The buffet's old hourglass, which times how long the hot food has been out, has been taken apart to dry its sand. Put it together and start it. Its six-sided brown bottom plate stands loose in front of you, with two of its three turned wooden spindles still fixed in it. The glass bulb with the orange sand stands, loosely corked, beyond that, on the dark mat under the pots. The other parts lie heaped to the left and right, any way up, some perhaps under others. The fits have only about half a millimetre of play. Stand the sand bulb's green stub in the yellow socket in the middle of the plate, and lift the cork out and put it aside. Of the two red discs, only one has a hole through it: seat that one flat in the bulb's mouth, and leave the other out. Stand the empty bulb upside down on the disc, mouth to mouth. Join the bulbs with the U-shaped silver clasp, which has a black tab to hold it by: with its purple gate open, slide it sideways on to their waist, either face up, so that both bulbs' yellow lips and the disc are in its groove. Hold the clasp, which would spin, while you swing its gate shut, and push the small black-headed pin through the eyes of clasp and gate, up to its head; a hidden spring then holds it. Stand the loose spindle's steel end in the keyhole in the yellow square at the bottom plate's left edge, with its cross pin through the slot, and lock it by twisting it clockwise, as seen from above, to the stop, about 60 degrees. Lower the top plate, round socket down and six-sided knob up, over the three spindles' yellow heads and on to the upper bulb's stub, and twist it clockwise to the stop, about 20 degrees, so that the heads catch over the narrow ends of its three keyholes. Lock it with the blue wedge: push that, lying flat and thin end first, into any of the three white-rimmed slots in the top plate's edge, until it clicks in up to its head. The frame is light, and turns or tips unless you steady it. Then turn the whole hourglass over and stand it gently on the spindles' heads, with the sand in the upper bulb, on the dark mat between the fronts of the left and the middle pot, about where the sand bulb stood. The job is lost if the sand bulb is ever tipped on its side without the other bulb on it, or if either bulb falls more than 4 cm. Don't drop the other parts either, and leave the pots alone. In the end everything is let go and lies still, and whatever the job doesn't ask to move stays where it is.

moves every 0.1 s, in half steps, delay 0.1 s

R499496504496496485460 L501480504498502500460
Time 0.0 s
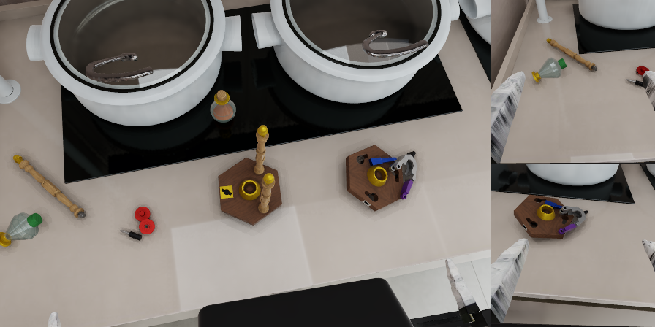C570 R584643269478517596597494523101 L423637245485511598599506515101

R498492510490494470460 L502460510494504497460
R497486520483488453460 L505424521490506497460
R498480528481484440460 L510404528486510496473
R495480536477478436466 L510394538484510496486
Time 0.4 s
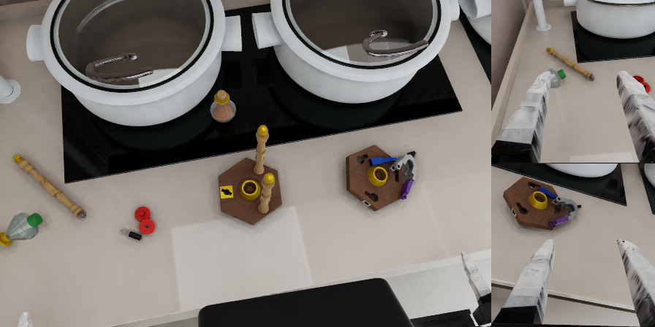C570 R584642271479529593591470530049 L424627246487513598599506512052

R494482542477476436481 L511396546483512495495
R489488547477468440494 L511404560481512495500
R490492549477466442500 L517410571479514495500
R505500557476472444500 L521426586476514496500
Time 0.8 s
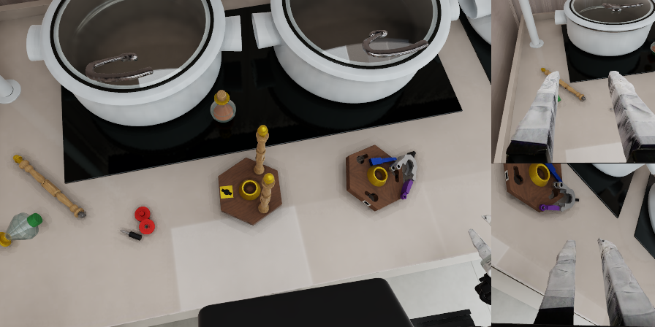C570 R582638279478551583559439553023 L425605253494519598600504505043

R499506561476466446500 L524434597476514496500
R492516566476458448500 L534454608476516496500
R490520565475456450500 L539466615476516496500
R492532568474454456500 L546488620474516498500
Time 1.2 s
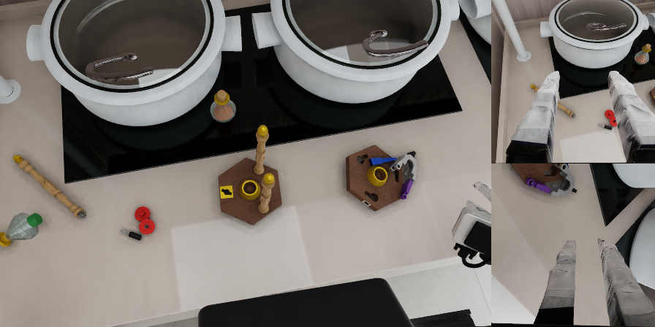C570 R581640290483571569516433573023 L429591268502528596600503497043

R491538569474450458500 L550500625476514500500
R494550568474448462500 L556522624476514500500
R494556568473446464500 L560536621476514500500
R496566564473444467500 L565550615477514503500
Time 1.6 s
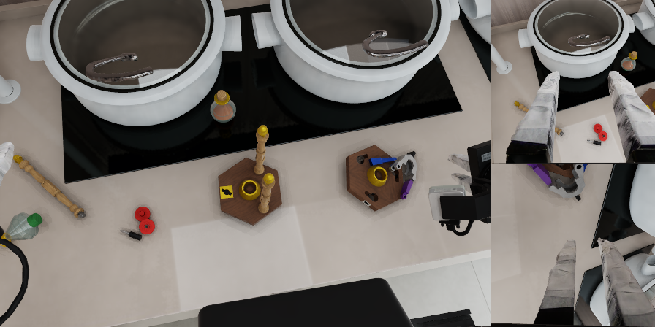C570 R579647303484586549466448579023 L438587288511538592599501488043

R497574562472442471500 L570556612479512503500
R498572550475450478500 L573568604480512501500
R500566542480458485500 L574576598482512501500
R502550529483470489500 L576588586481512503500
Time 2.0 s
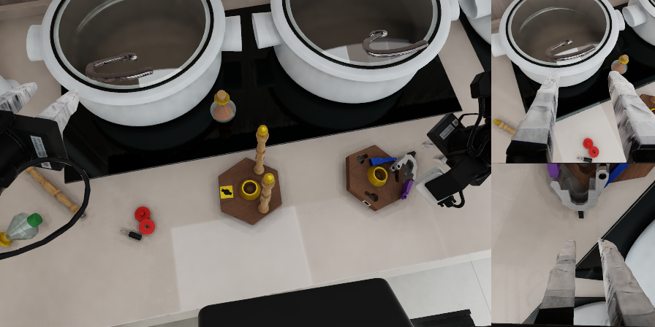C570 R578661314486595528429471564023 L449594306517546587598500481043

R503538523487478490500 L577594581481512503500
R502522512493488495500 L576600570483512504500
R501510506 L575604564485510504500
L571614553483510504500
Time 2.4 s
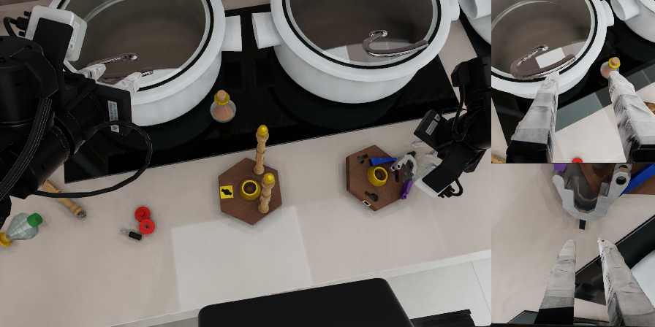C570 R578667317488597520419479555023 L461607320522552582597500474043

L570620547483510504500
L565624540485508506500
L563626536485508506500
L562630530485508504500
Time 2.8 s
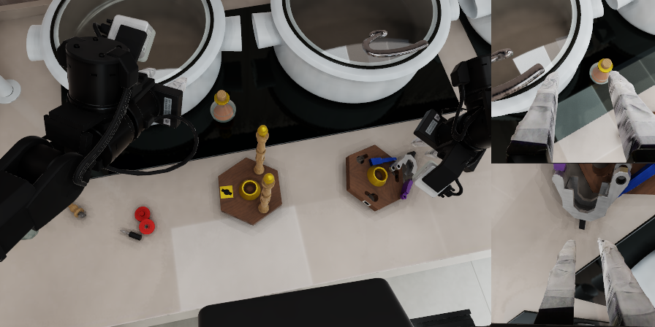C570 R578667317488597520419479555023 L473624329525557578595500469043

L561632525485508504500
L552620518487506504500
L546604515489506504500
L535580511491504503500
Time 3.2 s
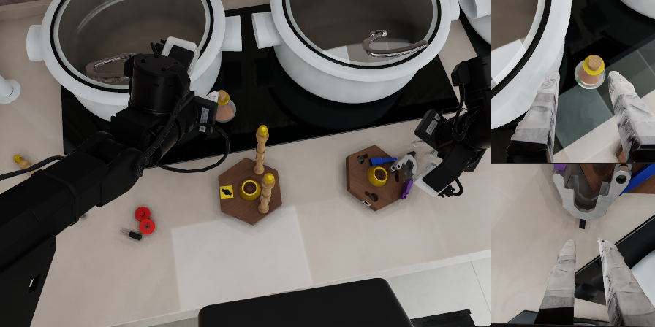C570 R579667317488597520419479555023 L482643334527561574594500465043

L527562510491504503500
L517538507494502501500
L510520503
L506512501
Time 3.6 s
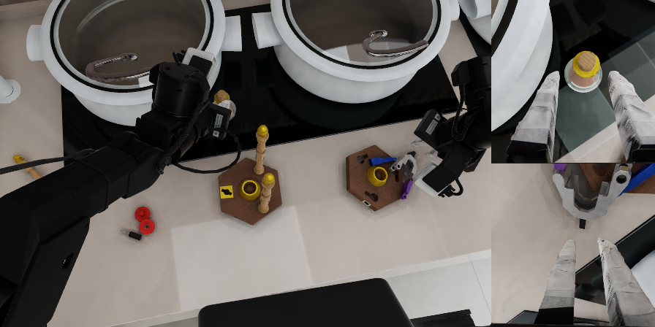C570 R579667317488597520419479555023 L486651335528564572593500464043

L504506499
L504506499
L504504499
L504504501
hold
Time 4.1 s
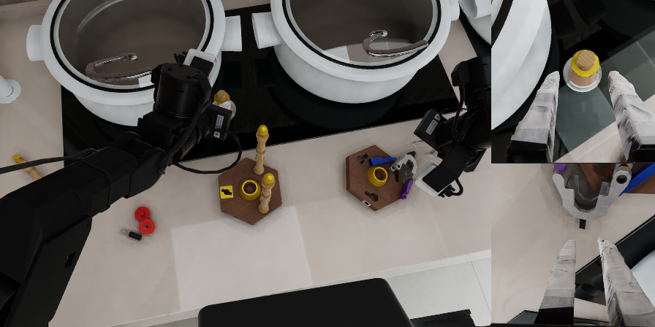C570 R579667317488597520419479555023 L486652335528564571593500464043

hold
hold
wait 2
R497520504502500502500 L505514509502500502500
R495540507503500505500 L511528520
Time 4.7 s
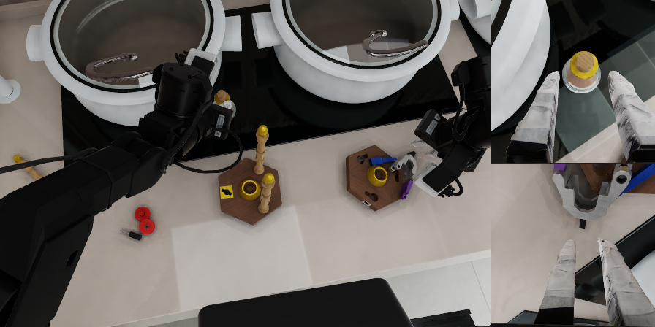C570 R578667318488597520419478555023 L486652336528564571593500464043

R495546505 L513536522
R496542497 L509536520
R496526499 L504526513
R496520499 L503518509
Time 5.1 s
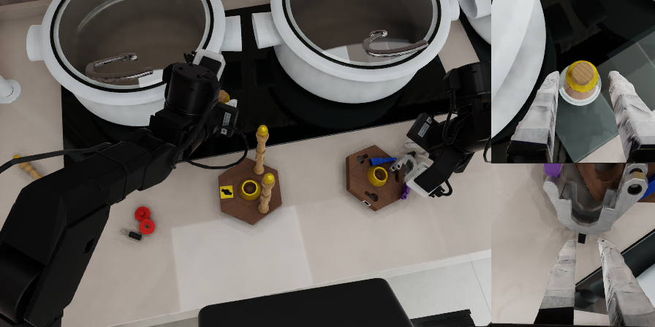C570 R578674320486597522420476555023 L489657339528564571593500464043

R498510500 L499508506
R498506498 L499502504
R498502498500500502477 L497500504502500500460
R498502498502500502477 L498500502502500500460
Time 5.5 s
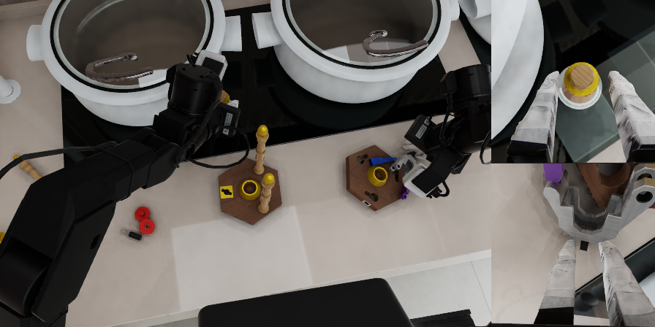C570 R578675320486597522420476555017 L489658340528564571593500464036

R498502498502500500489 L498500502502500500472
R498502498500500500494 L496500501500502500473
R498500498498500500494 L496500501500502500473
R498500498500500500494 L498500500500500502473
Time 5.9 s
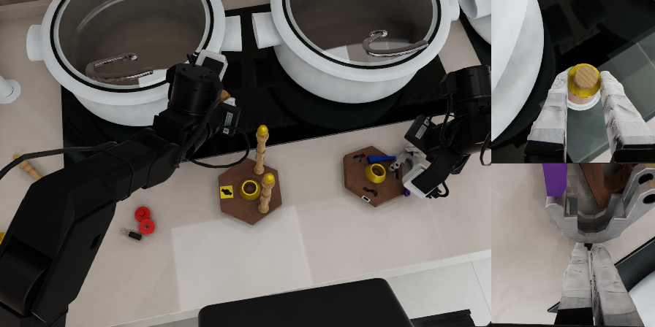C570 R578676320486596522420475554006 L489658340528564572593500463028

L498480498
L500462498
R500494500 L500450500
R500488500 L501442504
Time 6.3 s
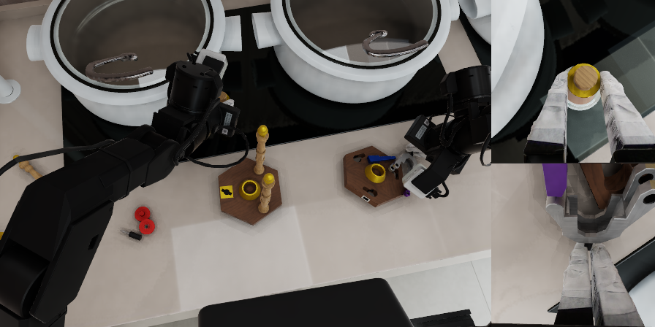C570 R578676320486596522420475555006 L489657339527566570593501463028

R500486500 L501446504507500497490
R500484500 L502456502
R499486506 L502470500
R499482508 L502478502
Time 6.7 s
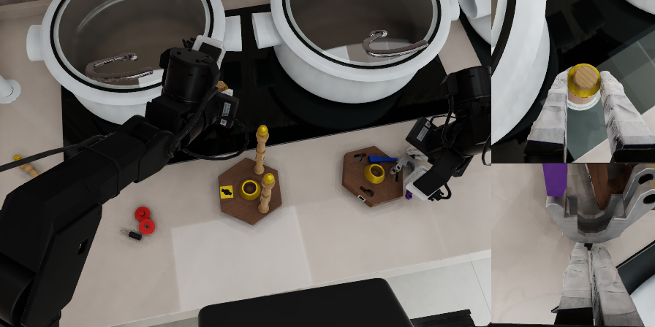C570 R578674318486597520420477555006 L488650340527565571593501463028

R499480506 L502486500
R499478508 L502490500
R499478508 L502492500
R499478508 L502492500
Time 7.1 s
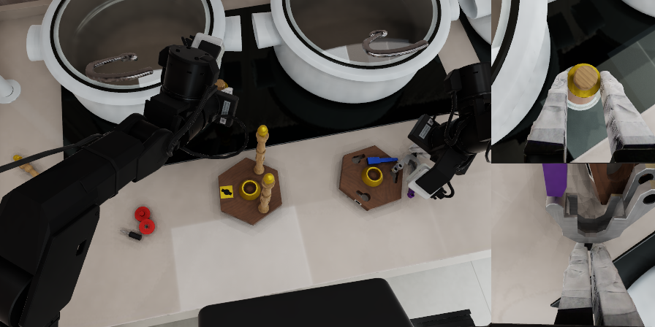C570 R578672318486597520420477555006 L488649340527565571593501463028

R499480506 L502492500
R499486506 L502492500
R499492506 L502494500
R499494506
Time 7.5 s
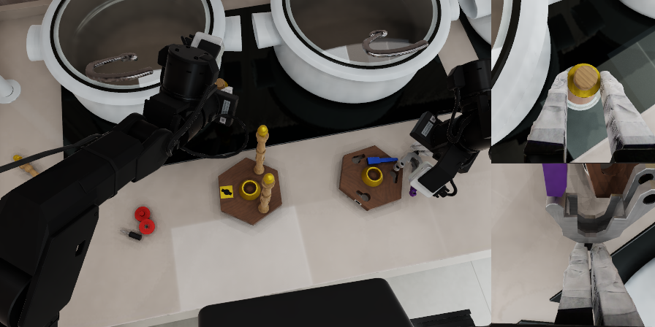C570 R578670318486597520420477555006 L488648340528564571593501463028

R499494506
R499496504
R499496504
hold
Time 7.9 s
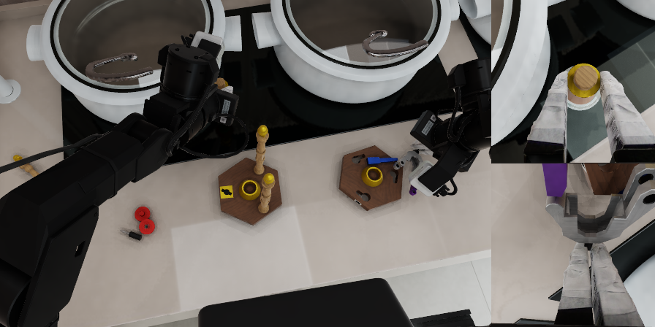C570 R578670319486597521420476555006 L489648340528564572593501463028

hold
hold
hold
R510502487499512492494 L500500484500512500490
R520504477500524484494 L501498468500522500490
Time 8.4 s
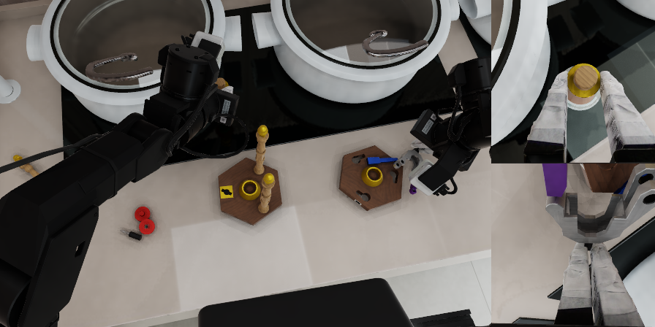C570 R578669319487597522421477556006 L489648339529564571592501462028

R533506458502538474494 L497494441500538498490
R543508444501550468494 L494488422502548498490
R546508434500554464494 L487486415504550499490
R545508432498554463494 L489482415504552499490
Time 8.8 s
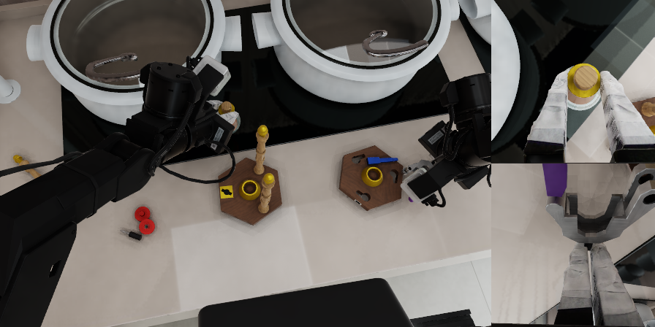C570 R587670312514596524440489579006 L492649327549564559576501435028

R538518439495546469494 L489482415504552499490
R534526449494538473494 L486486417502550498490
R519530470496520483494 L496488420504546499490
R504532486495502495494 L508492422507542497490
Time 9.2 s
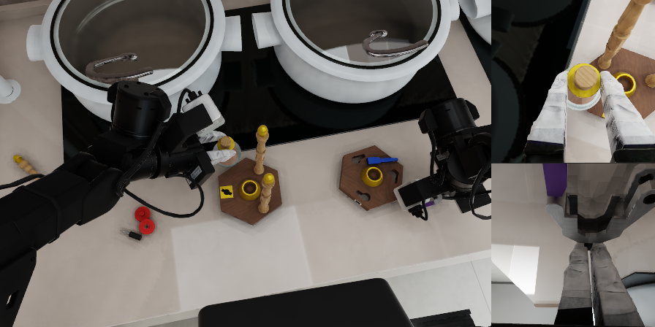C570 R594672302539591515467499595006 L492647310569562537545504411028

R500518498 L527496439513528496490
R500510498 L539500455517516496490
R500506498 L549512459519514497490
R500506498 L549526459517514496490
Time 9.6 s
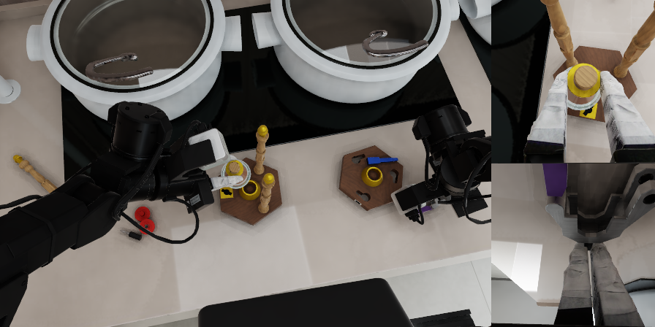C570 R594675302540591514468500595006 L497646300576557530528512405028

R500504498 L529524472506508499490
R500504498 L513516484
R500504498 L503508496
L500506498
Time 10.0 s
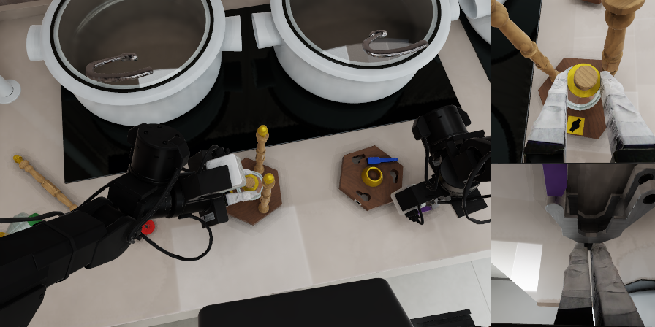C570 R594675302540591514467500595006 L502648296578555529524517404028

L500506500
L500504500
L500504500
hold
R500500500500500500517
R500500500500500500517
R500500500500500500513
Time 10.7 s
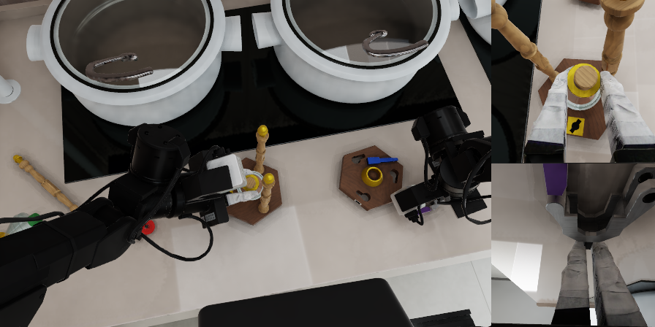C570 R594675301540591514467500595014 L502648296578555530524517404028

hold
hold
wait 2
R494478497
R490456497
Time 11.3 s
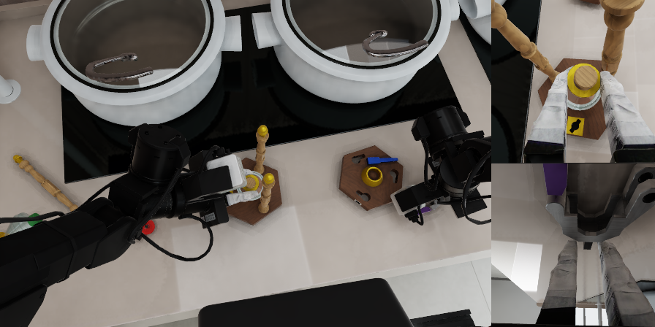C570 R594675301540591513467501595021 L502648296578555529524517404028

R466442499500502512505
R445440504500504524505
R416460505493504543500
R398478509491506559500
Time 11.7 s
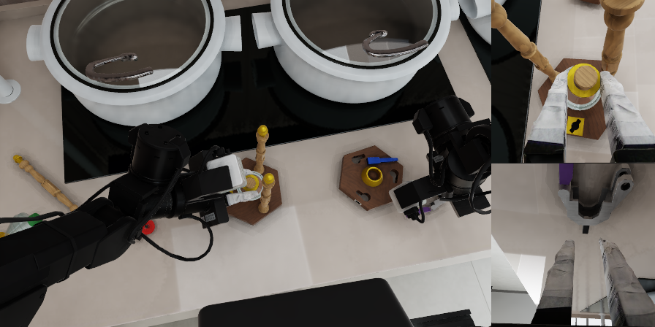C570 R587667299529595508469501595025 L502648296578555529524517404028

R391486512490508565500
R393488510488508565500
R394490506486508565500
R396490504486508565500
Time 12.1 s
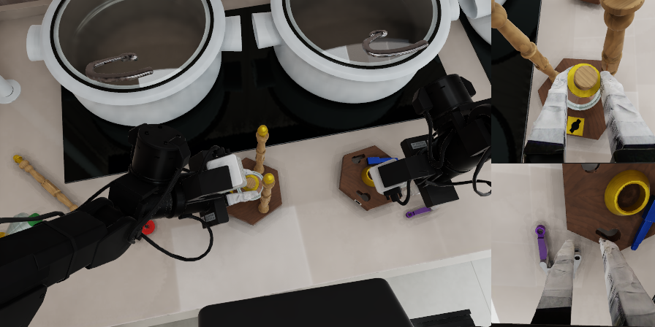C570 R564664300482598499475496597025 L502648296578555529524517404028

R396492506486508565500
R396492506486508565500
R396494502486508563500
R395496500486506563500
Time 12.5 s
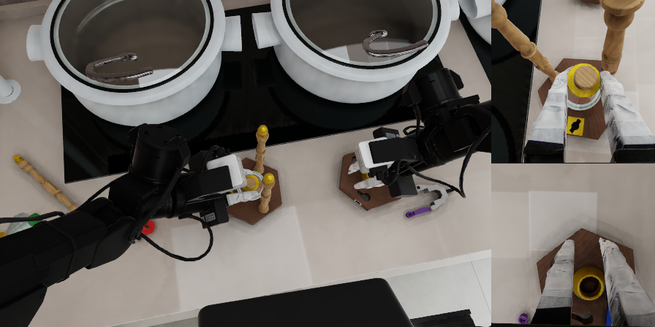C570 R542661302437578494484495599025 L502648296578555529524517404028

R407496498487504557500
R420498496488504549500
R432498496492502541500
R436500494494502540500
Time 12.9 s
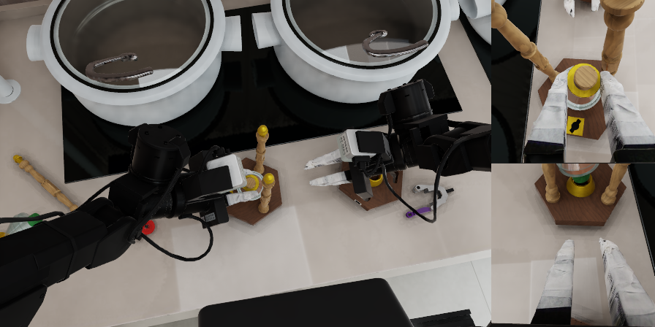C570 R524659303412547492490498599025 L502648296578555529524517404028

R464504495497500522500
R489508492
hold
hold
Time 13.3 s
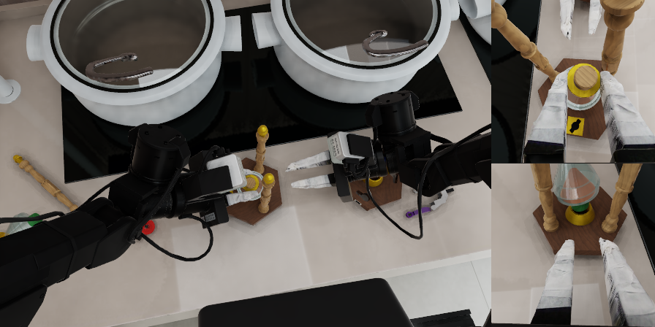C570 R518660302407535491490500600025 L502648296578555529524517404028

hold
R498496500
hold
L499508504
L499514506
L495518503
L494520499
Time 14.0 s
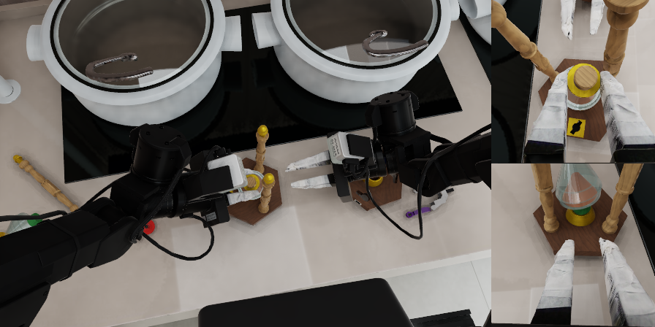C570 R518660302407535491490500600025 L502649296578555530524518405028

L490514497
L489512494500500502490
L490512497493496503490
L492514501487494504490
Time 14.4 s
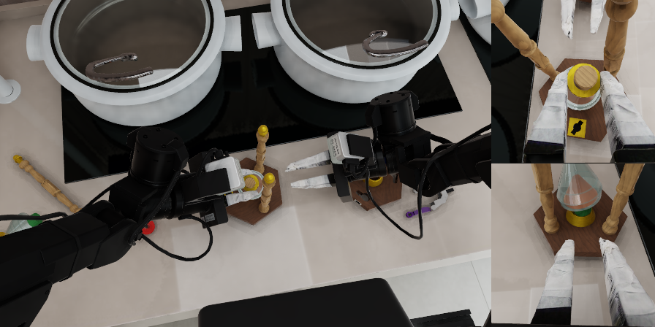C570 R517659302407534491490500599025 L502650296579553530524519405028

L495512503481492505490
L500506510481490505490
L502506512481488505490
L504508513481488505490
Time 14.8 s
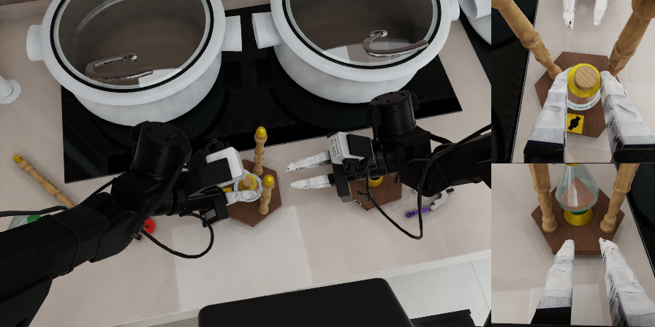C570 R517659302407534491490500599025 L501651297576559529529508405028

L506508513483488505490
L506506511483490504490
L505502507490494502490
L504500503
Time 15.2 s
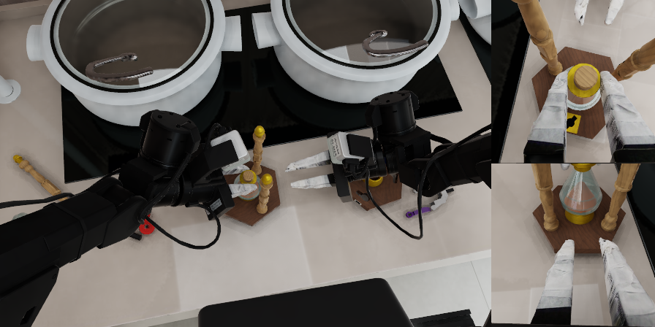C570 R517659302407534491490500599025 L501652299572564527537498407028

hold
hold
hold
hold
hold
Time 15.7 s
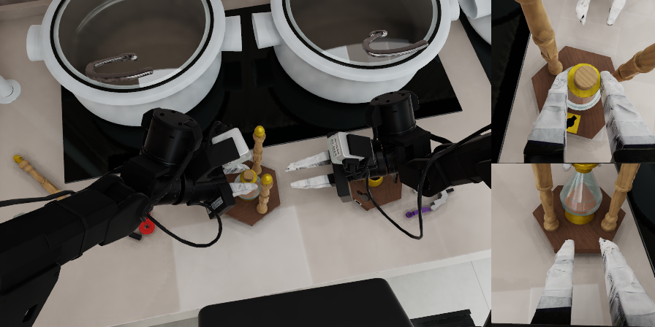C570 R517659302407534491490500599025 L501653299571565527538498407028

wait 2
L498504502
L495506503
R484478500 L495508503
R466456497500498500500 L496510501
R454446495 L496508501500498500517
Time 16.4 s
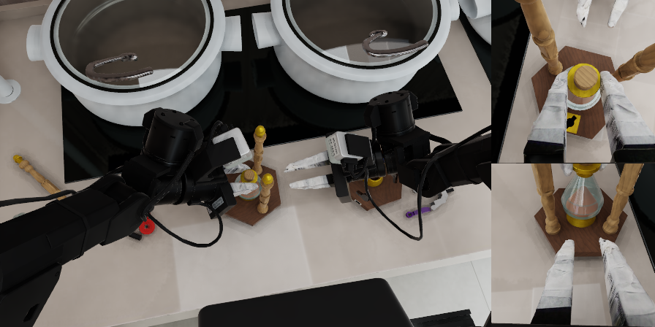C570 R516658301407535490490501599025 L501653300571565527538498407028

R452446497502496500500 L496508501500498502517
R452468495 L479504491500500502514
R450482496 L462498484
R470496497 L441490479
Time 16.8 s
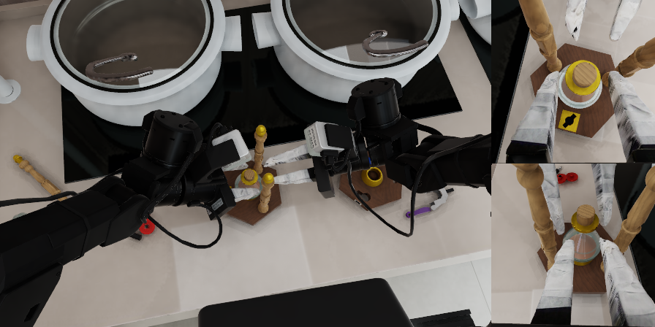C570 R507649300407535489488500599025 L500654299571565527537497407043

R488502500 L426478479
R498504502 L411492474506508513495
R499504504 L401506475510518528495
R501504504 L395524472508524538500
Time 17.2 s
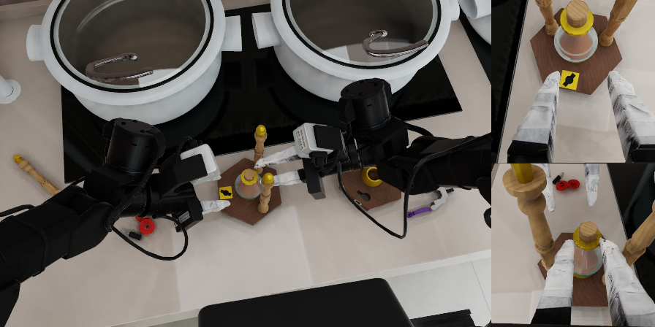C570 R504648299407534488487500599025 L487654293568569524531502405041

R501504504 L397534474510528542500
L397538472509528544500
L397540470509528544500
L411534472508524538500
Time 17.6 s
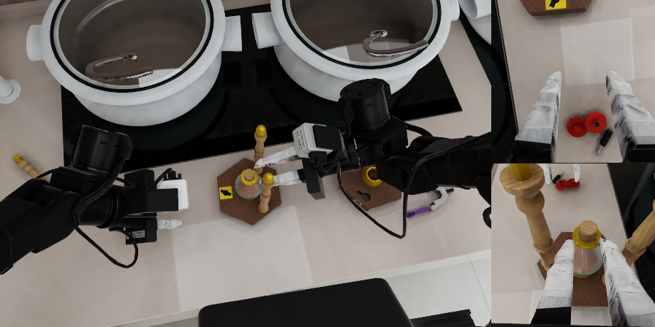C570 R504649300407535488487500599025 L469660287550585517505516401039

L425530474505520533500
L442522481504516525500
L454516483501510518500
L472510488500504510500
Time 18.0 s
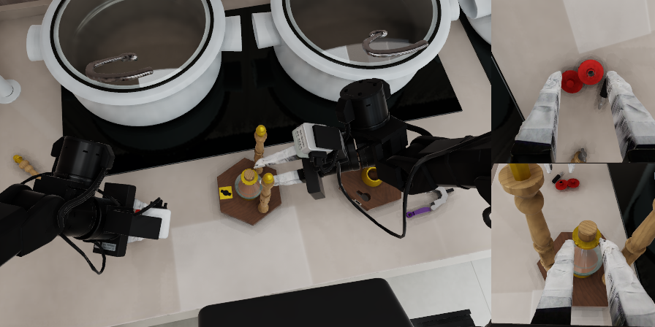C570 R504649300407535488487500599025 L455666283532594515485520403039

L487504494
L494502497
L494502497
L494500497
L494500497
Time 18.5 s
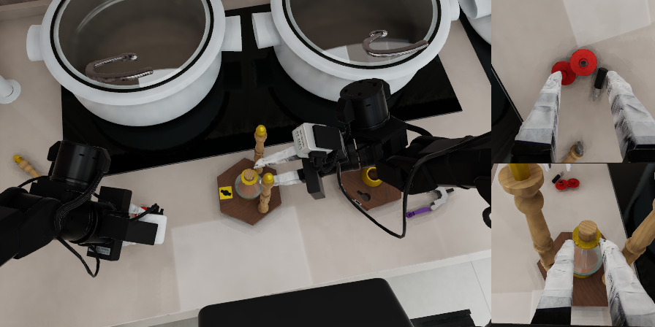C570 R504649300407535488487500599025 L454667282531594514485520403039

L496500499
hold
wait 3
R486502500 L502500500503488494500
R474506500 L504500503506476489500
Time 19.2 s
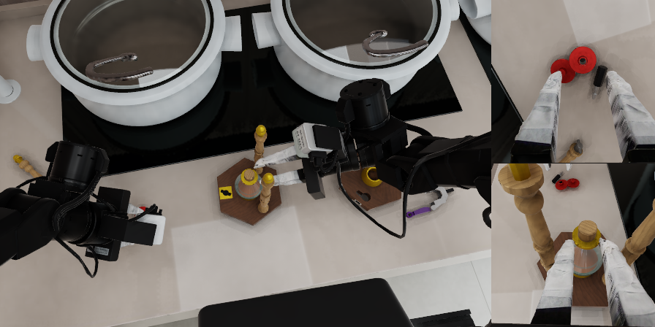C570 R504649300407535489488500599025 L454667282530594515486520403039

R472506496 L504500499511458483500
R477504494 L505498495513448480500
R486500496 L503498490515446480500
R494500497 L505498491515444480500
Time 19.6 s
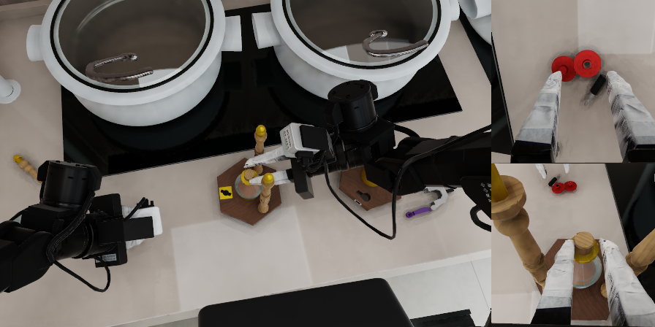C570 R499650300407535489488500599025 L454668283533589531520526405039

R498500498500498500474 L510498489515446478500
R500500498500498500474 L510498487515448478500
R500488498500498500484 L510500487515448478500
R501478496500500500484 L512504486513448480500
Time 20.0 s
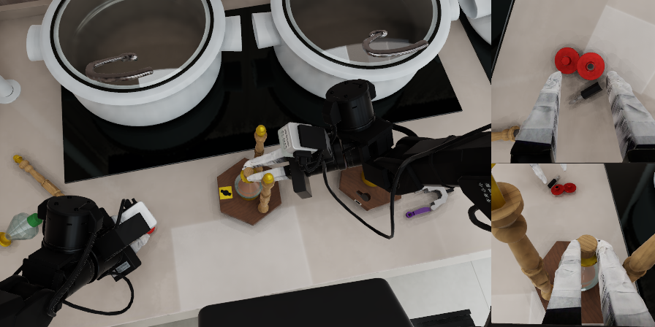C570 R499650300407535489488500599016 L453668283527580554562529427039

R516472498500500500484 L515506484511450479500
R530470501 L519506485511452479500
R548480505 L516506486511450479500
R559488509 L517510484511452479500
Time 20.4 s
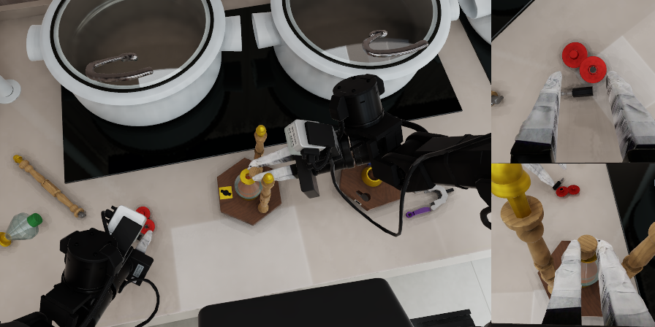C570 R502646300407535488487500599016 L453667282511570571590523463039

R565492510 L518510487509460483500
R566494508 L522512489506468487500
R542498504 L519510493503478490500
R516498500 L517510493503484492500
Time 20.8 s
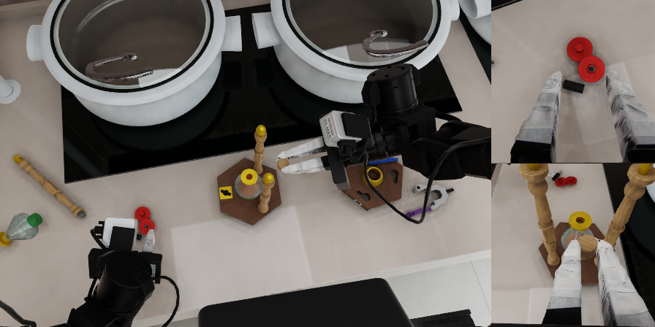C570 R513644302407535489487499599016 L453667280496564577599513495039

R505500497 L513506496501492496500
R503500494 L512506498
R503498494 L510502502
R501498494 L506502501
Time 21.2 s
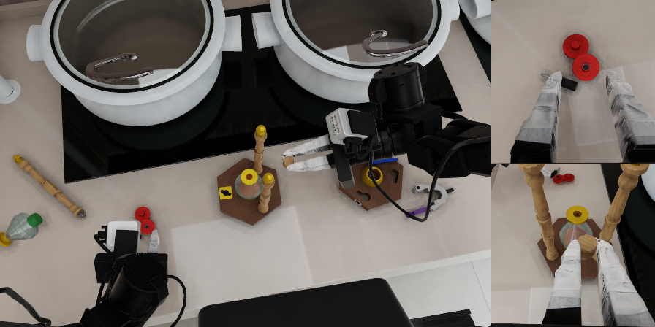C570 R514644303407535489488499599016 L454668280493563577599511501039

R501498496 L506502499
L504502499
L504500499
hold
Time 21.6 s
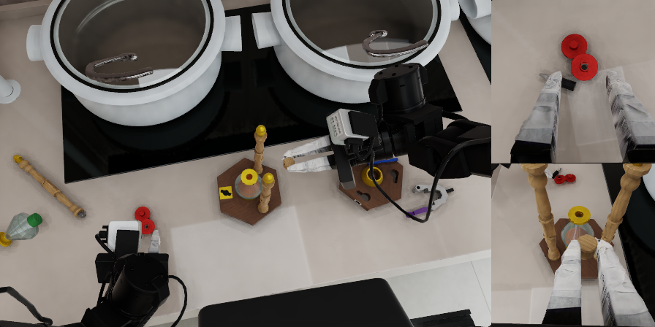C570 R515644302407535489488499599016 L455668280493563577599511500039

hold
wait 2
R500514484500494500490 L498516512499502494500
R501528468500488500490 L497532522498506490500
R504544450498482500490 L485538520495496495500
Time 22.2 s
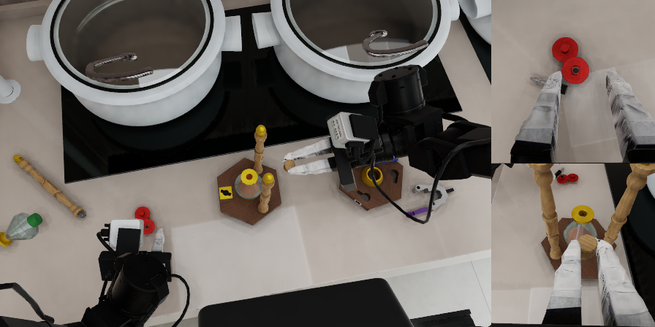C570 R515645300407534487485498599016 L457669281499563578600505497039

R507552442496478499490 L480538513494488501500
R508548451494482497490 L488526510496490501500
R507546453494484497490 L495516509
R506548446498480500490 L497510508
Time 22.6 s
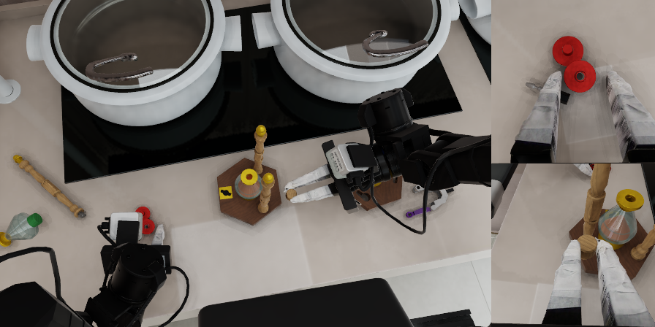C570 R516653291410534475472498596016 L456674283497565576600504500039

R506546450496484497490 L497508506
R508546451494484497490 L495504503
R508546445498480498490 L495502503
R508544451496482497490 L496502501
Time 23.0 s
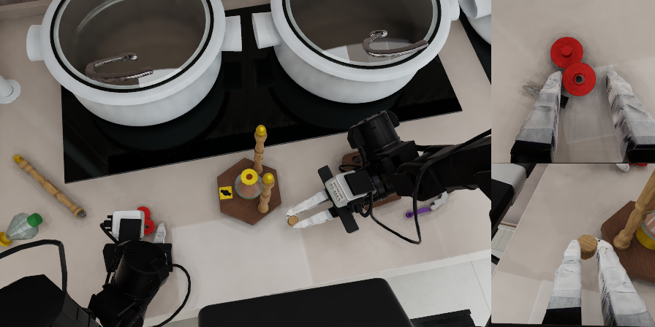C570 R517661281413534464461497592016 L456675284497565576600504501039

R506544460494486497490 L496500501500500500461
R503540468496490499490 L496502501500500502461
R502534474498492498490 L496500501500500500474
R500528486 L498488500500500500474
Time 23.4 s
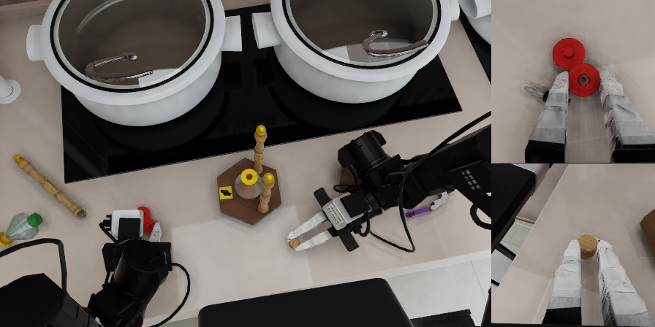C570 R519668274417534456452499588016 L455675284496565576600504502027

R498524498 L498478498500500500474
R500518500 L502478498
R500510500 L504474503
R500506502 L504476503
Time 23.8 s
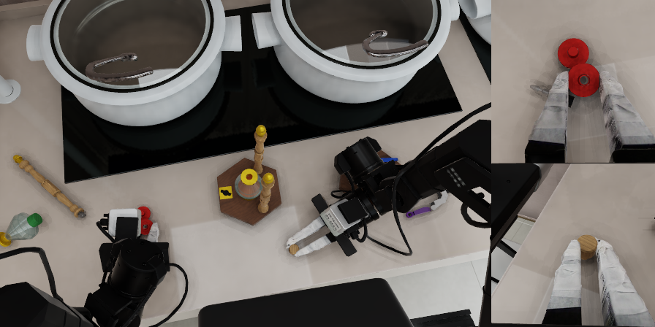C570 R519672273418535454451499587016 L455673284495566575600505502027

R500504502 L504476503
R500504502 L504476503
R500504502 L504476503
R500504502 L504478503
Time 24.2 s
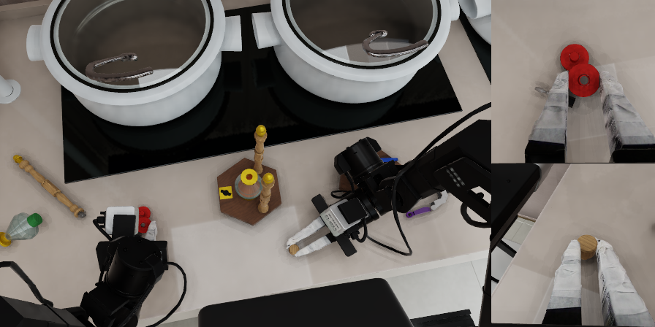C570 R519672273418535454451499587016 L454670284495566575600505502027

L504484503
L504490501
L504494499
L504496499
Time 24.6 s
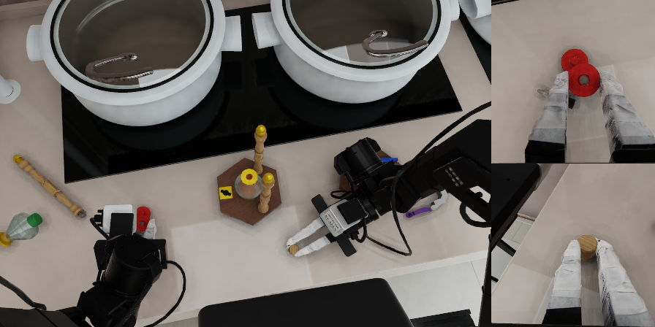C570 R519672273418535454451499587016 L454668284496566575600505502027

L504496501
L504498501
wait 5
R500500500498500500514 L514490504498514502490
R500500500500500500514 L527482510496526501490
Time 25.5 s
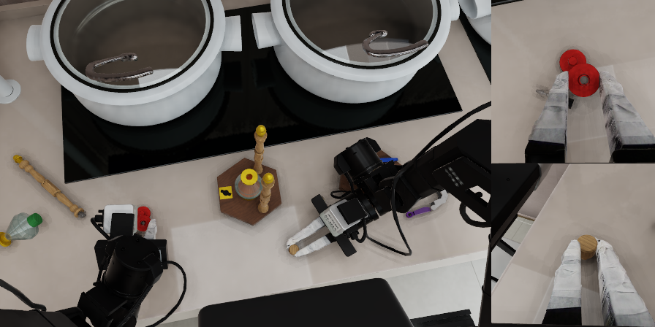C570 R519672273418535454451499587016 L455668284497566575600505500027

R515482508500500500512 L544464519496542501490
R531462519 L553452524496556501490
R551458550504510488486 L556444529496558499490
R564464569510518475485 L556442533496556499490
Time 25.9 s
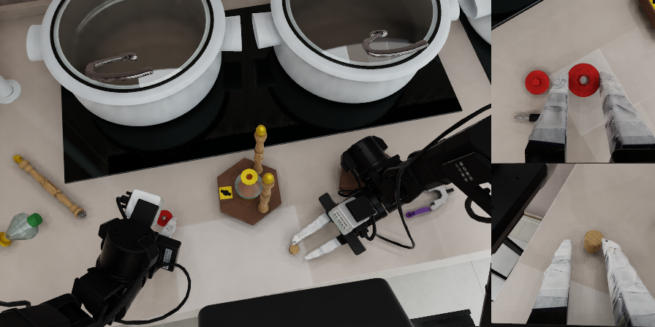C570 R523670274419537453450501587026 L466663286522570568593506464027

R576474583514526464491 L556446533494558501490
R582478585517528458500 L556452533492558501490
R584480588517528456500 L556454533491556503490
R582480585517528456500 L558460533491558505490
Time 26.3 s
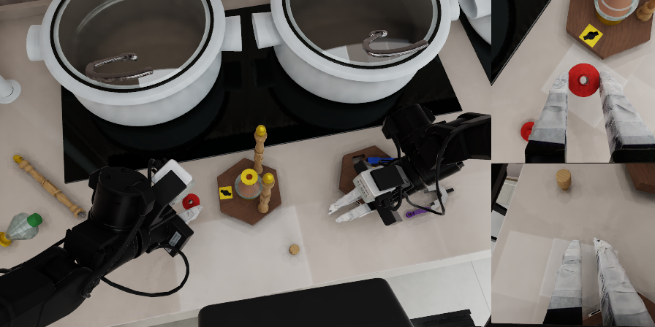C570 R541666290429565472467504594015 L480651291550574545564503423027

R582480585519528454500 L562468534491552503490
R582480585519528454500 L566480534491542503490
R570482573516524464500 L560500531491524503490
R559486562513520470500 L558514531493508503490
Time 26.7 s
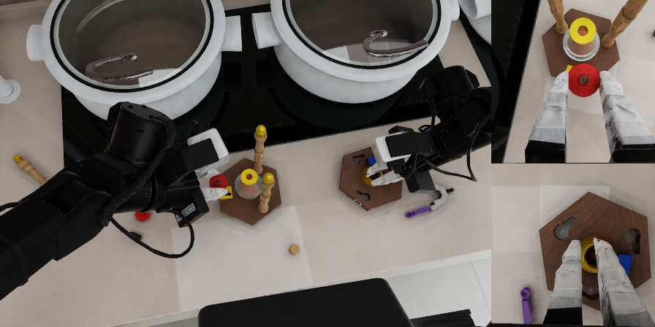C570 R555664305448585490484501599015 L491643296560575528540502408027

R544490545508516477500 L556528521495502503490
R531488535507512483500 L552534516
R517494519503506490500 L533528507
R507498507 L514520504
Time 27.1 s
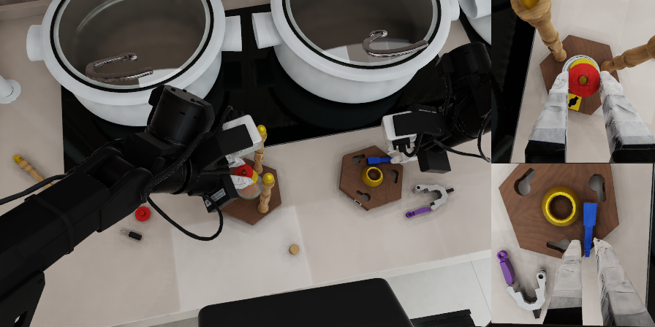C570 R563662313461592501493496600015 L501646299560576525538500407027

L502512502
L500506502
L500504502
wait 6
R496520501495498503500 L498500500
R492538501493498507500 L496498497502500500490
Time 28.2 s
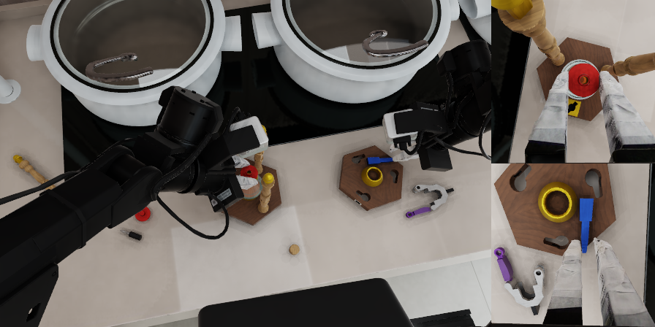C570 R564663313461592500494497600015 L501648300559577524537500407027

R490542500493498507500 L496506497
R490534498495496505500 L498514498
R492522497 L498514498500500502490
R492516497 L496510499
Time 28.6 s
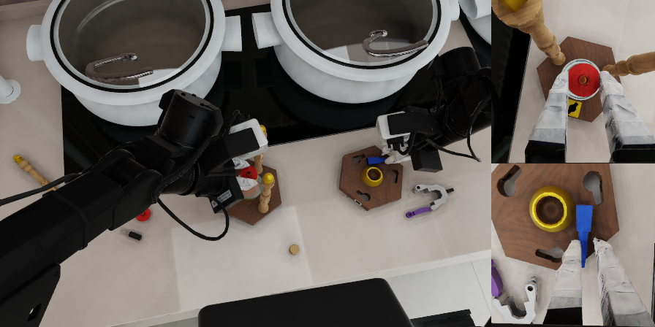C570 R562669314458591497493500600015 L501649300559577525538501407027

R494508497 L498506498
R496504497 L503504494498500498490
R496502497500500500484 L505502495
R496502497500500500484 L503502494498502498490
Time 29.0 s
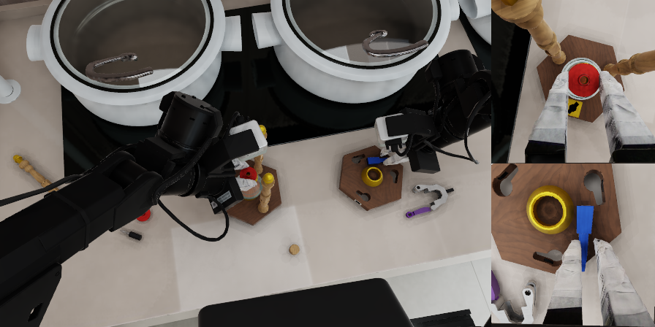C570 R562670314458591497493500600012 L501650300559577525538501408027

R496490499502500500492 L500504498
R496480497502500500492 L496506501500500502490
R498474500502500500492 L496506501
R498472500 L498504500
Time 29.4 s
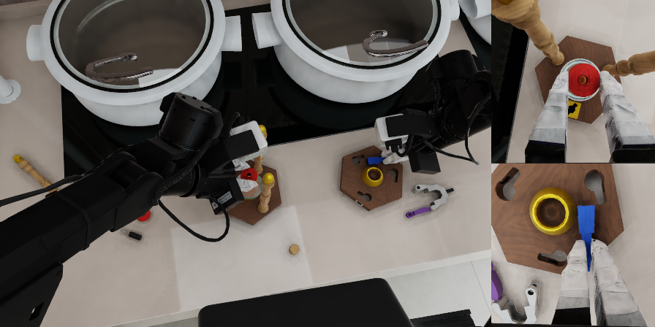C570 R562669313458591496493501600008 L501650300560576525538501407027

R497474504
R497478504
R498480502
R498486502 L500504498
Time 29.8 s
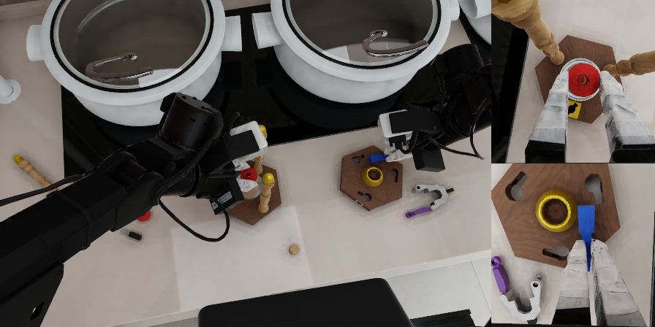C570 R562665314458591496493501600008 L501650300560576525538500407027

R498492502 L503504496
R498494502 L503504496498502498490
R498496502 L505502497
R498496502 L500504498
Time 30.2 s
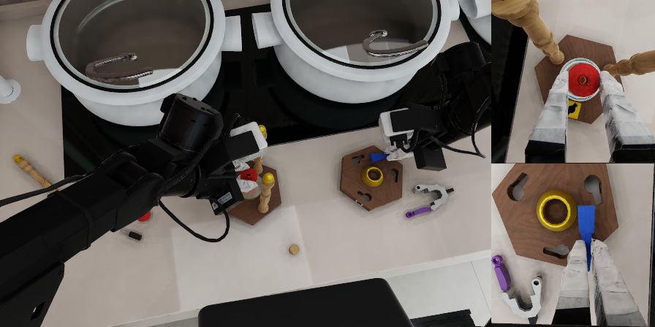C570 R562665314458591497493500600008 L501651299560576525538500407027

R498496502 L498506500500498502490
R500496500 L498506500
L500504498
L498504498
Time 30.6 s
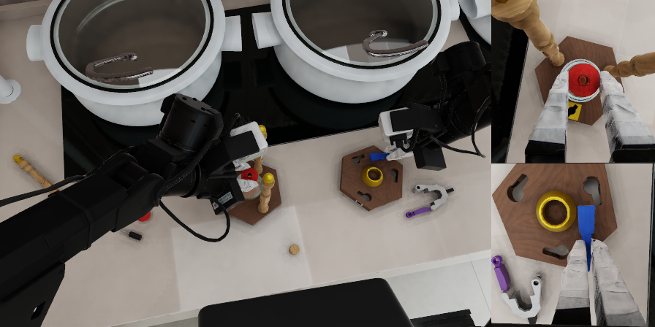C570 R562664314458591497493500600008 L501651300560576525538501407027

L498504500
L498504500
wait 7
R514492504498490500492 L500496500500500498490
R529484507498482500492 L502490500503502496490
R556490517500470500492 L502490498503502496514
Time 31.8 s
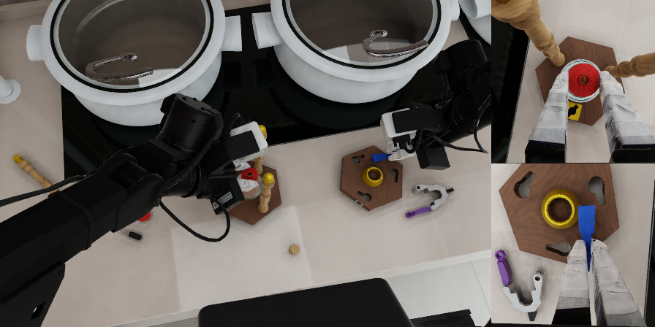C570 R563662313459591494487500599008 L501651300560576525538501407027

R574500517498458500492 L502492498500500498514
R582516519496456499492 L479484491500500498512
R582528521496456499492 L458476483
R574546517496460499492 L431468477502498498500
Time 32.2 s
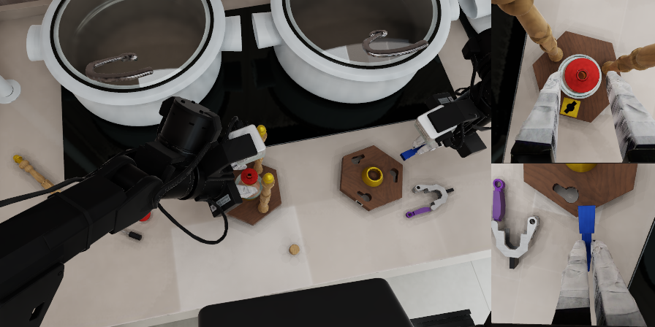C570 R578663316463591480452500588008 L498652298559577524538500407039

R564558516498466500492 L419458475504498499500
R541558508498478500492 L402468481502492514500
R524552504496490499493 L390484489500486528500
R510538503 L386494493499486536500
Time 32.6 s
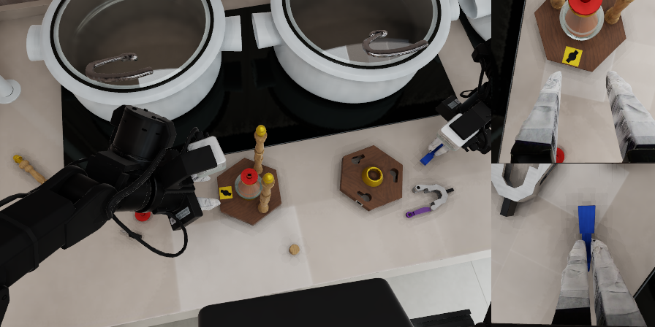C570 R587672318467591473438500578008 L483651293551583524540501408039

R504528501 L385500495497486536500
R502518498 L387504495495484536500
R502510498 L386508493494484538500
R502506498 L388510491494486538500
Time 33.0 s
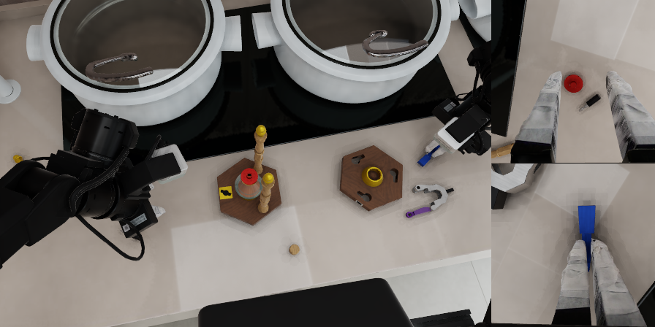C570 R587676319467591473437500577008 L460655291523595522546509412039

R502506498 L388512491494484538500
R502506498 L388512491492484537500
R502506500 L386514489492484537500
R502504500 L388514491494484538500
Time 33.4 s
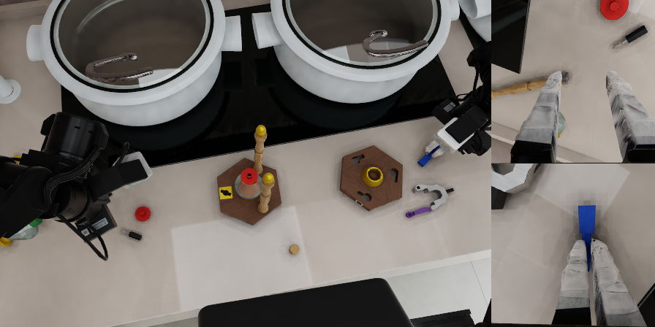C570 R587676319468591473437500577008 L438658289493598518550520416039

L388518491492484539500
L402516491493486531500
L418516494494488525500
L438512495497490520500
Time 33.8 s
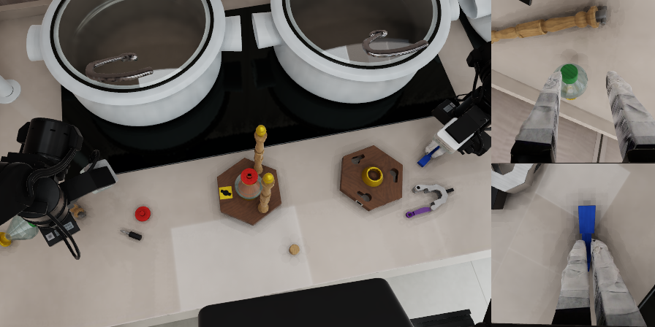C570 R587676319468591473437500577008 L416661286463592510551529419039

L454508497498494514500
L476504498501496506500
L491500503
L499496504
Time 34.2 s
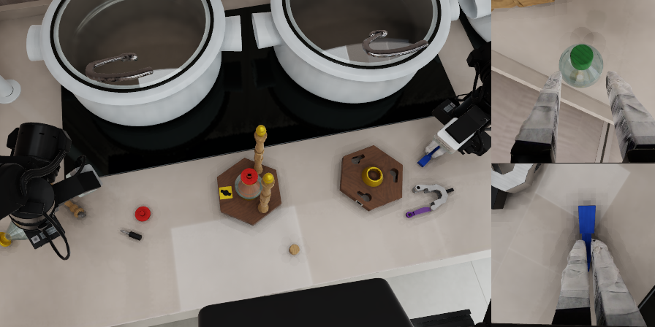C570 R587676319468591473437500577008 L410663285456590507551531420039

L501494506
L501494506
L501494506
L501496504
L499496504
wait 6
R500500500500500500514 L494518501498498498500
R500500500500500500508 L487536504498494498500
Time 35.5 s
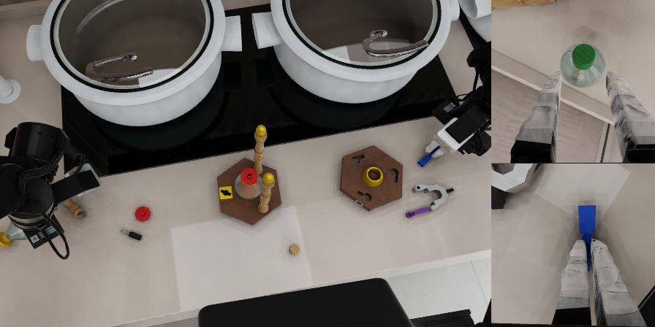C570 R588676319468591473437501577008 L410663285457590508552532421039

R504478503502500500505 L486542500498494498500
R505456509 L489542494494496499500
R513442496497508510504 L493530495
R519442485493516519500 L495522495
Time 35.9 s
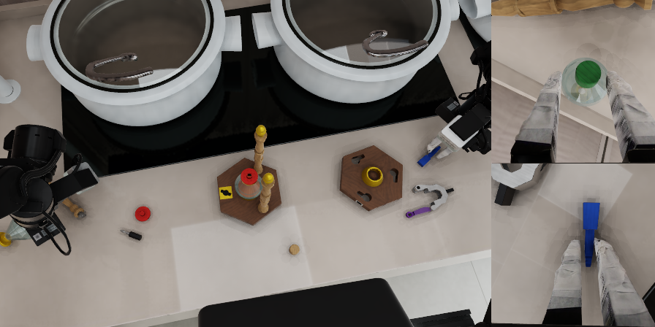C570 R589672318466589471437501578016 L407669287458590508555532423039

R525466457485532532500 L497514495
R526490435479542543500 L499508494
R525502427476538541500 L501506496498500500461
R520502434476534535500 L501504496498500500461
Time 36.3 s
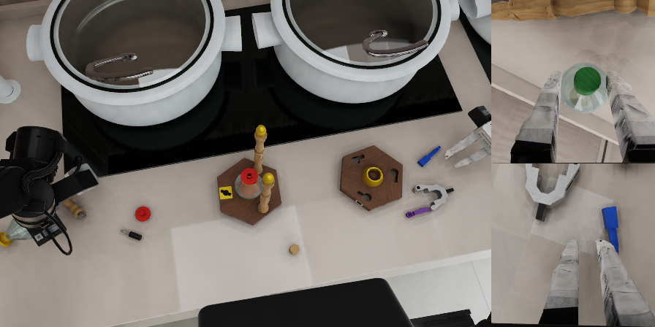C570 R595669309438574474457497590019 L407670287458590507555532423026

R510498451482526528500 L501490496498500500475
R504496462485520522500 L499476496498500500480
R499492480492510511500 L498460498500500500480
R497492491497504506500 L500448502502500500480
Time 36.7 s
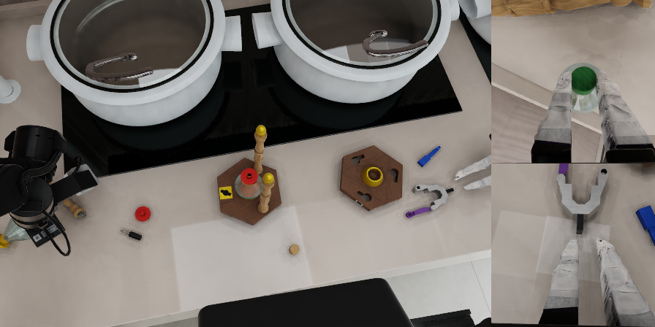C570 R597671302425562476470500595019 L407667286458591505555530422022

R494490497 L499462504
R494488499 L499480504
R494490499 L500494500
R494490499
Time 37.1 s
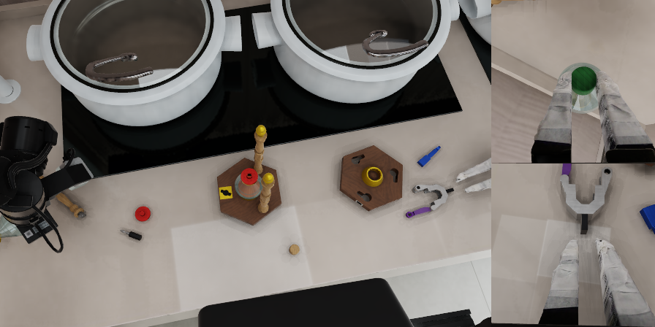C570 R597671302425561476470500595019 L407663286458591506555531423022

R496492499
R498494500
R498496500
hold
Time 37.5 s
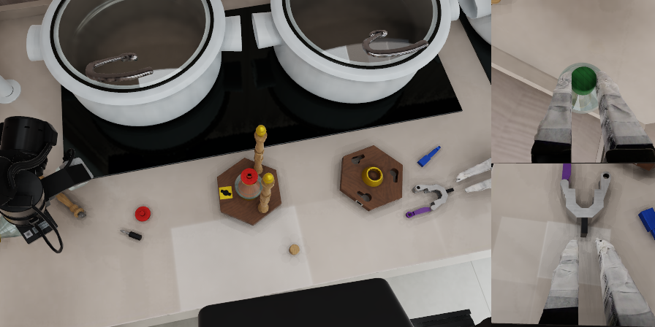C570 R596670302424561476470500595019 L407662286458591506555531423022

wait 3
R488512498500500498500 L522492503503504492490
R479526495503498496500 L544484505507506483490
R475528492 L573468509511510469490
R479524493 L593458512514514462490
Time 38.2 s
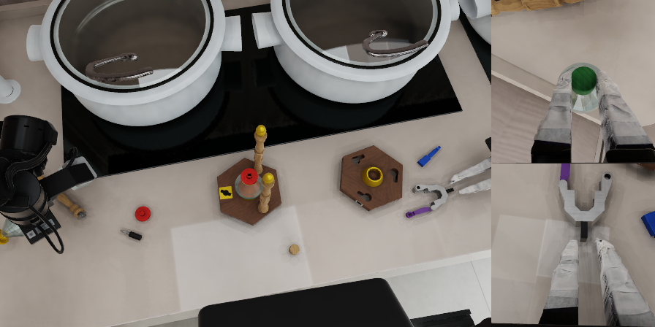C570 R593673301425562477470499595019 L414660286470595509556526421022

R487516494 L601450515518514460490
R490512497 L601450511517514458490
R494506499 L603450512517514458490
L601450513519514458490
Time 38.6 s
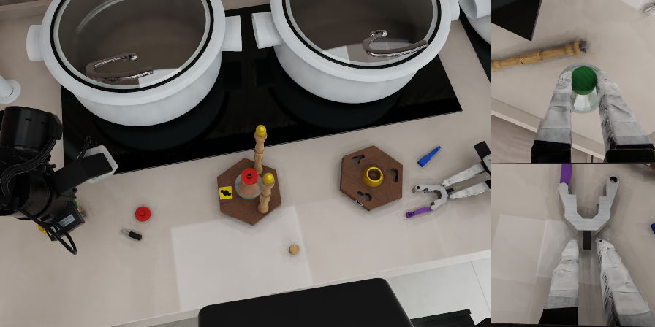C570 R592675300425562476470499595019 L431653289496598519556518419022

R500502500500500498481 L603450514517516458490
R500500500500500498481 L601450513517514458490
R502488500500500498491 L601452511517514458490
R504478501500500498495 L602456508515514458490
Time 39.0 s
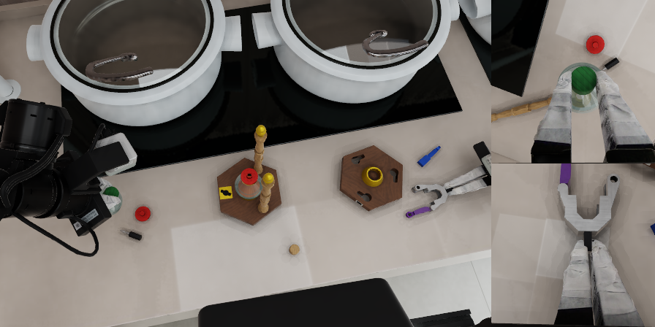C570 R591675300425563477470499595006 L453643291531591529552509415022

R502464500500500500495 L602456508515516458490
R504456501500500500495 L602456506515516458490
R504470503 L604460506513514457490
R504488503 L607464504513516457490
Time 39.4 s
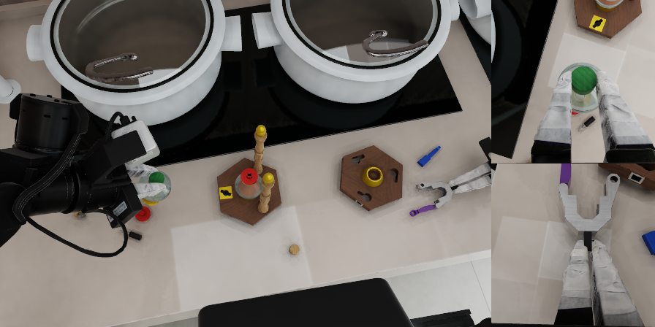C570 R591669300425562476469500595006 L472634294559574534546503411022

R504498501 L603468504512516461490
L599472503509514465490
L588486509505510481490
L578502516501506492490
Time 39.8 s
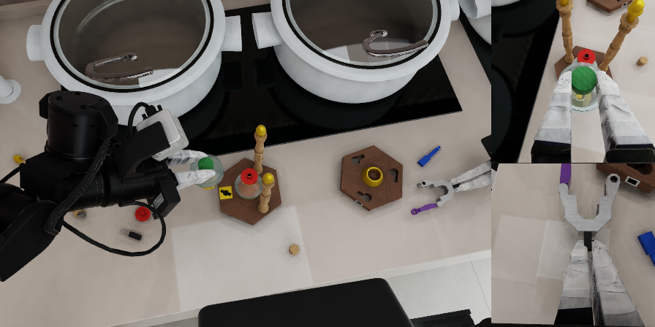C570 R591668300425562476469500595006 L488627296576556534541501409022

L570518521
L564528520
L541526508
L522518501
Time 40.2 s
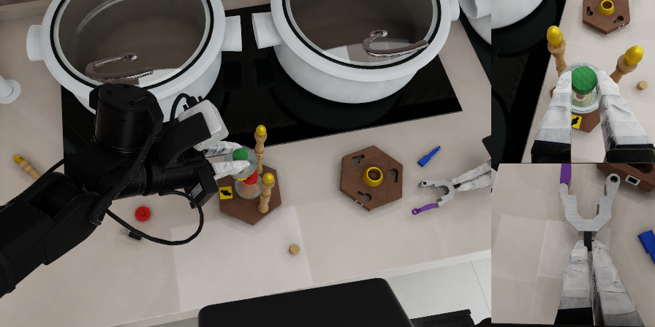C570 R591668300426562476470500595006 L499629299577554533539501408022

L510508500
L506502501
L506502499
L504502499
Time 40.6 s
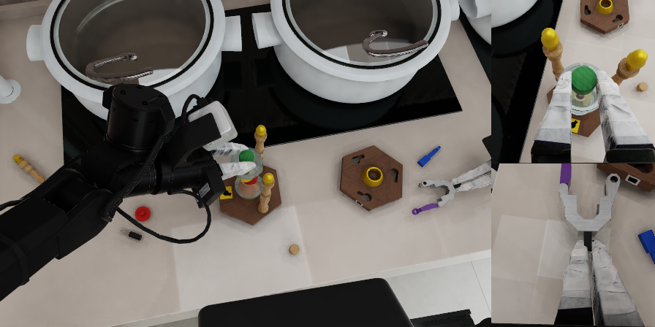C570 R591668300426562476470500595006 L500630300577554532539500408022

hold
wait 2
R477494503500502500494 L505504497500502500490
R455488503500504500494 L505506495500506500490
R435480504504504499494 L503508496500504500490
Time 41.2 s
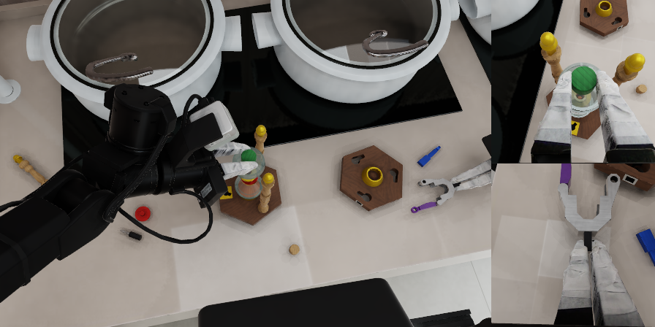C570 R590668301425563478471500596006 L501630299578554532538500408022

R425476503502502498494 L500510500500498500490
R427478501502502500494 L497508504
R427480501502502500494 L498508502
R427480499502504498494 L498508502500498502490
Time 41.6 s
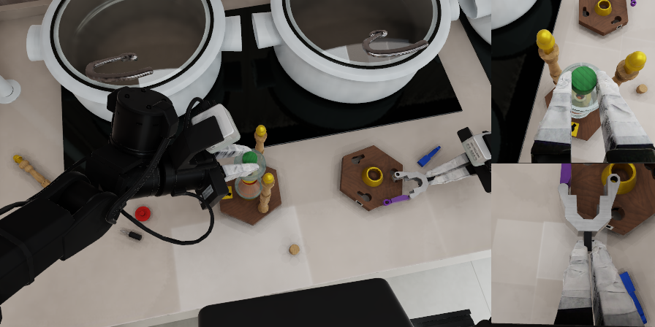C570 R577664302425564481475500597006 L501631299578553532538500407022

R427478499 L496510501
R427476499504502501494 L498508498
R425478501502504500494 L500504498498502500490
R429478501 L501502496
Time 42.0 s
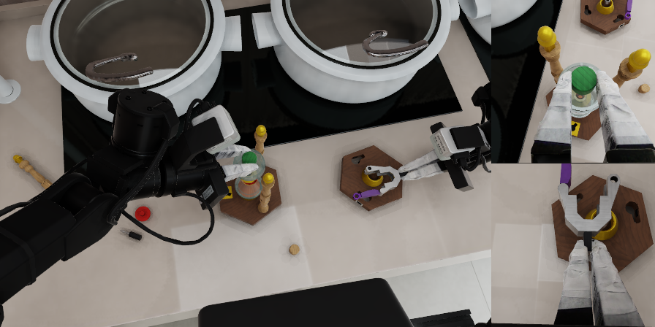C570 R562659303425565485481501598006 L501632300578554533539501408022

R427478501504500501494 L500504498
R425478501504504499494 L500504498498502500490
R428478497 L501504496
R429476499504500499494 L498506500
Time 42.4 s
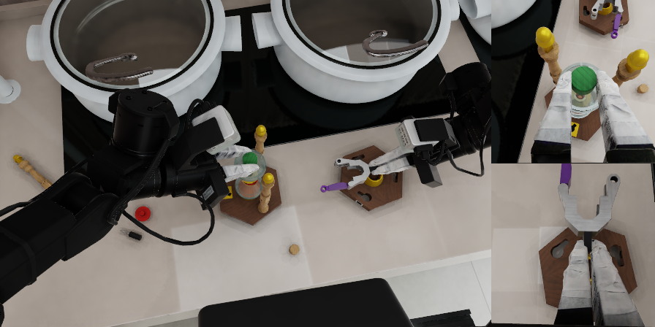C570 R550656304426565487484501599006 L501632299578554532538500407022

R433480502502502498494 L498506502
R439478503506500501494 L498506502500498502490
R455482501 L496506501
R462488500504500503494 L496504501
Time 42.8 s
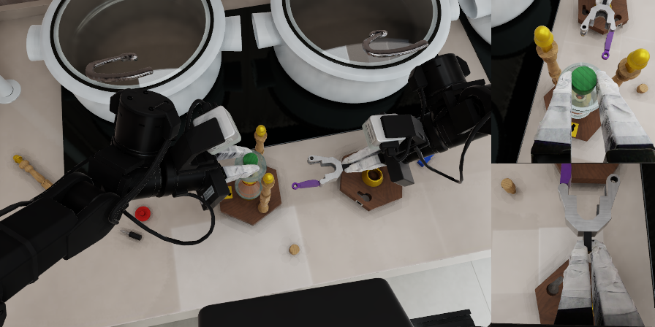C570 R538652304426567489486501599006 L501632299578554532538500407022

R464492500 L498504502
R468494497 L496504501
R474494496 L496504501
R478496499 L496504501
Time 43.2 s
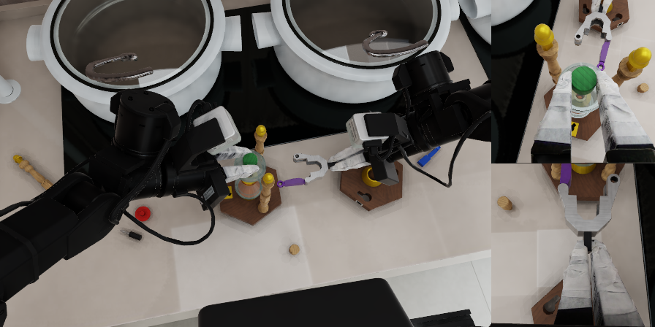C570 R533651304426566489487501599006 L501633299578554532538500408022

R480496499 L496504501
R484496500
R490496500 L500502500
R494496501 L502502500
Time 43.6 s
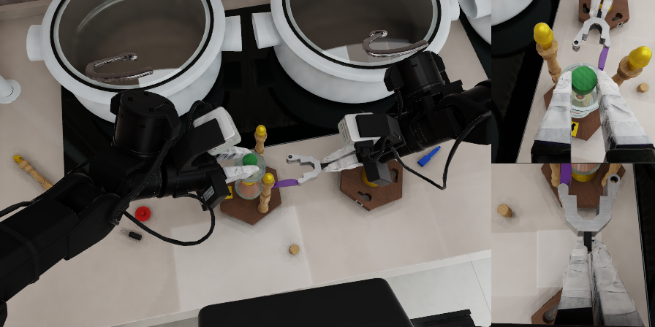C570 R530651304426566489486501599006 L501633299578554532538500408022

R496498501 L503502496500502498490
R496500499 L503504494
R496500499 L500506498
R496498499 L498508500500500502490
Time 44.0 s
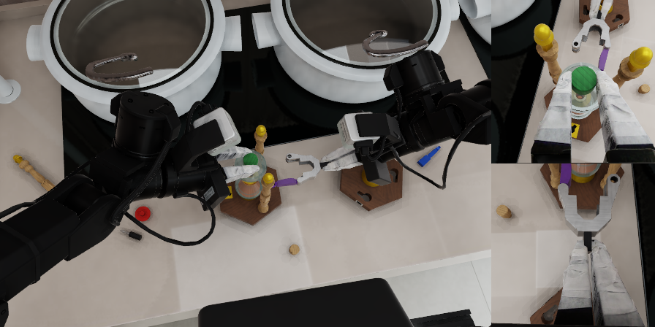C570 R530651304426566490486500599006 L502633299578553532538501407022

L498506500
L498506498
L500506498
L500506498
L498506498
L498506498
L500504498
L500504498
L500504500
L498504500
L500504500
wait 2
R487500494500502498494 L500498498500500500490
R471500490 L503492496502502498490
R463500488 L503492496502502498521
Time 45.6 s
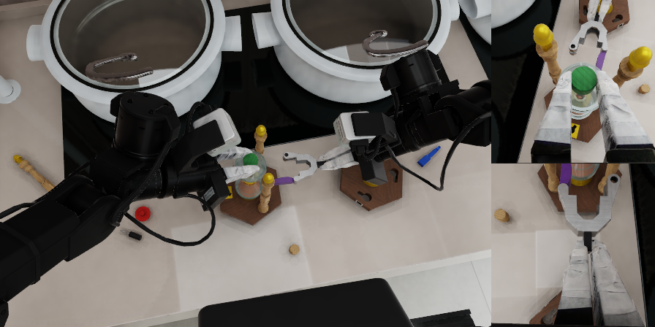C570 R528650304426567491488500599006 L502633299578553532538501407022

R465504493 L500494498502500498521
R464506495 L477488492502500498518
R462504494 L455476487
R464504495 L432466482504498499500
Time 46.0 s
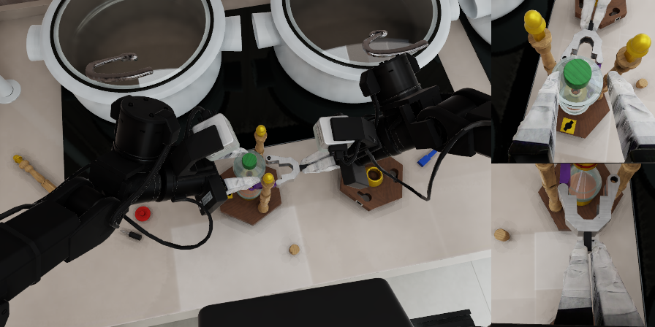C570 R521650302426567491487499599006 L500635297578555530536499407042

R468502497 L418462477506498501500
R470502499 L420488480508508526476
R470502499 L424520482507518550476
R482502499 L436536484503526559486
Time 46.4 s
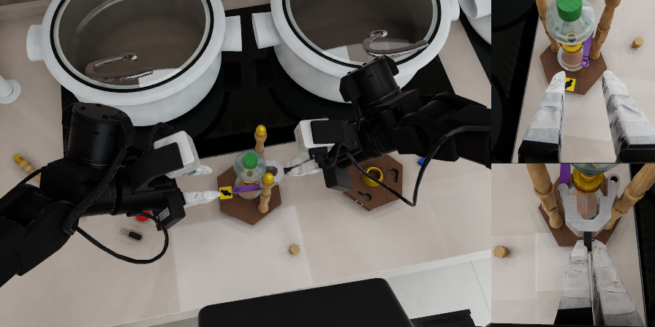C570 R515651301426567491487500599006 L485636291571566525530504405027

R494502501 L444544483501528559500
L446552484501528559500
L448554484501528559500
L450554480501530561500
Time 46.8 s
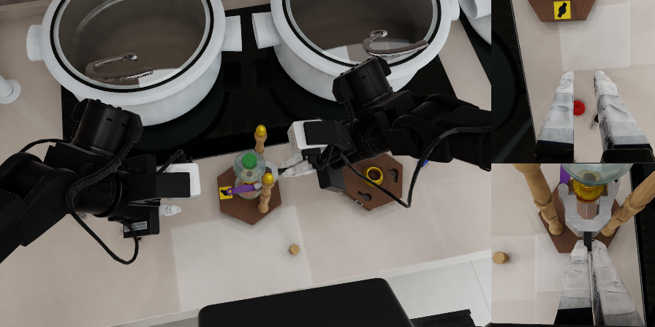C570 R513650301426567490487500599006 L471647287539591514507513401019

L451554478501530561500
L453556477499530559500
L451560476499532561500
L461552480500528553500
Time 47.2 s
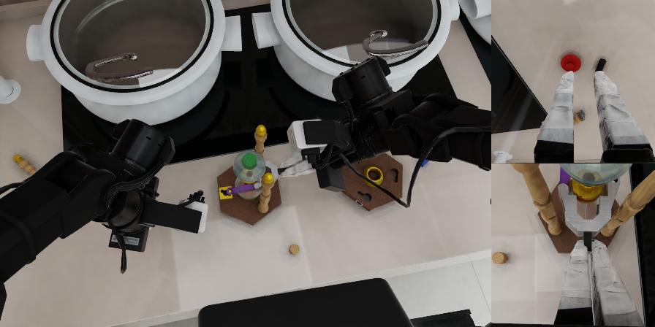C570 R513651301426567490487500599006 L457660282492599510479508403019

L472544484500522542500
L481532491502518529500
L489526494503514521500
L498512500502506510500
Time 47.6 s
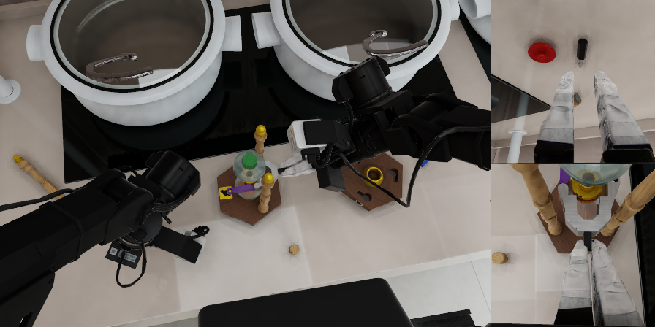C570 R513651301426567490487500599006 L451667278468594511466499406019

L506502503
L507496509
L507494509507500497500
L507494509507500497500
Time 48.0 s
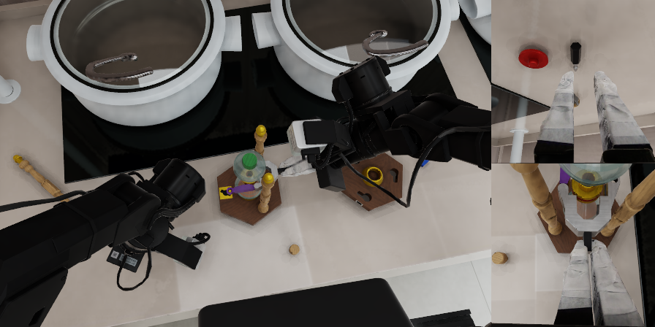C570 R513651301426567490487500599006 L451668278466594510465497406019

L509492509507500497500
L507494507
L505496505
L501496504
hold
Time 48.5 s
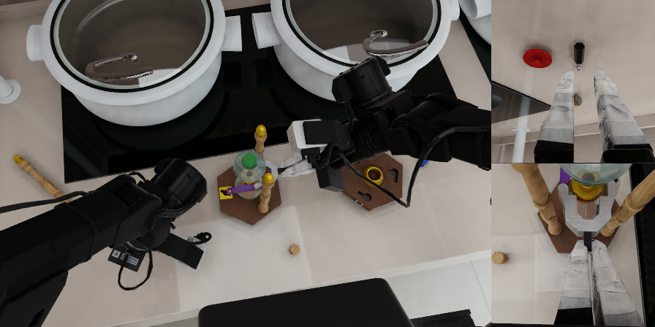C570 R513651301426567490487500599006 L451668278467594511464498407019

hold
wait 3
R496502497 L495520503504500511500
R492504497498502500494 L489538504509500522500
R490502498 L490544498503500521500
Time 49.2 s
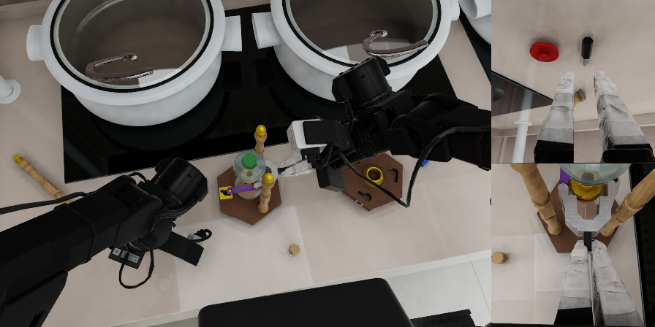C570 R513651301426567491487500599006 L451668281463592516465503406019

R488500498 L491544493498502514500
R492502499 L492532497497500506500
R494502497 L490524497
R496502497 L492514497
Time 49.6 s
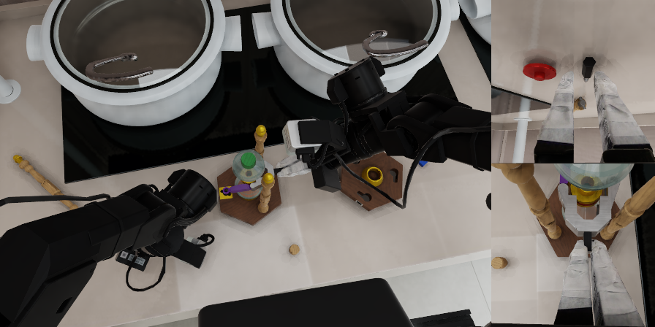C570 R511651301426567491488501599006 L450674281457588518465502406019

R496504497 L494508497
R496504497 L495506495498500502481
R496504497 L494504497498500502481
L497504495498500502492
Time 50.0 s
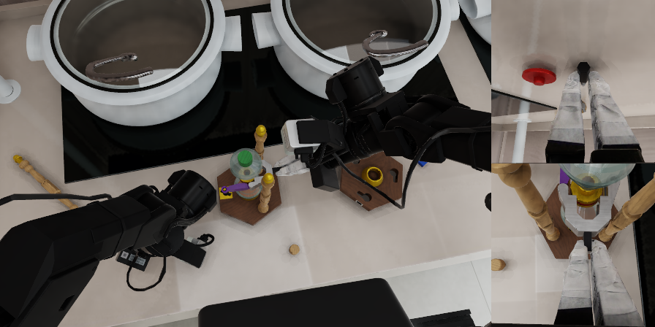C570 R511651302426567491488500599006 L449675281457588518465502406010

L497504495498500502492
L497504495498500502492
L499492496
L501480496
L504480501
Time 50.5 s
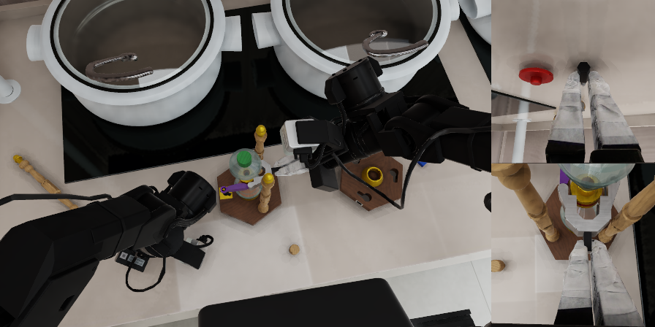C570 R510651302426566491488500599006 L449675280455588517465500406009

L507478505
L503478505
L504476503
L504476503
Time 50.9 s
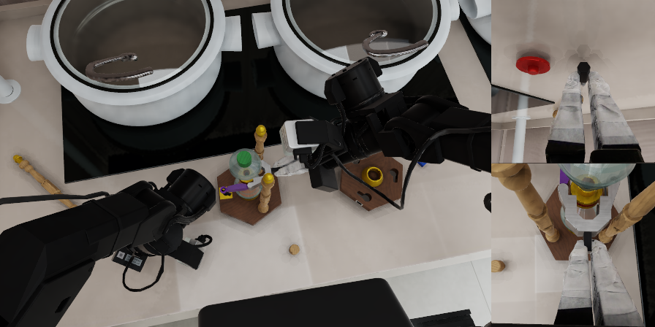C570 R510651302426566491488500599006 L448672280455588515465498407009

L503476505
L505478505
L506484503
L506488503
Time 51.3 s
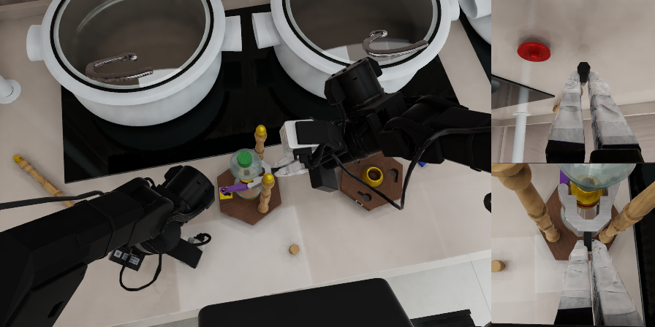C570 R510651301426566491488500599006 L448669280455588516465499406009

L504492503
L506494503
L506494503
L506494503
L504496503
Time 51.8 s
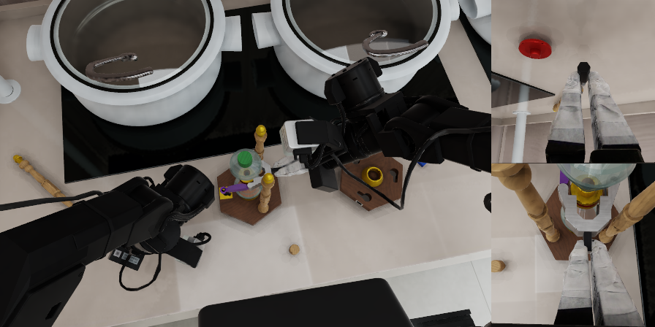C570 R510651301426566491488500599006 L449669280455588516465499406009

hold
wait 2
R502500498
R501502496498498500494
hold
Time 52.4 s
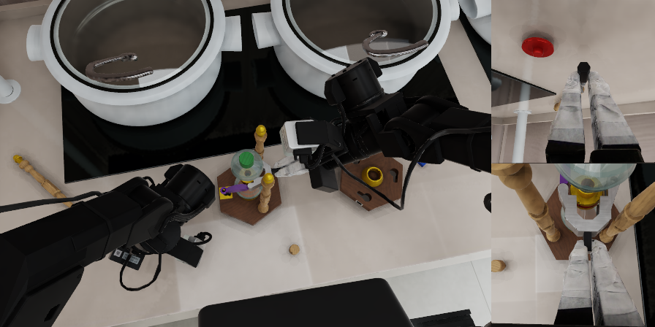C570 R510651301426567491488500599006 L449668280456588517465500406009

R498502498
hold
hold
hold
R498502498
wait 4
R496498501
R493496503
R490500500
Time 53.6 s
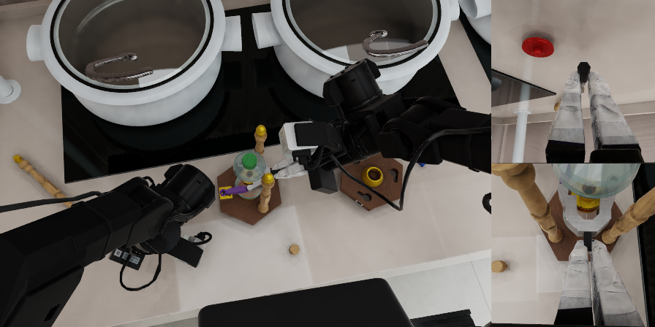C570 R510652301426566490487501599006 L449668280456588517465500406009

R488502500
R486502500
R484504500
R486504500
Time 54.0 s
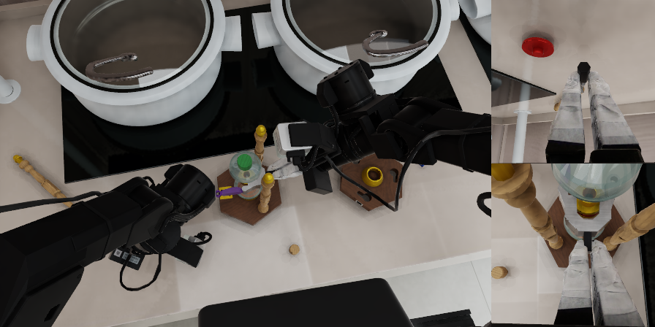C570 R508652300426566489487501599006 L449668280456588517465500406009

R486504498
R492502499
R496502499
hold
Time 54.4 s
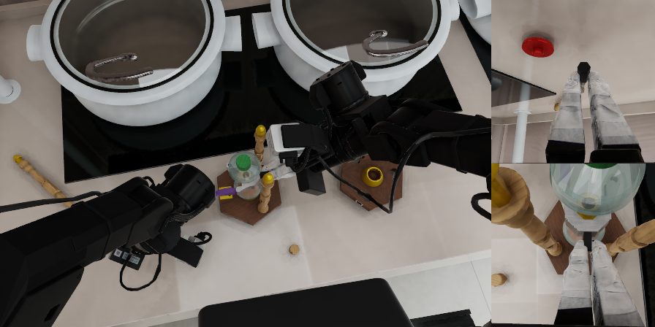C570 R506652300426566489487501599006 L449668280456588517465500406009

hold
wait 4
R504502501499500506494 L508494501498496486492
R508502501498502512494 L516490504496494471492
R506498503500502510494 L523478512497488451492
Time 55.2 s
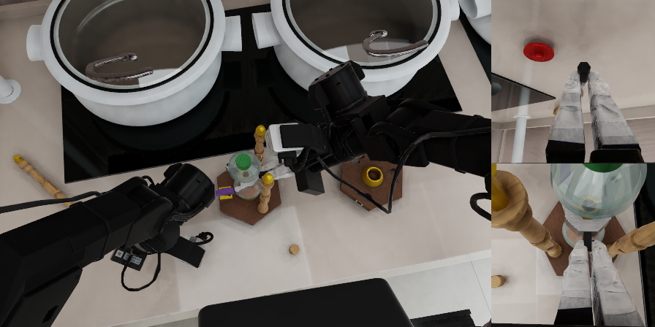C570 R505652300425565489486501599006 L451668280461591514466500406009

R508498501 L526470514497484439492
R504496501 L524462516498482435492
R504496503 L522460515498482435492
R502496502 L522460515498480435492
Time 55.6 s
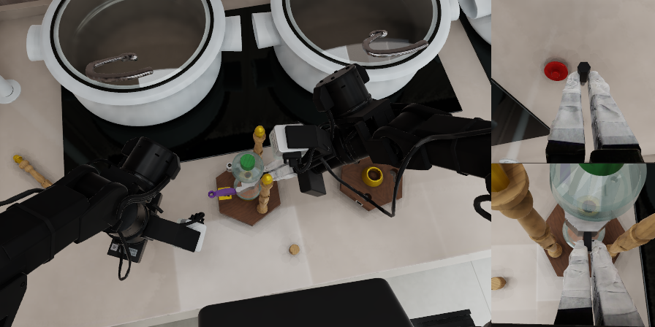C570 R506652300423563489487501599006 L460664281508600506477508403009

R502496502 L520464515498480435492
R502496502 L518468513496482437492
R502496502 L516470513496482437492
L518472513493480438492
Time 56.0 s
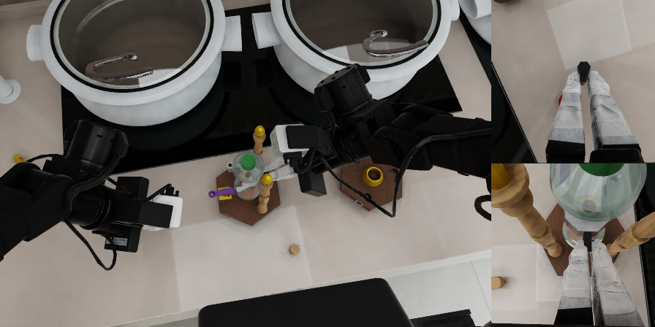C570 R506652300423563489487501599006 L466657283548588506490511401009

L521476511491480438492
L525480510491482438492
L529482508491484438492
L540500506494490463492
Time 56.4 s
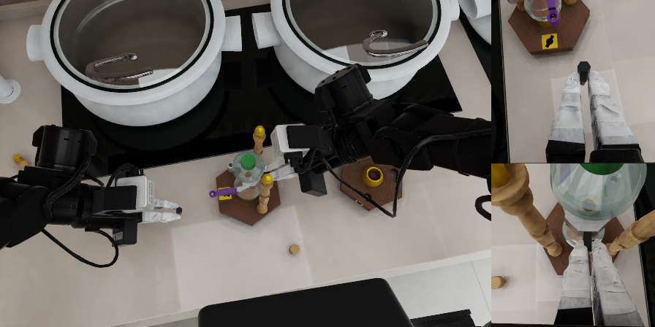C570 R506652300423563490487501599006 L473650285582557509507507400009

L550518504498496488492
L539516498
L519510493
L505508495
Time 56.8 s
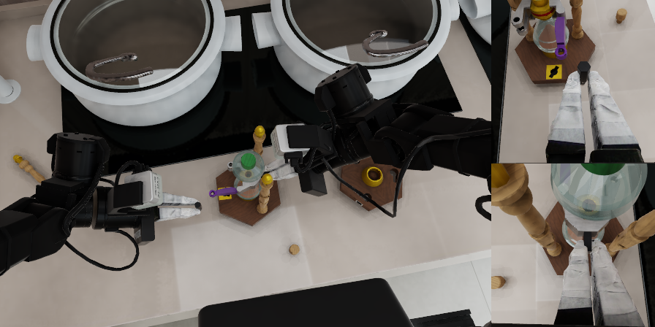C570 R506652300423563490487501599006 L480650286588547512511505401009

L500506498
L500506498
L500506498
L500504500
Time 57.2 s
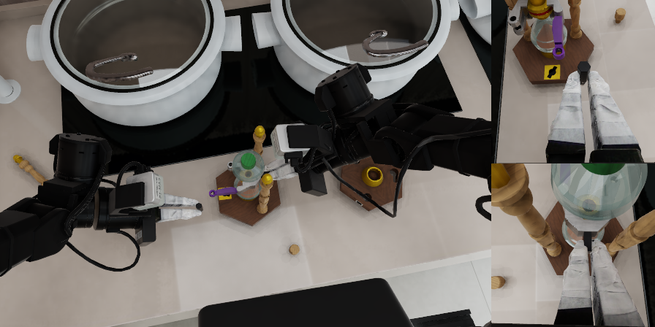C570 R506652300423563490487500599006 L480651286588547512511505401009

hold
hold
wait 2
L521500505
L543502511498500502492
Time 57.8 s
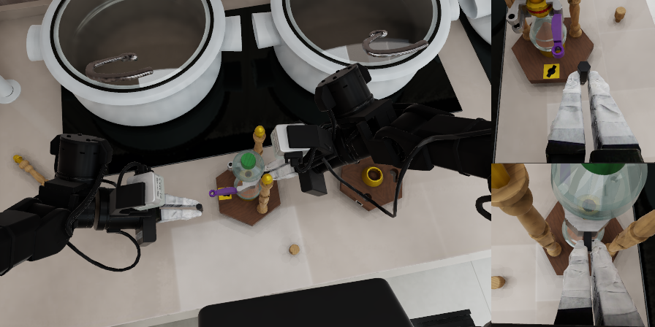C570 R506652300423563490487500599006 L481652286587547512511504401009

L550502514
L548502515498502500492
L524504526
L505504533
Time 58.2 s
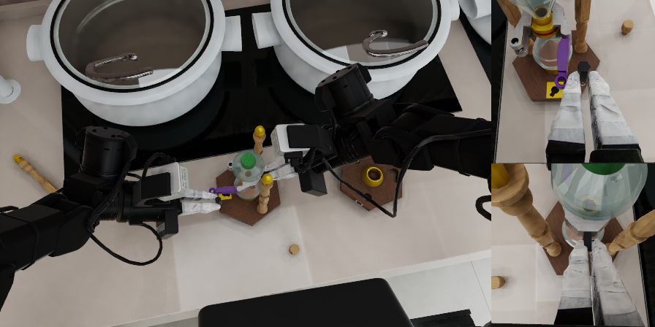C570 R506652300423563490487500599006 L488652289587548511512503401009

L498504538
L499504536
L498504526
L503504519
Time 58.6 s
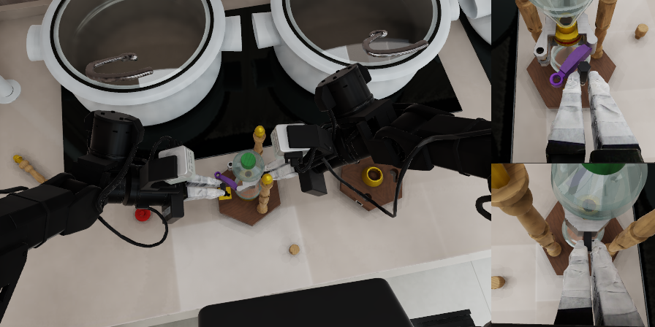C570 R506652300423563490487500599006 L489652296587548511511503401009

L508502513
L510500512
L511500510
L515500508
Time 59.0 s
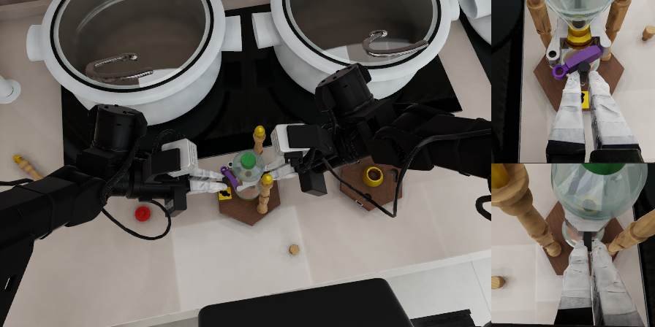C570 R506652300423563490487500599006 L490652297587548511511503401009

L517500505
L512500502
L506498501
L504498501
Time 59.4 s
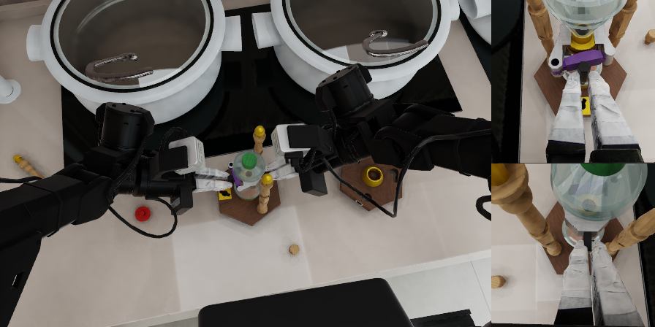C570 R506652300423563490487501599006 L492653298587549511511502401009

L504496503
L504496501
L502496500
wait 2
L491484505
L481470507
L480454513
L483442520
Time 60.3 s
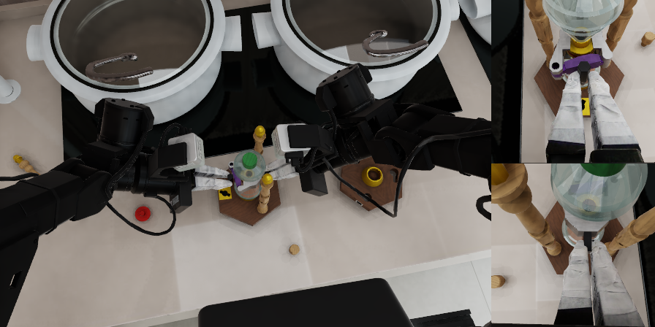C570 R506652300423563490488501599006 L492650298587549509510501401009

L494444523
L504452525
L505478519
L506498513
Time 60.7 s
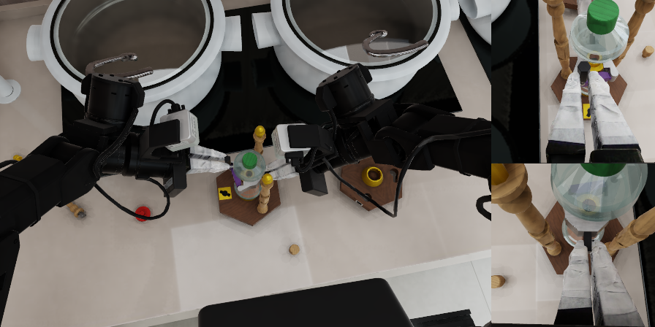C570 R506652300423563490488501599006 L492640302587548511511503401009

L507512509
L503514505
L500510502
L498506502
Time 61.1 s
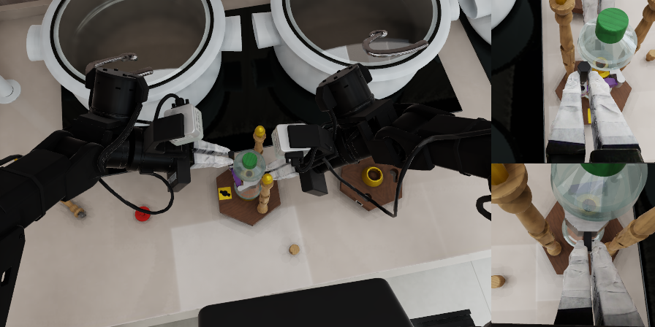C570 R506652300423563490488501599006 L493640304587548511511503401009

L496504499
L496504499
L496502499
hold
L491498503502498502492
L485496506502496502492
L494502501
L500508498500500500492
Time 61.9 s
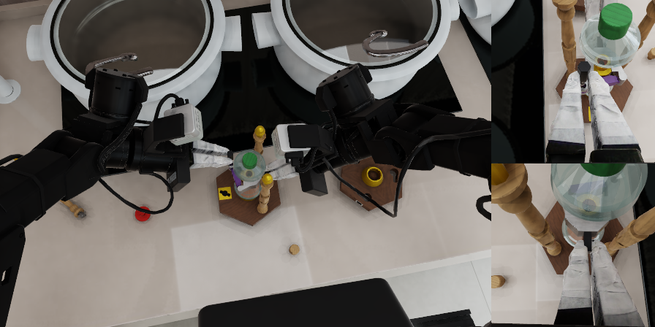C570 R506652300423563490488501599006 L492641304587549512512503401009

L503508494
L503508496
L500510500
L500512500
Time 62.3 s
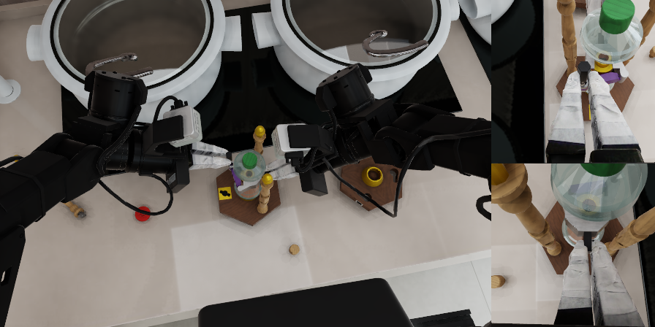C570 R506652300423563490488501599006 L492642304586549512512503401009

L500516498
L500516498
L498516498
L498514498
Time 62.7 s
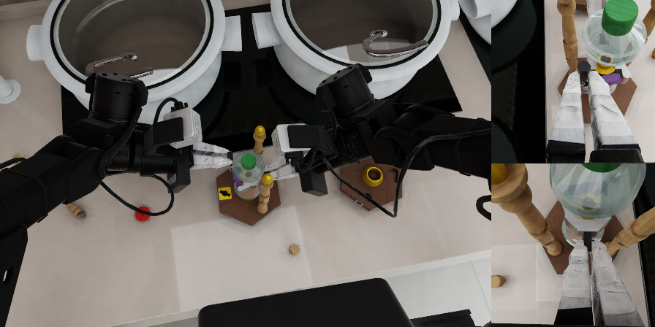C570 R506652300423563490488501599006 L492643304587547513512505401009

L498514498
L498514498
L498514498
L498512498
L498512498
L498512498
L498512498
L498510498
L498510498
L498510498
L498510498
L498510498
L498510498
L498510498
L498500500
L500490500500500500492
L500486500
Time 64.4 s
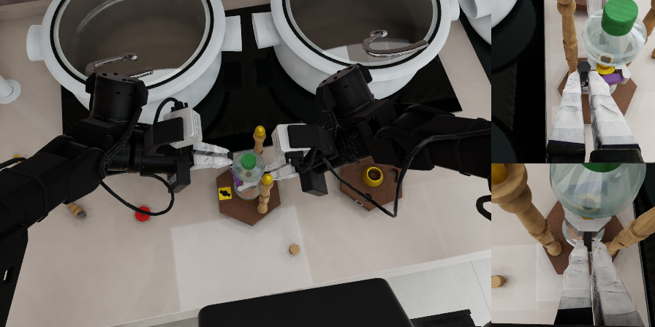C570 R506652300423563490488501599006 L492643304587547512512504401009

L500480500
L498476498
L499472496500500500492
L498478498
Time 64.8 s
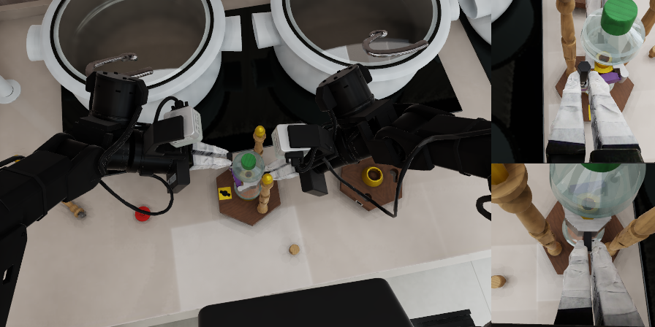C570 R506652300423563490488501599006 L492643304586549511512502401009

L502484502
L501486504505502497492
L501486504505502497492
L502486502
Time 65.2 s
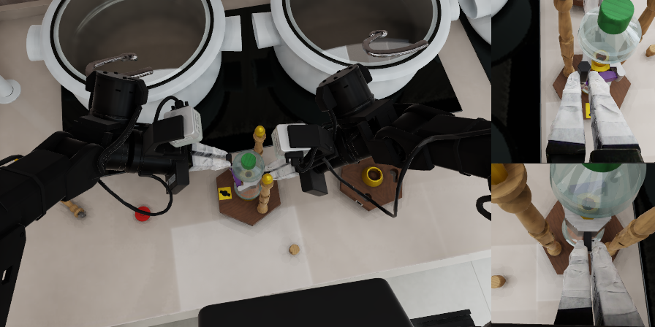C570 R506652300423563490488501599006 L492643303586549511512501401009

L502486502
L502486502
L502486502
L502486502
L502486502
L502486502
L502488500
L502490502
L502492502
L500494502
hold
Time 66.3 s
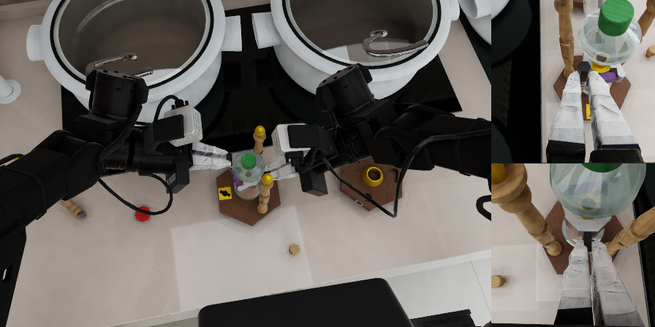C570 R506652300423563490488501599006 L492642304586549511511501401009

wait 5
L504496499502500498492
L508492499503502496492
L504498501
L497510506500498502492
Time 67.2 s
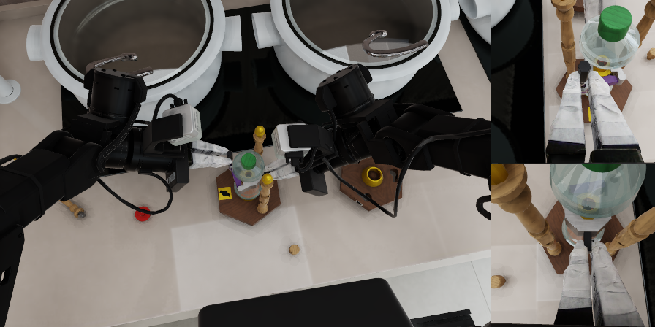C570 R506652300423563490488501599006 L492641304587548511511503401009

L495516505
L495516503
L498512500
L500510498498500500492
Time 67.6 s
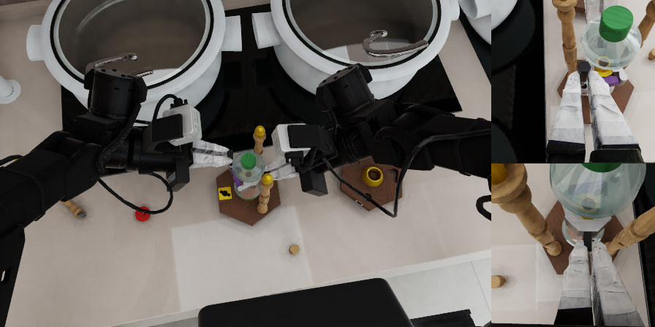C570 R506652300423563490488501599006 L492641304587547511511504401009

L500506498
L501506496498502500492
L498510500
L498512502498498502492
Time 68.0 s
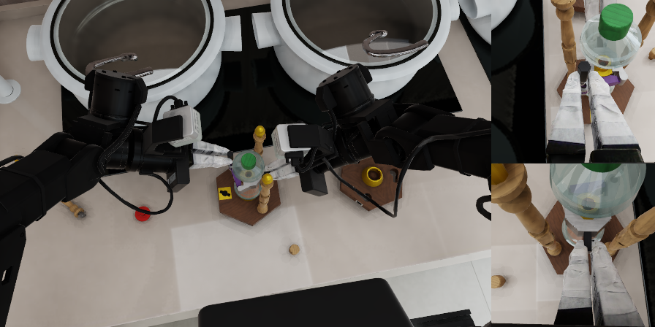C570 R506652300423563490488501599006 L493641304588547511510505401009

L495514503
L495512503499496504492
L498512502498498502492
L499508496
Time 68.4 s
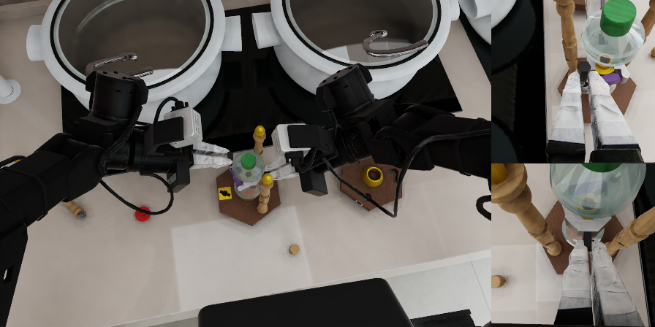C570 R506652300423563490488501599006 L492642304587548512511505401009

L501508496496500497492
L501508496
L498510500
L495512503497498504492
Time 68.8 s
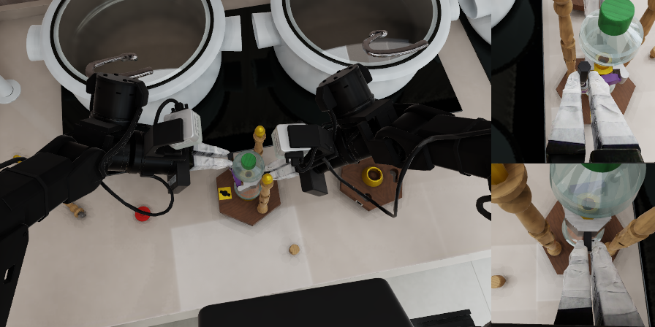C570 R506652300423563490488501599006 L493643304588547511510505401009

L495512503
L498510502
L498508502
L498508502
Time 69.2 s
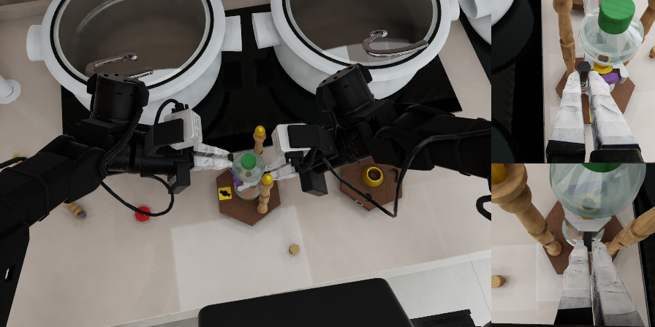C570 R506652300423563490488501599006 L493643304587547511510504401009

L498508502
L498508502
L498508502
L497506504
L497504504
L498504502
L498504502
L498502502
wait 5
L498510502
L498516502
L498520502
L496520501
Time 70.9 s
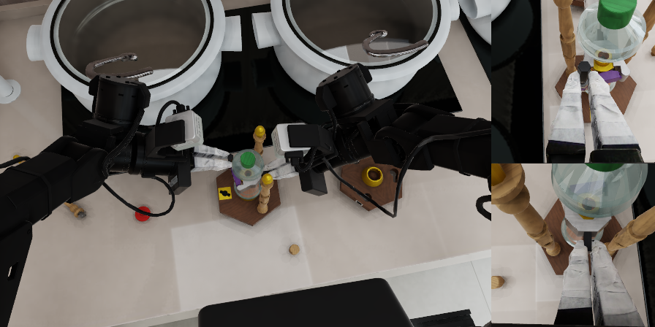C570 R506652300423563490488500599006 L493646304587548511511503401009

L496512501
L496512499
L496512499
L494516499
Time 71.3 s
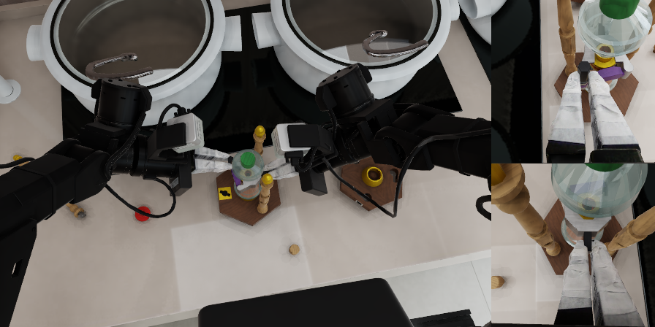C570 R506652300423563490488500599006 L493647304587548511511503401009

L492516499
L494516499
L494516501
L494514501
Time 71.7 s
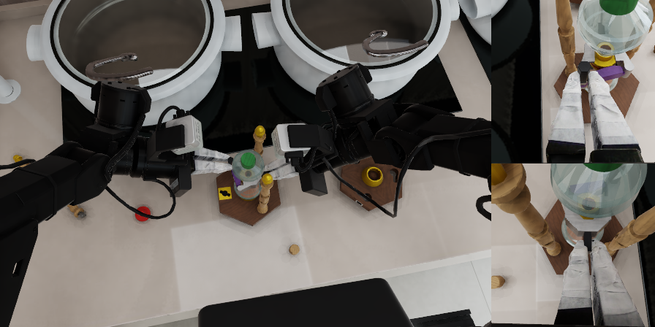C570 R506652300423563490488501599006 L493647304588546511510504401009

L494514501
L494514501
L494514501
L494514501
L494514501
L494514501
L494514501
L494514501
L494514501
L494514501
R500502502500500500516 L500500500500500500492
R500502502498500500517 L505488497505502497492
R519502505498500500513 L505488497503502496514
R535500507 L505490495500502498511
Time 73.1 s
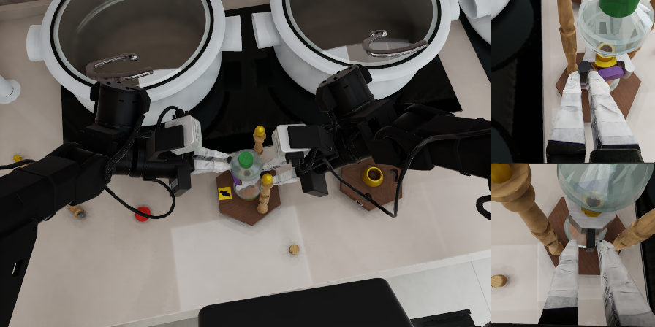C570 R507652300423563489486501599020 L492647304588547512511505401010

R557496513 L481482491501504496508
R565496510 L459470488501504494500
R543500509 L435464488500504498500
R517504505 L425460487504506501500
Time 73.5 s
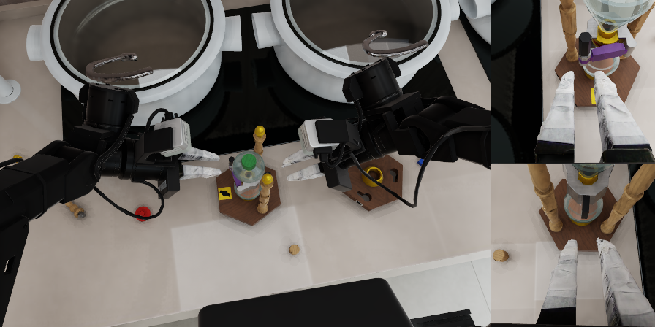C570 R516651302422562489487500599021 L486649303586549511510504401019

R502504500 L418478492508514515507
L414500493512520530507
L407514498512524540505
L404526495509528544500
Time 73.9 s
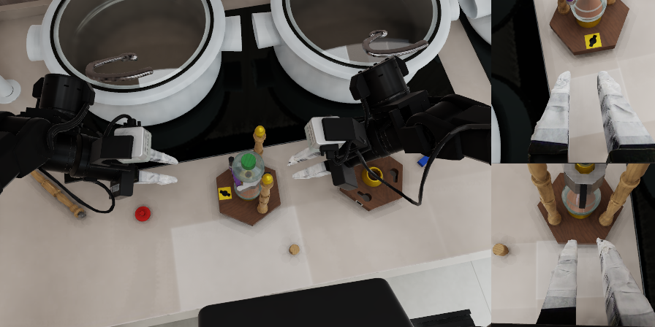C570 R517651302422562490487501599021 L468649301576565505496512401025

L401526497509528546500
L401528497511528546500
L401526497515528545500
L401524497517528545500
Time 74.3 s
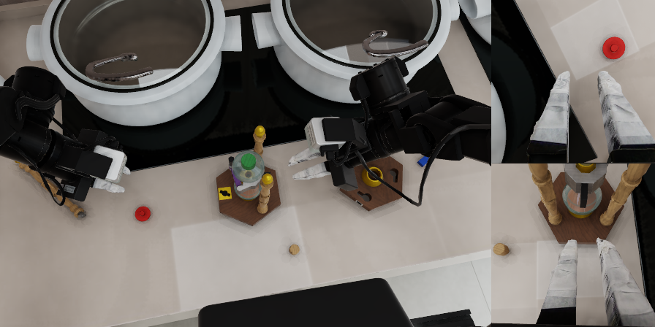C570 R517651302423562490487501599021 L446657299546589498470513406025

L403522497517528547500
L406524496517530547500
L423516498517526537500
L438510497514520530500
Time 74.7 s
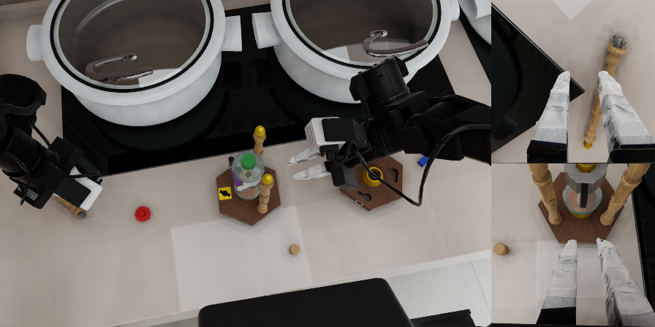C570 R517651302423562490487501599021 L424665298509600499446505416025

L456504497511514522500
L472502498510512514500
L491496503510508503500
L508492503507504497500
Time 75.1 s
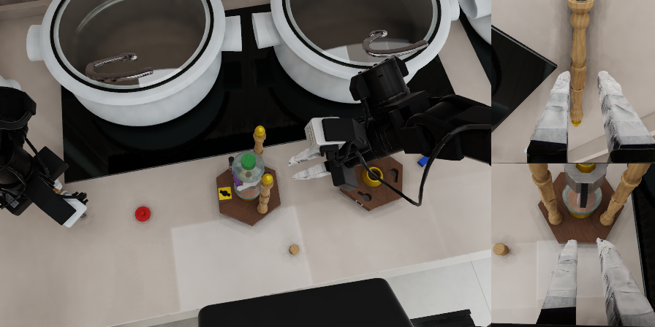C570 R517651302423562490487501599021 L413668297492600503438497421025

L513488506505502495500
L515490506505502495500
L515490506505502495500
L515490506505502495500
L511492506505502497500
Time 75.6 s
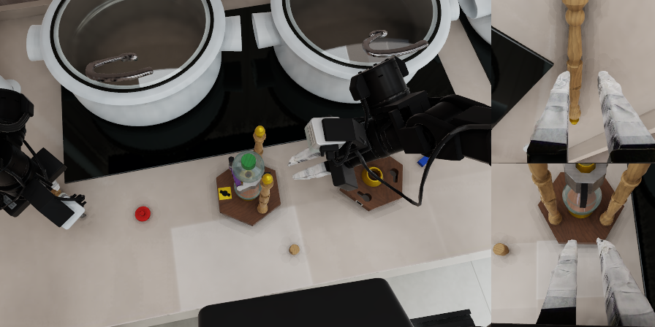C570 R517651302423562490487501599021 L413668297491600504438498422025

L508496503
L506498503
L506498501
hold
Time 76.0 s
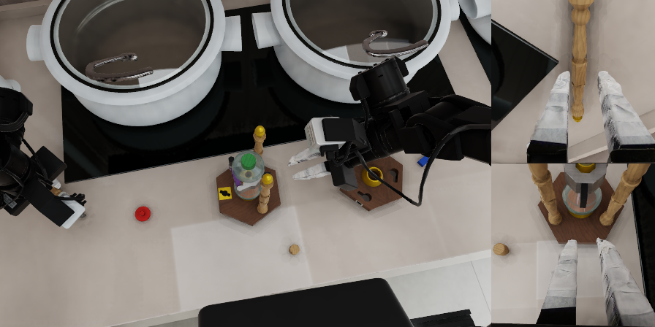C570 R517651302423562490487501599021 L413667297492600506438500422025

hold
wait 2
L502506498494500511500
L506512499490502523500
L514516502486506540500
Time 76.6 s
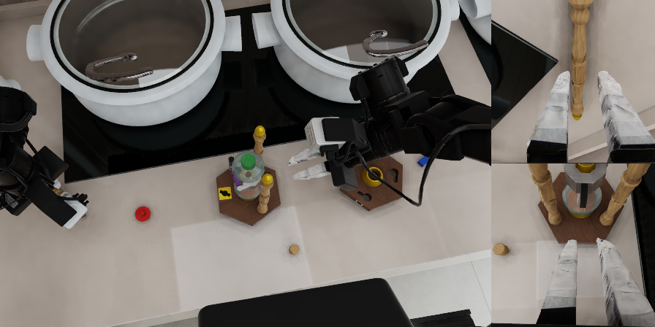C570 R517651302423562490487501599021 L413666297487599505438496422025

L517522505482510552500
L521528505481512544500
L520536503483510534500
L506538501489504519500
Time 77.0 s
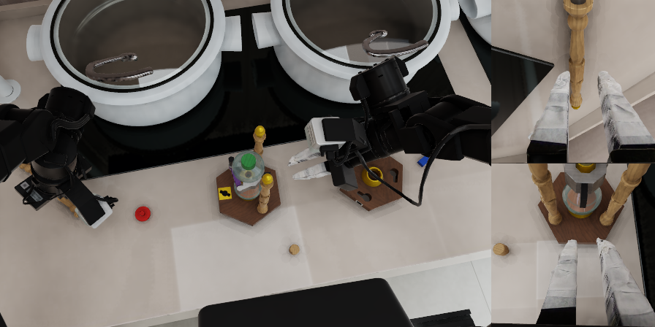C570 R517651302423562490487501599021 L415669298458590497441470425025

L498538502495502507500
L492528501
L490518497
L490510497
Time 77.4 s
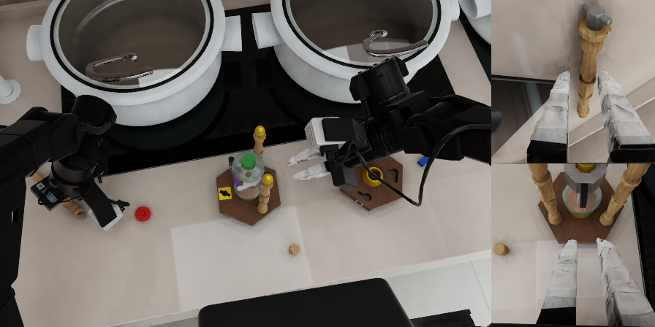C570 R517651302423562490487501599021 L416674298453588496441465427025

L492506499
L494504499498500500475
L494504499498500500475
L494502501500498500487
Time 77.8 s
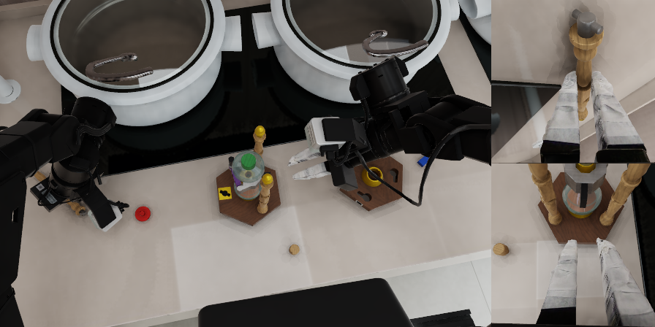C570 R517651302423562490487501599021 L415674298452588495441464428014

L494502501500498500487
L496502499500498500487
L496492497
L498480498
L498466500
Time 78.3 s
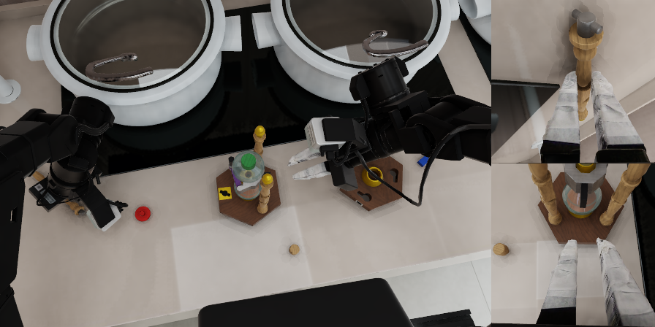C570 R517651302423562490487501599021 L414674297452588494442463427014

L500456502
L501466504
L501482504
L502492500
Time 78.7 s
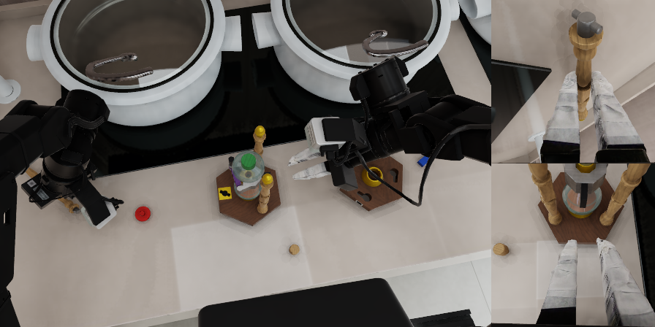C570 R517651302423562490487501599021 L414669298452588495442464427014

L502494500
L502494500
L502494500
L502496500
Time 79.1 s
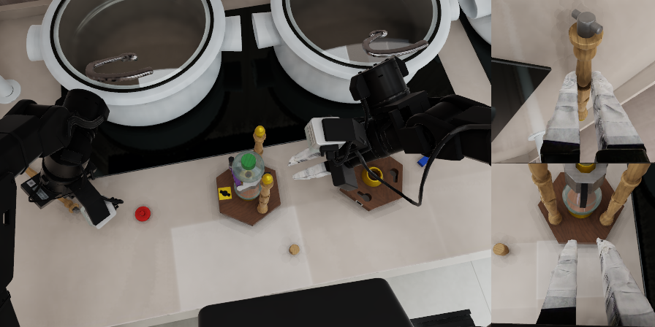C570 R517651302423562490487501599021 L414669298452588494442463427014

hold
hold
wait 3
L517502493510492498490
L535504483523482493490
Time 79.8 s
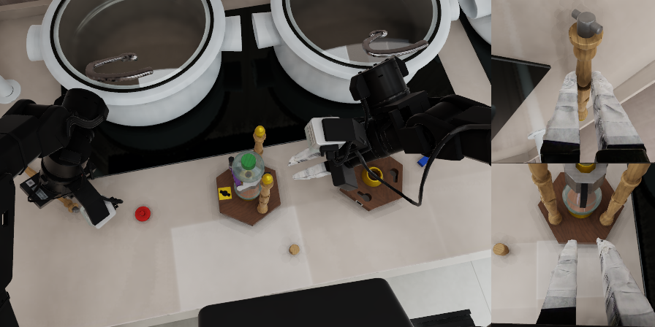C570 R517651302423562490487501599021 L414669298452588495443465426014

L562502467538472490490
L576498455550464487490
L583494448555464486490
L583492446557466486490
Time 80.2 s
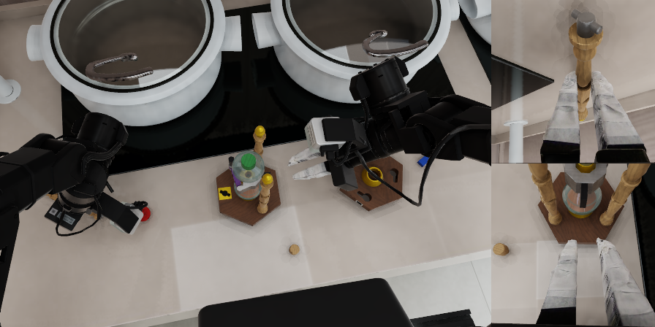C570 R517651302423562490487501599021 L425671292457590509464492407014

L583492446556466488490
L585492444554466488490
L583496446550470487490
L583502448548474489490
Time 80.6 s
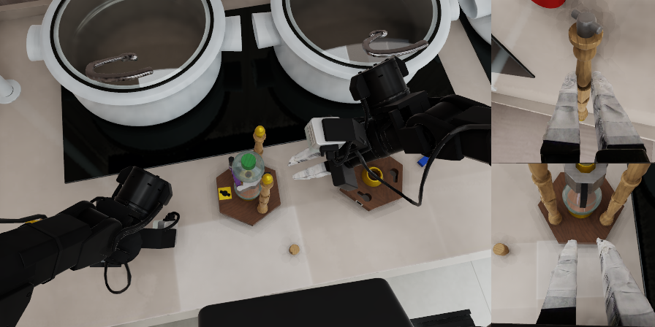C570 R517651302423562490487501599021 L439670282458585531496532405014

L563514459533484493490
L549526471519496497490
L525528484508498499490
L509526491
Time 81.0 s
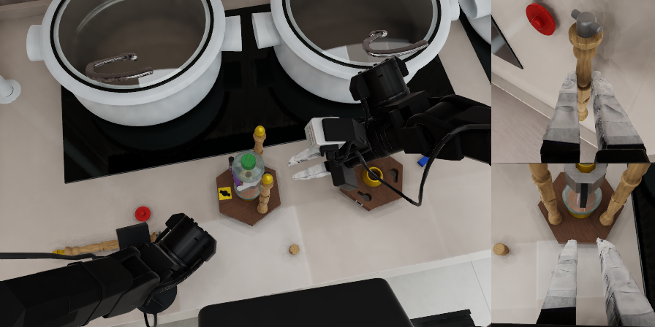C570 R517651302423562490487501599021 L450672275458579544511553416014

L503516496
L500510498
L500504498
hold
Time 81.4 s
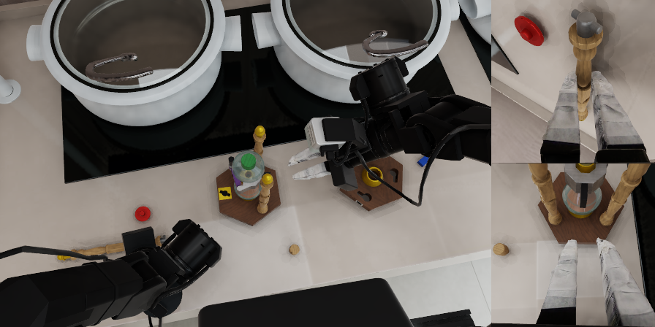C570 R517651302423562490487501599021 L450674275458579544510553416014

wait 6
L500502500500500500514
L500502500500500500506
hold
hold
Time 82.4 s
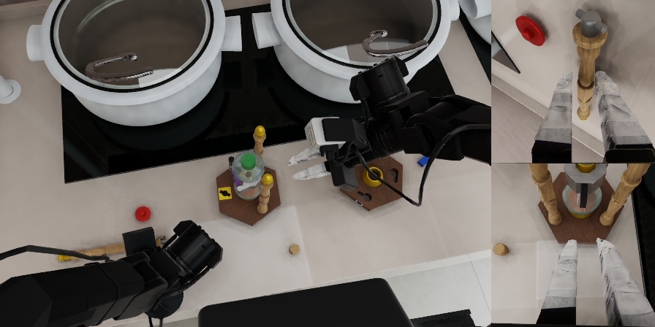C570 R517651302423562490487501599021 L450674275457578545510554416021

hold
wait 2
L507478491
L515454482
L513448484500482490500
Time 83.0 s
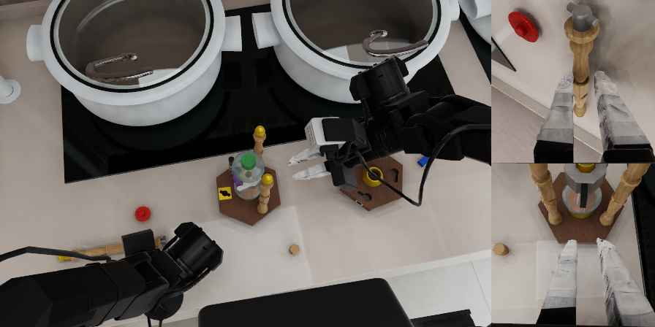C570 R517651302423562490487501599021 L450672272455579542510551414020

L505450491499464478500
L491470495498448471500
L480486499499436469500
L474498498496432473500
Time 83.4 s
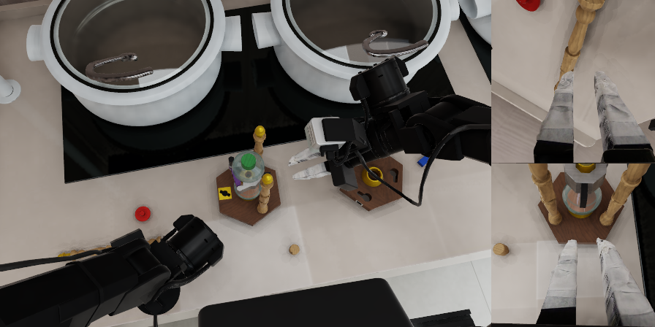C570 R517651302423562490487501599021 L451668269459587528541545420020

L474502498496432475500
L476504498495430477500
L476504498495430479500
L478502501495430481500
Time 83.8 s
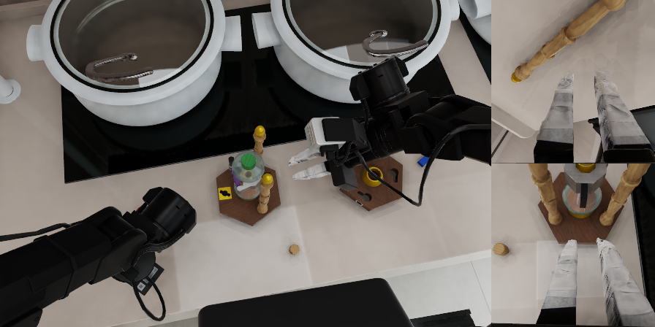C570 R517651302423562490487501599021 L447669267470595504584528453020

L480502499493428483500
L482502501492428485500
L482504501492430485500
L483502504492430487500
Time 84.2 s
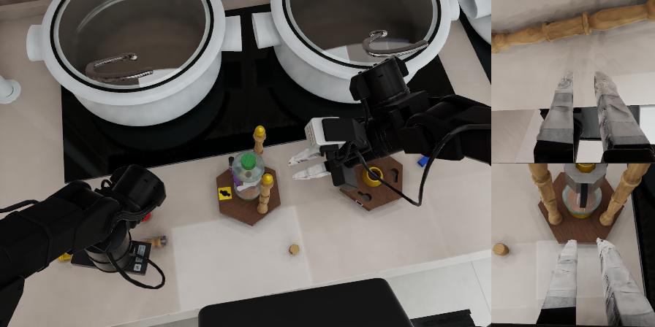C570 R517651302423562490487501599021 L446670266486598486599514498020

L485498504490428486500
L487496508490428486500
L486496510488428488500
L486496512488428488500
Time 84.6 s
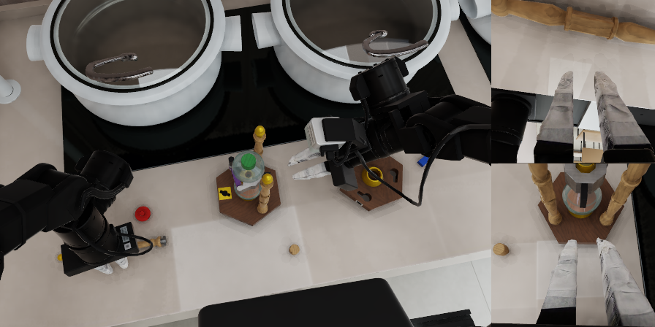C570 R517651302423562490487501599021 L445669265504597477591506541020

L486496512485430490500
L486494514483430489500
L485494516484430487500
L483494520484430487500
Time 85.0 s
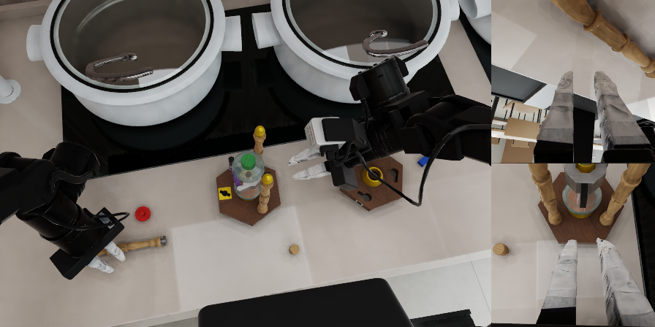C570 R517651302423562490487501599021 L445668267526593473561505579020

L481494521481430489500
L480496525480432487500
L478498527480432485500
L476500523482442487500
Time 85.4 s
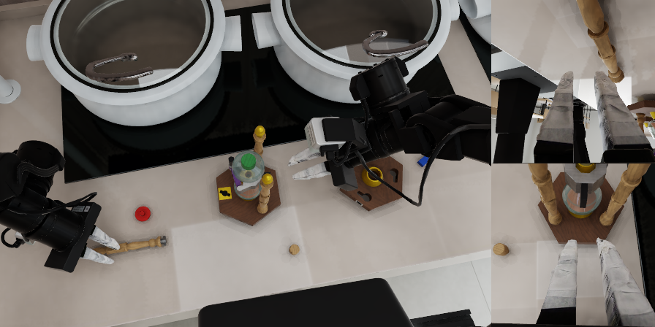C570 R517651302423562490487501599021 L443667271548585478519514597020

L477502519483452489500
L481502515489464494500
L484504514493472495500
L491502509496486497500
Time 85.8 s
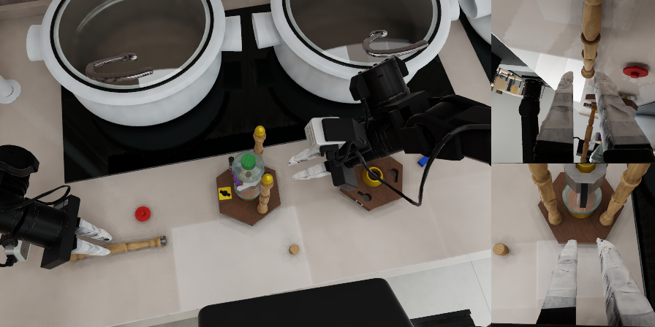C570 R517651302423562490487501599021 L441667274560579486490524596020

L491502503
L496500501
L496500501
L496500501
L496500501
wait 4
L508516499496500501500
L518534499492498501500
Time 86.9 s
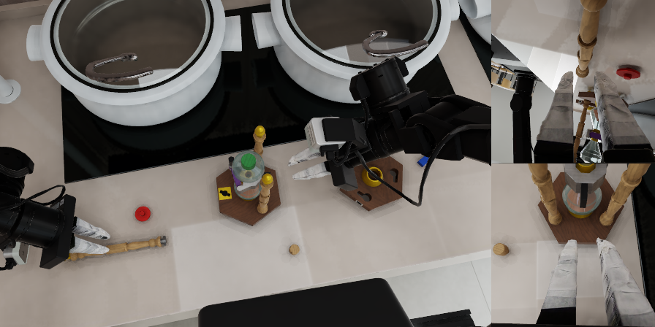C570 R517651302423562490487501599021 L440667275562578488485526595020

L521538495492500499500
L520532491492504497500
L513522492494504499500
L511518496
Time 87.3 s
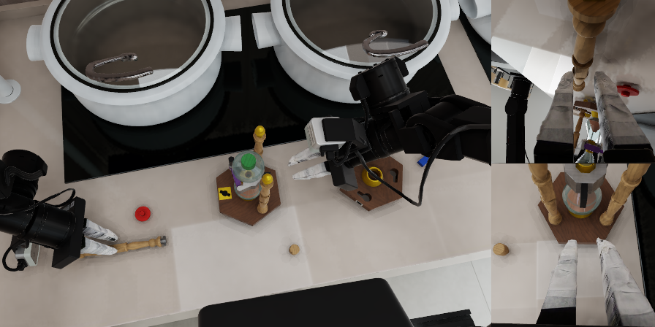C570 R517651302423562490487501599021 L442673275561578486484529594020

L509510497
L507504497
L506502499500500500481
L504502499500500498481
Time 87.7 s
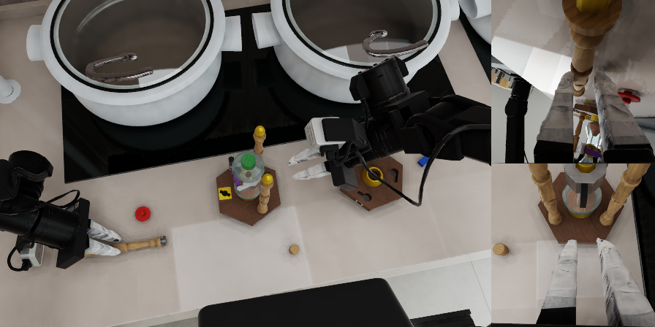C570 R517651302423562490487501599021 L443674275561578485484530594016

L504502499500502498489
L505502497500502500490
L503502496500502500490
L503488496
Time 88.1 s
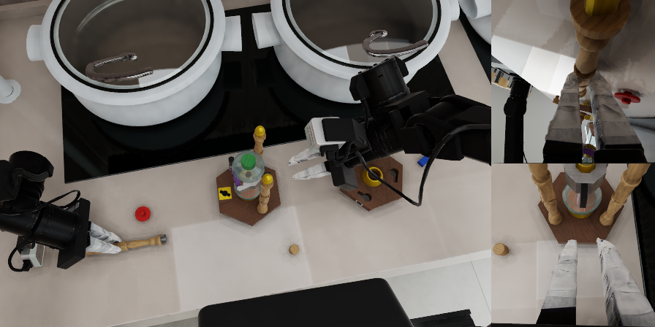C570 R517651302423562490487501599021 L443674275561578485484530594012

L503474496
L502458500
L499448506
L499464506
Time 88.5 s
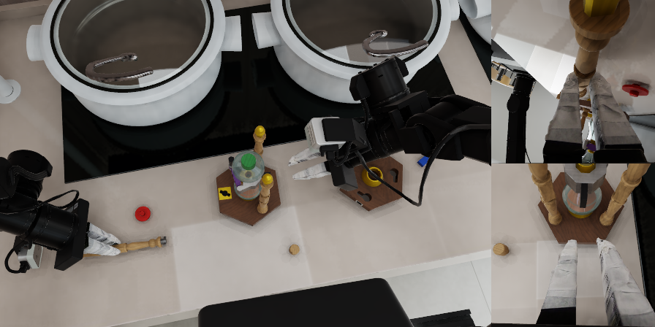C570 R517651302423562490487501599021 L444669274562577483485532593012

L499482504
L500492502
L500496502
L500496502
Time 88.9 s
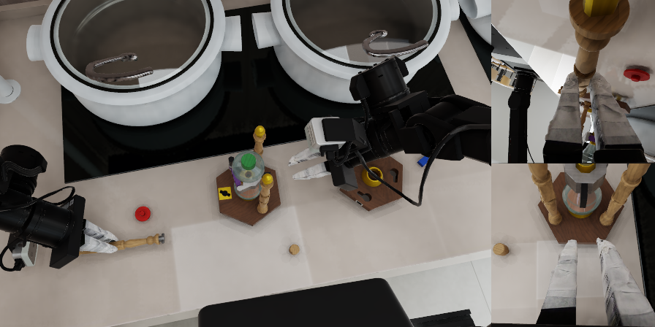C570 R517651302423562490487501599021 L444667274562577485485531594012

L500496502
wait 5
R502506486504518503500 L505498505509510505490
R506510475505538507500 L511494508519520509490
R505512454507544509500 L524486512534536515490
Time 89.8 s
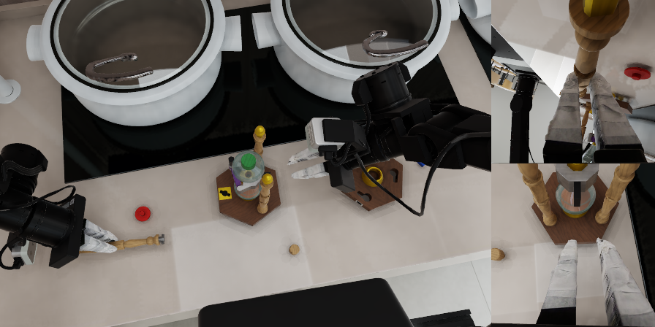C570 R517652302421561498498500600021 L444667274559579484488528595012

R501514454506546511500 L532480515545546521490
R493522450506552511500 L540474516549552522490
R490524448506558511500 L544472515548552519490
R482524445506556513500 L544470515548550519490
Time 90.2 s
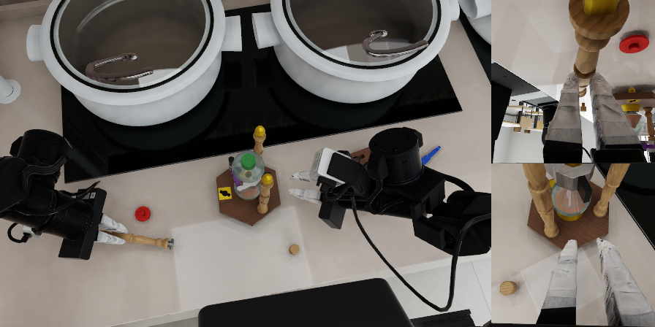C570 R517655296423555533538497593021 L449664278543590493516500599012

R478524448506554513500 L545470513548552519490
R472526457505544509500 L545470511548552519490
R467522463503534507500 L545472513548550519490
R471512475503526507500 L545472511548550519490
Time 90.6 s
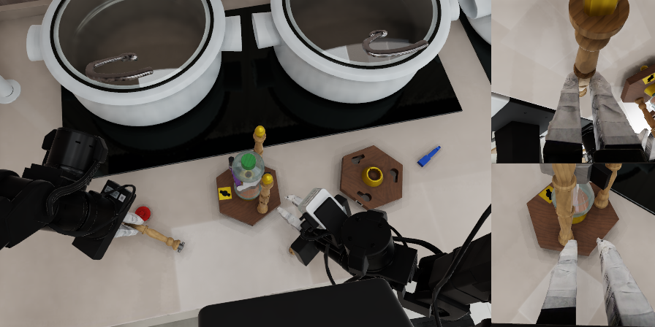C570 R514658289438546564571498570021 L455660281529595510551476583012

R472508482503520505500 L545474509548552519490
R481502491501510504500 L543474509546552519490
R487500494 L543474509546550519490
R496498499 L543474511546548519490
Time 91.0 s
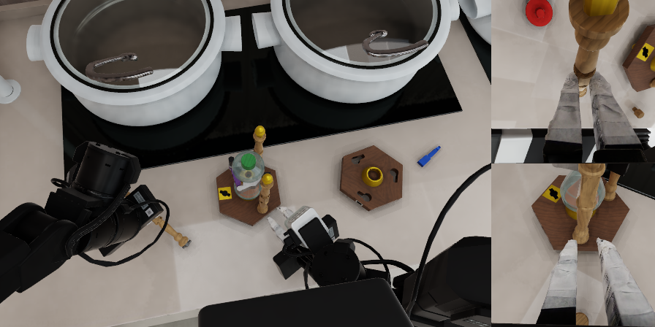C570 R511660286446545571579499561021 L462656285521592532580465549012

R496498501 L543476509546550519490
L543476509546550519490
L541478508544548519490
L541478508544548519490
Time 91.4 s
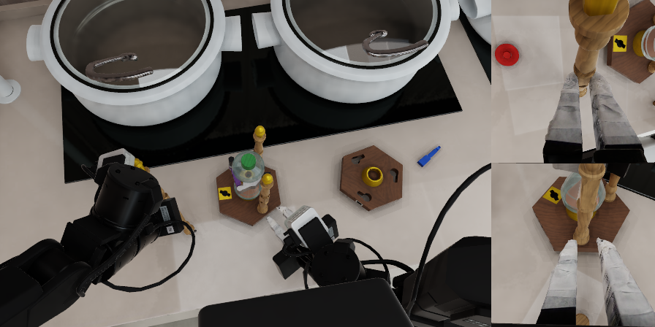C570 R510660286445544571579499561021 L470651288523582553595469506012

L539480508544548519490
L539482508544548519490
L537484508544548519490
L546490517532534515490
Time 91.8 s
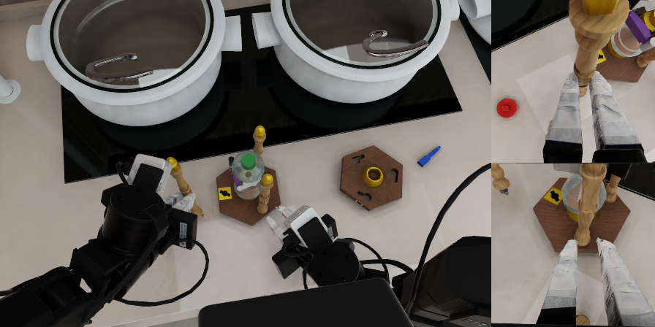C570 R510660286445544571579499561021 L477646291533566567593489465012

L555496527521522511490
L558512531509512505490
L552528530
L530530517
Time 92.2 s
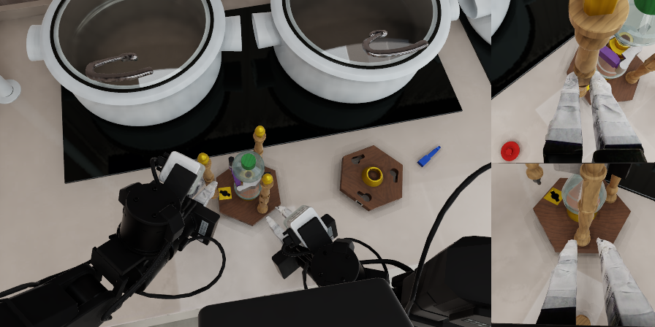C570 R510660286445544571579499561021 L486644295539558571588500452012

L513522506
L504510503
L502502502
hold
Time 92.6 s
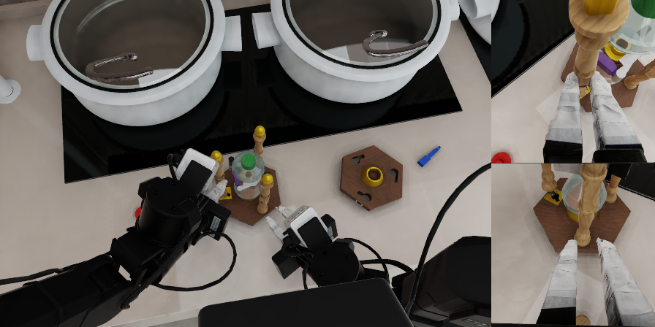C570 R510660286445544571579499561021 L489647297539559570587501451012

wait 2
R495502509
R489504517
R487506520
R491506519
R494504515
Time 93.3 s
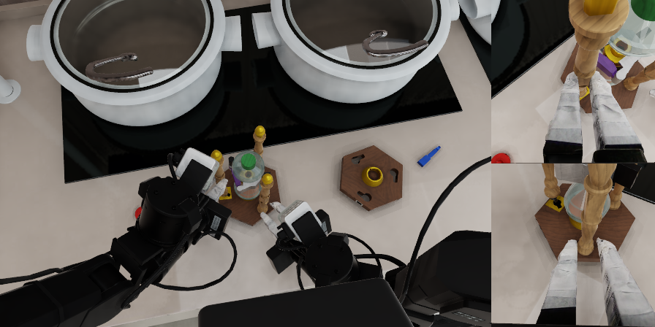C570 R508660289444544571579501562021 L489647297539559571587501451012

R494502513
R492502513
R492504513
R497504510
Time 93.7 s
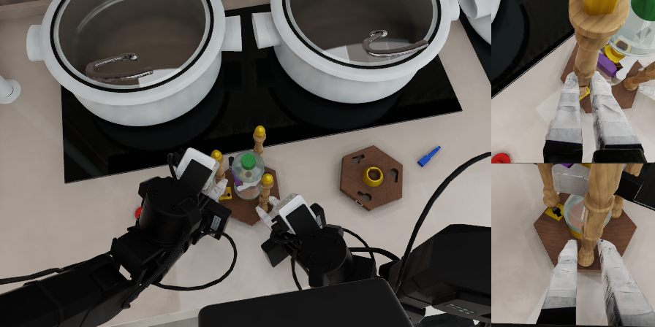C570 R506660291444543571579501561021 L489647297539559571587501451012

R499502504
hold
R502502502501500496478
R502502500501500496478
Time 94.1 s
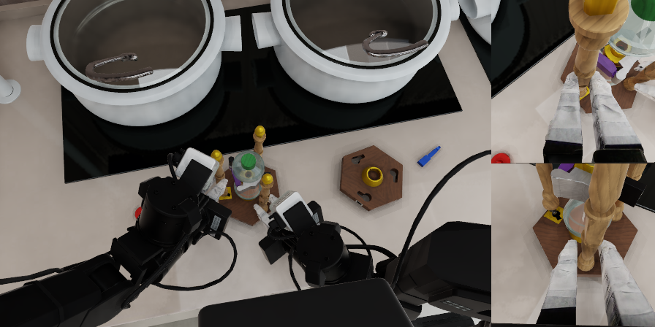C570 R505660292445544571579501561017 L489647297539559571587501451012

R502502500500500498486
R502502500500500498486
R502502500500500498486
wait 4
L497504504500502500490
L495506505502506500490
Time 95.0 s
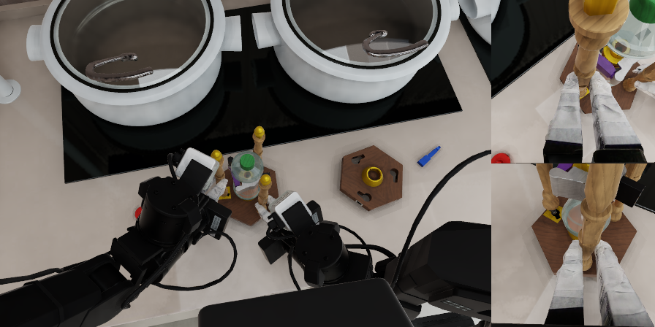C570 R505661292445544571579500562014 L489647297539559571587501451012

L497508504
L496512499500500500490
L498512500502502502490
L498510500503504507490
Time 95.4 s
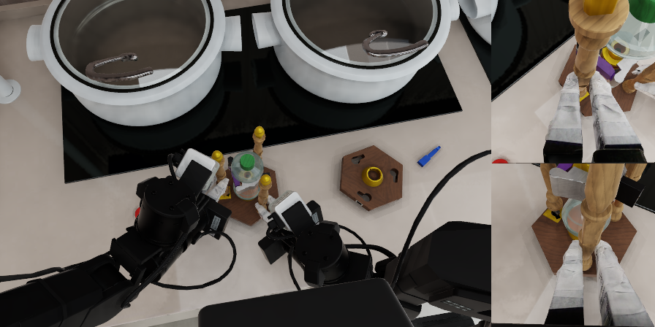C570 R505661292445544571579500562014 L489648297541558571586501449011

L498508500499500504490
L498506500496496497490
L498504500495496493490
L498504500495496493490
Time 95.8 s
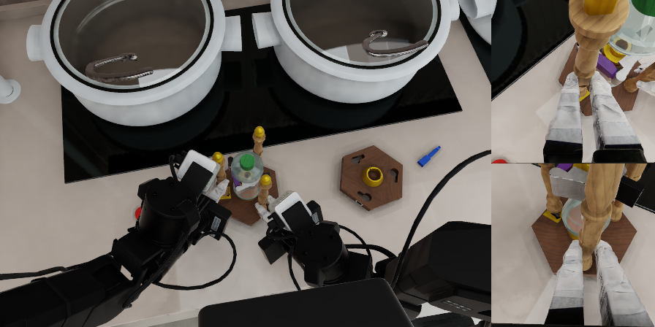C570 R505661292445544571579500562014 L489649297541558570586500450011

L498504502500500500490
L498504502503504507490
L498506500503504509490
L498504500503504507490
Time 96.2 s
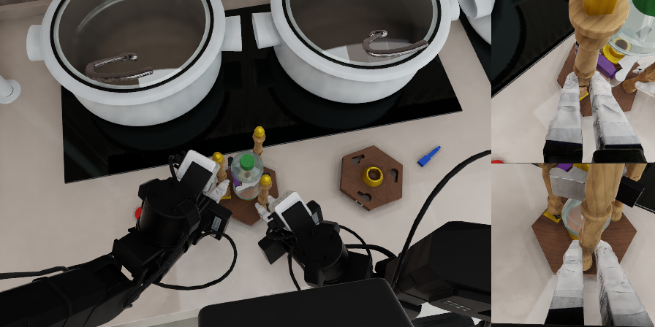C570 R505661292445544571579500562014 L490649297541558570586501449011

L498504500500502502490
L496504499496498497490
L496506499497494495490
L498506500495494493490
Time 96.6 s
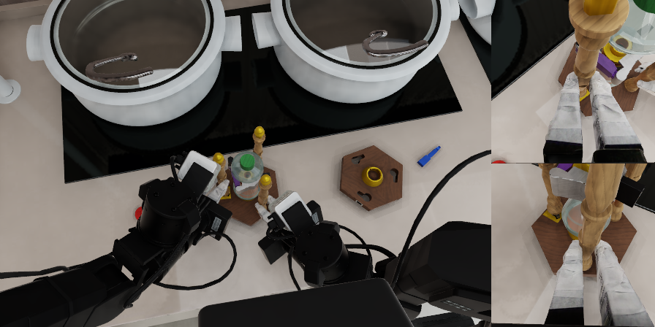C570 R505661292445544571579500562014 L489650297541558571586501450011

L498508500498500500490
L500510500501506506490
L500510498501504504490
L498510498
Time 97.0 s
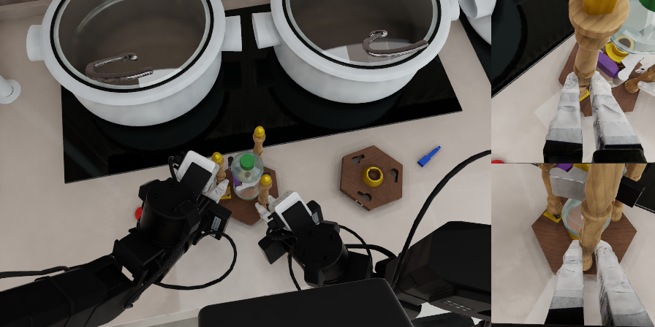C570 R505661292445544571579500562014 L489650297541558571587500450011

L498506500
L498504500
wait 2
L500506500
L500508500
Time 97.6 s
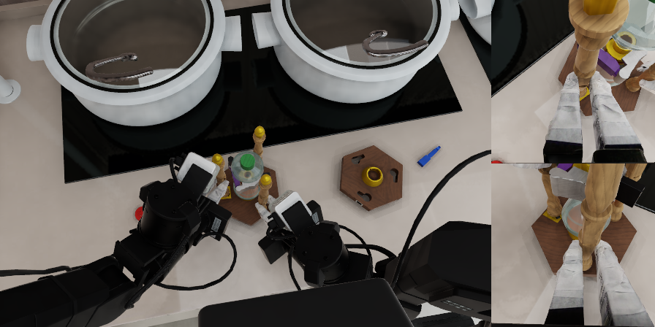C570 R505661292445544571579500562014 L489651297541558571587500450011

L502510500
L502512500
L500508500498514500490
L498506500498530500490
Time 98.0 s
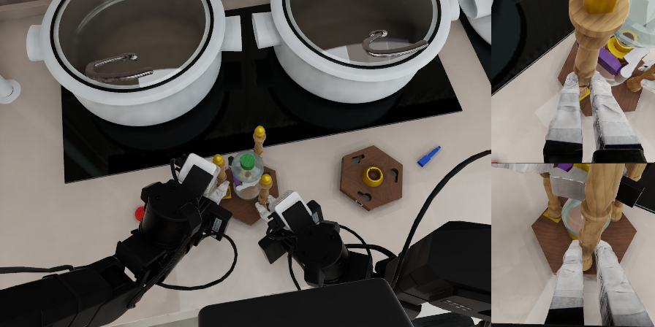C570 R505661292445544571579500561014 L490652298542557571586501449011

L496506499498536500490
L494508501498534502490
L492508501496534501490
L492508501496534501490
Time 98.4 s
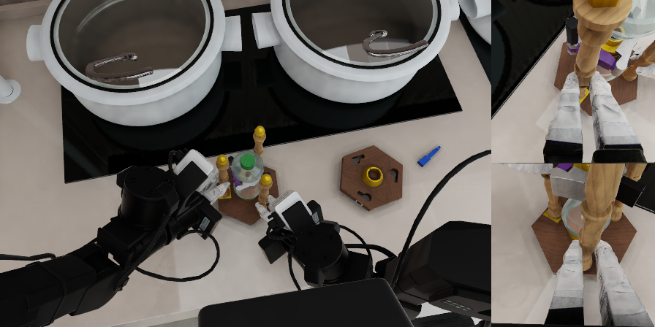C570 R505661292445544571579500561014 L490652298560557556568501427011

L494508501496534501490
L494508501496534501490
L493508503496536499490
L493508503496536499490
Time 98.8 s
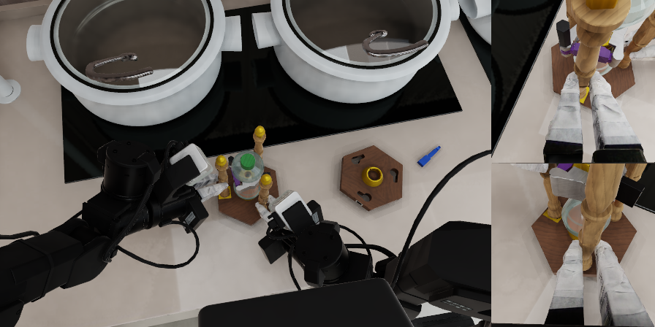C570 R505661292445544571579500561014 L490652298571557542549502413011

L493510503496534501490
L495510503496534501490
L495508503496534501490
L495508503496534501490
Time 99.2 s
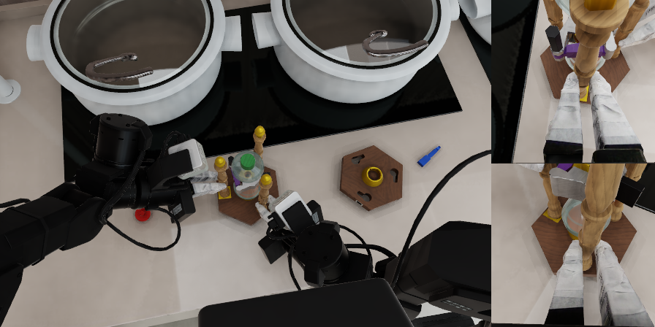C570 R505661292445544571579500561014 L489652297580557519522503402011

L495508503496534501490
L497508504494536501490
L497508504494536501490
L499510504494534501490
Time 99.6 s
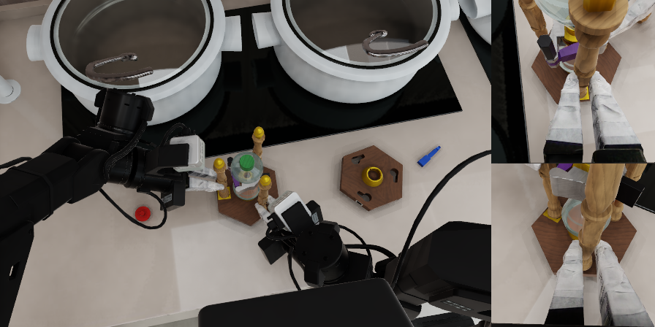C570 R505661292445544571579500562014 L489652297581558501499504400011

L499512504494520501490
L501512504494506501490
L500510500
L500508498
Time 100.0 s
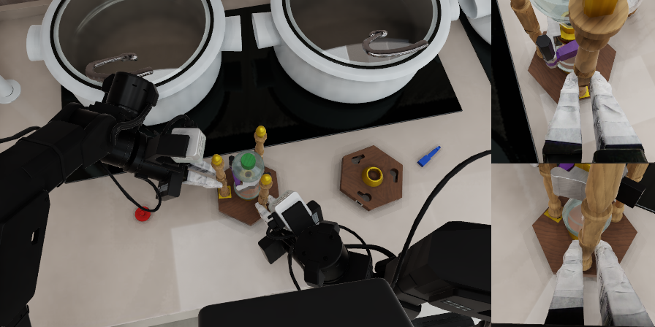C570 R505661292445544571579500561014 L489652298581558491487501401012

L500508498
L500508498
L500506498
L500506498
L500506498
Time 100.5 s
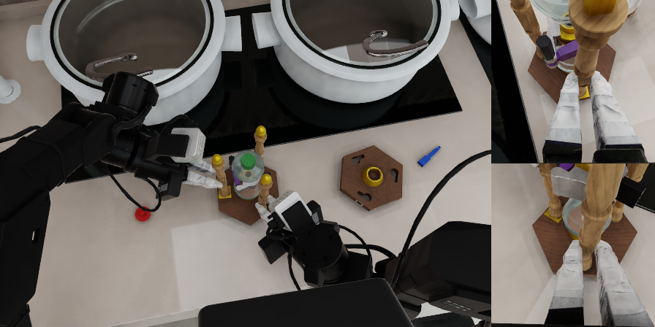C570 R505661292445544571579500561014 L489652298581558490487502401012

L500506498
L500506498
L500506498
L500506498
L500506498
R500498498500500500514 L500502500500500500516
R500498498498500500513 L500500502500500500516
R515492478498500502511 L479494503500500500513
R528482460 L461478506
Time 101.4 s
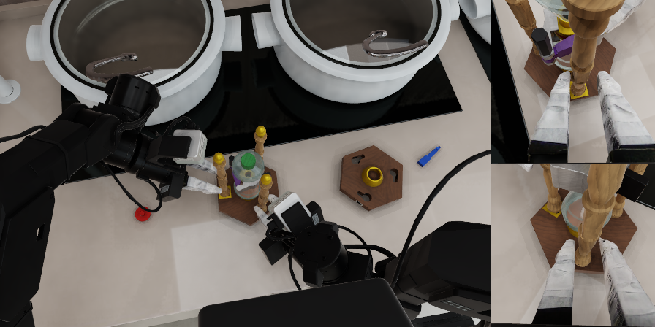C570 R506662292446546571579498561025 L489654297580559488485500401026

R552482461499498504524 L443472516503496496500
R565488472498494500524 L432470520505494495500
R555492484496496497513 L445476518505492497500
R554496506496494497500 L469480516502492498500
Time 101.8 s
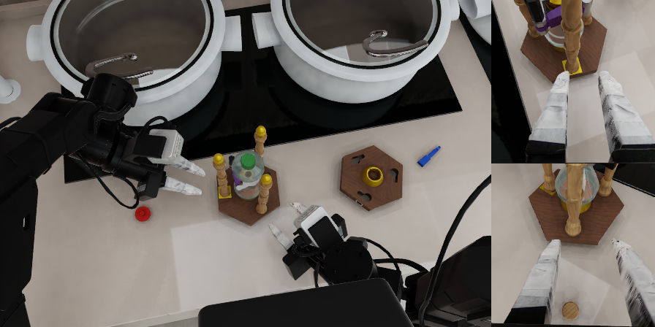C570 R516659285444547569577499563049 L478653298580558488485500401027

R561502522494490497500 L488482510
R576504534493494495500 L497482508
R553496526 L499482506
R553498524496498497500 L499482506
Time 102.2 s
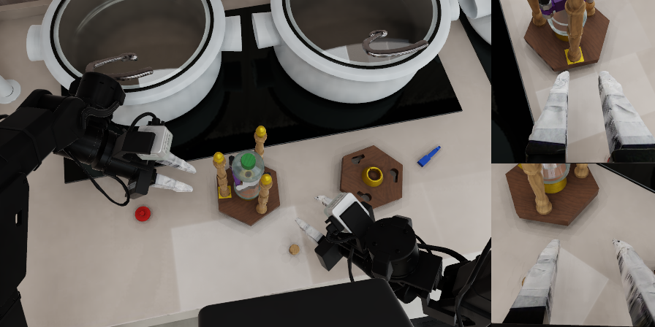C570 R526660290442551563573499568049 L477653299580559488486499401027

R559502523493490495500 L499482506
R578504534493494493500 L499484504
R551496524 L497488504
R549496526496500497500 L498492502
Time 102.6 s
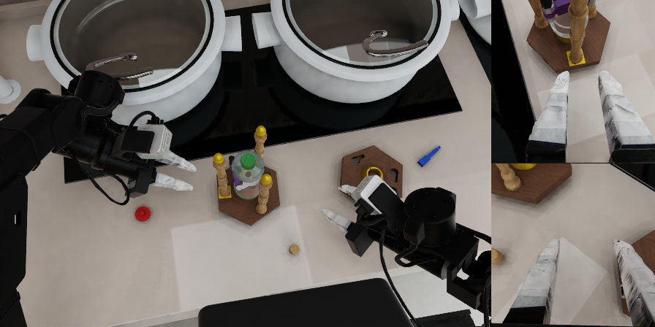C570 R537662294440556557568499573049 L477651299581558489486500401027

R555498527494492497500 L498496500
R569494541496498497500
R549492534498500498500
R540496526498500498500
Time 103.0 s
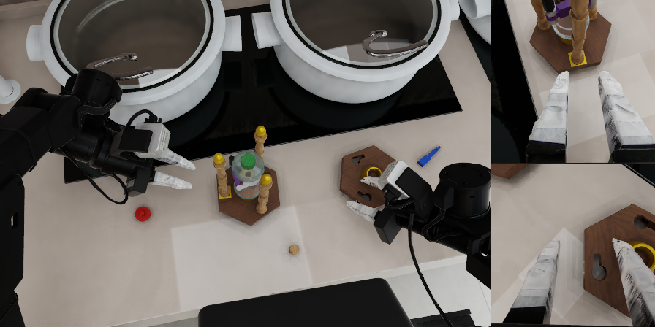C570 R548663298439561550563500577049 L477650299581558490487501401027

R535496522498498498500
R535498522498498498500
R528496518
R520498513498500500500
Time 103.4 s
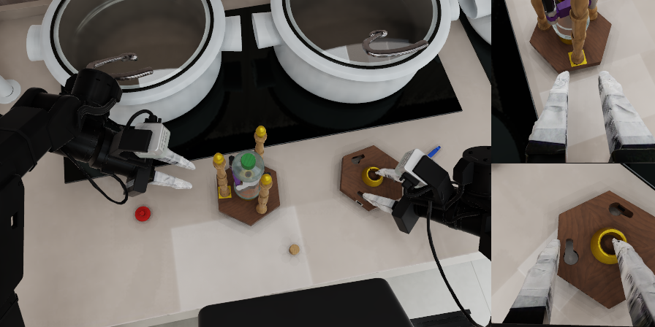C570 R554663301438563547561500579049 L477650299581558490487501401027

R515498510
R513498510498500500500
R513498510500498498500
R513498510
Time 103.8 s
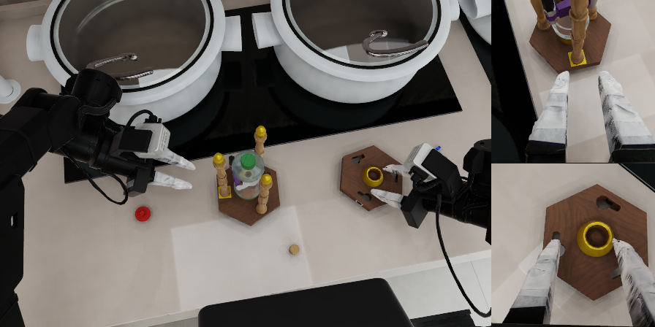C570 R557664303438564546560500580049 L477651299581558490487501401027

R513496510498500500500
R511496510
R505496507
R501498504
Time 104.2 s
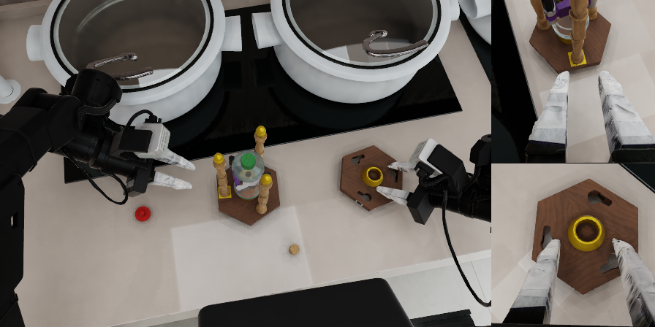C570 R560664304439565545559501580049 L477651299581558490487501401027

hold
hold
R498496502
R498496502
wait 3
R491516505500494498500
R484532510501490496500
R482536509500492498500
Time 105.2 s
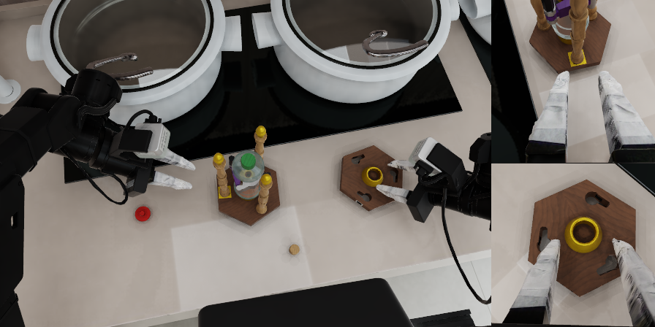C570 R559665305438565544558500581049 L477651299581558490487501401027

R483528507
R489518504
R494516497
R499510496
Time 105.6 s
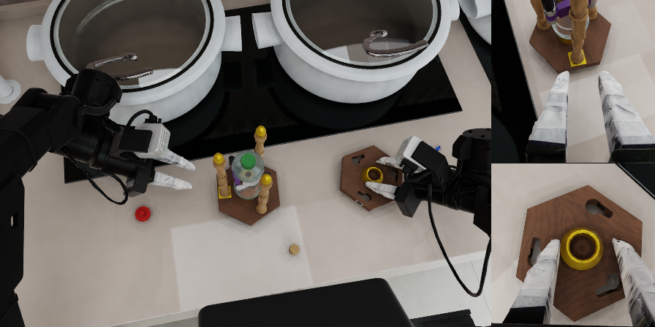C570 R557669308437564544556498583049 L477651299581558490487501401027

R499506496
R499502496498500500460
R499504496498500500460
R500502498498500500464
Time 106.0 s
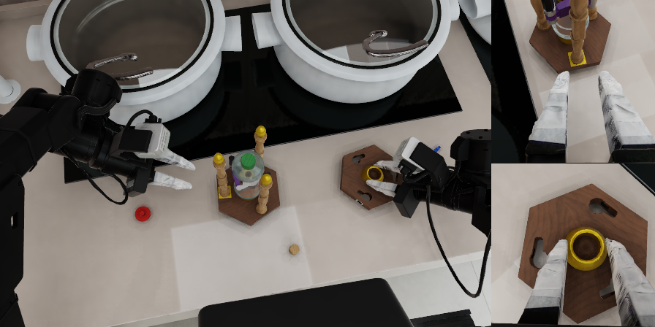C570 R556669307437565543556499583035 L477651299581558490487501401027

R500502498498500500466
R500502498498500500466
R500502498498500500466
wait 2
R500486500
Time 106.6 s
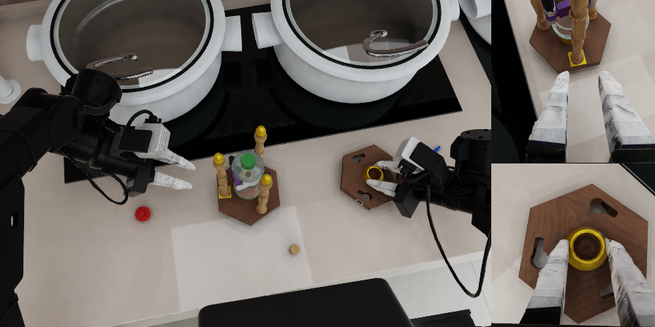C570 R556669307437565543556499583034 L477651299581558490487501401027

R500470502500500500490
R499452504
R498438512508500501490
R498450516510500502490
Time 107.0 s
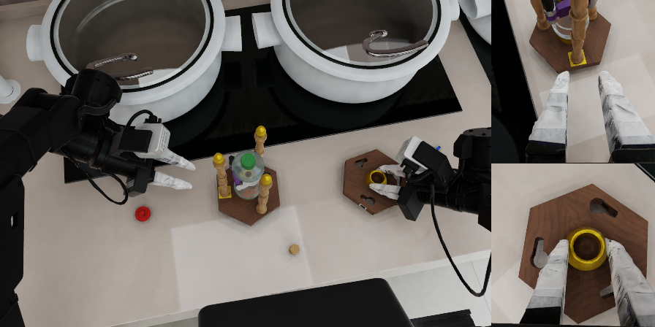C570 R557666305438568540556503583034 L477651299581558490487501401027

R496472514510500502490
R497488508506498501490
R497492506
R499492508
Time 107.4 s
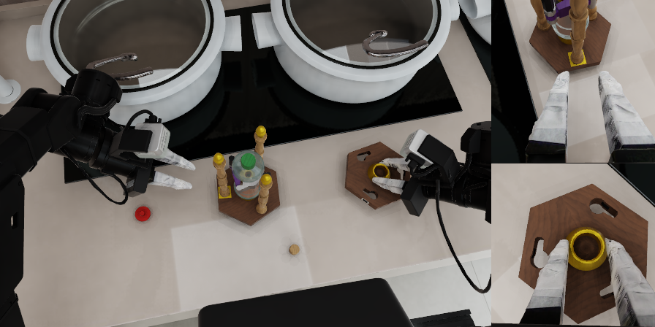C570 R557662306438567541556501583034 L477651299581558490487501401027

R499490508
R499490508
R499494506
R499496504
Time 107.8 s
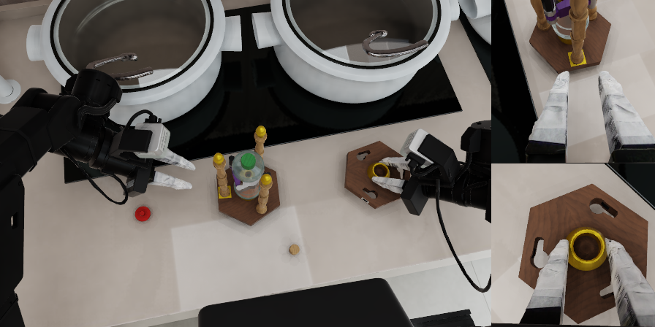C570 R556662306438566542556500583034 L477651299581558490487501401027

hold
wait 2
R490484498 L505488495495490503500
R480472497500496500490 L508474487491480509500
R462446494502492500490 L514452476484466512500
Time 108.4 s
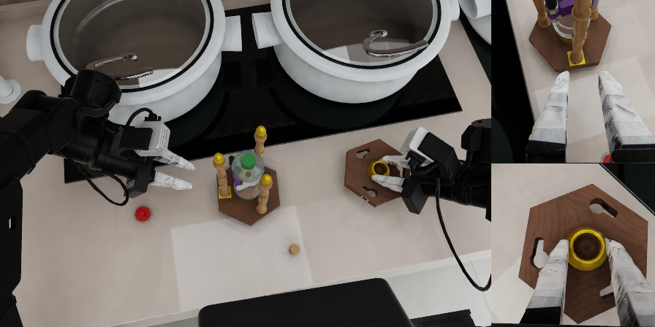C570 R555659306437566541555500584034 L477650299580560493496494400027

R451432492502490500490 L519432469482454511500
R445422492502488502490 L524422465485450504500
R445422492502490502490 L526418463488450498500
R447424490502490500490 L527420466487450490500
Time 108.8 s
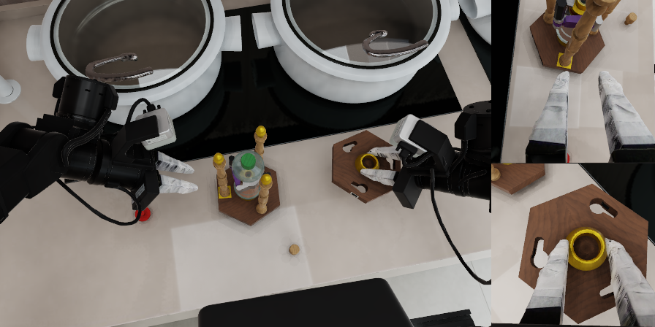C570 R545646305434565537549500587034 L480640295575565511534476409027

R447422488502488500490 L531422466489448482500
R447424490502488500490 L529426468488450474500
R446426494502490500490 L527428468487452468500
R445426492500490502490 L527432472484454461500
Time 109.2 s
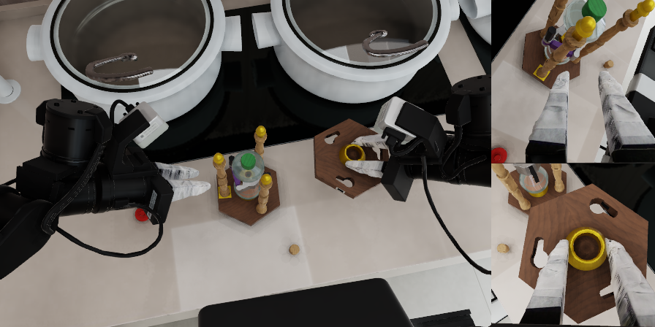C570 R536633303432565533543499590034 L484630292576558530559458431027

R445424490500488502490 L529434472482458457500
R445428490500488500490 L529440472483464453500
R447426492502490500490 L529442472482466449500
R445426492502490500490 L528448474478472446500
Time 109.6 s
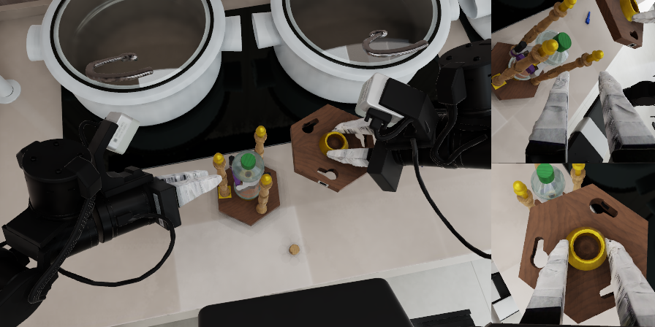C570 R526619301429564528536499593034 L488619289578540548560430461027

R445426492500488500490 L530450476478476444500
R451436492500490500490 L529456482479480442500
R458448496500494500490 L533462483477484442500
R470464495500494500490 L528472488477490450500
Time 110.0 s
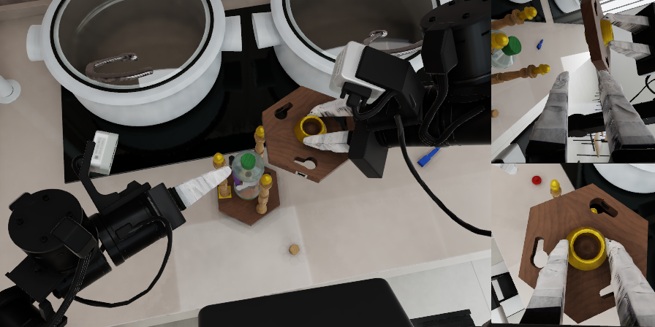C570 R516606300427564524530499595034 L493609287579516559530406485027

R478472497 L528478490482496459500
R488486498 L521488493486496470500
R494496499 L519494495489498478500
L513500494494500489500
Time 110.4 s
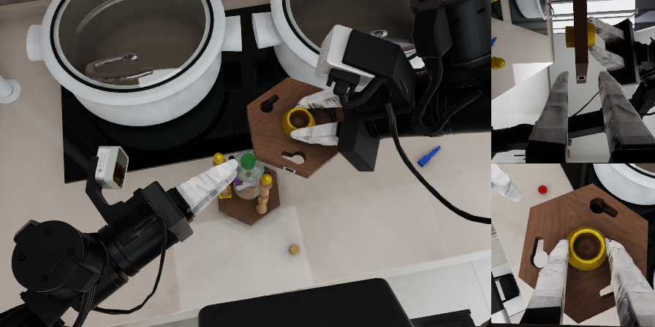C570 R513601300426564522528499596034 L496603286578500563503400497027

R500504500 L509504497
R502504500 L507504497
R502504498 L504502499
L504502499
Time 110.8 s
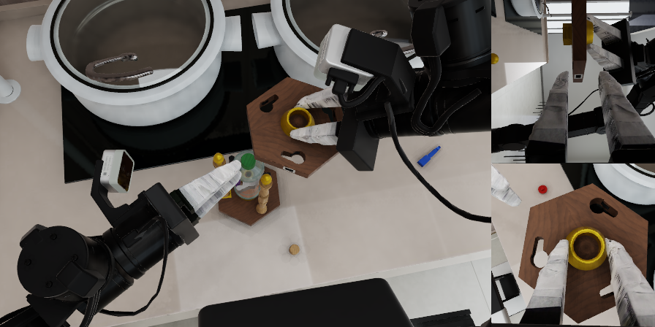C570 R513601300426564522528499596034 L497603285578499563500400499027

L504502499
L504502499
hold
hold
hold
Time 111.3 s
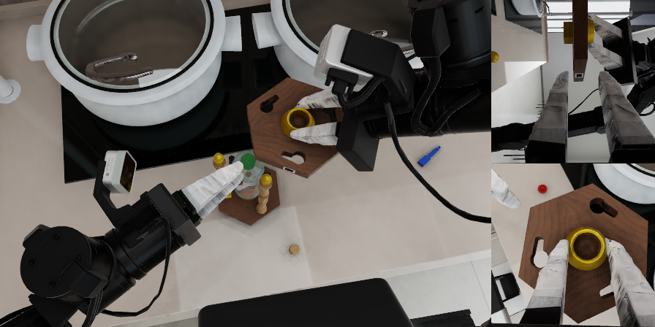C570 R513601300426564522528499596034 L497604285578499563500400499027

hold
L513500510
L523502520502502500500
L522504517
L522508517
L522504517
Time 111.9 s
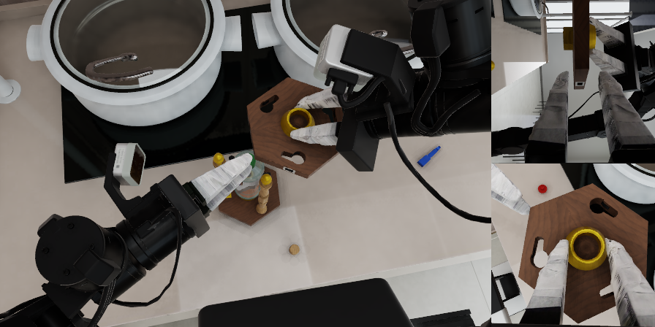C570 R513601300426564522528499596034 L500604288578499563500400499027

L522502517
L516504513
L515504510
L515504510
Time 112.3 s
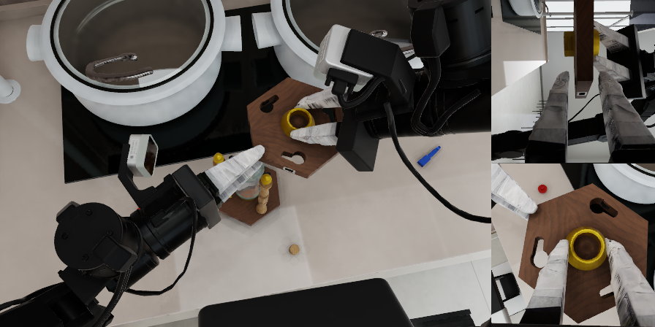C570 R513601300426564522528499596034 L503604290578499562499400499027

L515502510
L515504510
L513502510
L507502507
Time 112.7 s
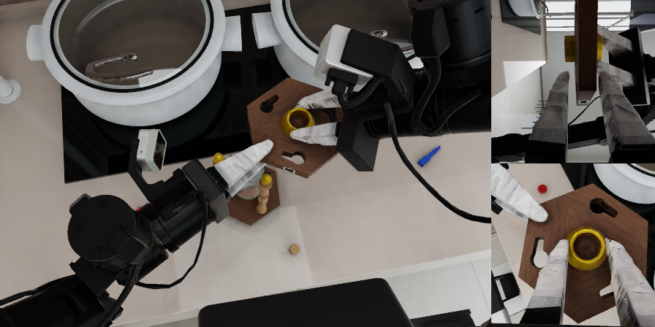C570 R513601300426564522528499596034 L506605292578499562499400499027

L503502505
L502500502500500502474
L500498500500500502474
L500500500500500502486
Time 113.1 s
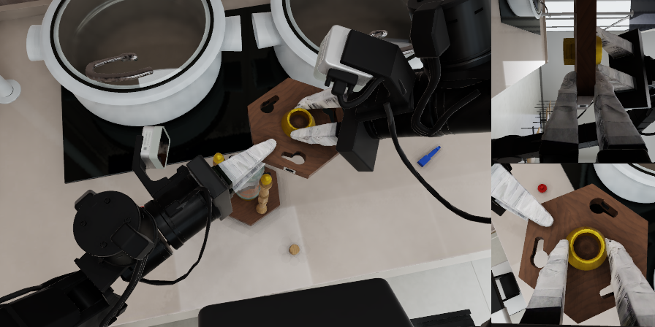C570 R513601300427564522528499596034 L506604293578499562499400499014

L498500500500500502488
L500500500500500502488
L500500500500500500488
hold
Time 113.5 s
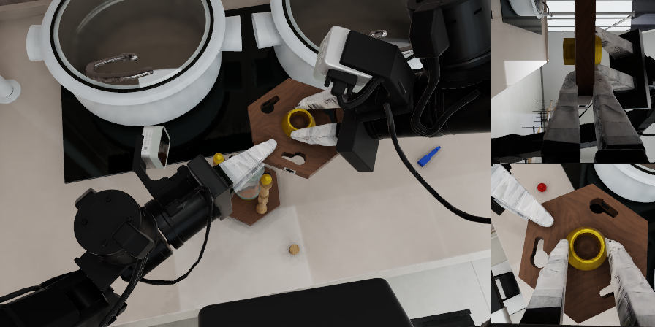C570 R513601300427565522528499596034 L506605293578500562500400500013

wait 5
R498500500500500500514
R498500500500500500514
R500500500500500500512
hold
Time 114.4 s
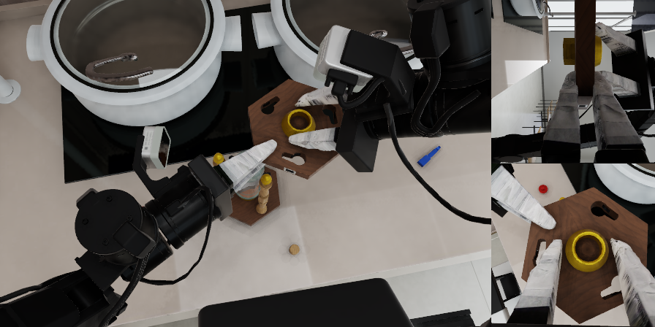C570 R513601299426564522528499596046 L507605293578500562500400500013

R502504502
R502504502
hold
R514490498
R528478492500498500500
R542462490
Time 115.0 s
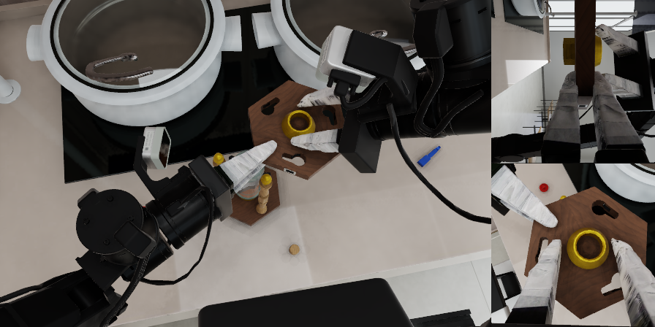C570 R514600299427564521527500596046 L507606293578501562501400500013

R550456489
R546458491
R538464492
R529474494 L500500500516500513490
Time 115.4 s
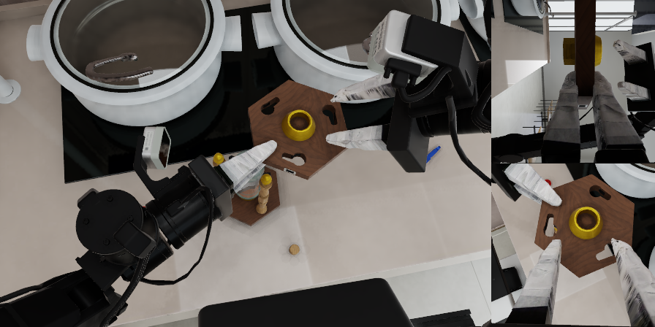C570 R522593296426564521527499596046 L507605293578500562500400500013

R523480497 L502500500531500525490
R511492494500512502493 L502500500549500538490
R497502491501522504493 L500500500563500550490
R496506487502512502495 L500500500568500555490
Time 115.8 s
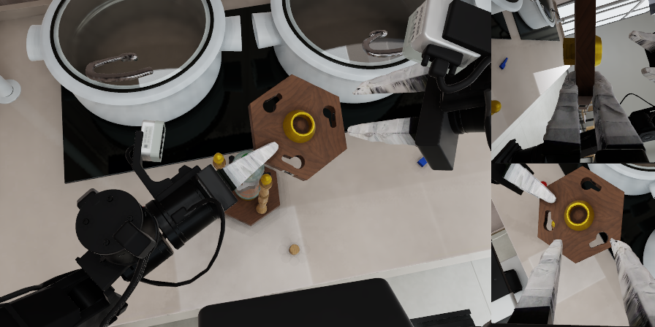C570 R526589296427562527533499594043 L507605293578500562523407472013

R498504488 L502500500566500555490
L502500500567500553490
R498504500 L500500500567500553490
L500500500567500553490
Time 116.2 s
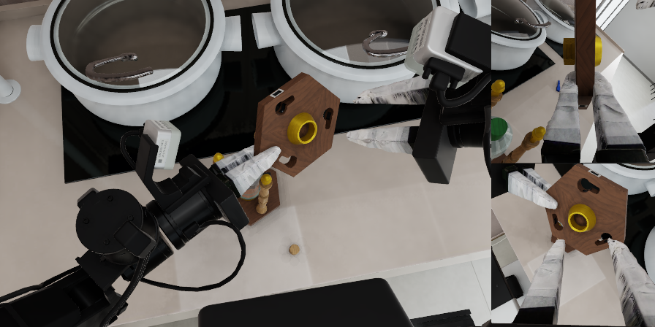C570 R526589294427561529536499593040 L507605293578500562554449433013

L500502500566500555490
L500502498568500555490
L500502500566500555490
L500502500566500555490
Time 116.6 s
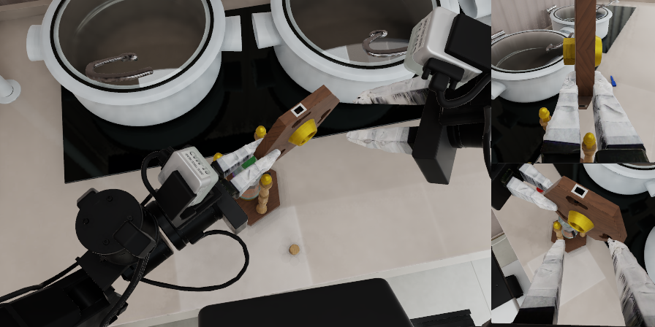C570 R526589294427561529536498593040 L506605293578500562562512422013

L502502498568500555490
L500500500567500553490
L500500500567500553490
L500502500566500555490
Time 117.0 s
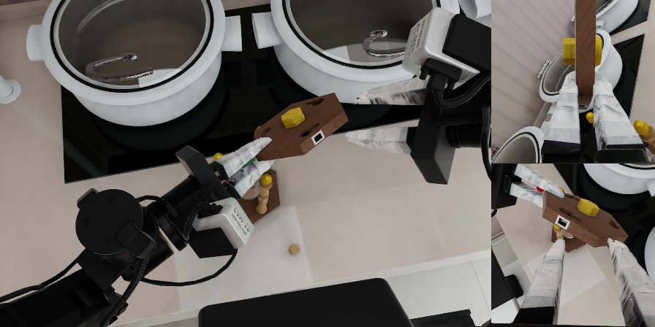C570 R525589294427562529536499593040 L506605293578500563544571445013

L500502500566498555490
R483512507 L500502498558500545490
R465522515 L502502498547500538490
R455532517 L502502500534500529490
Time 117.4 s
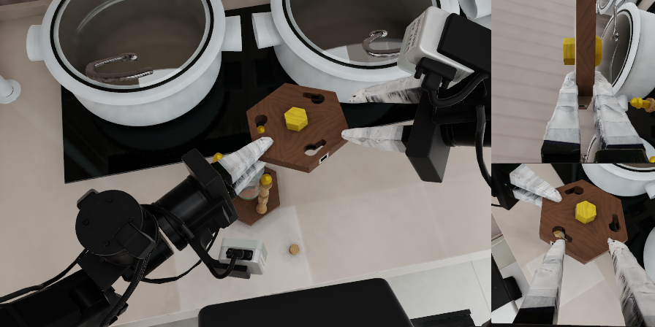C570 R524590295427561530536498593040 L506605293577500563512598485013

R455532519 L502500498525500522490
R474518510 L502500498513500510490
R491506503
hold
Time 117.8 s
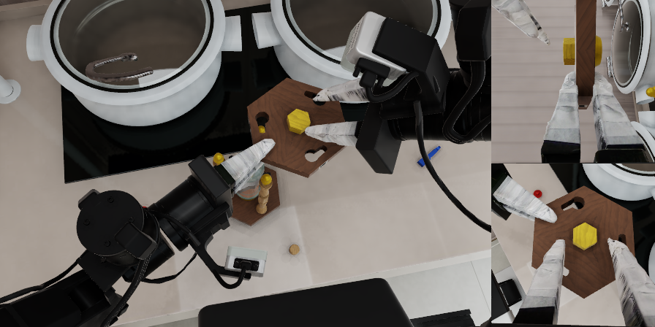C570 R517595299427562529536499593040 L506605293578500563500600500013

R502494498
R502494498
R502496500
hold
hold
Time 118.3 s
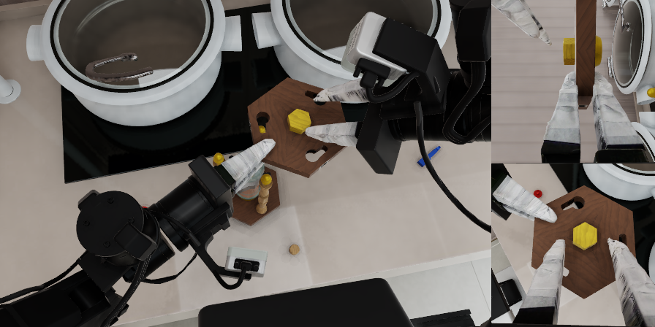C570 R517595298427562529536499593040 L506605293578500563500600500013

hold
R493510503
R487520506
R487526504
R490524502498498498500
R491520503
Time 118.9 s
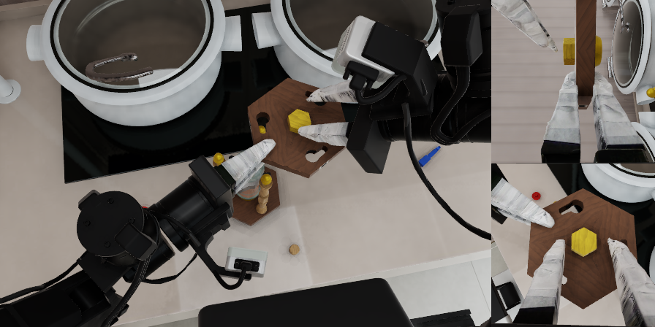C570 R515597299427561529536498593040 L506605293578500563500600500013

R491518503
R492518501
R490516500
R488516502
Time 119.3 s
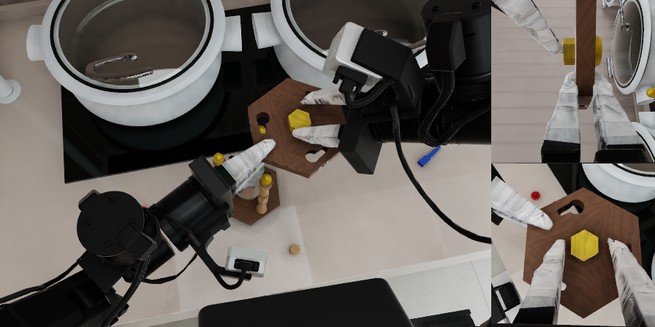C570 R513600300427561529536498593040 L506605293578500563500600500013

R491510503
R496510501
R498508500
R498506500498498500460
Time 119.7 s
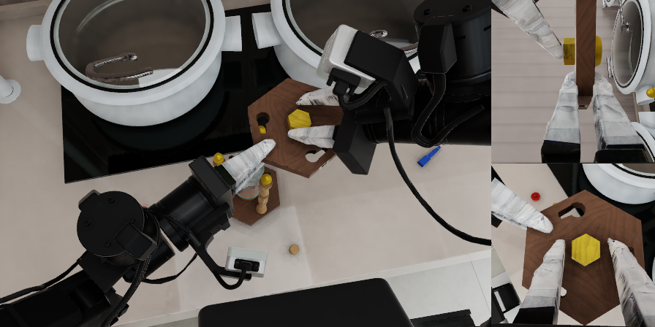C570 R513600300426561529535498593040 L507605293578500563500600500013

R498506500498498500460
R498504500498500500474
R498504500498500500477
R500504500498500498477
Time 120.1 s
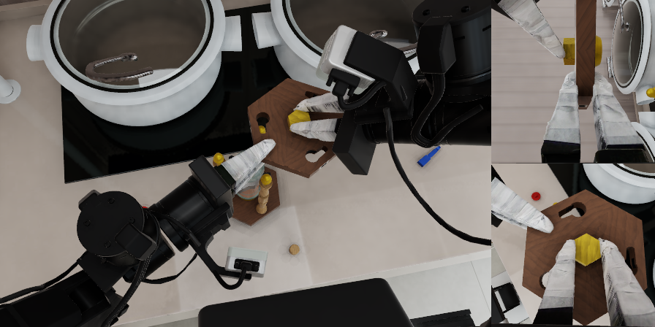C570 R513601300426561529535499594023 L506605293578500563500600500013

R500504500500500500477
R498504500
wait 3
R500502500500500500514
R500502500500500500509
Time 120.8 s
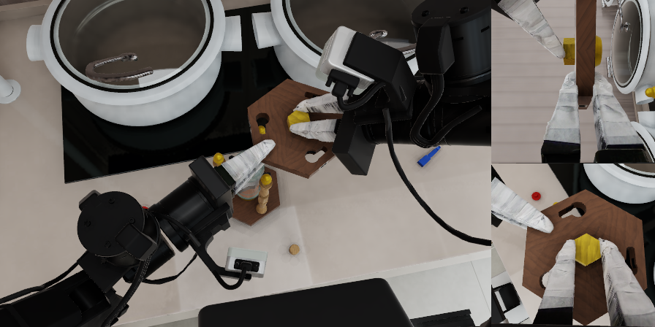C570 R513601300426561529535499594024 L506605293577500563500600500013

R500500500500500500507
hold
R500496500
R502496500
R500498500
R500502500
hold
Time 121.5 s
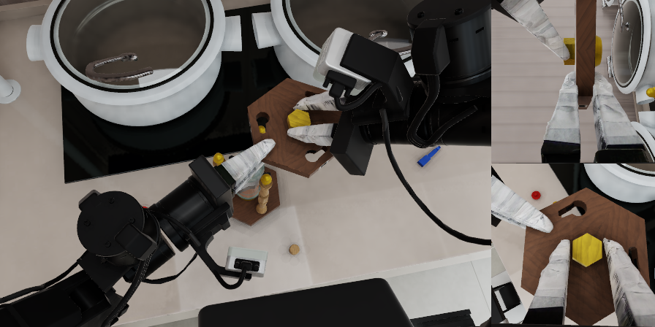C570 R512602300426561529535499594032 L506605293577500563500600500013

hold
hold
hold
R502498498500500500467
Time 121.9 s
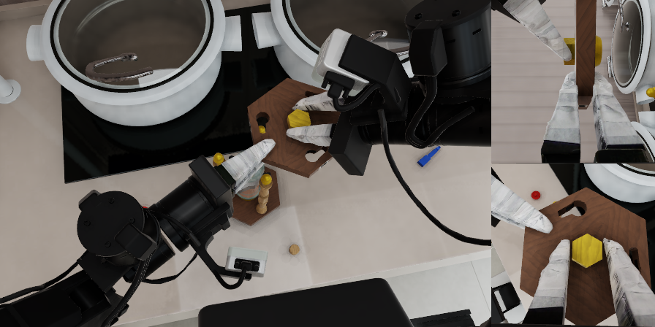C570 R512602300427562528535499594032 L506605293577500563500600500013

R502498500500500500467
R502498500500500500476
R500498500500500500476
R500500500500500500476
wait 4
L500500500500500500517
L500500500500500502517
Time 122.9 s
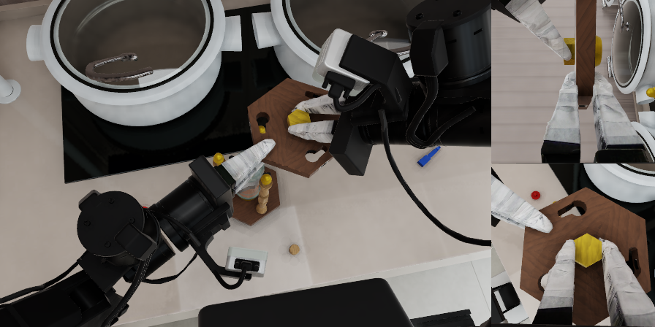C570 R512602300427562528535499594024 L506605293577500563500600500014

L500500500500500502513
hold
L500506500
L500504500
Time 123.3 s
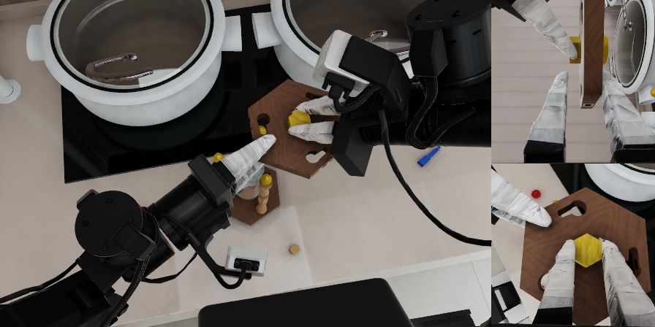C570 R512602300427562528535499594024 L506604293577499563500600501028

hold
L482500487
L463496474500500498500
L442496459
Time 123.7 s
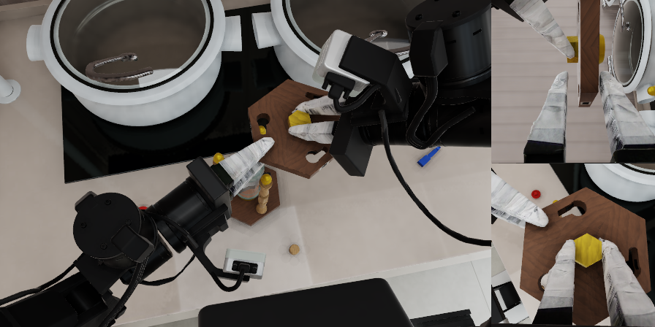C570 R512602300427562528535499594024 L505605291578500563499600500028

L429496451501498496500
R507516497500490500490 L447524464474492484493
R511534494500480500490 L469550481448488472493
R519570493498468500490 L491574493438488470495
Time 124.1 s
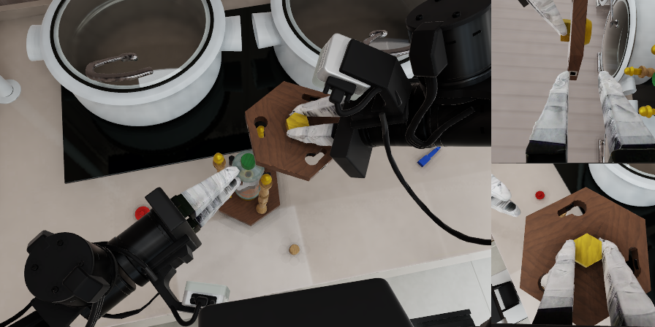C570 R512603299424561524529499596024 L496608284576502565508599488025

R520592491498458500490 L502586498436490472500
R490570498496476497490 L508592501434490472500
R454532507494494497490 L507596505431490473500
R430506506 L509596505431490473500
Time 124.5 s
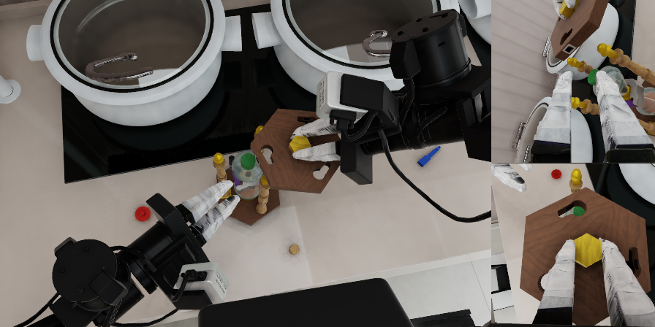C570 R512617298422562508510500600024 L495622284573514567532579448022

R431498504 L509596505433490474500
R441508503 L508598503433490474500
R449520502 L505600505431490473500
R471516502 L503590507441490479500
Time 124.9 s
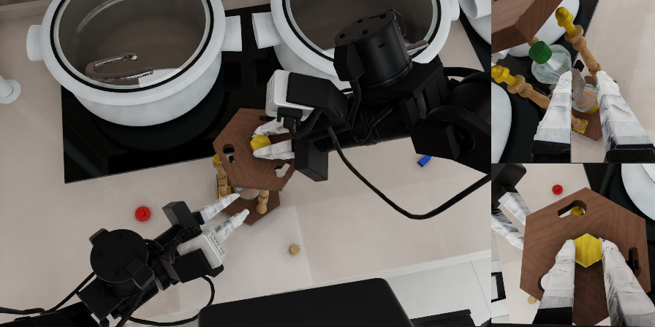C570 R501618299421561507509500600024 L498637284575527561550538422022

R488508500 L500580510450492484500
L499564506461494488500
R498496500 L497552508469494491500
L497532504482496497500
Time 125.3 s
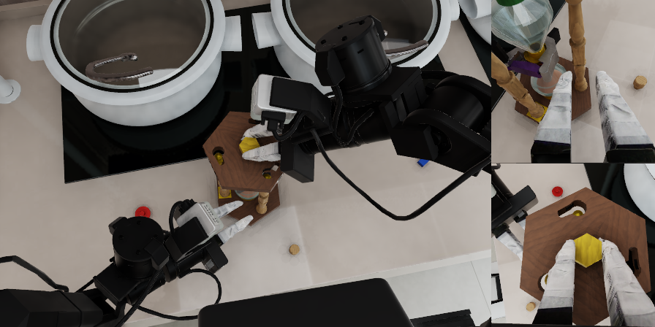C570 R498620299422562506508500600024 L499649284576535554556506417022

L495518503494498501500
L495508503
L495506503
L497504504
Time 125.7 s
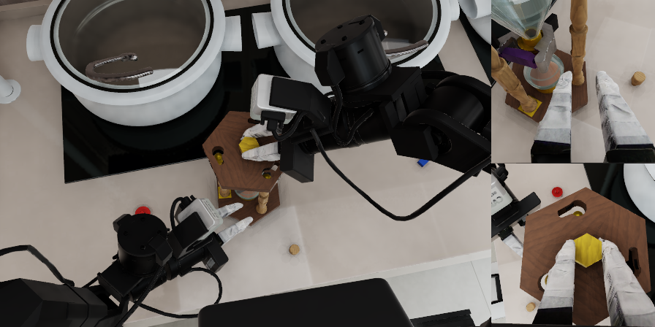C570 R498620299422562506508500600024 L499651284576537553557502418022

L498504502
L498502502
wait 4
R500508498
R500516498500502498490
R502520498
R504524499
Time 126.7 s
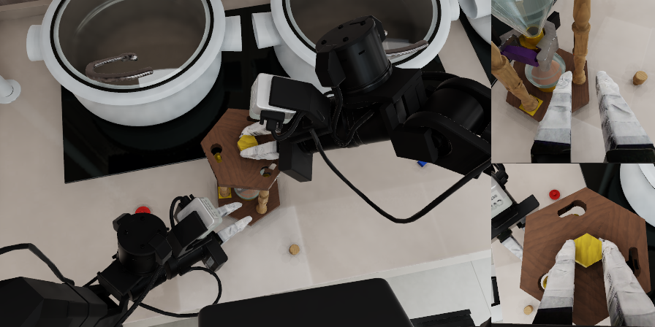C570 R497621300421561508509499600024 L498652285576537553557501418022

R504522501
R504520501
R502516500
R502512500
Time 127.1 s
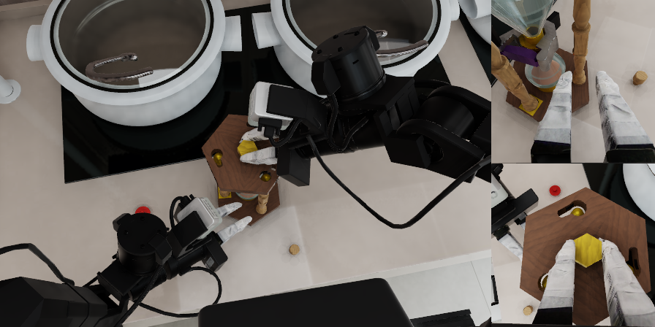C570 R497623300421561508509499600024 L498652285576537553557501418022

R502514500
R502516498
R503516496
R503514496
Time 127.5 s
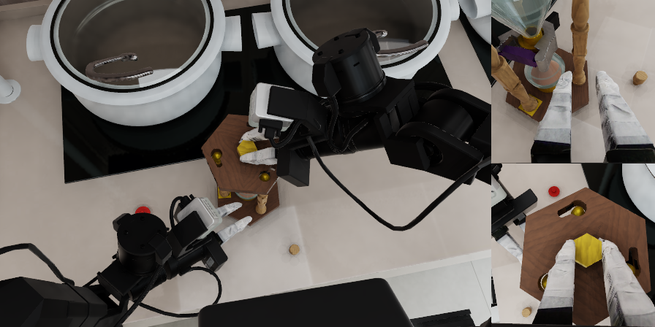C570 R497624300421561508509499600024 L498652285576537553557501418022

R504512499
R504510501
R504516501
R502518500
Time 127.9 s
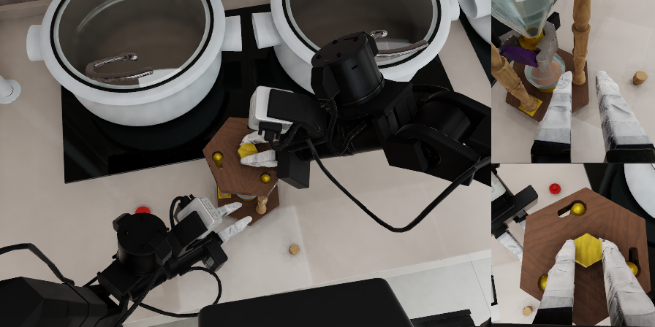C570 R497625299421561508509499600024 L498652285576537553557501418022

R502520500
R502514498
R502510500
R502506500
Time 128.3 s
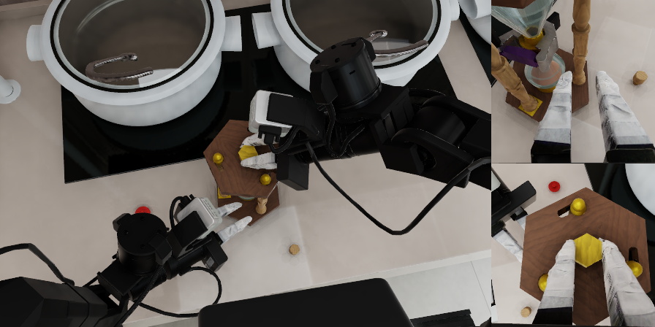C570 R498627299421561508509499600024 L498652285576537553557501418022

R502506500
R502506500
R502506500
R502504500
R502504500
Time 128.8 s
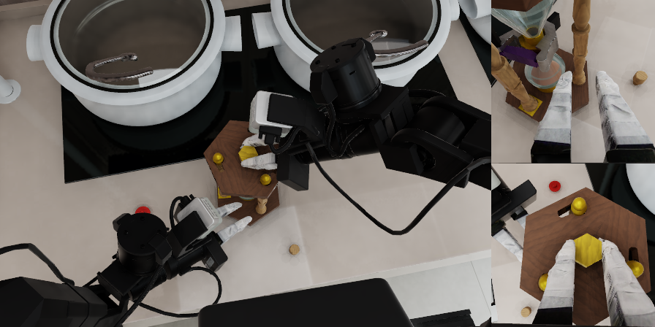C570 R498627299421561508509499600024 L498652285576537553557501418022

R502504500
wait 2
L515502510
L526504516
L528504516498500500500
L526506512
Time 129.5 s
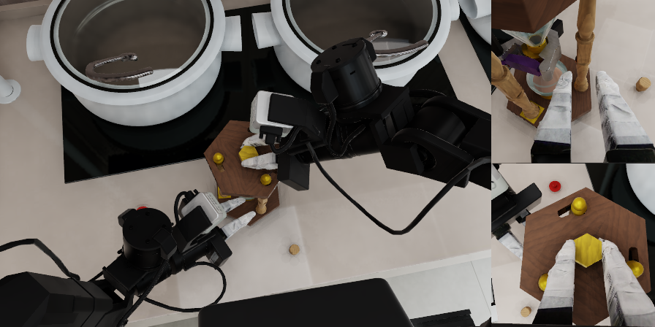C570 R498627299421561508509499600024 L500651287576537554558501418022

L523504512
L521502509
L519502509
L517502507
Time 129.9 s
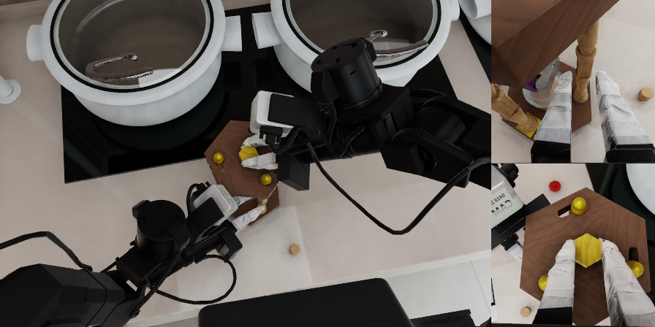C570 R498627299421561508509499600024 L504652289576538553558500418022

L515500506
L515502506
L515500508
L512500504
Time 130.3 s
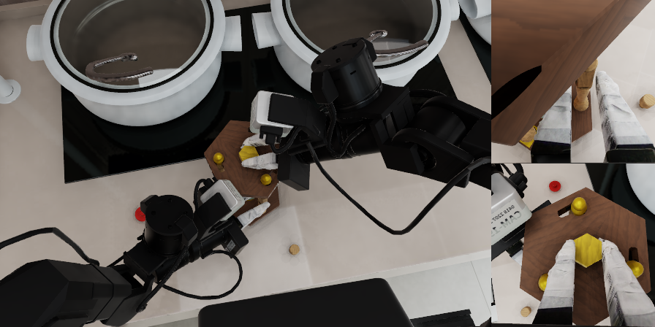C570 R498627299421561508509499600024 L506652291576538553557500418022

L508500501
L506500499
L504500499
L504500499500502500478
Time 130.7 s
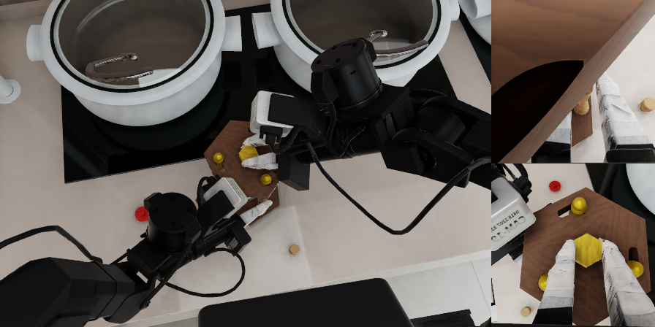C570 R498627299421561508509499600024 L506652291576538553557500418022

L504500499500502500478
L502500500500500500488
L502500500500500500488
L502500500500500500488
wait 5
R502498500500504500490
R500496498500506500490
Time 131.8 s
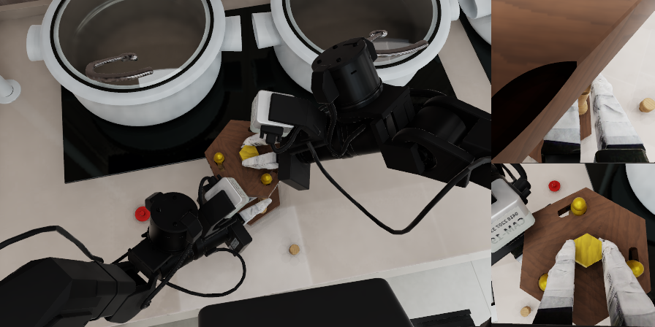C570 R498627300421561508509499600024 L507652291576538553557500418013

R498498498500506500490
R496500497500506500490
R498502500502508500490
R500502502502508500490
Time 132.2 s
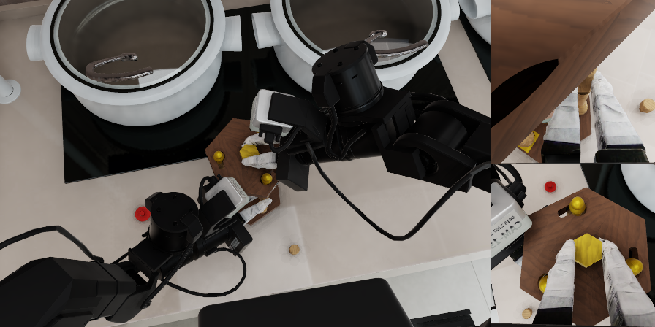C570 R498627300422561513515499599024 L507652291576538553557500418013

R502500500500506498490
R504498501500504500490
R504498499500506500490
R502500498500506500490
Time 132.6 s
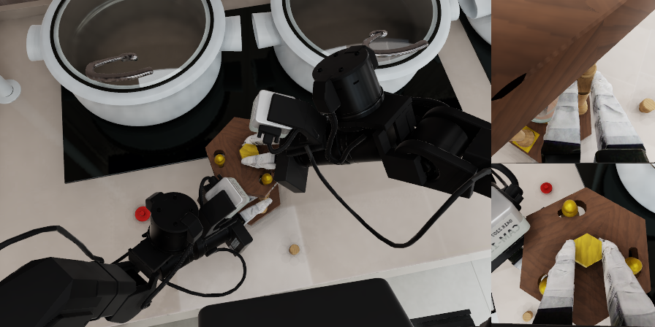C570 R498627300422561515518499598024 L507652291576538553557500418013

R499498496500506500490
R498498500500506500490
R498498500500506500490
R500500502500506500490
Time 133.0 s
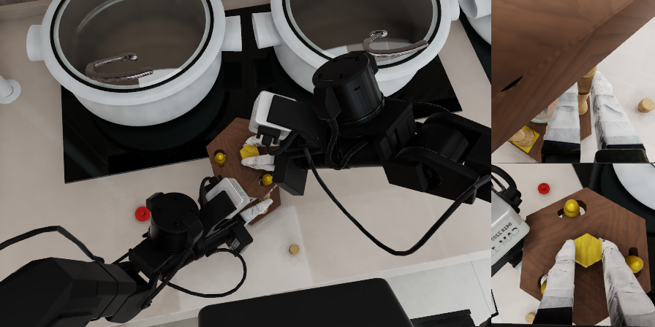C570 R498627300423561518523499597024 L507652291576538553557500418013

R502502502502508500490
R502500500502506500490
R502498500500506500490
R502498500500512500490
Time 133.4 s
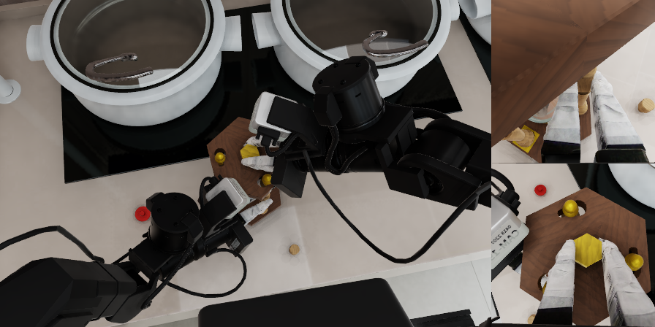C570 R498627300424561521526499597024 L507652291576538553557500418013

R500500502500520500490
R500500500500524500490
R500500500502522500490
R500498500502522500490
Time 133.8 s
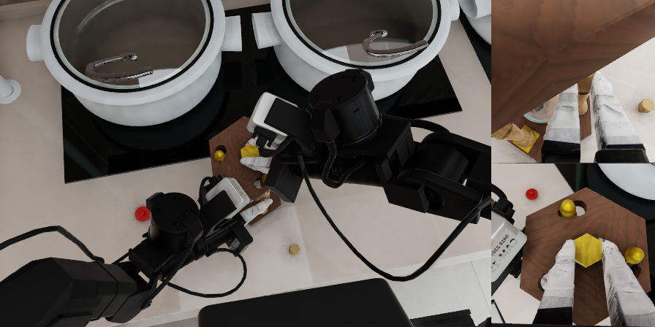C570 R498627300427561531539499592024 L507652291576538553557500418013

R500498500500522500490
R500498500500514500490
hold
hold
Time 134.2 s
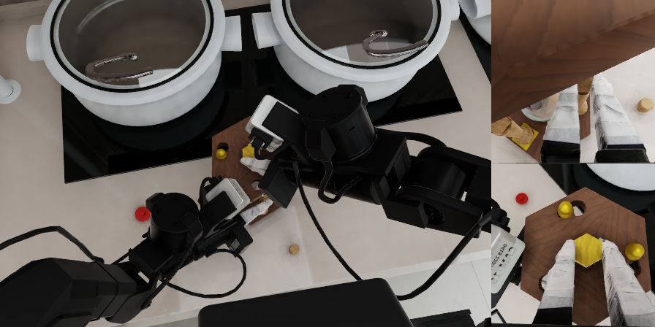C570 R499627300432562539549499587024 L507652291576538552556500417014

hold
hold
hold
hold
R498498502500500502514
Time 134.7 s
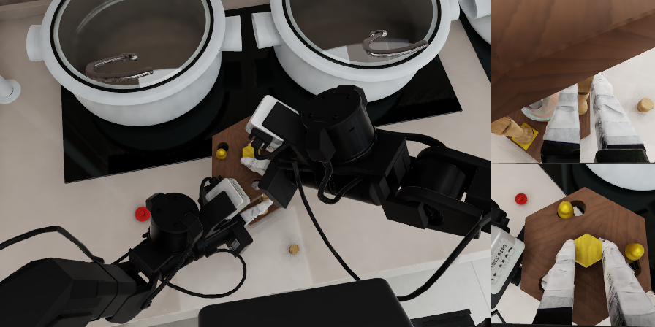C570 R499627300432562540550499587024 L507652291576538552556500417014

R498498502500500502514
R515482492500500500512
R533470481
R553456470
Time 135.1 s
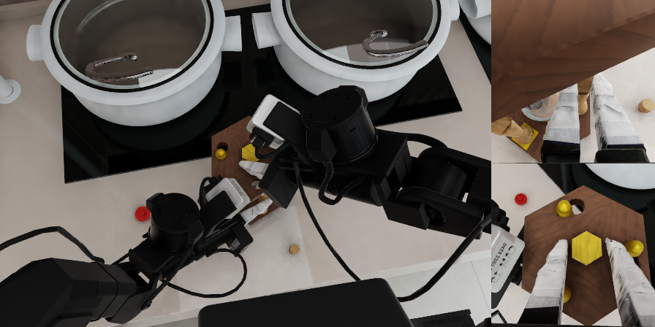C570 R500627300433562540550499586036 L507652291576538553557500418014

R564454463502500500500
R586482483504528499487
R596510507508554499487
R599540513510564500492
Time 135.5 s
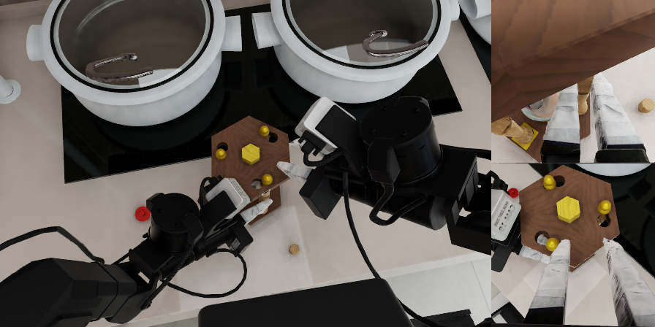C570 R514620297439560552563497577028 L507652291576538553557500418014

R595554515508566499500
R595566515508564499500
R592570518509564497500
R594572518509566497500
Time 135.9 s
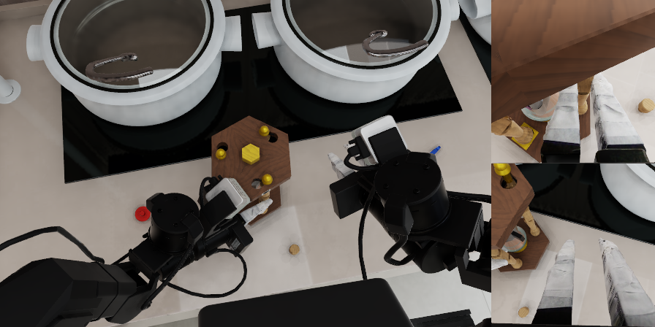C570 R534629302472554579593495537024 L507652291576538553557500418014

R592572520507564497500
R592578520505562497500
R594578522507564495500
R592578520507564495500
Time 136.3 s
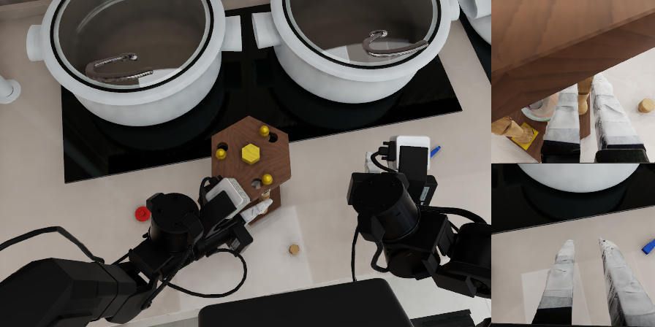C570 R552642306511549587599497489024 L507652291576538553557500418014

R590582520503562494500
R588582520503560494500
R588584522503560494500
R572576519501550496500
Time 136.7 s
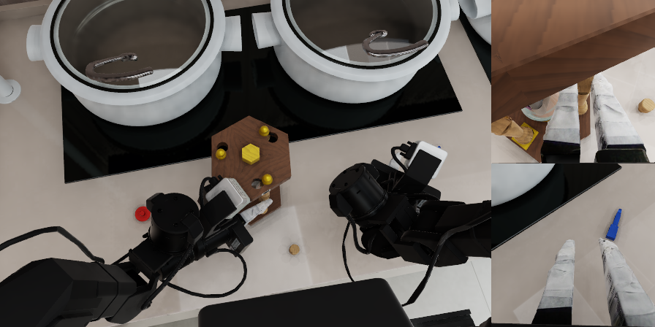C570 R572659310552543574582500442024 L507652291576538553557500418014

R556562517501542496500
R541546510501530496500
R531536509498522498500
R517520505498512500500
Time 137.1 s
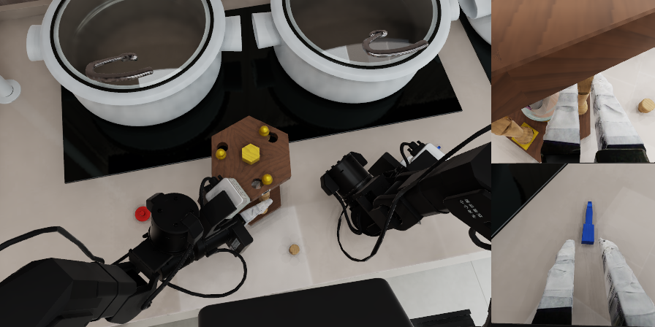C570 R580669312567541562568501426024 L507652291576538553557500418014

R508506503
hold
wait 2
R513514510489502508500
R520526517481504517500
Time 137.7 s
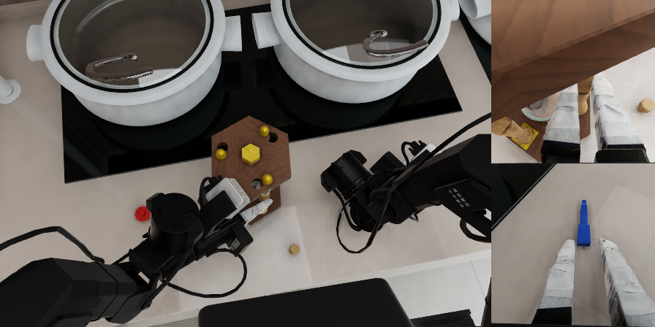C570 R581671313569543559565499424024 L507652291576538553557500418014

R524524518490506515500
R520518513495504509500
R513514508
R512510502
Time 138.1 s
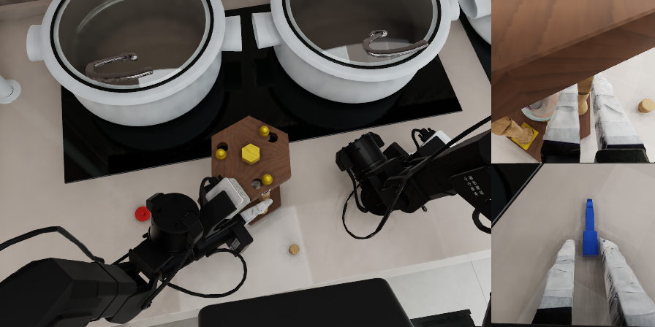C570 R585675317566553554563500423024 L507652291576538553557500418014

R506508499
R503506496
R500504498496498499475
R500504498496498499475
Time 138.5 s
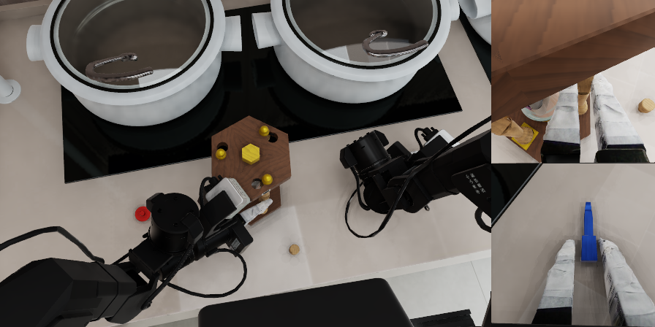C570 R585675317566553554563500423018 L507652291576538553557500418014

R500504498498500500488
R500504498498500500488
R500504498498500500488
R498492500
R496480501500500500490
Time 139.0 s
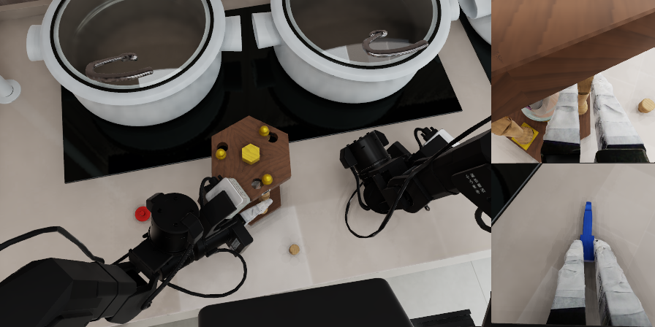C570 R585675317566553554564499423012 L507652291576538553557500418014

R496464501
R497450506
R497462506
R495482505
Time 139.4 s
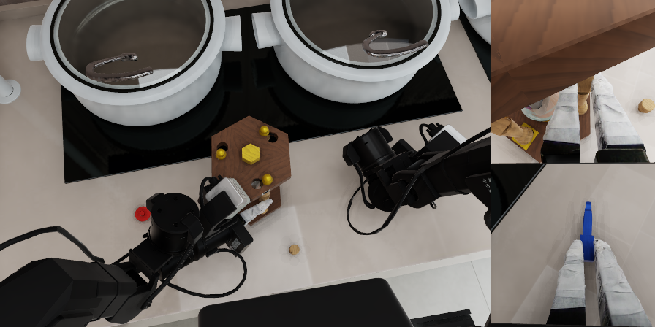C570 R586670316566553552563497423012 L507652291576538553557500418014

R495494503
R495496503
R498496502
R498496502
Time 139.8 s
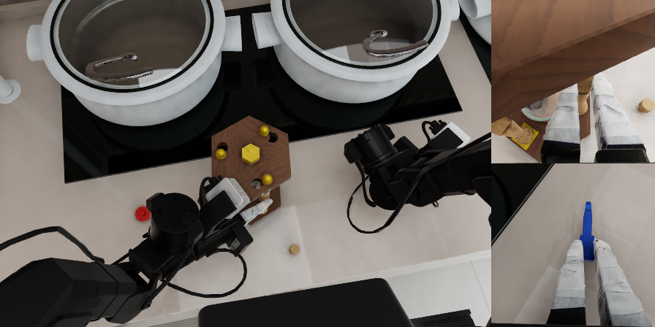C570 R586669316566553553563498423012 L507652291576538553557500418014

R498496502
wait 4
R485490490500490500490
R470482481500480500490
R444466467502464500490
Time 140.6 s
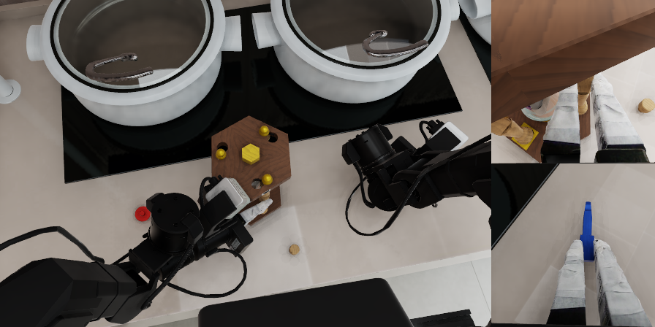C570 R583667316564553556566499425012 L507652291576538553557500418014

R430456455502456500490
R421452449502452500490
R423452450500450500490
R421456449500450500490
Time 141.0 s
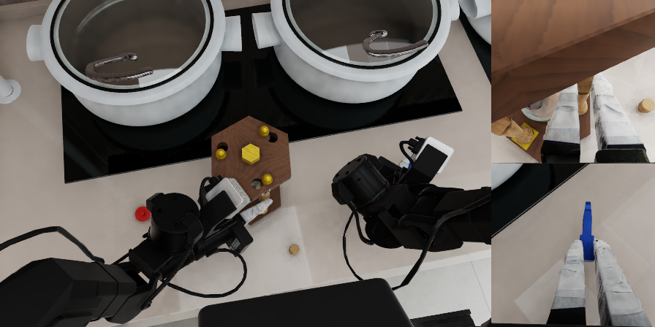C570 R569659308544552573586499448012 L507652291576538553557500418014

R419454449500452502490
R419454449500450502490
R419454449500450502490
R417452449499450504490
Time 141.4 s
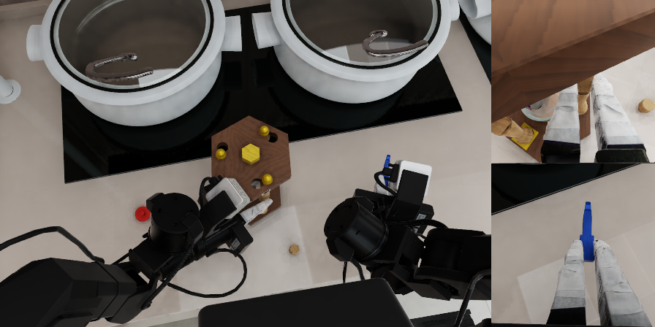C570 R554650298518553583598498480012 L507652291576538553557500418014

R415454450499450504490
R416450451499452504490
R416450451499452504490
R417448449499452504490
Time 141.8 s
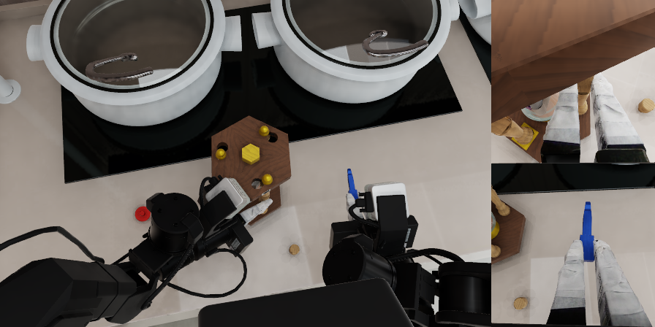C570 R538642289489553584599497514012 L507652291576538553557500418014

R417448449499452506490
R417450449499452506490
R418454451501454504490
R430470467501470504490
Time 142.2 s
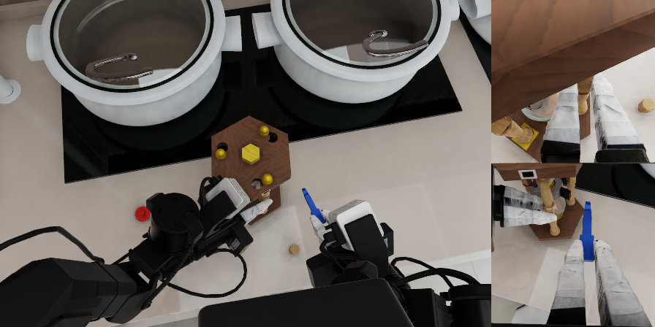C570 R522633279462554575588498547012 L507652291576538553557500418014

R440484485499486504490
R462498494
R484502498
hold
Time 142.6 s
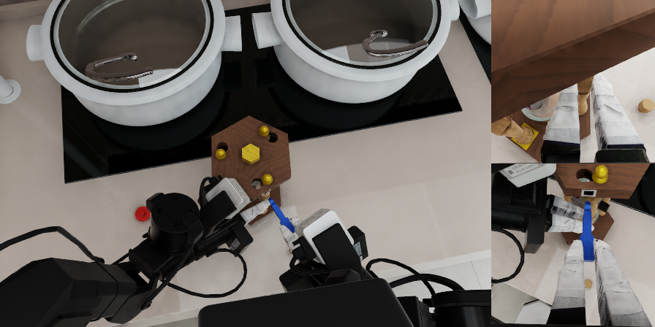C570 R512630276454553571583499555012 L507652291576538553557500418014

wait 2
R501500504
R504500511498498502490
R502498514
R500496516
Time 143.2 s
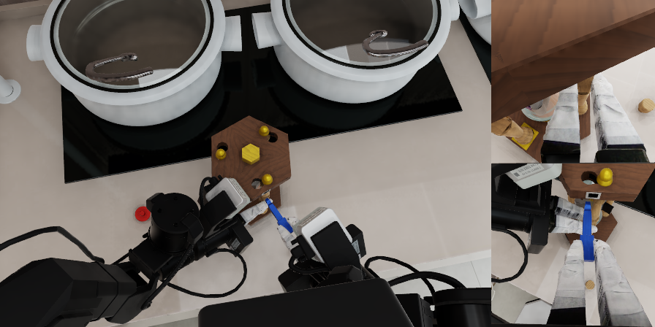C570 R512629277451553570582501557012 L507652291576538553557500418014

R494500513
R494500513
R492502515
R490500515
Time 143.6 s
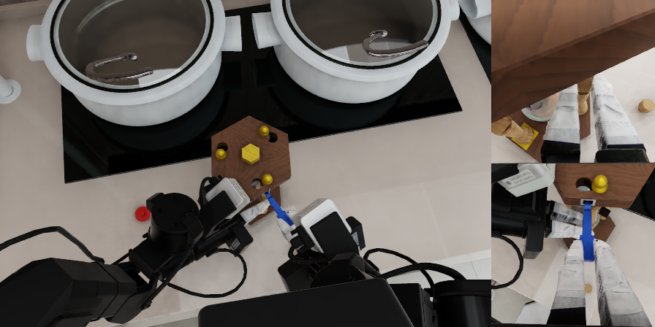C570 R511629278452553570582500557012 L507652291576538553557500418014

R492500511
R497500506
hold
hold
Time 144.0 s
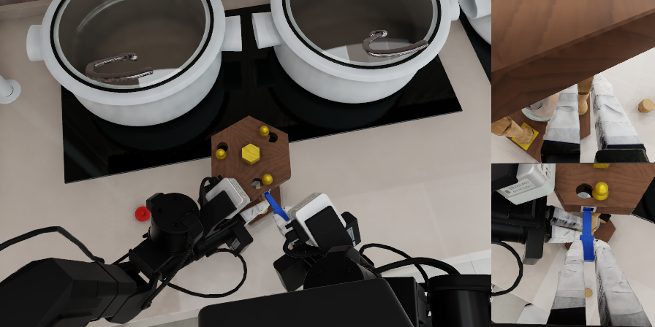C570 R510629280452553570582500557012 L507652291576538553557500418014

R494500511
R489502519
R488502523
R489502521
R491500517
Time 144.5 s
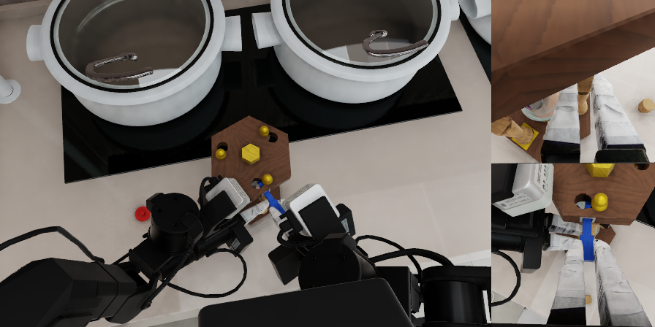C570 R509629282452553570582500557012 L507652291576538553557500418014

R492500515
R492500513
R490500513
R490502515
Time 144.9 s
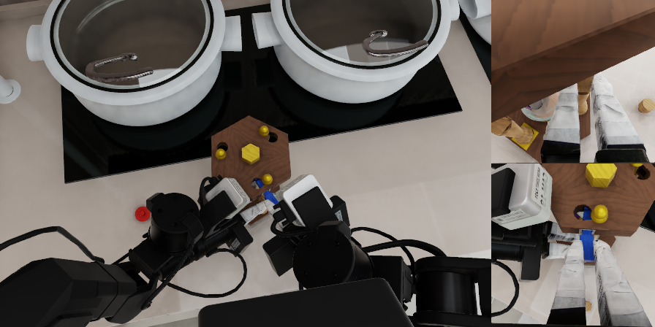C570 R507629285452553570582500557012 L507652291576538553557500418014

R494502511
R497502506
R497502504
R497502504
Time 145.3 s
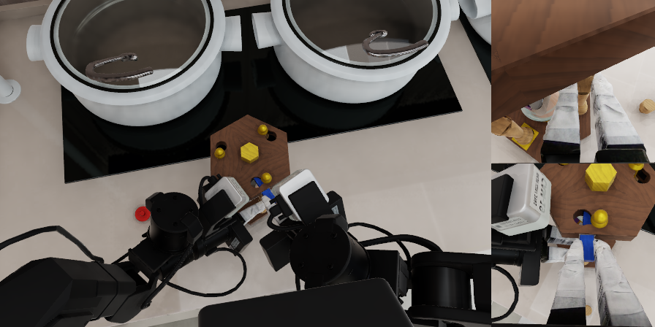C570 R506629286452553570582501557012 L507652292576538554558500418014

R497502504
R497502504
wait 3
R500500500502500500514
R502500498502500500513
R516488476500500500511
R531474454
R534478461518478487500
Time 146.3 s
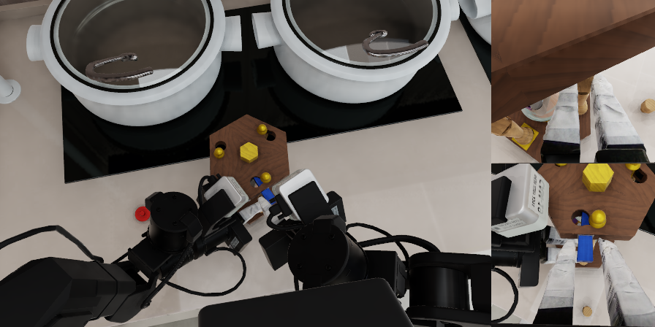C570 R507629285453553571583500555024 L507652292575538554558500418014

R532492479538460475500
R531512495545456468500
R528520502546454467500
R525520506546454467500
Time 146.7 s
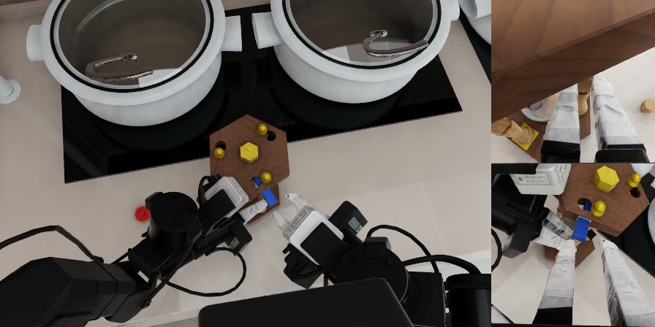C570 R511627281442544569562469572024 L507652292575538554558500418014

R527518506547456469500
R528518504547456469500
R528520504547456469500
R527518508547456469500
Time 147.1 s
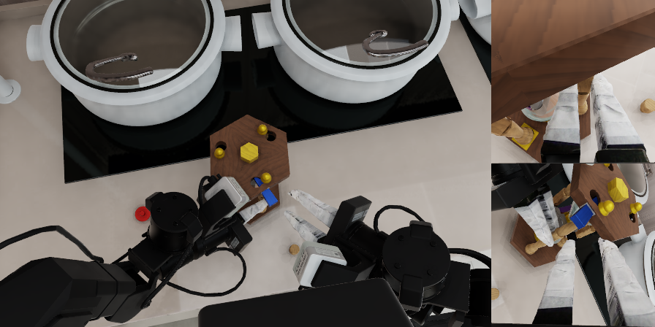C570 R513630283428536560524432569024 L507652292576538554558500418014

R529520510546458467500
R529520508546458467500
R527518508546458467500
R525516508548458467500
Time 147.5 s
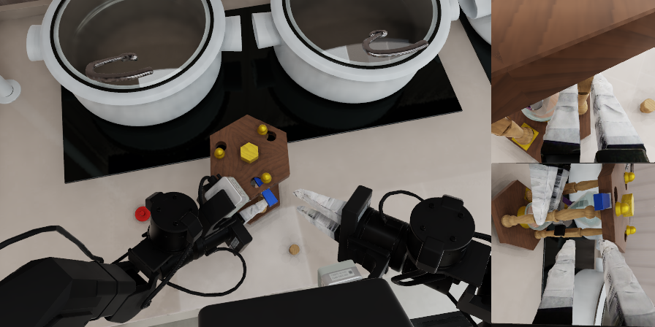C570 R517633284419535546485410541024 L507652292576538553558500418014

R523514508548456467500
R519512507539464472500
R515508508530472478500
R510508502523478483500
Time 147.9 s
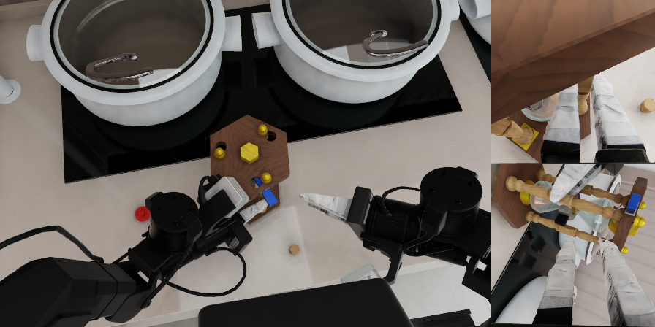C570 R520637285415541533458409503024 L507652292576538553558500418014

R510508502516482486500
R506506499507490491500
R504502501
R501500496
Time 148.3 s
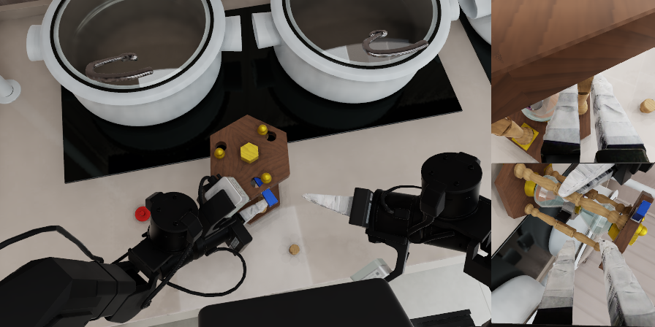C570 R521638286415544529451413489024 L507652292576538553558500418014

R503502494
R503500494
R501500496
hold
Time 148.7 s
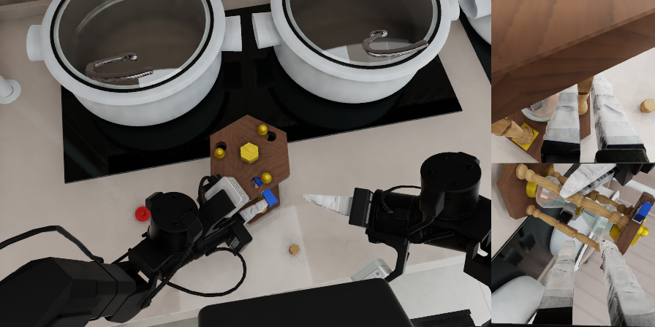C570 R522638286415545529451414490024 L507652291576538553558500418014

hold
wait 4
L500482500
L500464500
L496454499484498498490
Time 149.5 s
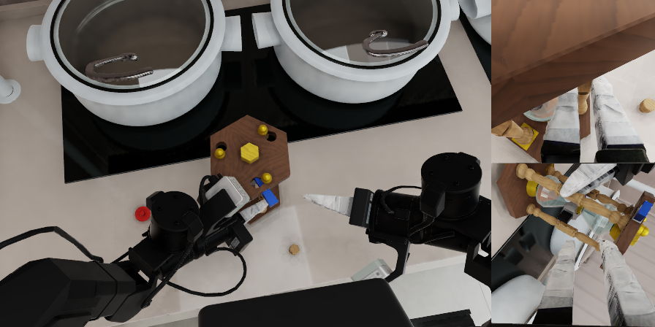C570 R522638286415545529451414489024 L507652291575541552557499418014

L493440503473496492490
L491434505469494491490
L491436509467494491490
L490436513467494489490
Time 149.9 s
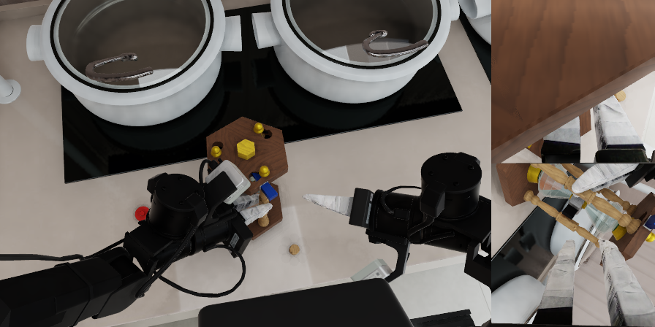C570 R522638286415545529451414489024 L507648288575552541557479421013

L491436517469492489490
L492438523469492491490
L494440523469492489490
L494446525469492489490
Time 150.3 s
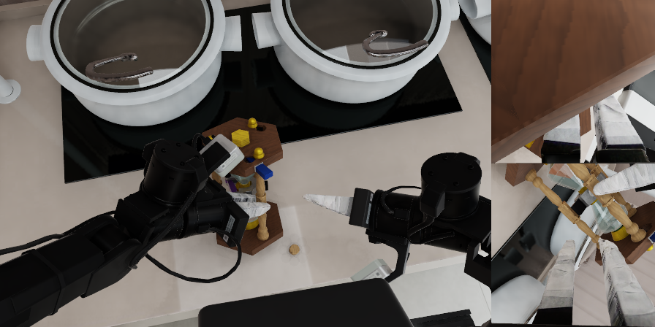C570 R522638286415545529451414489024 L506643286576560525558454433013

L492454523467494493490
L492460525465494493490
L492464527465492493490
L492470527465492493490
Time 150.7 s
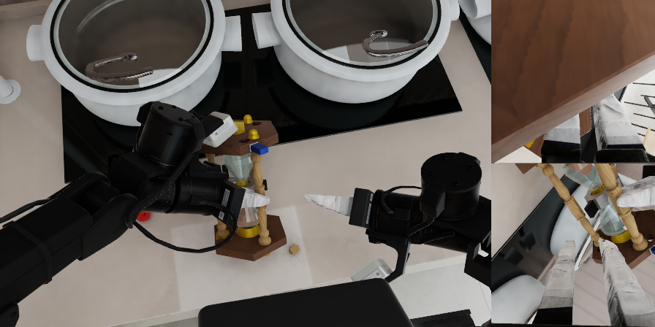C570 R522638286415545529451414489024 L505637287578562509558435451013

L492474525465494493490
L492478525463494492490
L492482527462492494490
L490486527462494494490
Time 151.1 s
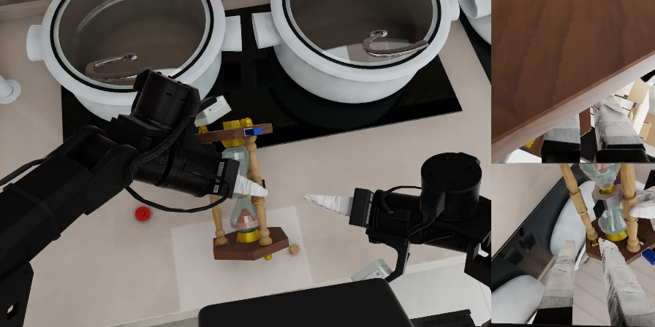C570 R522638286415545529451414489024 L504634288580560493557422474013

L490488525460494494490
L490492525458494494490
L490498525458494494490
L493502521476494496490
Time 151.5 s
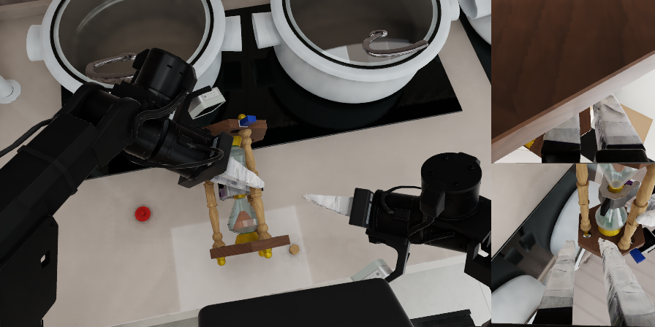C570 R522638286415545529451414489024 L503631290582552476554416502013

L495504517492496499490
L497496510
L497486508
L497486506
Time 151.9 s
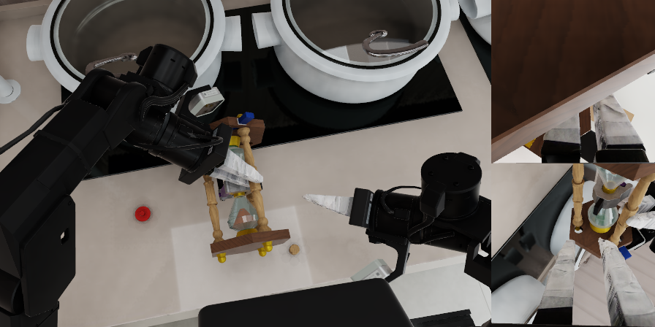C570 R522638286415545529451414489024 L503633292582551475554416507013

L495486505
L495488503
L498490502
L500492500
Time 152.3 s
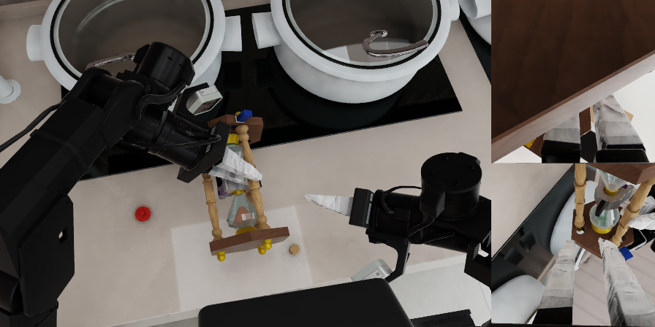C570 R522638286415545529451414489024 L502632292583551476554416507013

L500496500
hold
hold
hold
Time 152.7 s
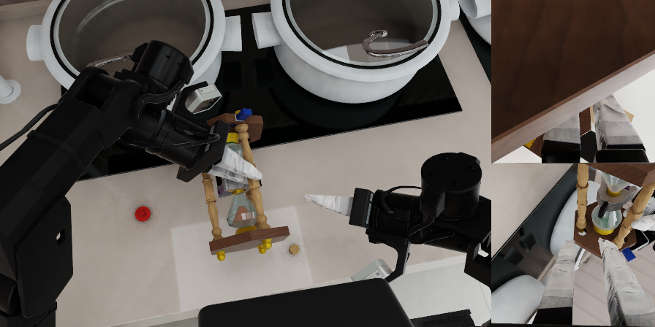C570 R522638286415545529451414489024 L502632292583551476553416506013

hold
R479510507
R457520514
R466520511
R470520510
R468516511
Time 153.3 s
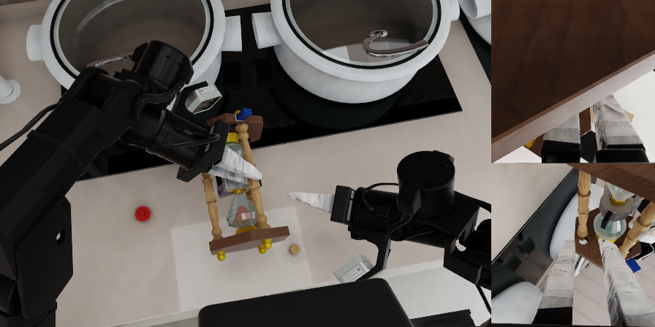C570 R516641287416545529450414489024 L502632292583551476553416506013

R464520513
R481516507
R483510505
R483508505
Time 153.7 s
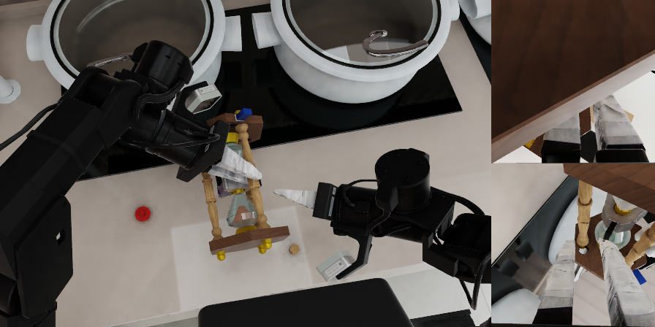C570 R511643289416545529450414489024 L502632292583551476553416506013

R481510505
R485510506
R485508506
R485508506
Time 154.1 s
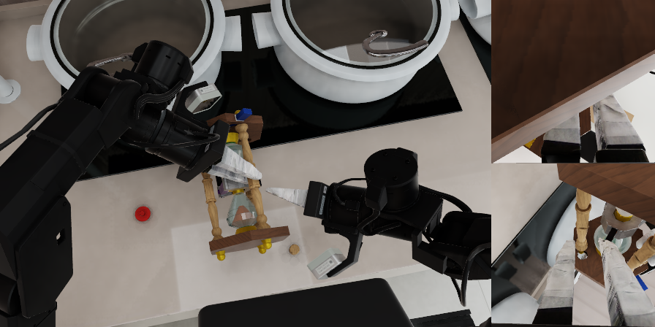C570 R508644290415545529451414489024 L502632292583551476553416506013

R485510506
R489508504
R494504501
hold
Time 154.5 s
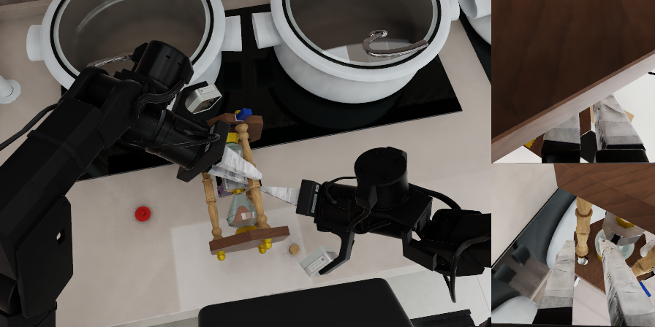C570 R506646291416545529450414489024 L502632292583551476553416506013

hold
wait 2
R487508506502498502500
R478516511501494504500
R481518507501494504500
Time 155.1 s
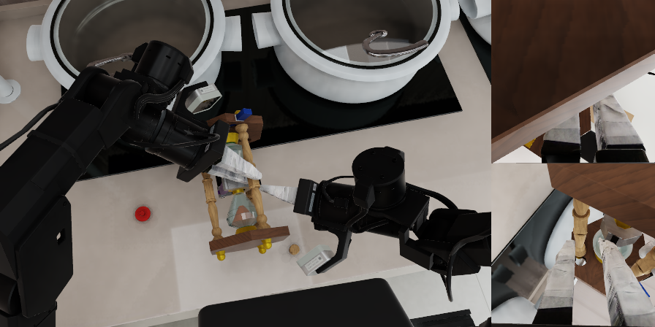C570 R505646291415543529452413488024 L502632292583551476553416506013

R485514508
R487512506502496502500
R489512506
R489510506500498502500
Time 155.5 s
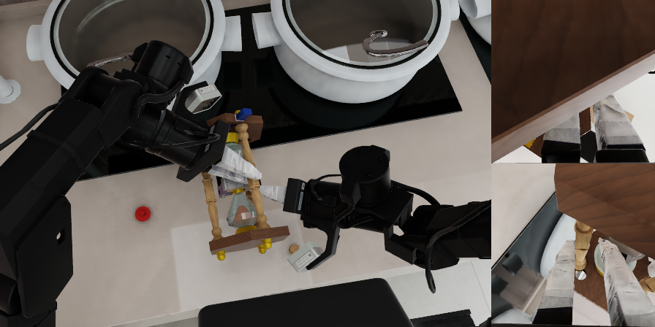C570 R501649292413541526454412486024 L502632292583551476553416506013

R489506506
R487506504
R488504502
R494504501
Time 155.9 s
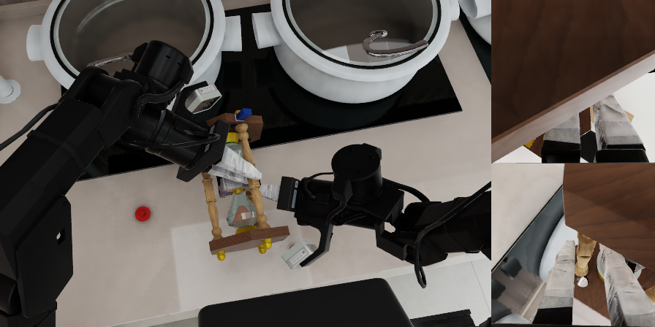C570 R499650293412541526455412486024 L502632292583551476553416506013

hold
hold
hold
R500500500502498500475
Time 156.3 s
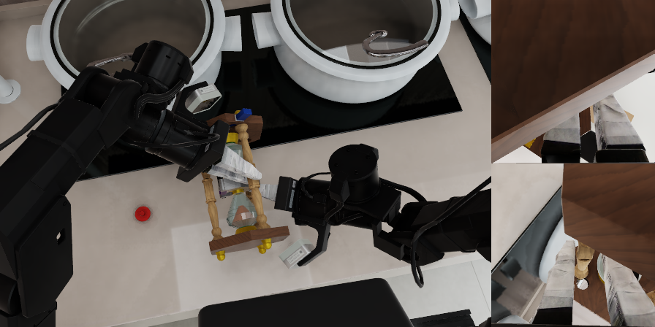C570 R499650293412541526455412486024 L502632292583551476553416506013

R500500500502498500475
R500502500500500500487
R500500500500500500487
R500500500500500500487
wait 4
L500500500500500500514
L500500500500500500510
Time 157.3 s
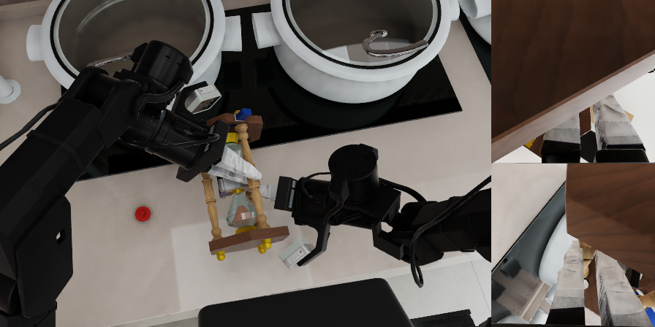C570 R499650294412541526455412486013 L502632292583550476553416506014

L500500500500500500508
R500494502
R500496500
R500496500
R500496502 L480488497506492503500
R500496500 L460474494514482504500
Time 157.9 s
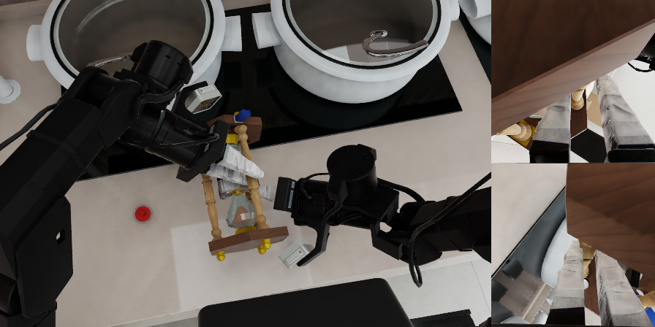C570 R499651293413542526454412486013 L502631292583551477553416506023

R500494500 L431454485522474503500
R497490504 L412440478528470502500
R497488504 L400456468545484511517
R497488504 L395474462564500520517
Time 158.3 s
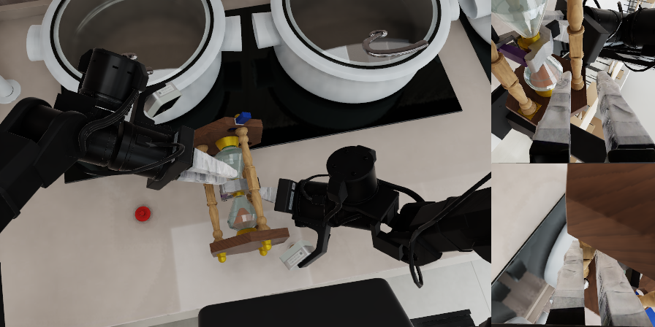C570 R499652293413543525453413487013 L488625290583555499555417497030

R494488511490508511490 L401494459569508525510
R491488519477518519490 L405508459569510527500
R488492523473522520490 L407514457567512526500
R491502521471522516490 L405514459567512526500
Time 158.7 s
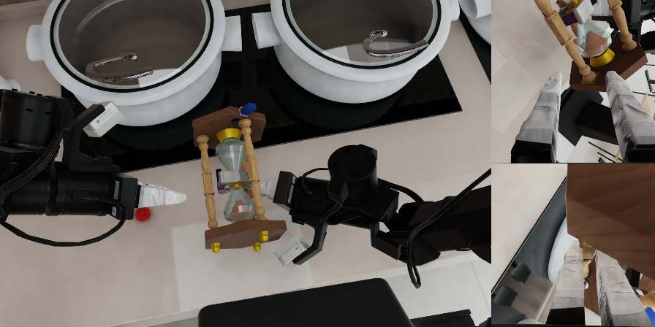C570 R497650296412537529462407503013 L471626283574564520564440453039

R489502521471522516490 L405514461567512526500
R489496521473522516490 L407516461567510526500
R486492522473520518490 L418516465557506523500
R486490522473520518490 L430514469548502519500
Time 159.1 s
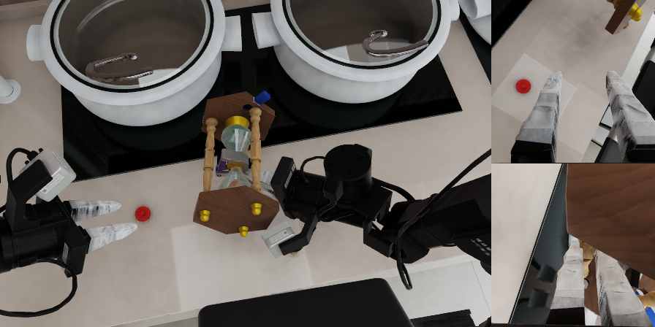C570 R496650299413535535473407526013 L457629277568562538564475427039

R484492524473522518490 L445512477534500515500
R483492522473522518490 L454514483524500512500
R483492522473520516490 L471512492511498506500
R485492520473520516490 L484510498500494502500
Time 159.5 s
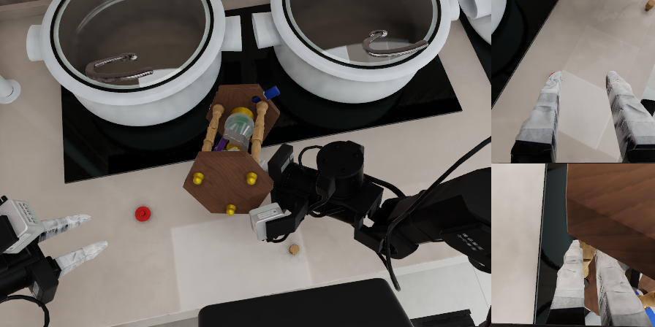C570 R494649304415532542493415551013 L448630273565557551562500421039

R484492524473522516490 L494508501
R482496524473520516490 L496508501
R482496526473520516490 L496510499
R484494526473522516490 L496510499
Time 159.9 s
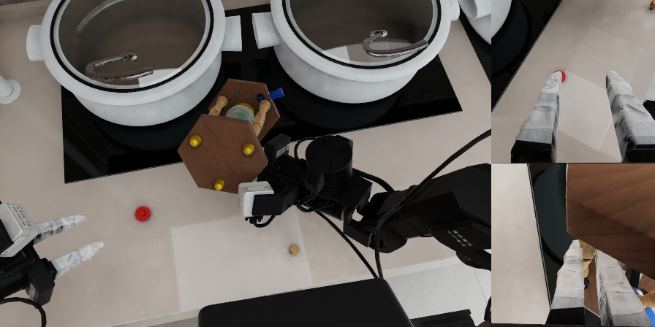C570 R491648309419532549512428568013 L448630273564557552562501422039

R484492528473522518490 L498508500
R482492528473520518490 L498506500
R483492532473522516490
R487494532473522516490
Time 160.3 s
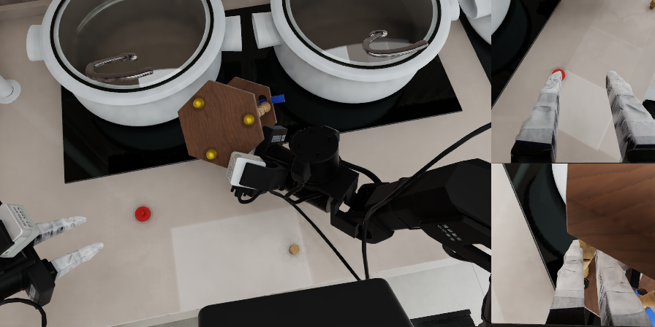C570 R489648314422533554530444577013 L448630273564557551562500422039

R487492532473522516490
R487494534473522516490
R486492536473522516490
R488492537473522516490
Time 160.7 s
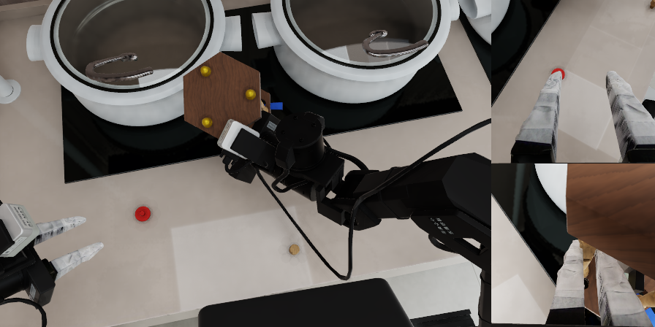C570 R487647320427535559549466581013 L447631273564557551562500422039

R490492539473522516490
R490494541473522516490
R491496545474524514490
R491496543474524514490
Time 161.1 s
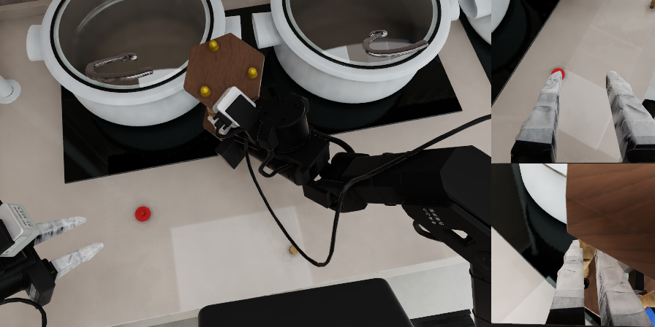C570 R484647328433541562565493575013 L447631273564557551563500422039

R496494528486514510490
R500492514
R501496504
R501496504
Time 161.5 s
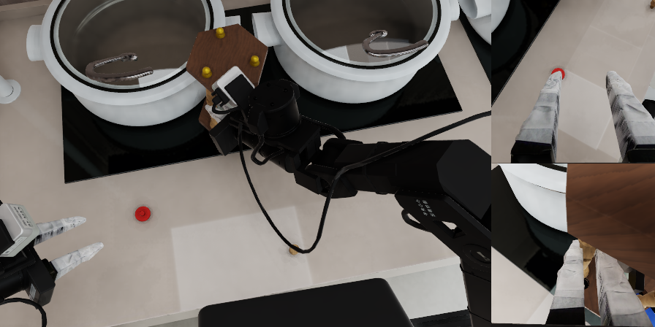C570 R484647331435542563570501572013 L447631273564557551563500422039

R501496504
R501496504
R501496504
R502498502
R500498502
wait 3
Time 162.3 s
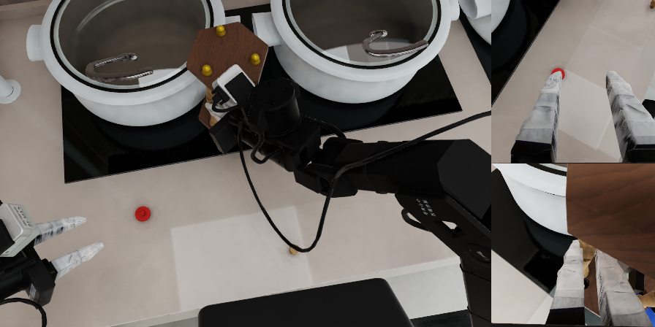C570 R484646331435541564570500571013 L447631273564557551563500422039

hold
R500512498498498498490
R499520496
R499520496
R501520496
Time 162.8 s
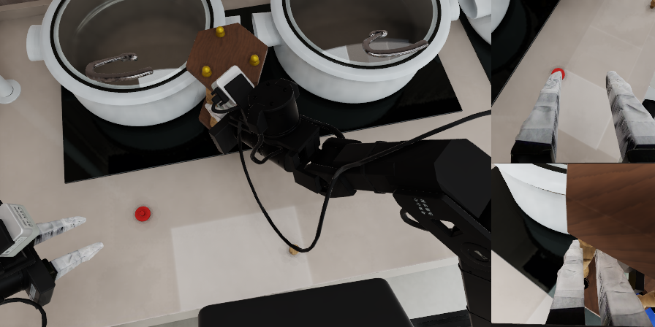C570 R484647331435542563570500572013 L447631273564557551563500422039

R501518496
R501516496
R501514496
R501514496
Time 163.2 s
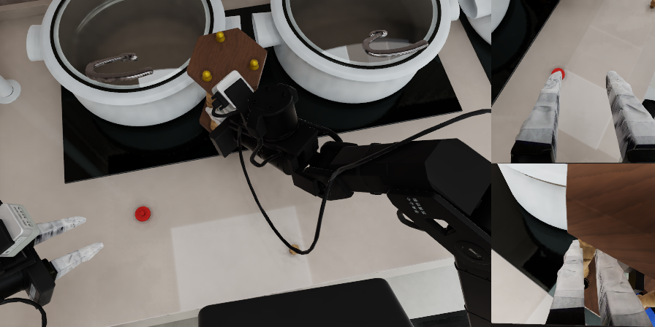C570 R484650331435542563570500572013 L447631273564557551563500422039

R500514498
R500516498
R501518496
R501514496
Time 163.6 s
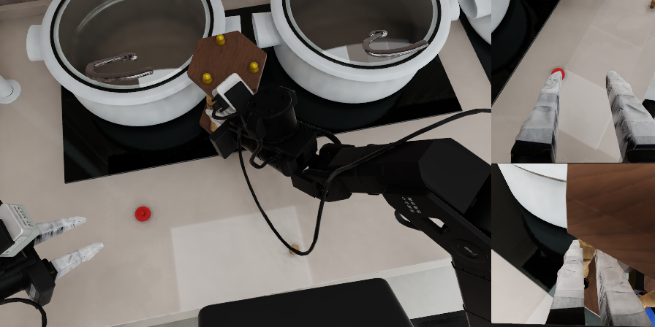C570 R483651331435542564570500572013 L447631273564557551563500422039

R503512496
R503512496
R501512496
R503512496
R503512496
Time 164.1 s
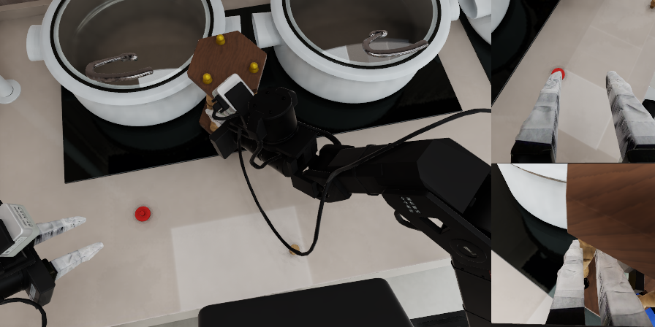C570 R483651331435541564570500572013 L447631273564557551563500422039

R503512496
R501512496
R500510498
R500510498
R500510498
R502510498
R502508498
R500506498
R500504498
R500504498
hold
R500502500498498500514
R500502500498498500510
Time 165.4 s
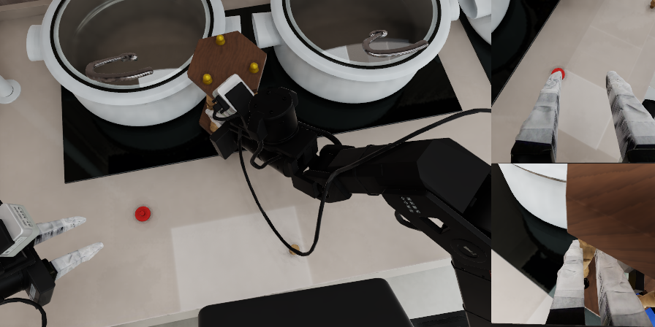C570 R483651331434541563569500572013 L447631273564557551563500422039

R502502500500500500508
hold
hold
hold
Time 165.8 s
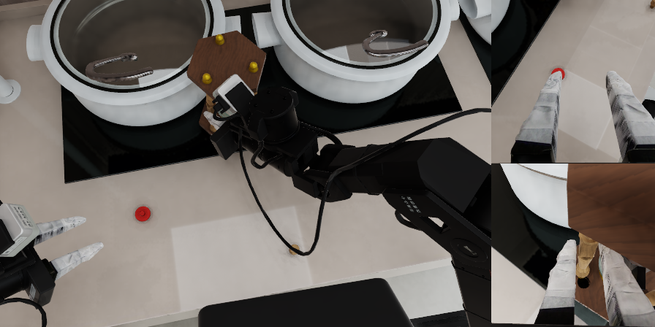C570 R483651331434541563569500573022 L447631273564557551563500422039

R515494484
R529490468
R541486456
R543484458
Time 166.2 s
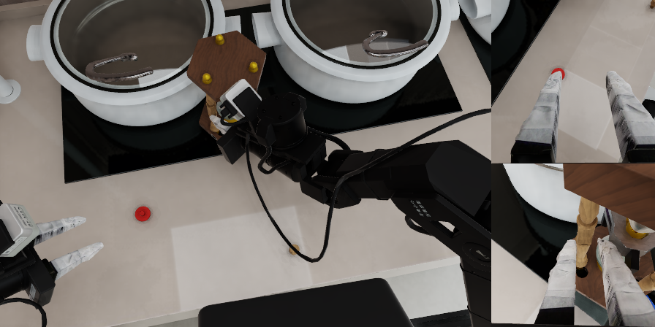C570 R487651328434541563569500572022 L447631273564557551563500422039

R534488461
R527494468
R522496473
R520494477
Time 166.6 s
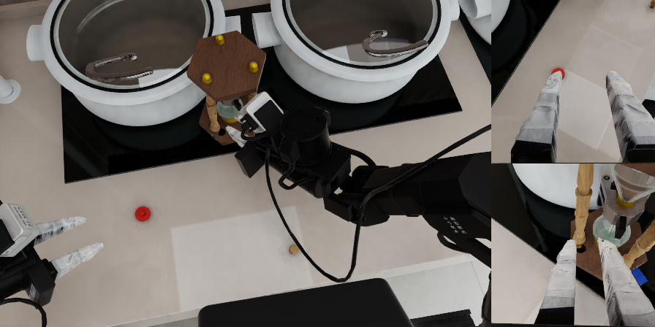C570 R494649322434541563569500572022 L447631273564557551563500422039

R515494480
R511496483
R508496485
R510496485
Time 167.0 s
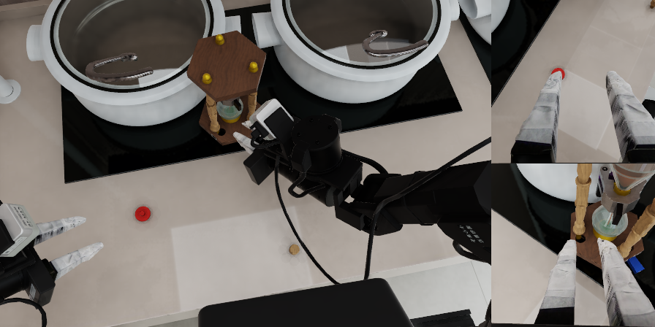C570 R497648319434541563569500572022 L447631273564557551563500422039

R510494485
R510494487
R505496491
R501498494
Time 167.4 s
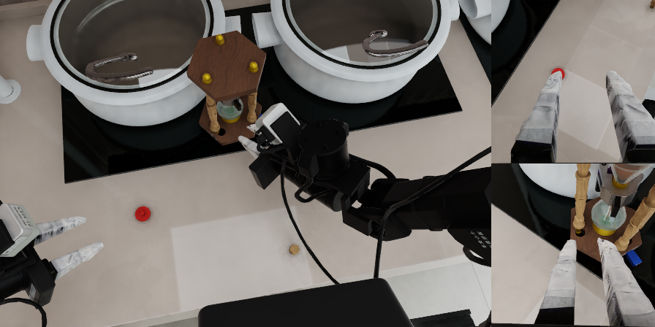C570 R499647317434541563569500572022 L447631273564557551563500422039

R499498496
R499498496
R499498496
R499498496
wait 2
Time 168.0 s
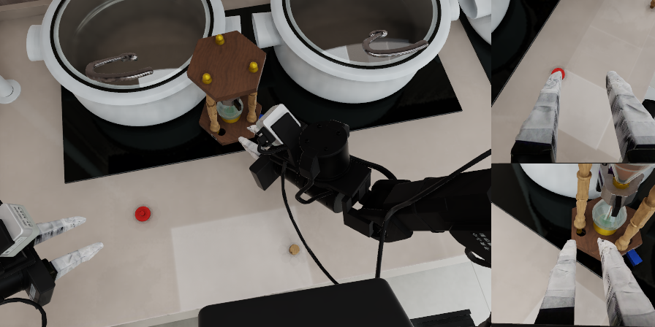C570 R499647317434541563569500572022 L447631273564557551563500422039

hold
hold
hold
hold
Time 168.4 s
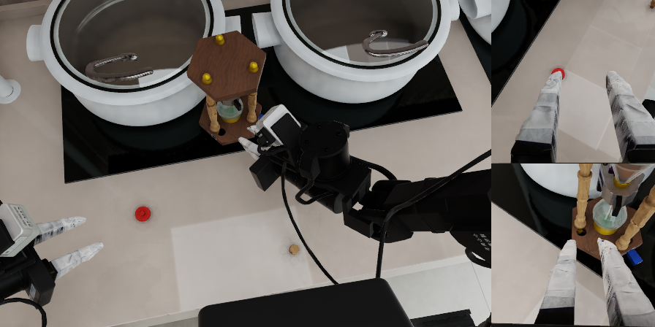C570 R499647317434541563569500572022 L447631273564557551563500422039

hold
hold
hold
hold
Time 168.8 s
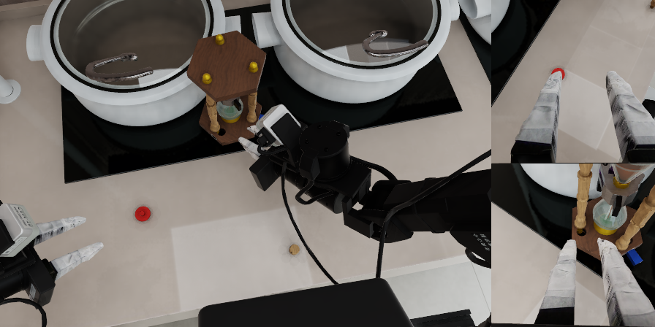C570 R499647317434541563569500572022 L447631273564557551563500422039

hold
hold
hold
hold
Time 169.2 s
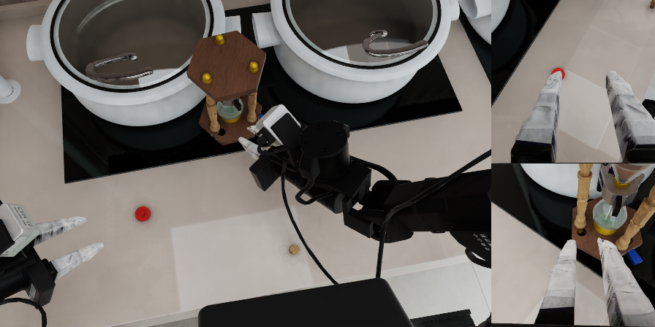C570 R499647317434541563569500572022 L447631273564557551563500422039

done
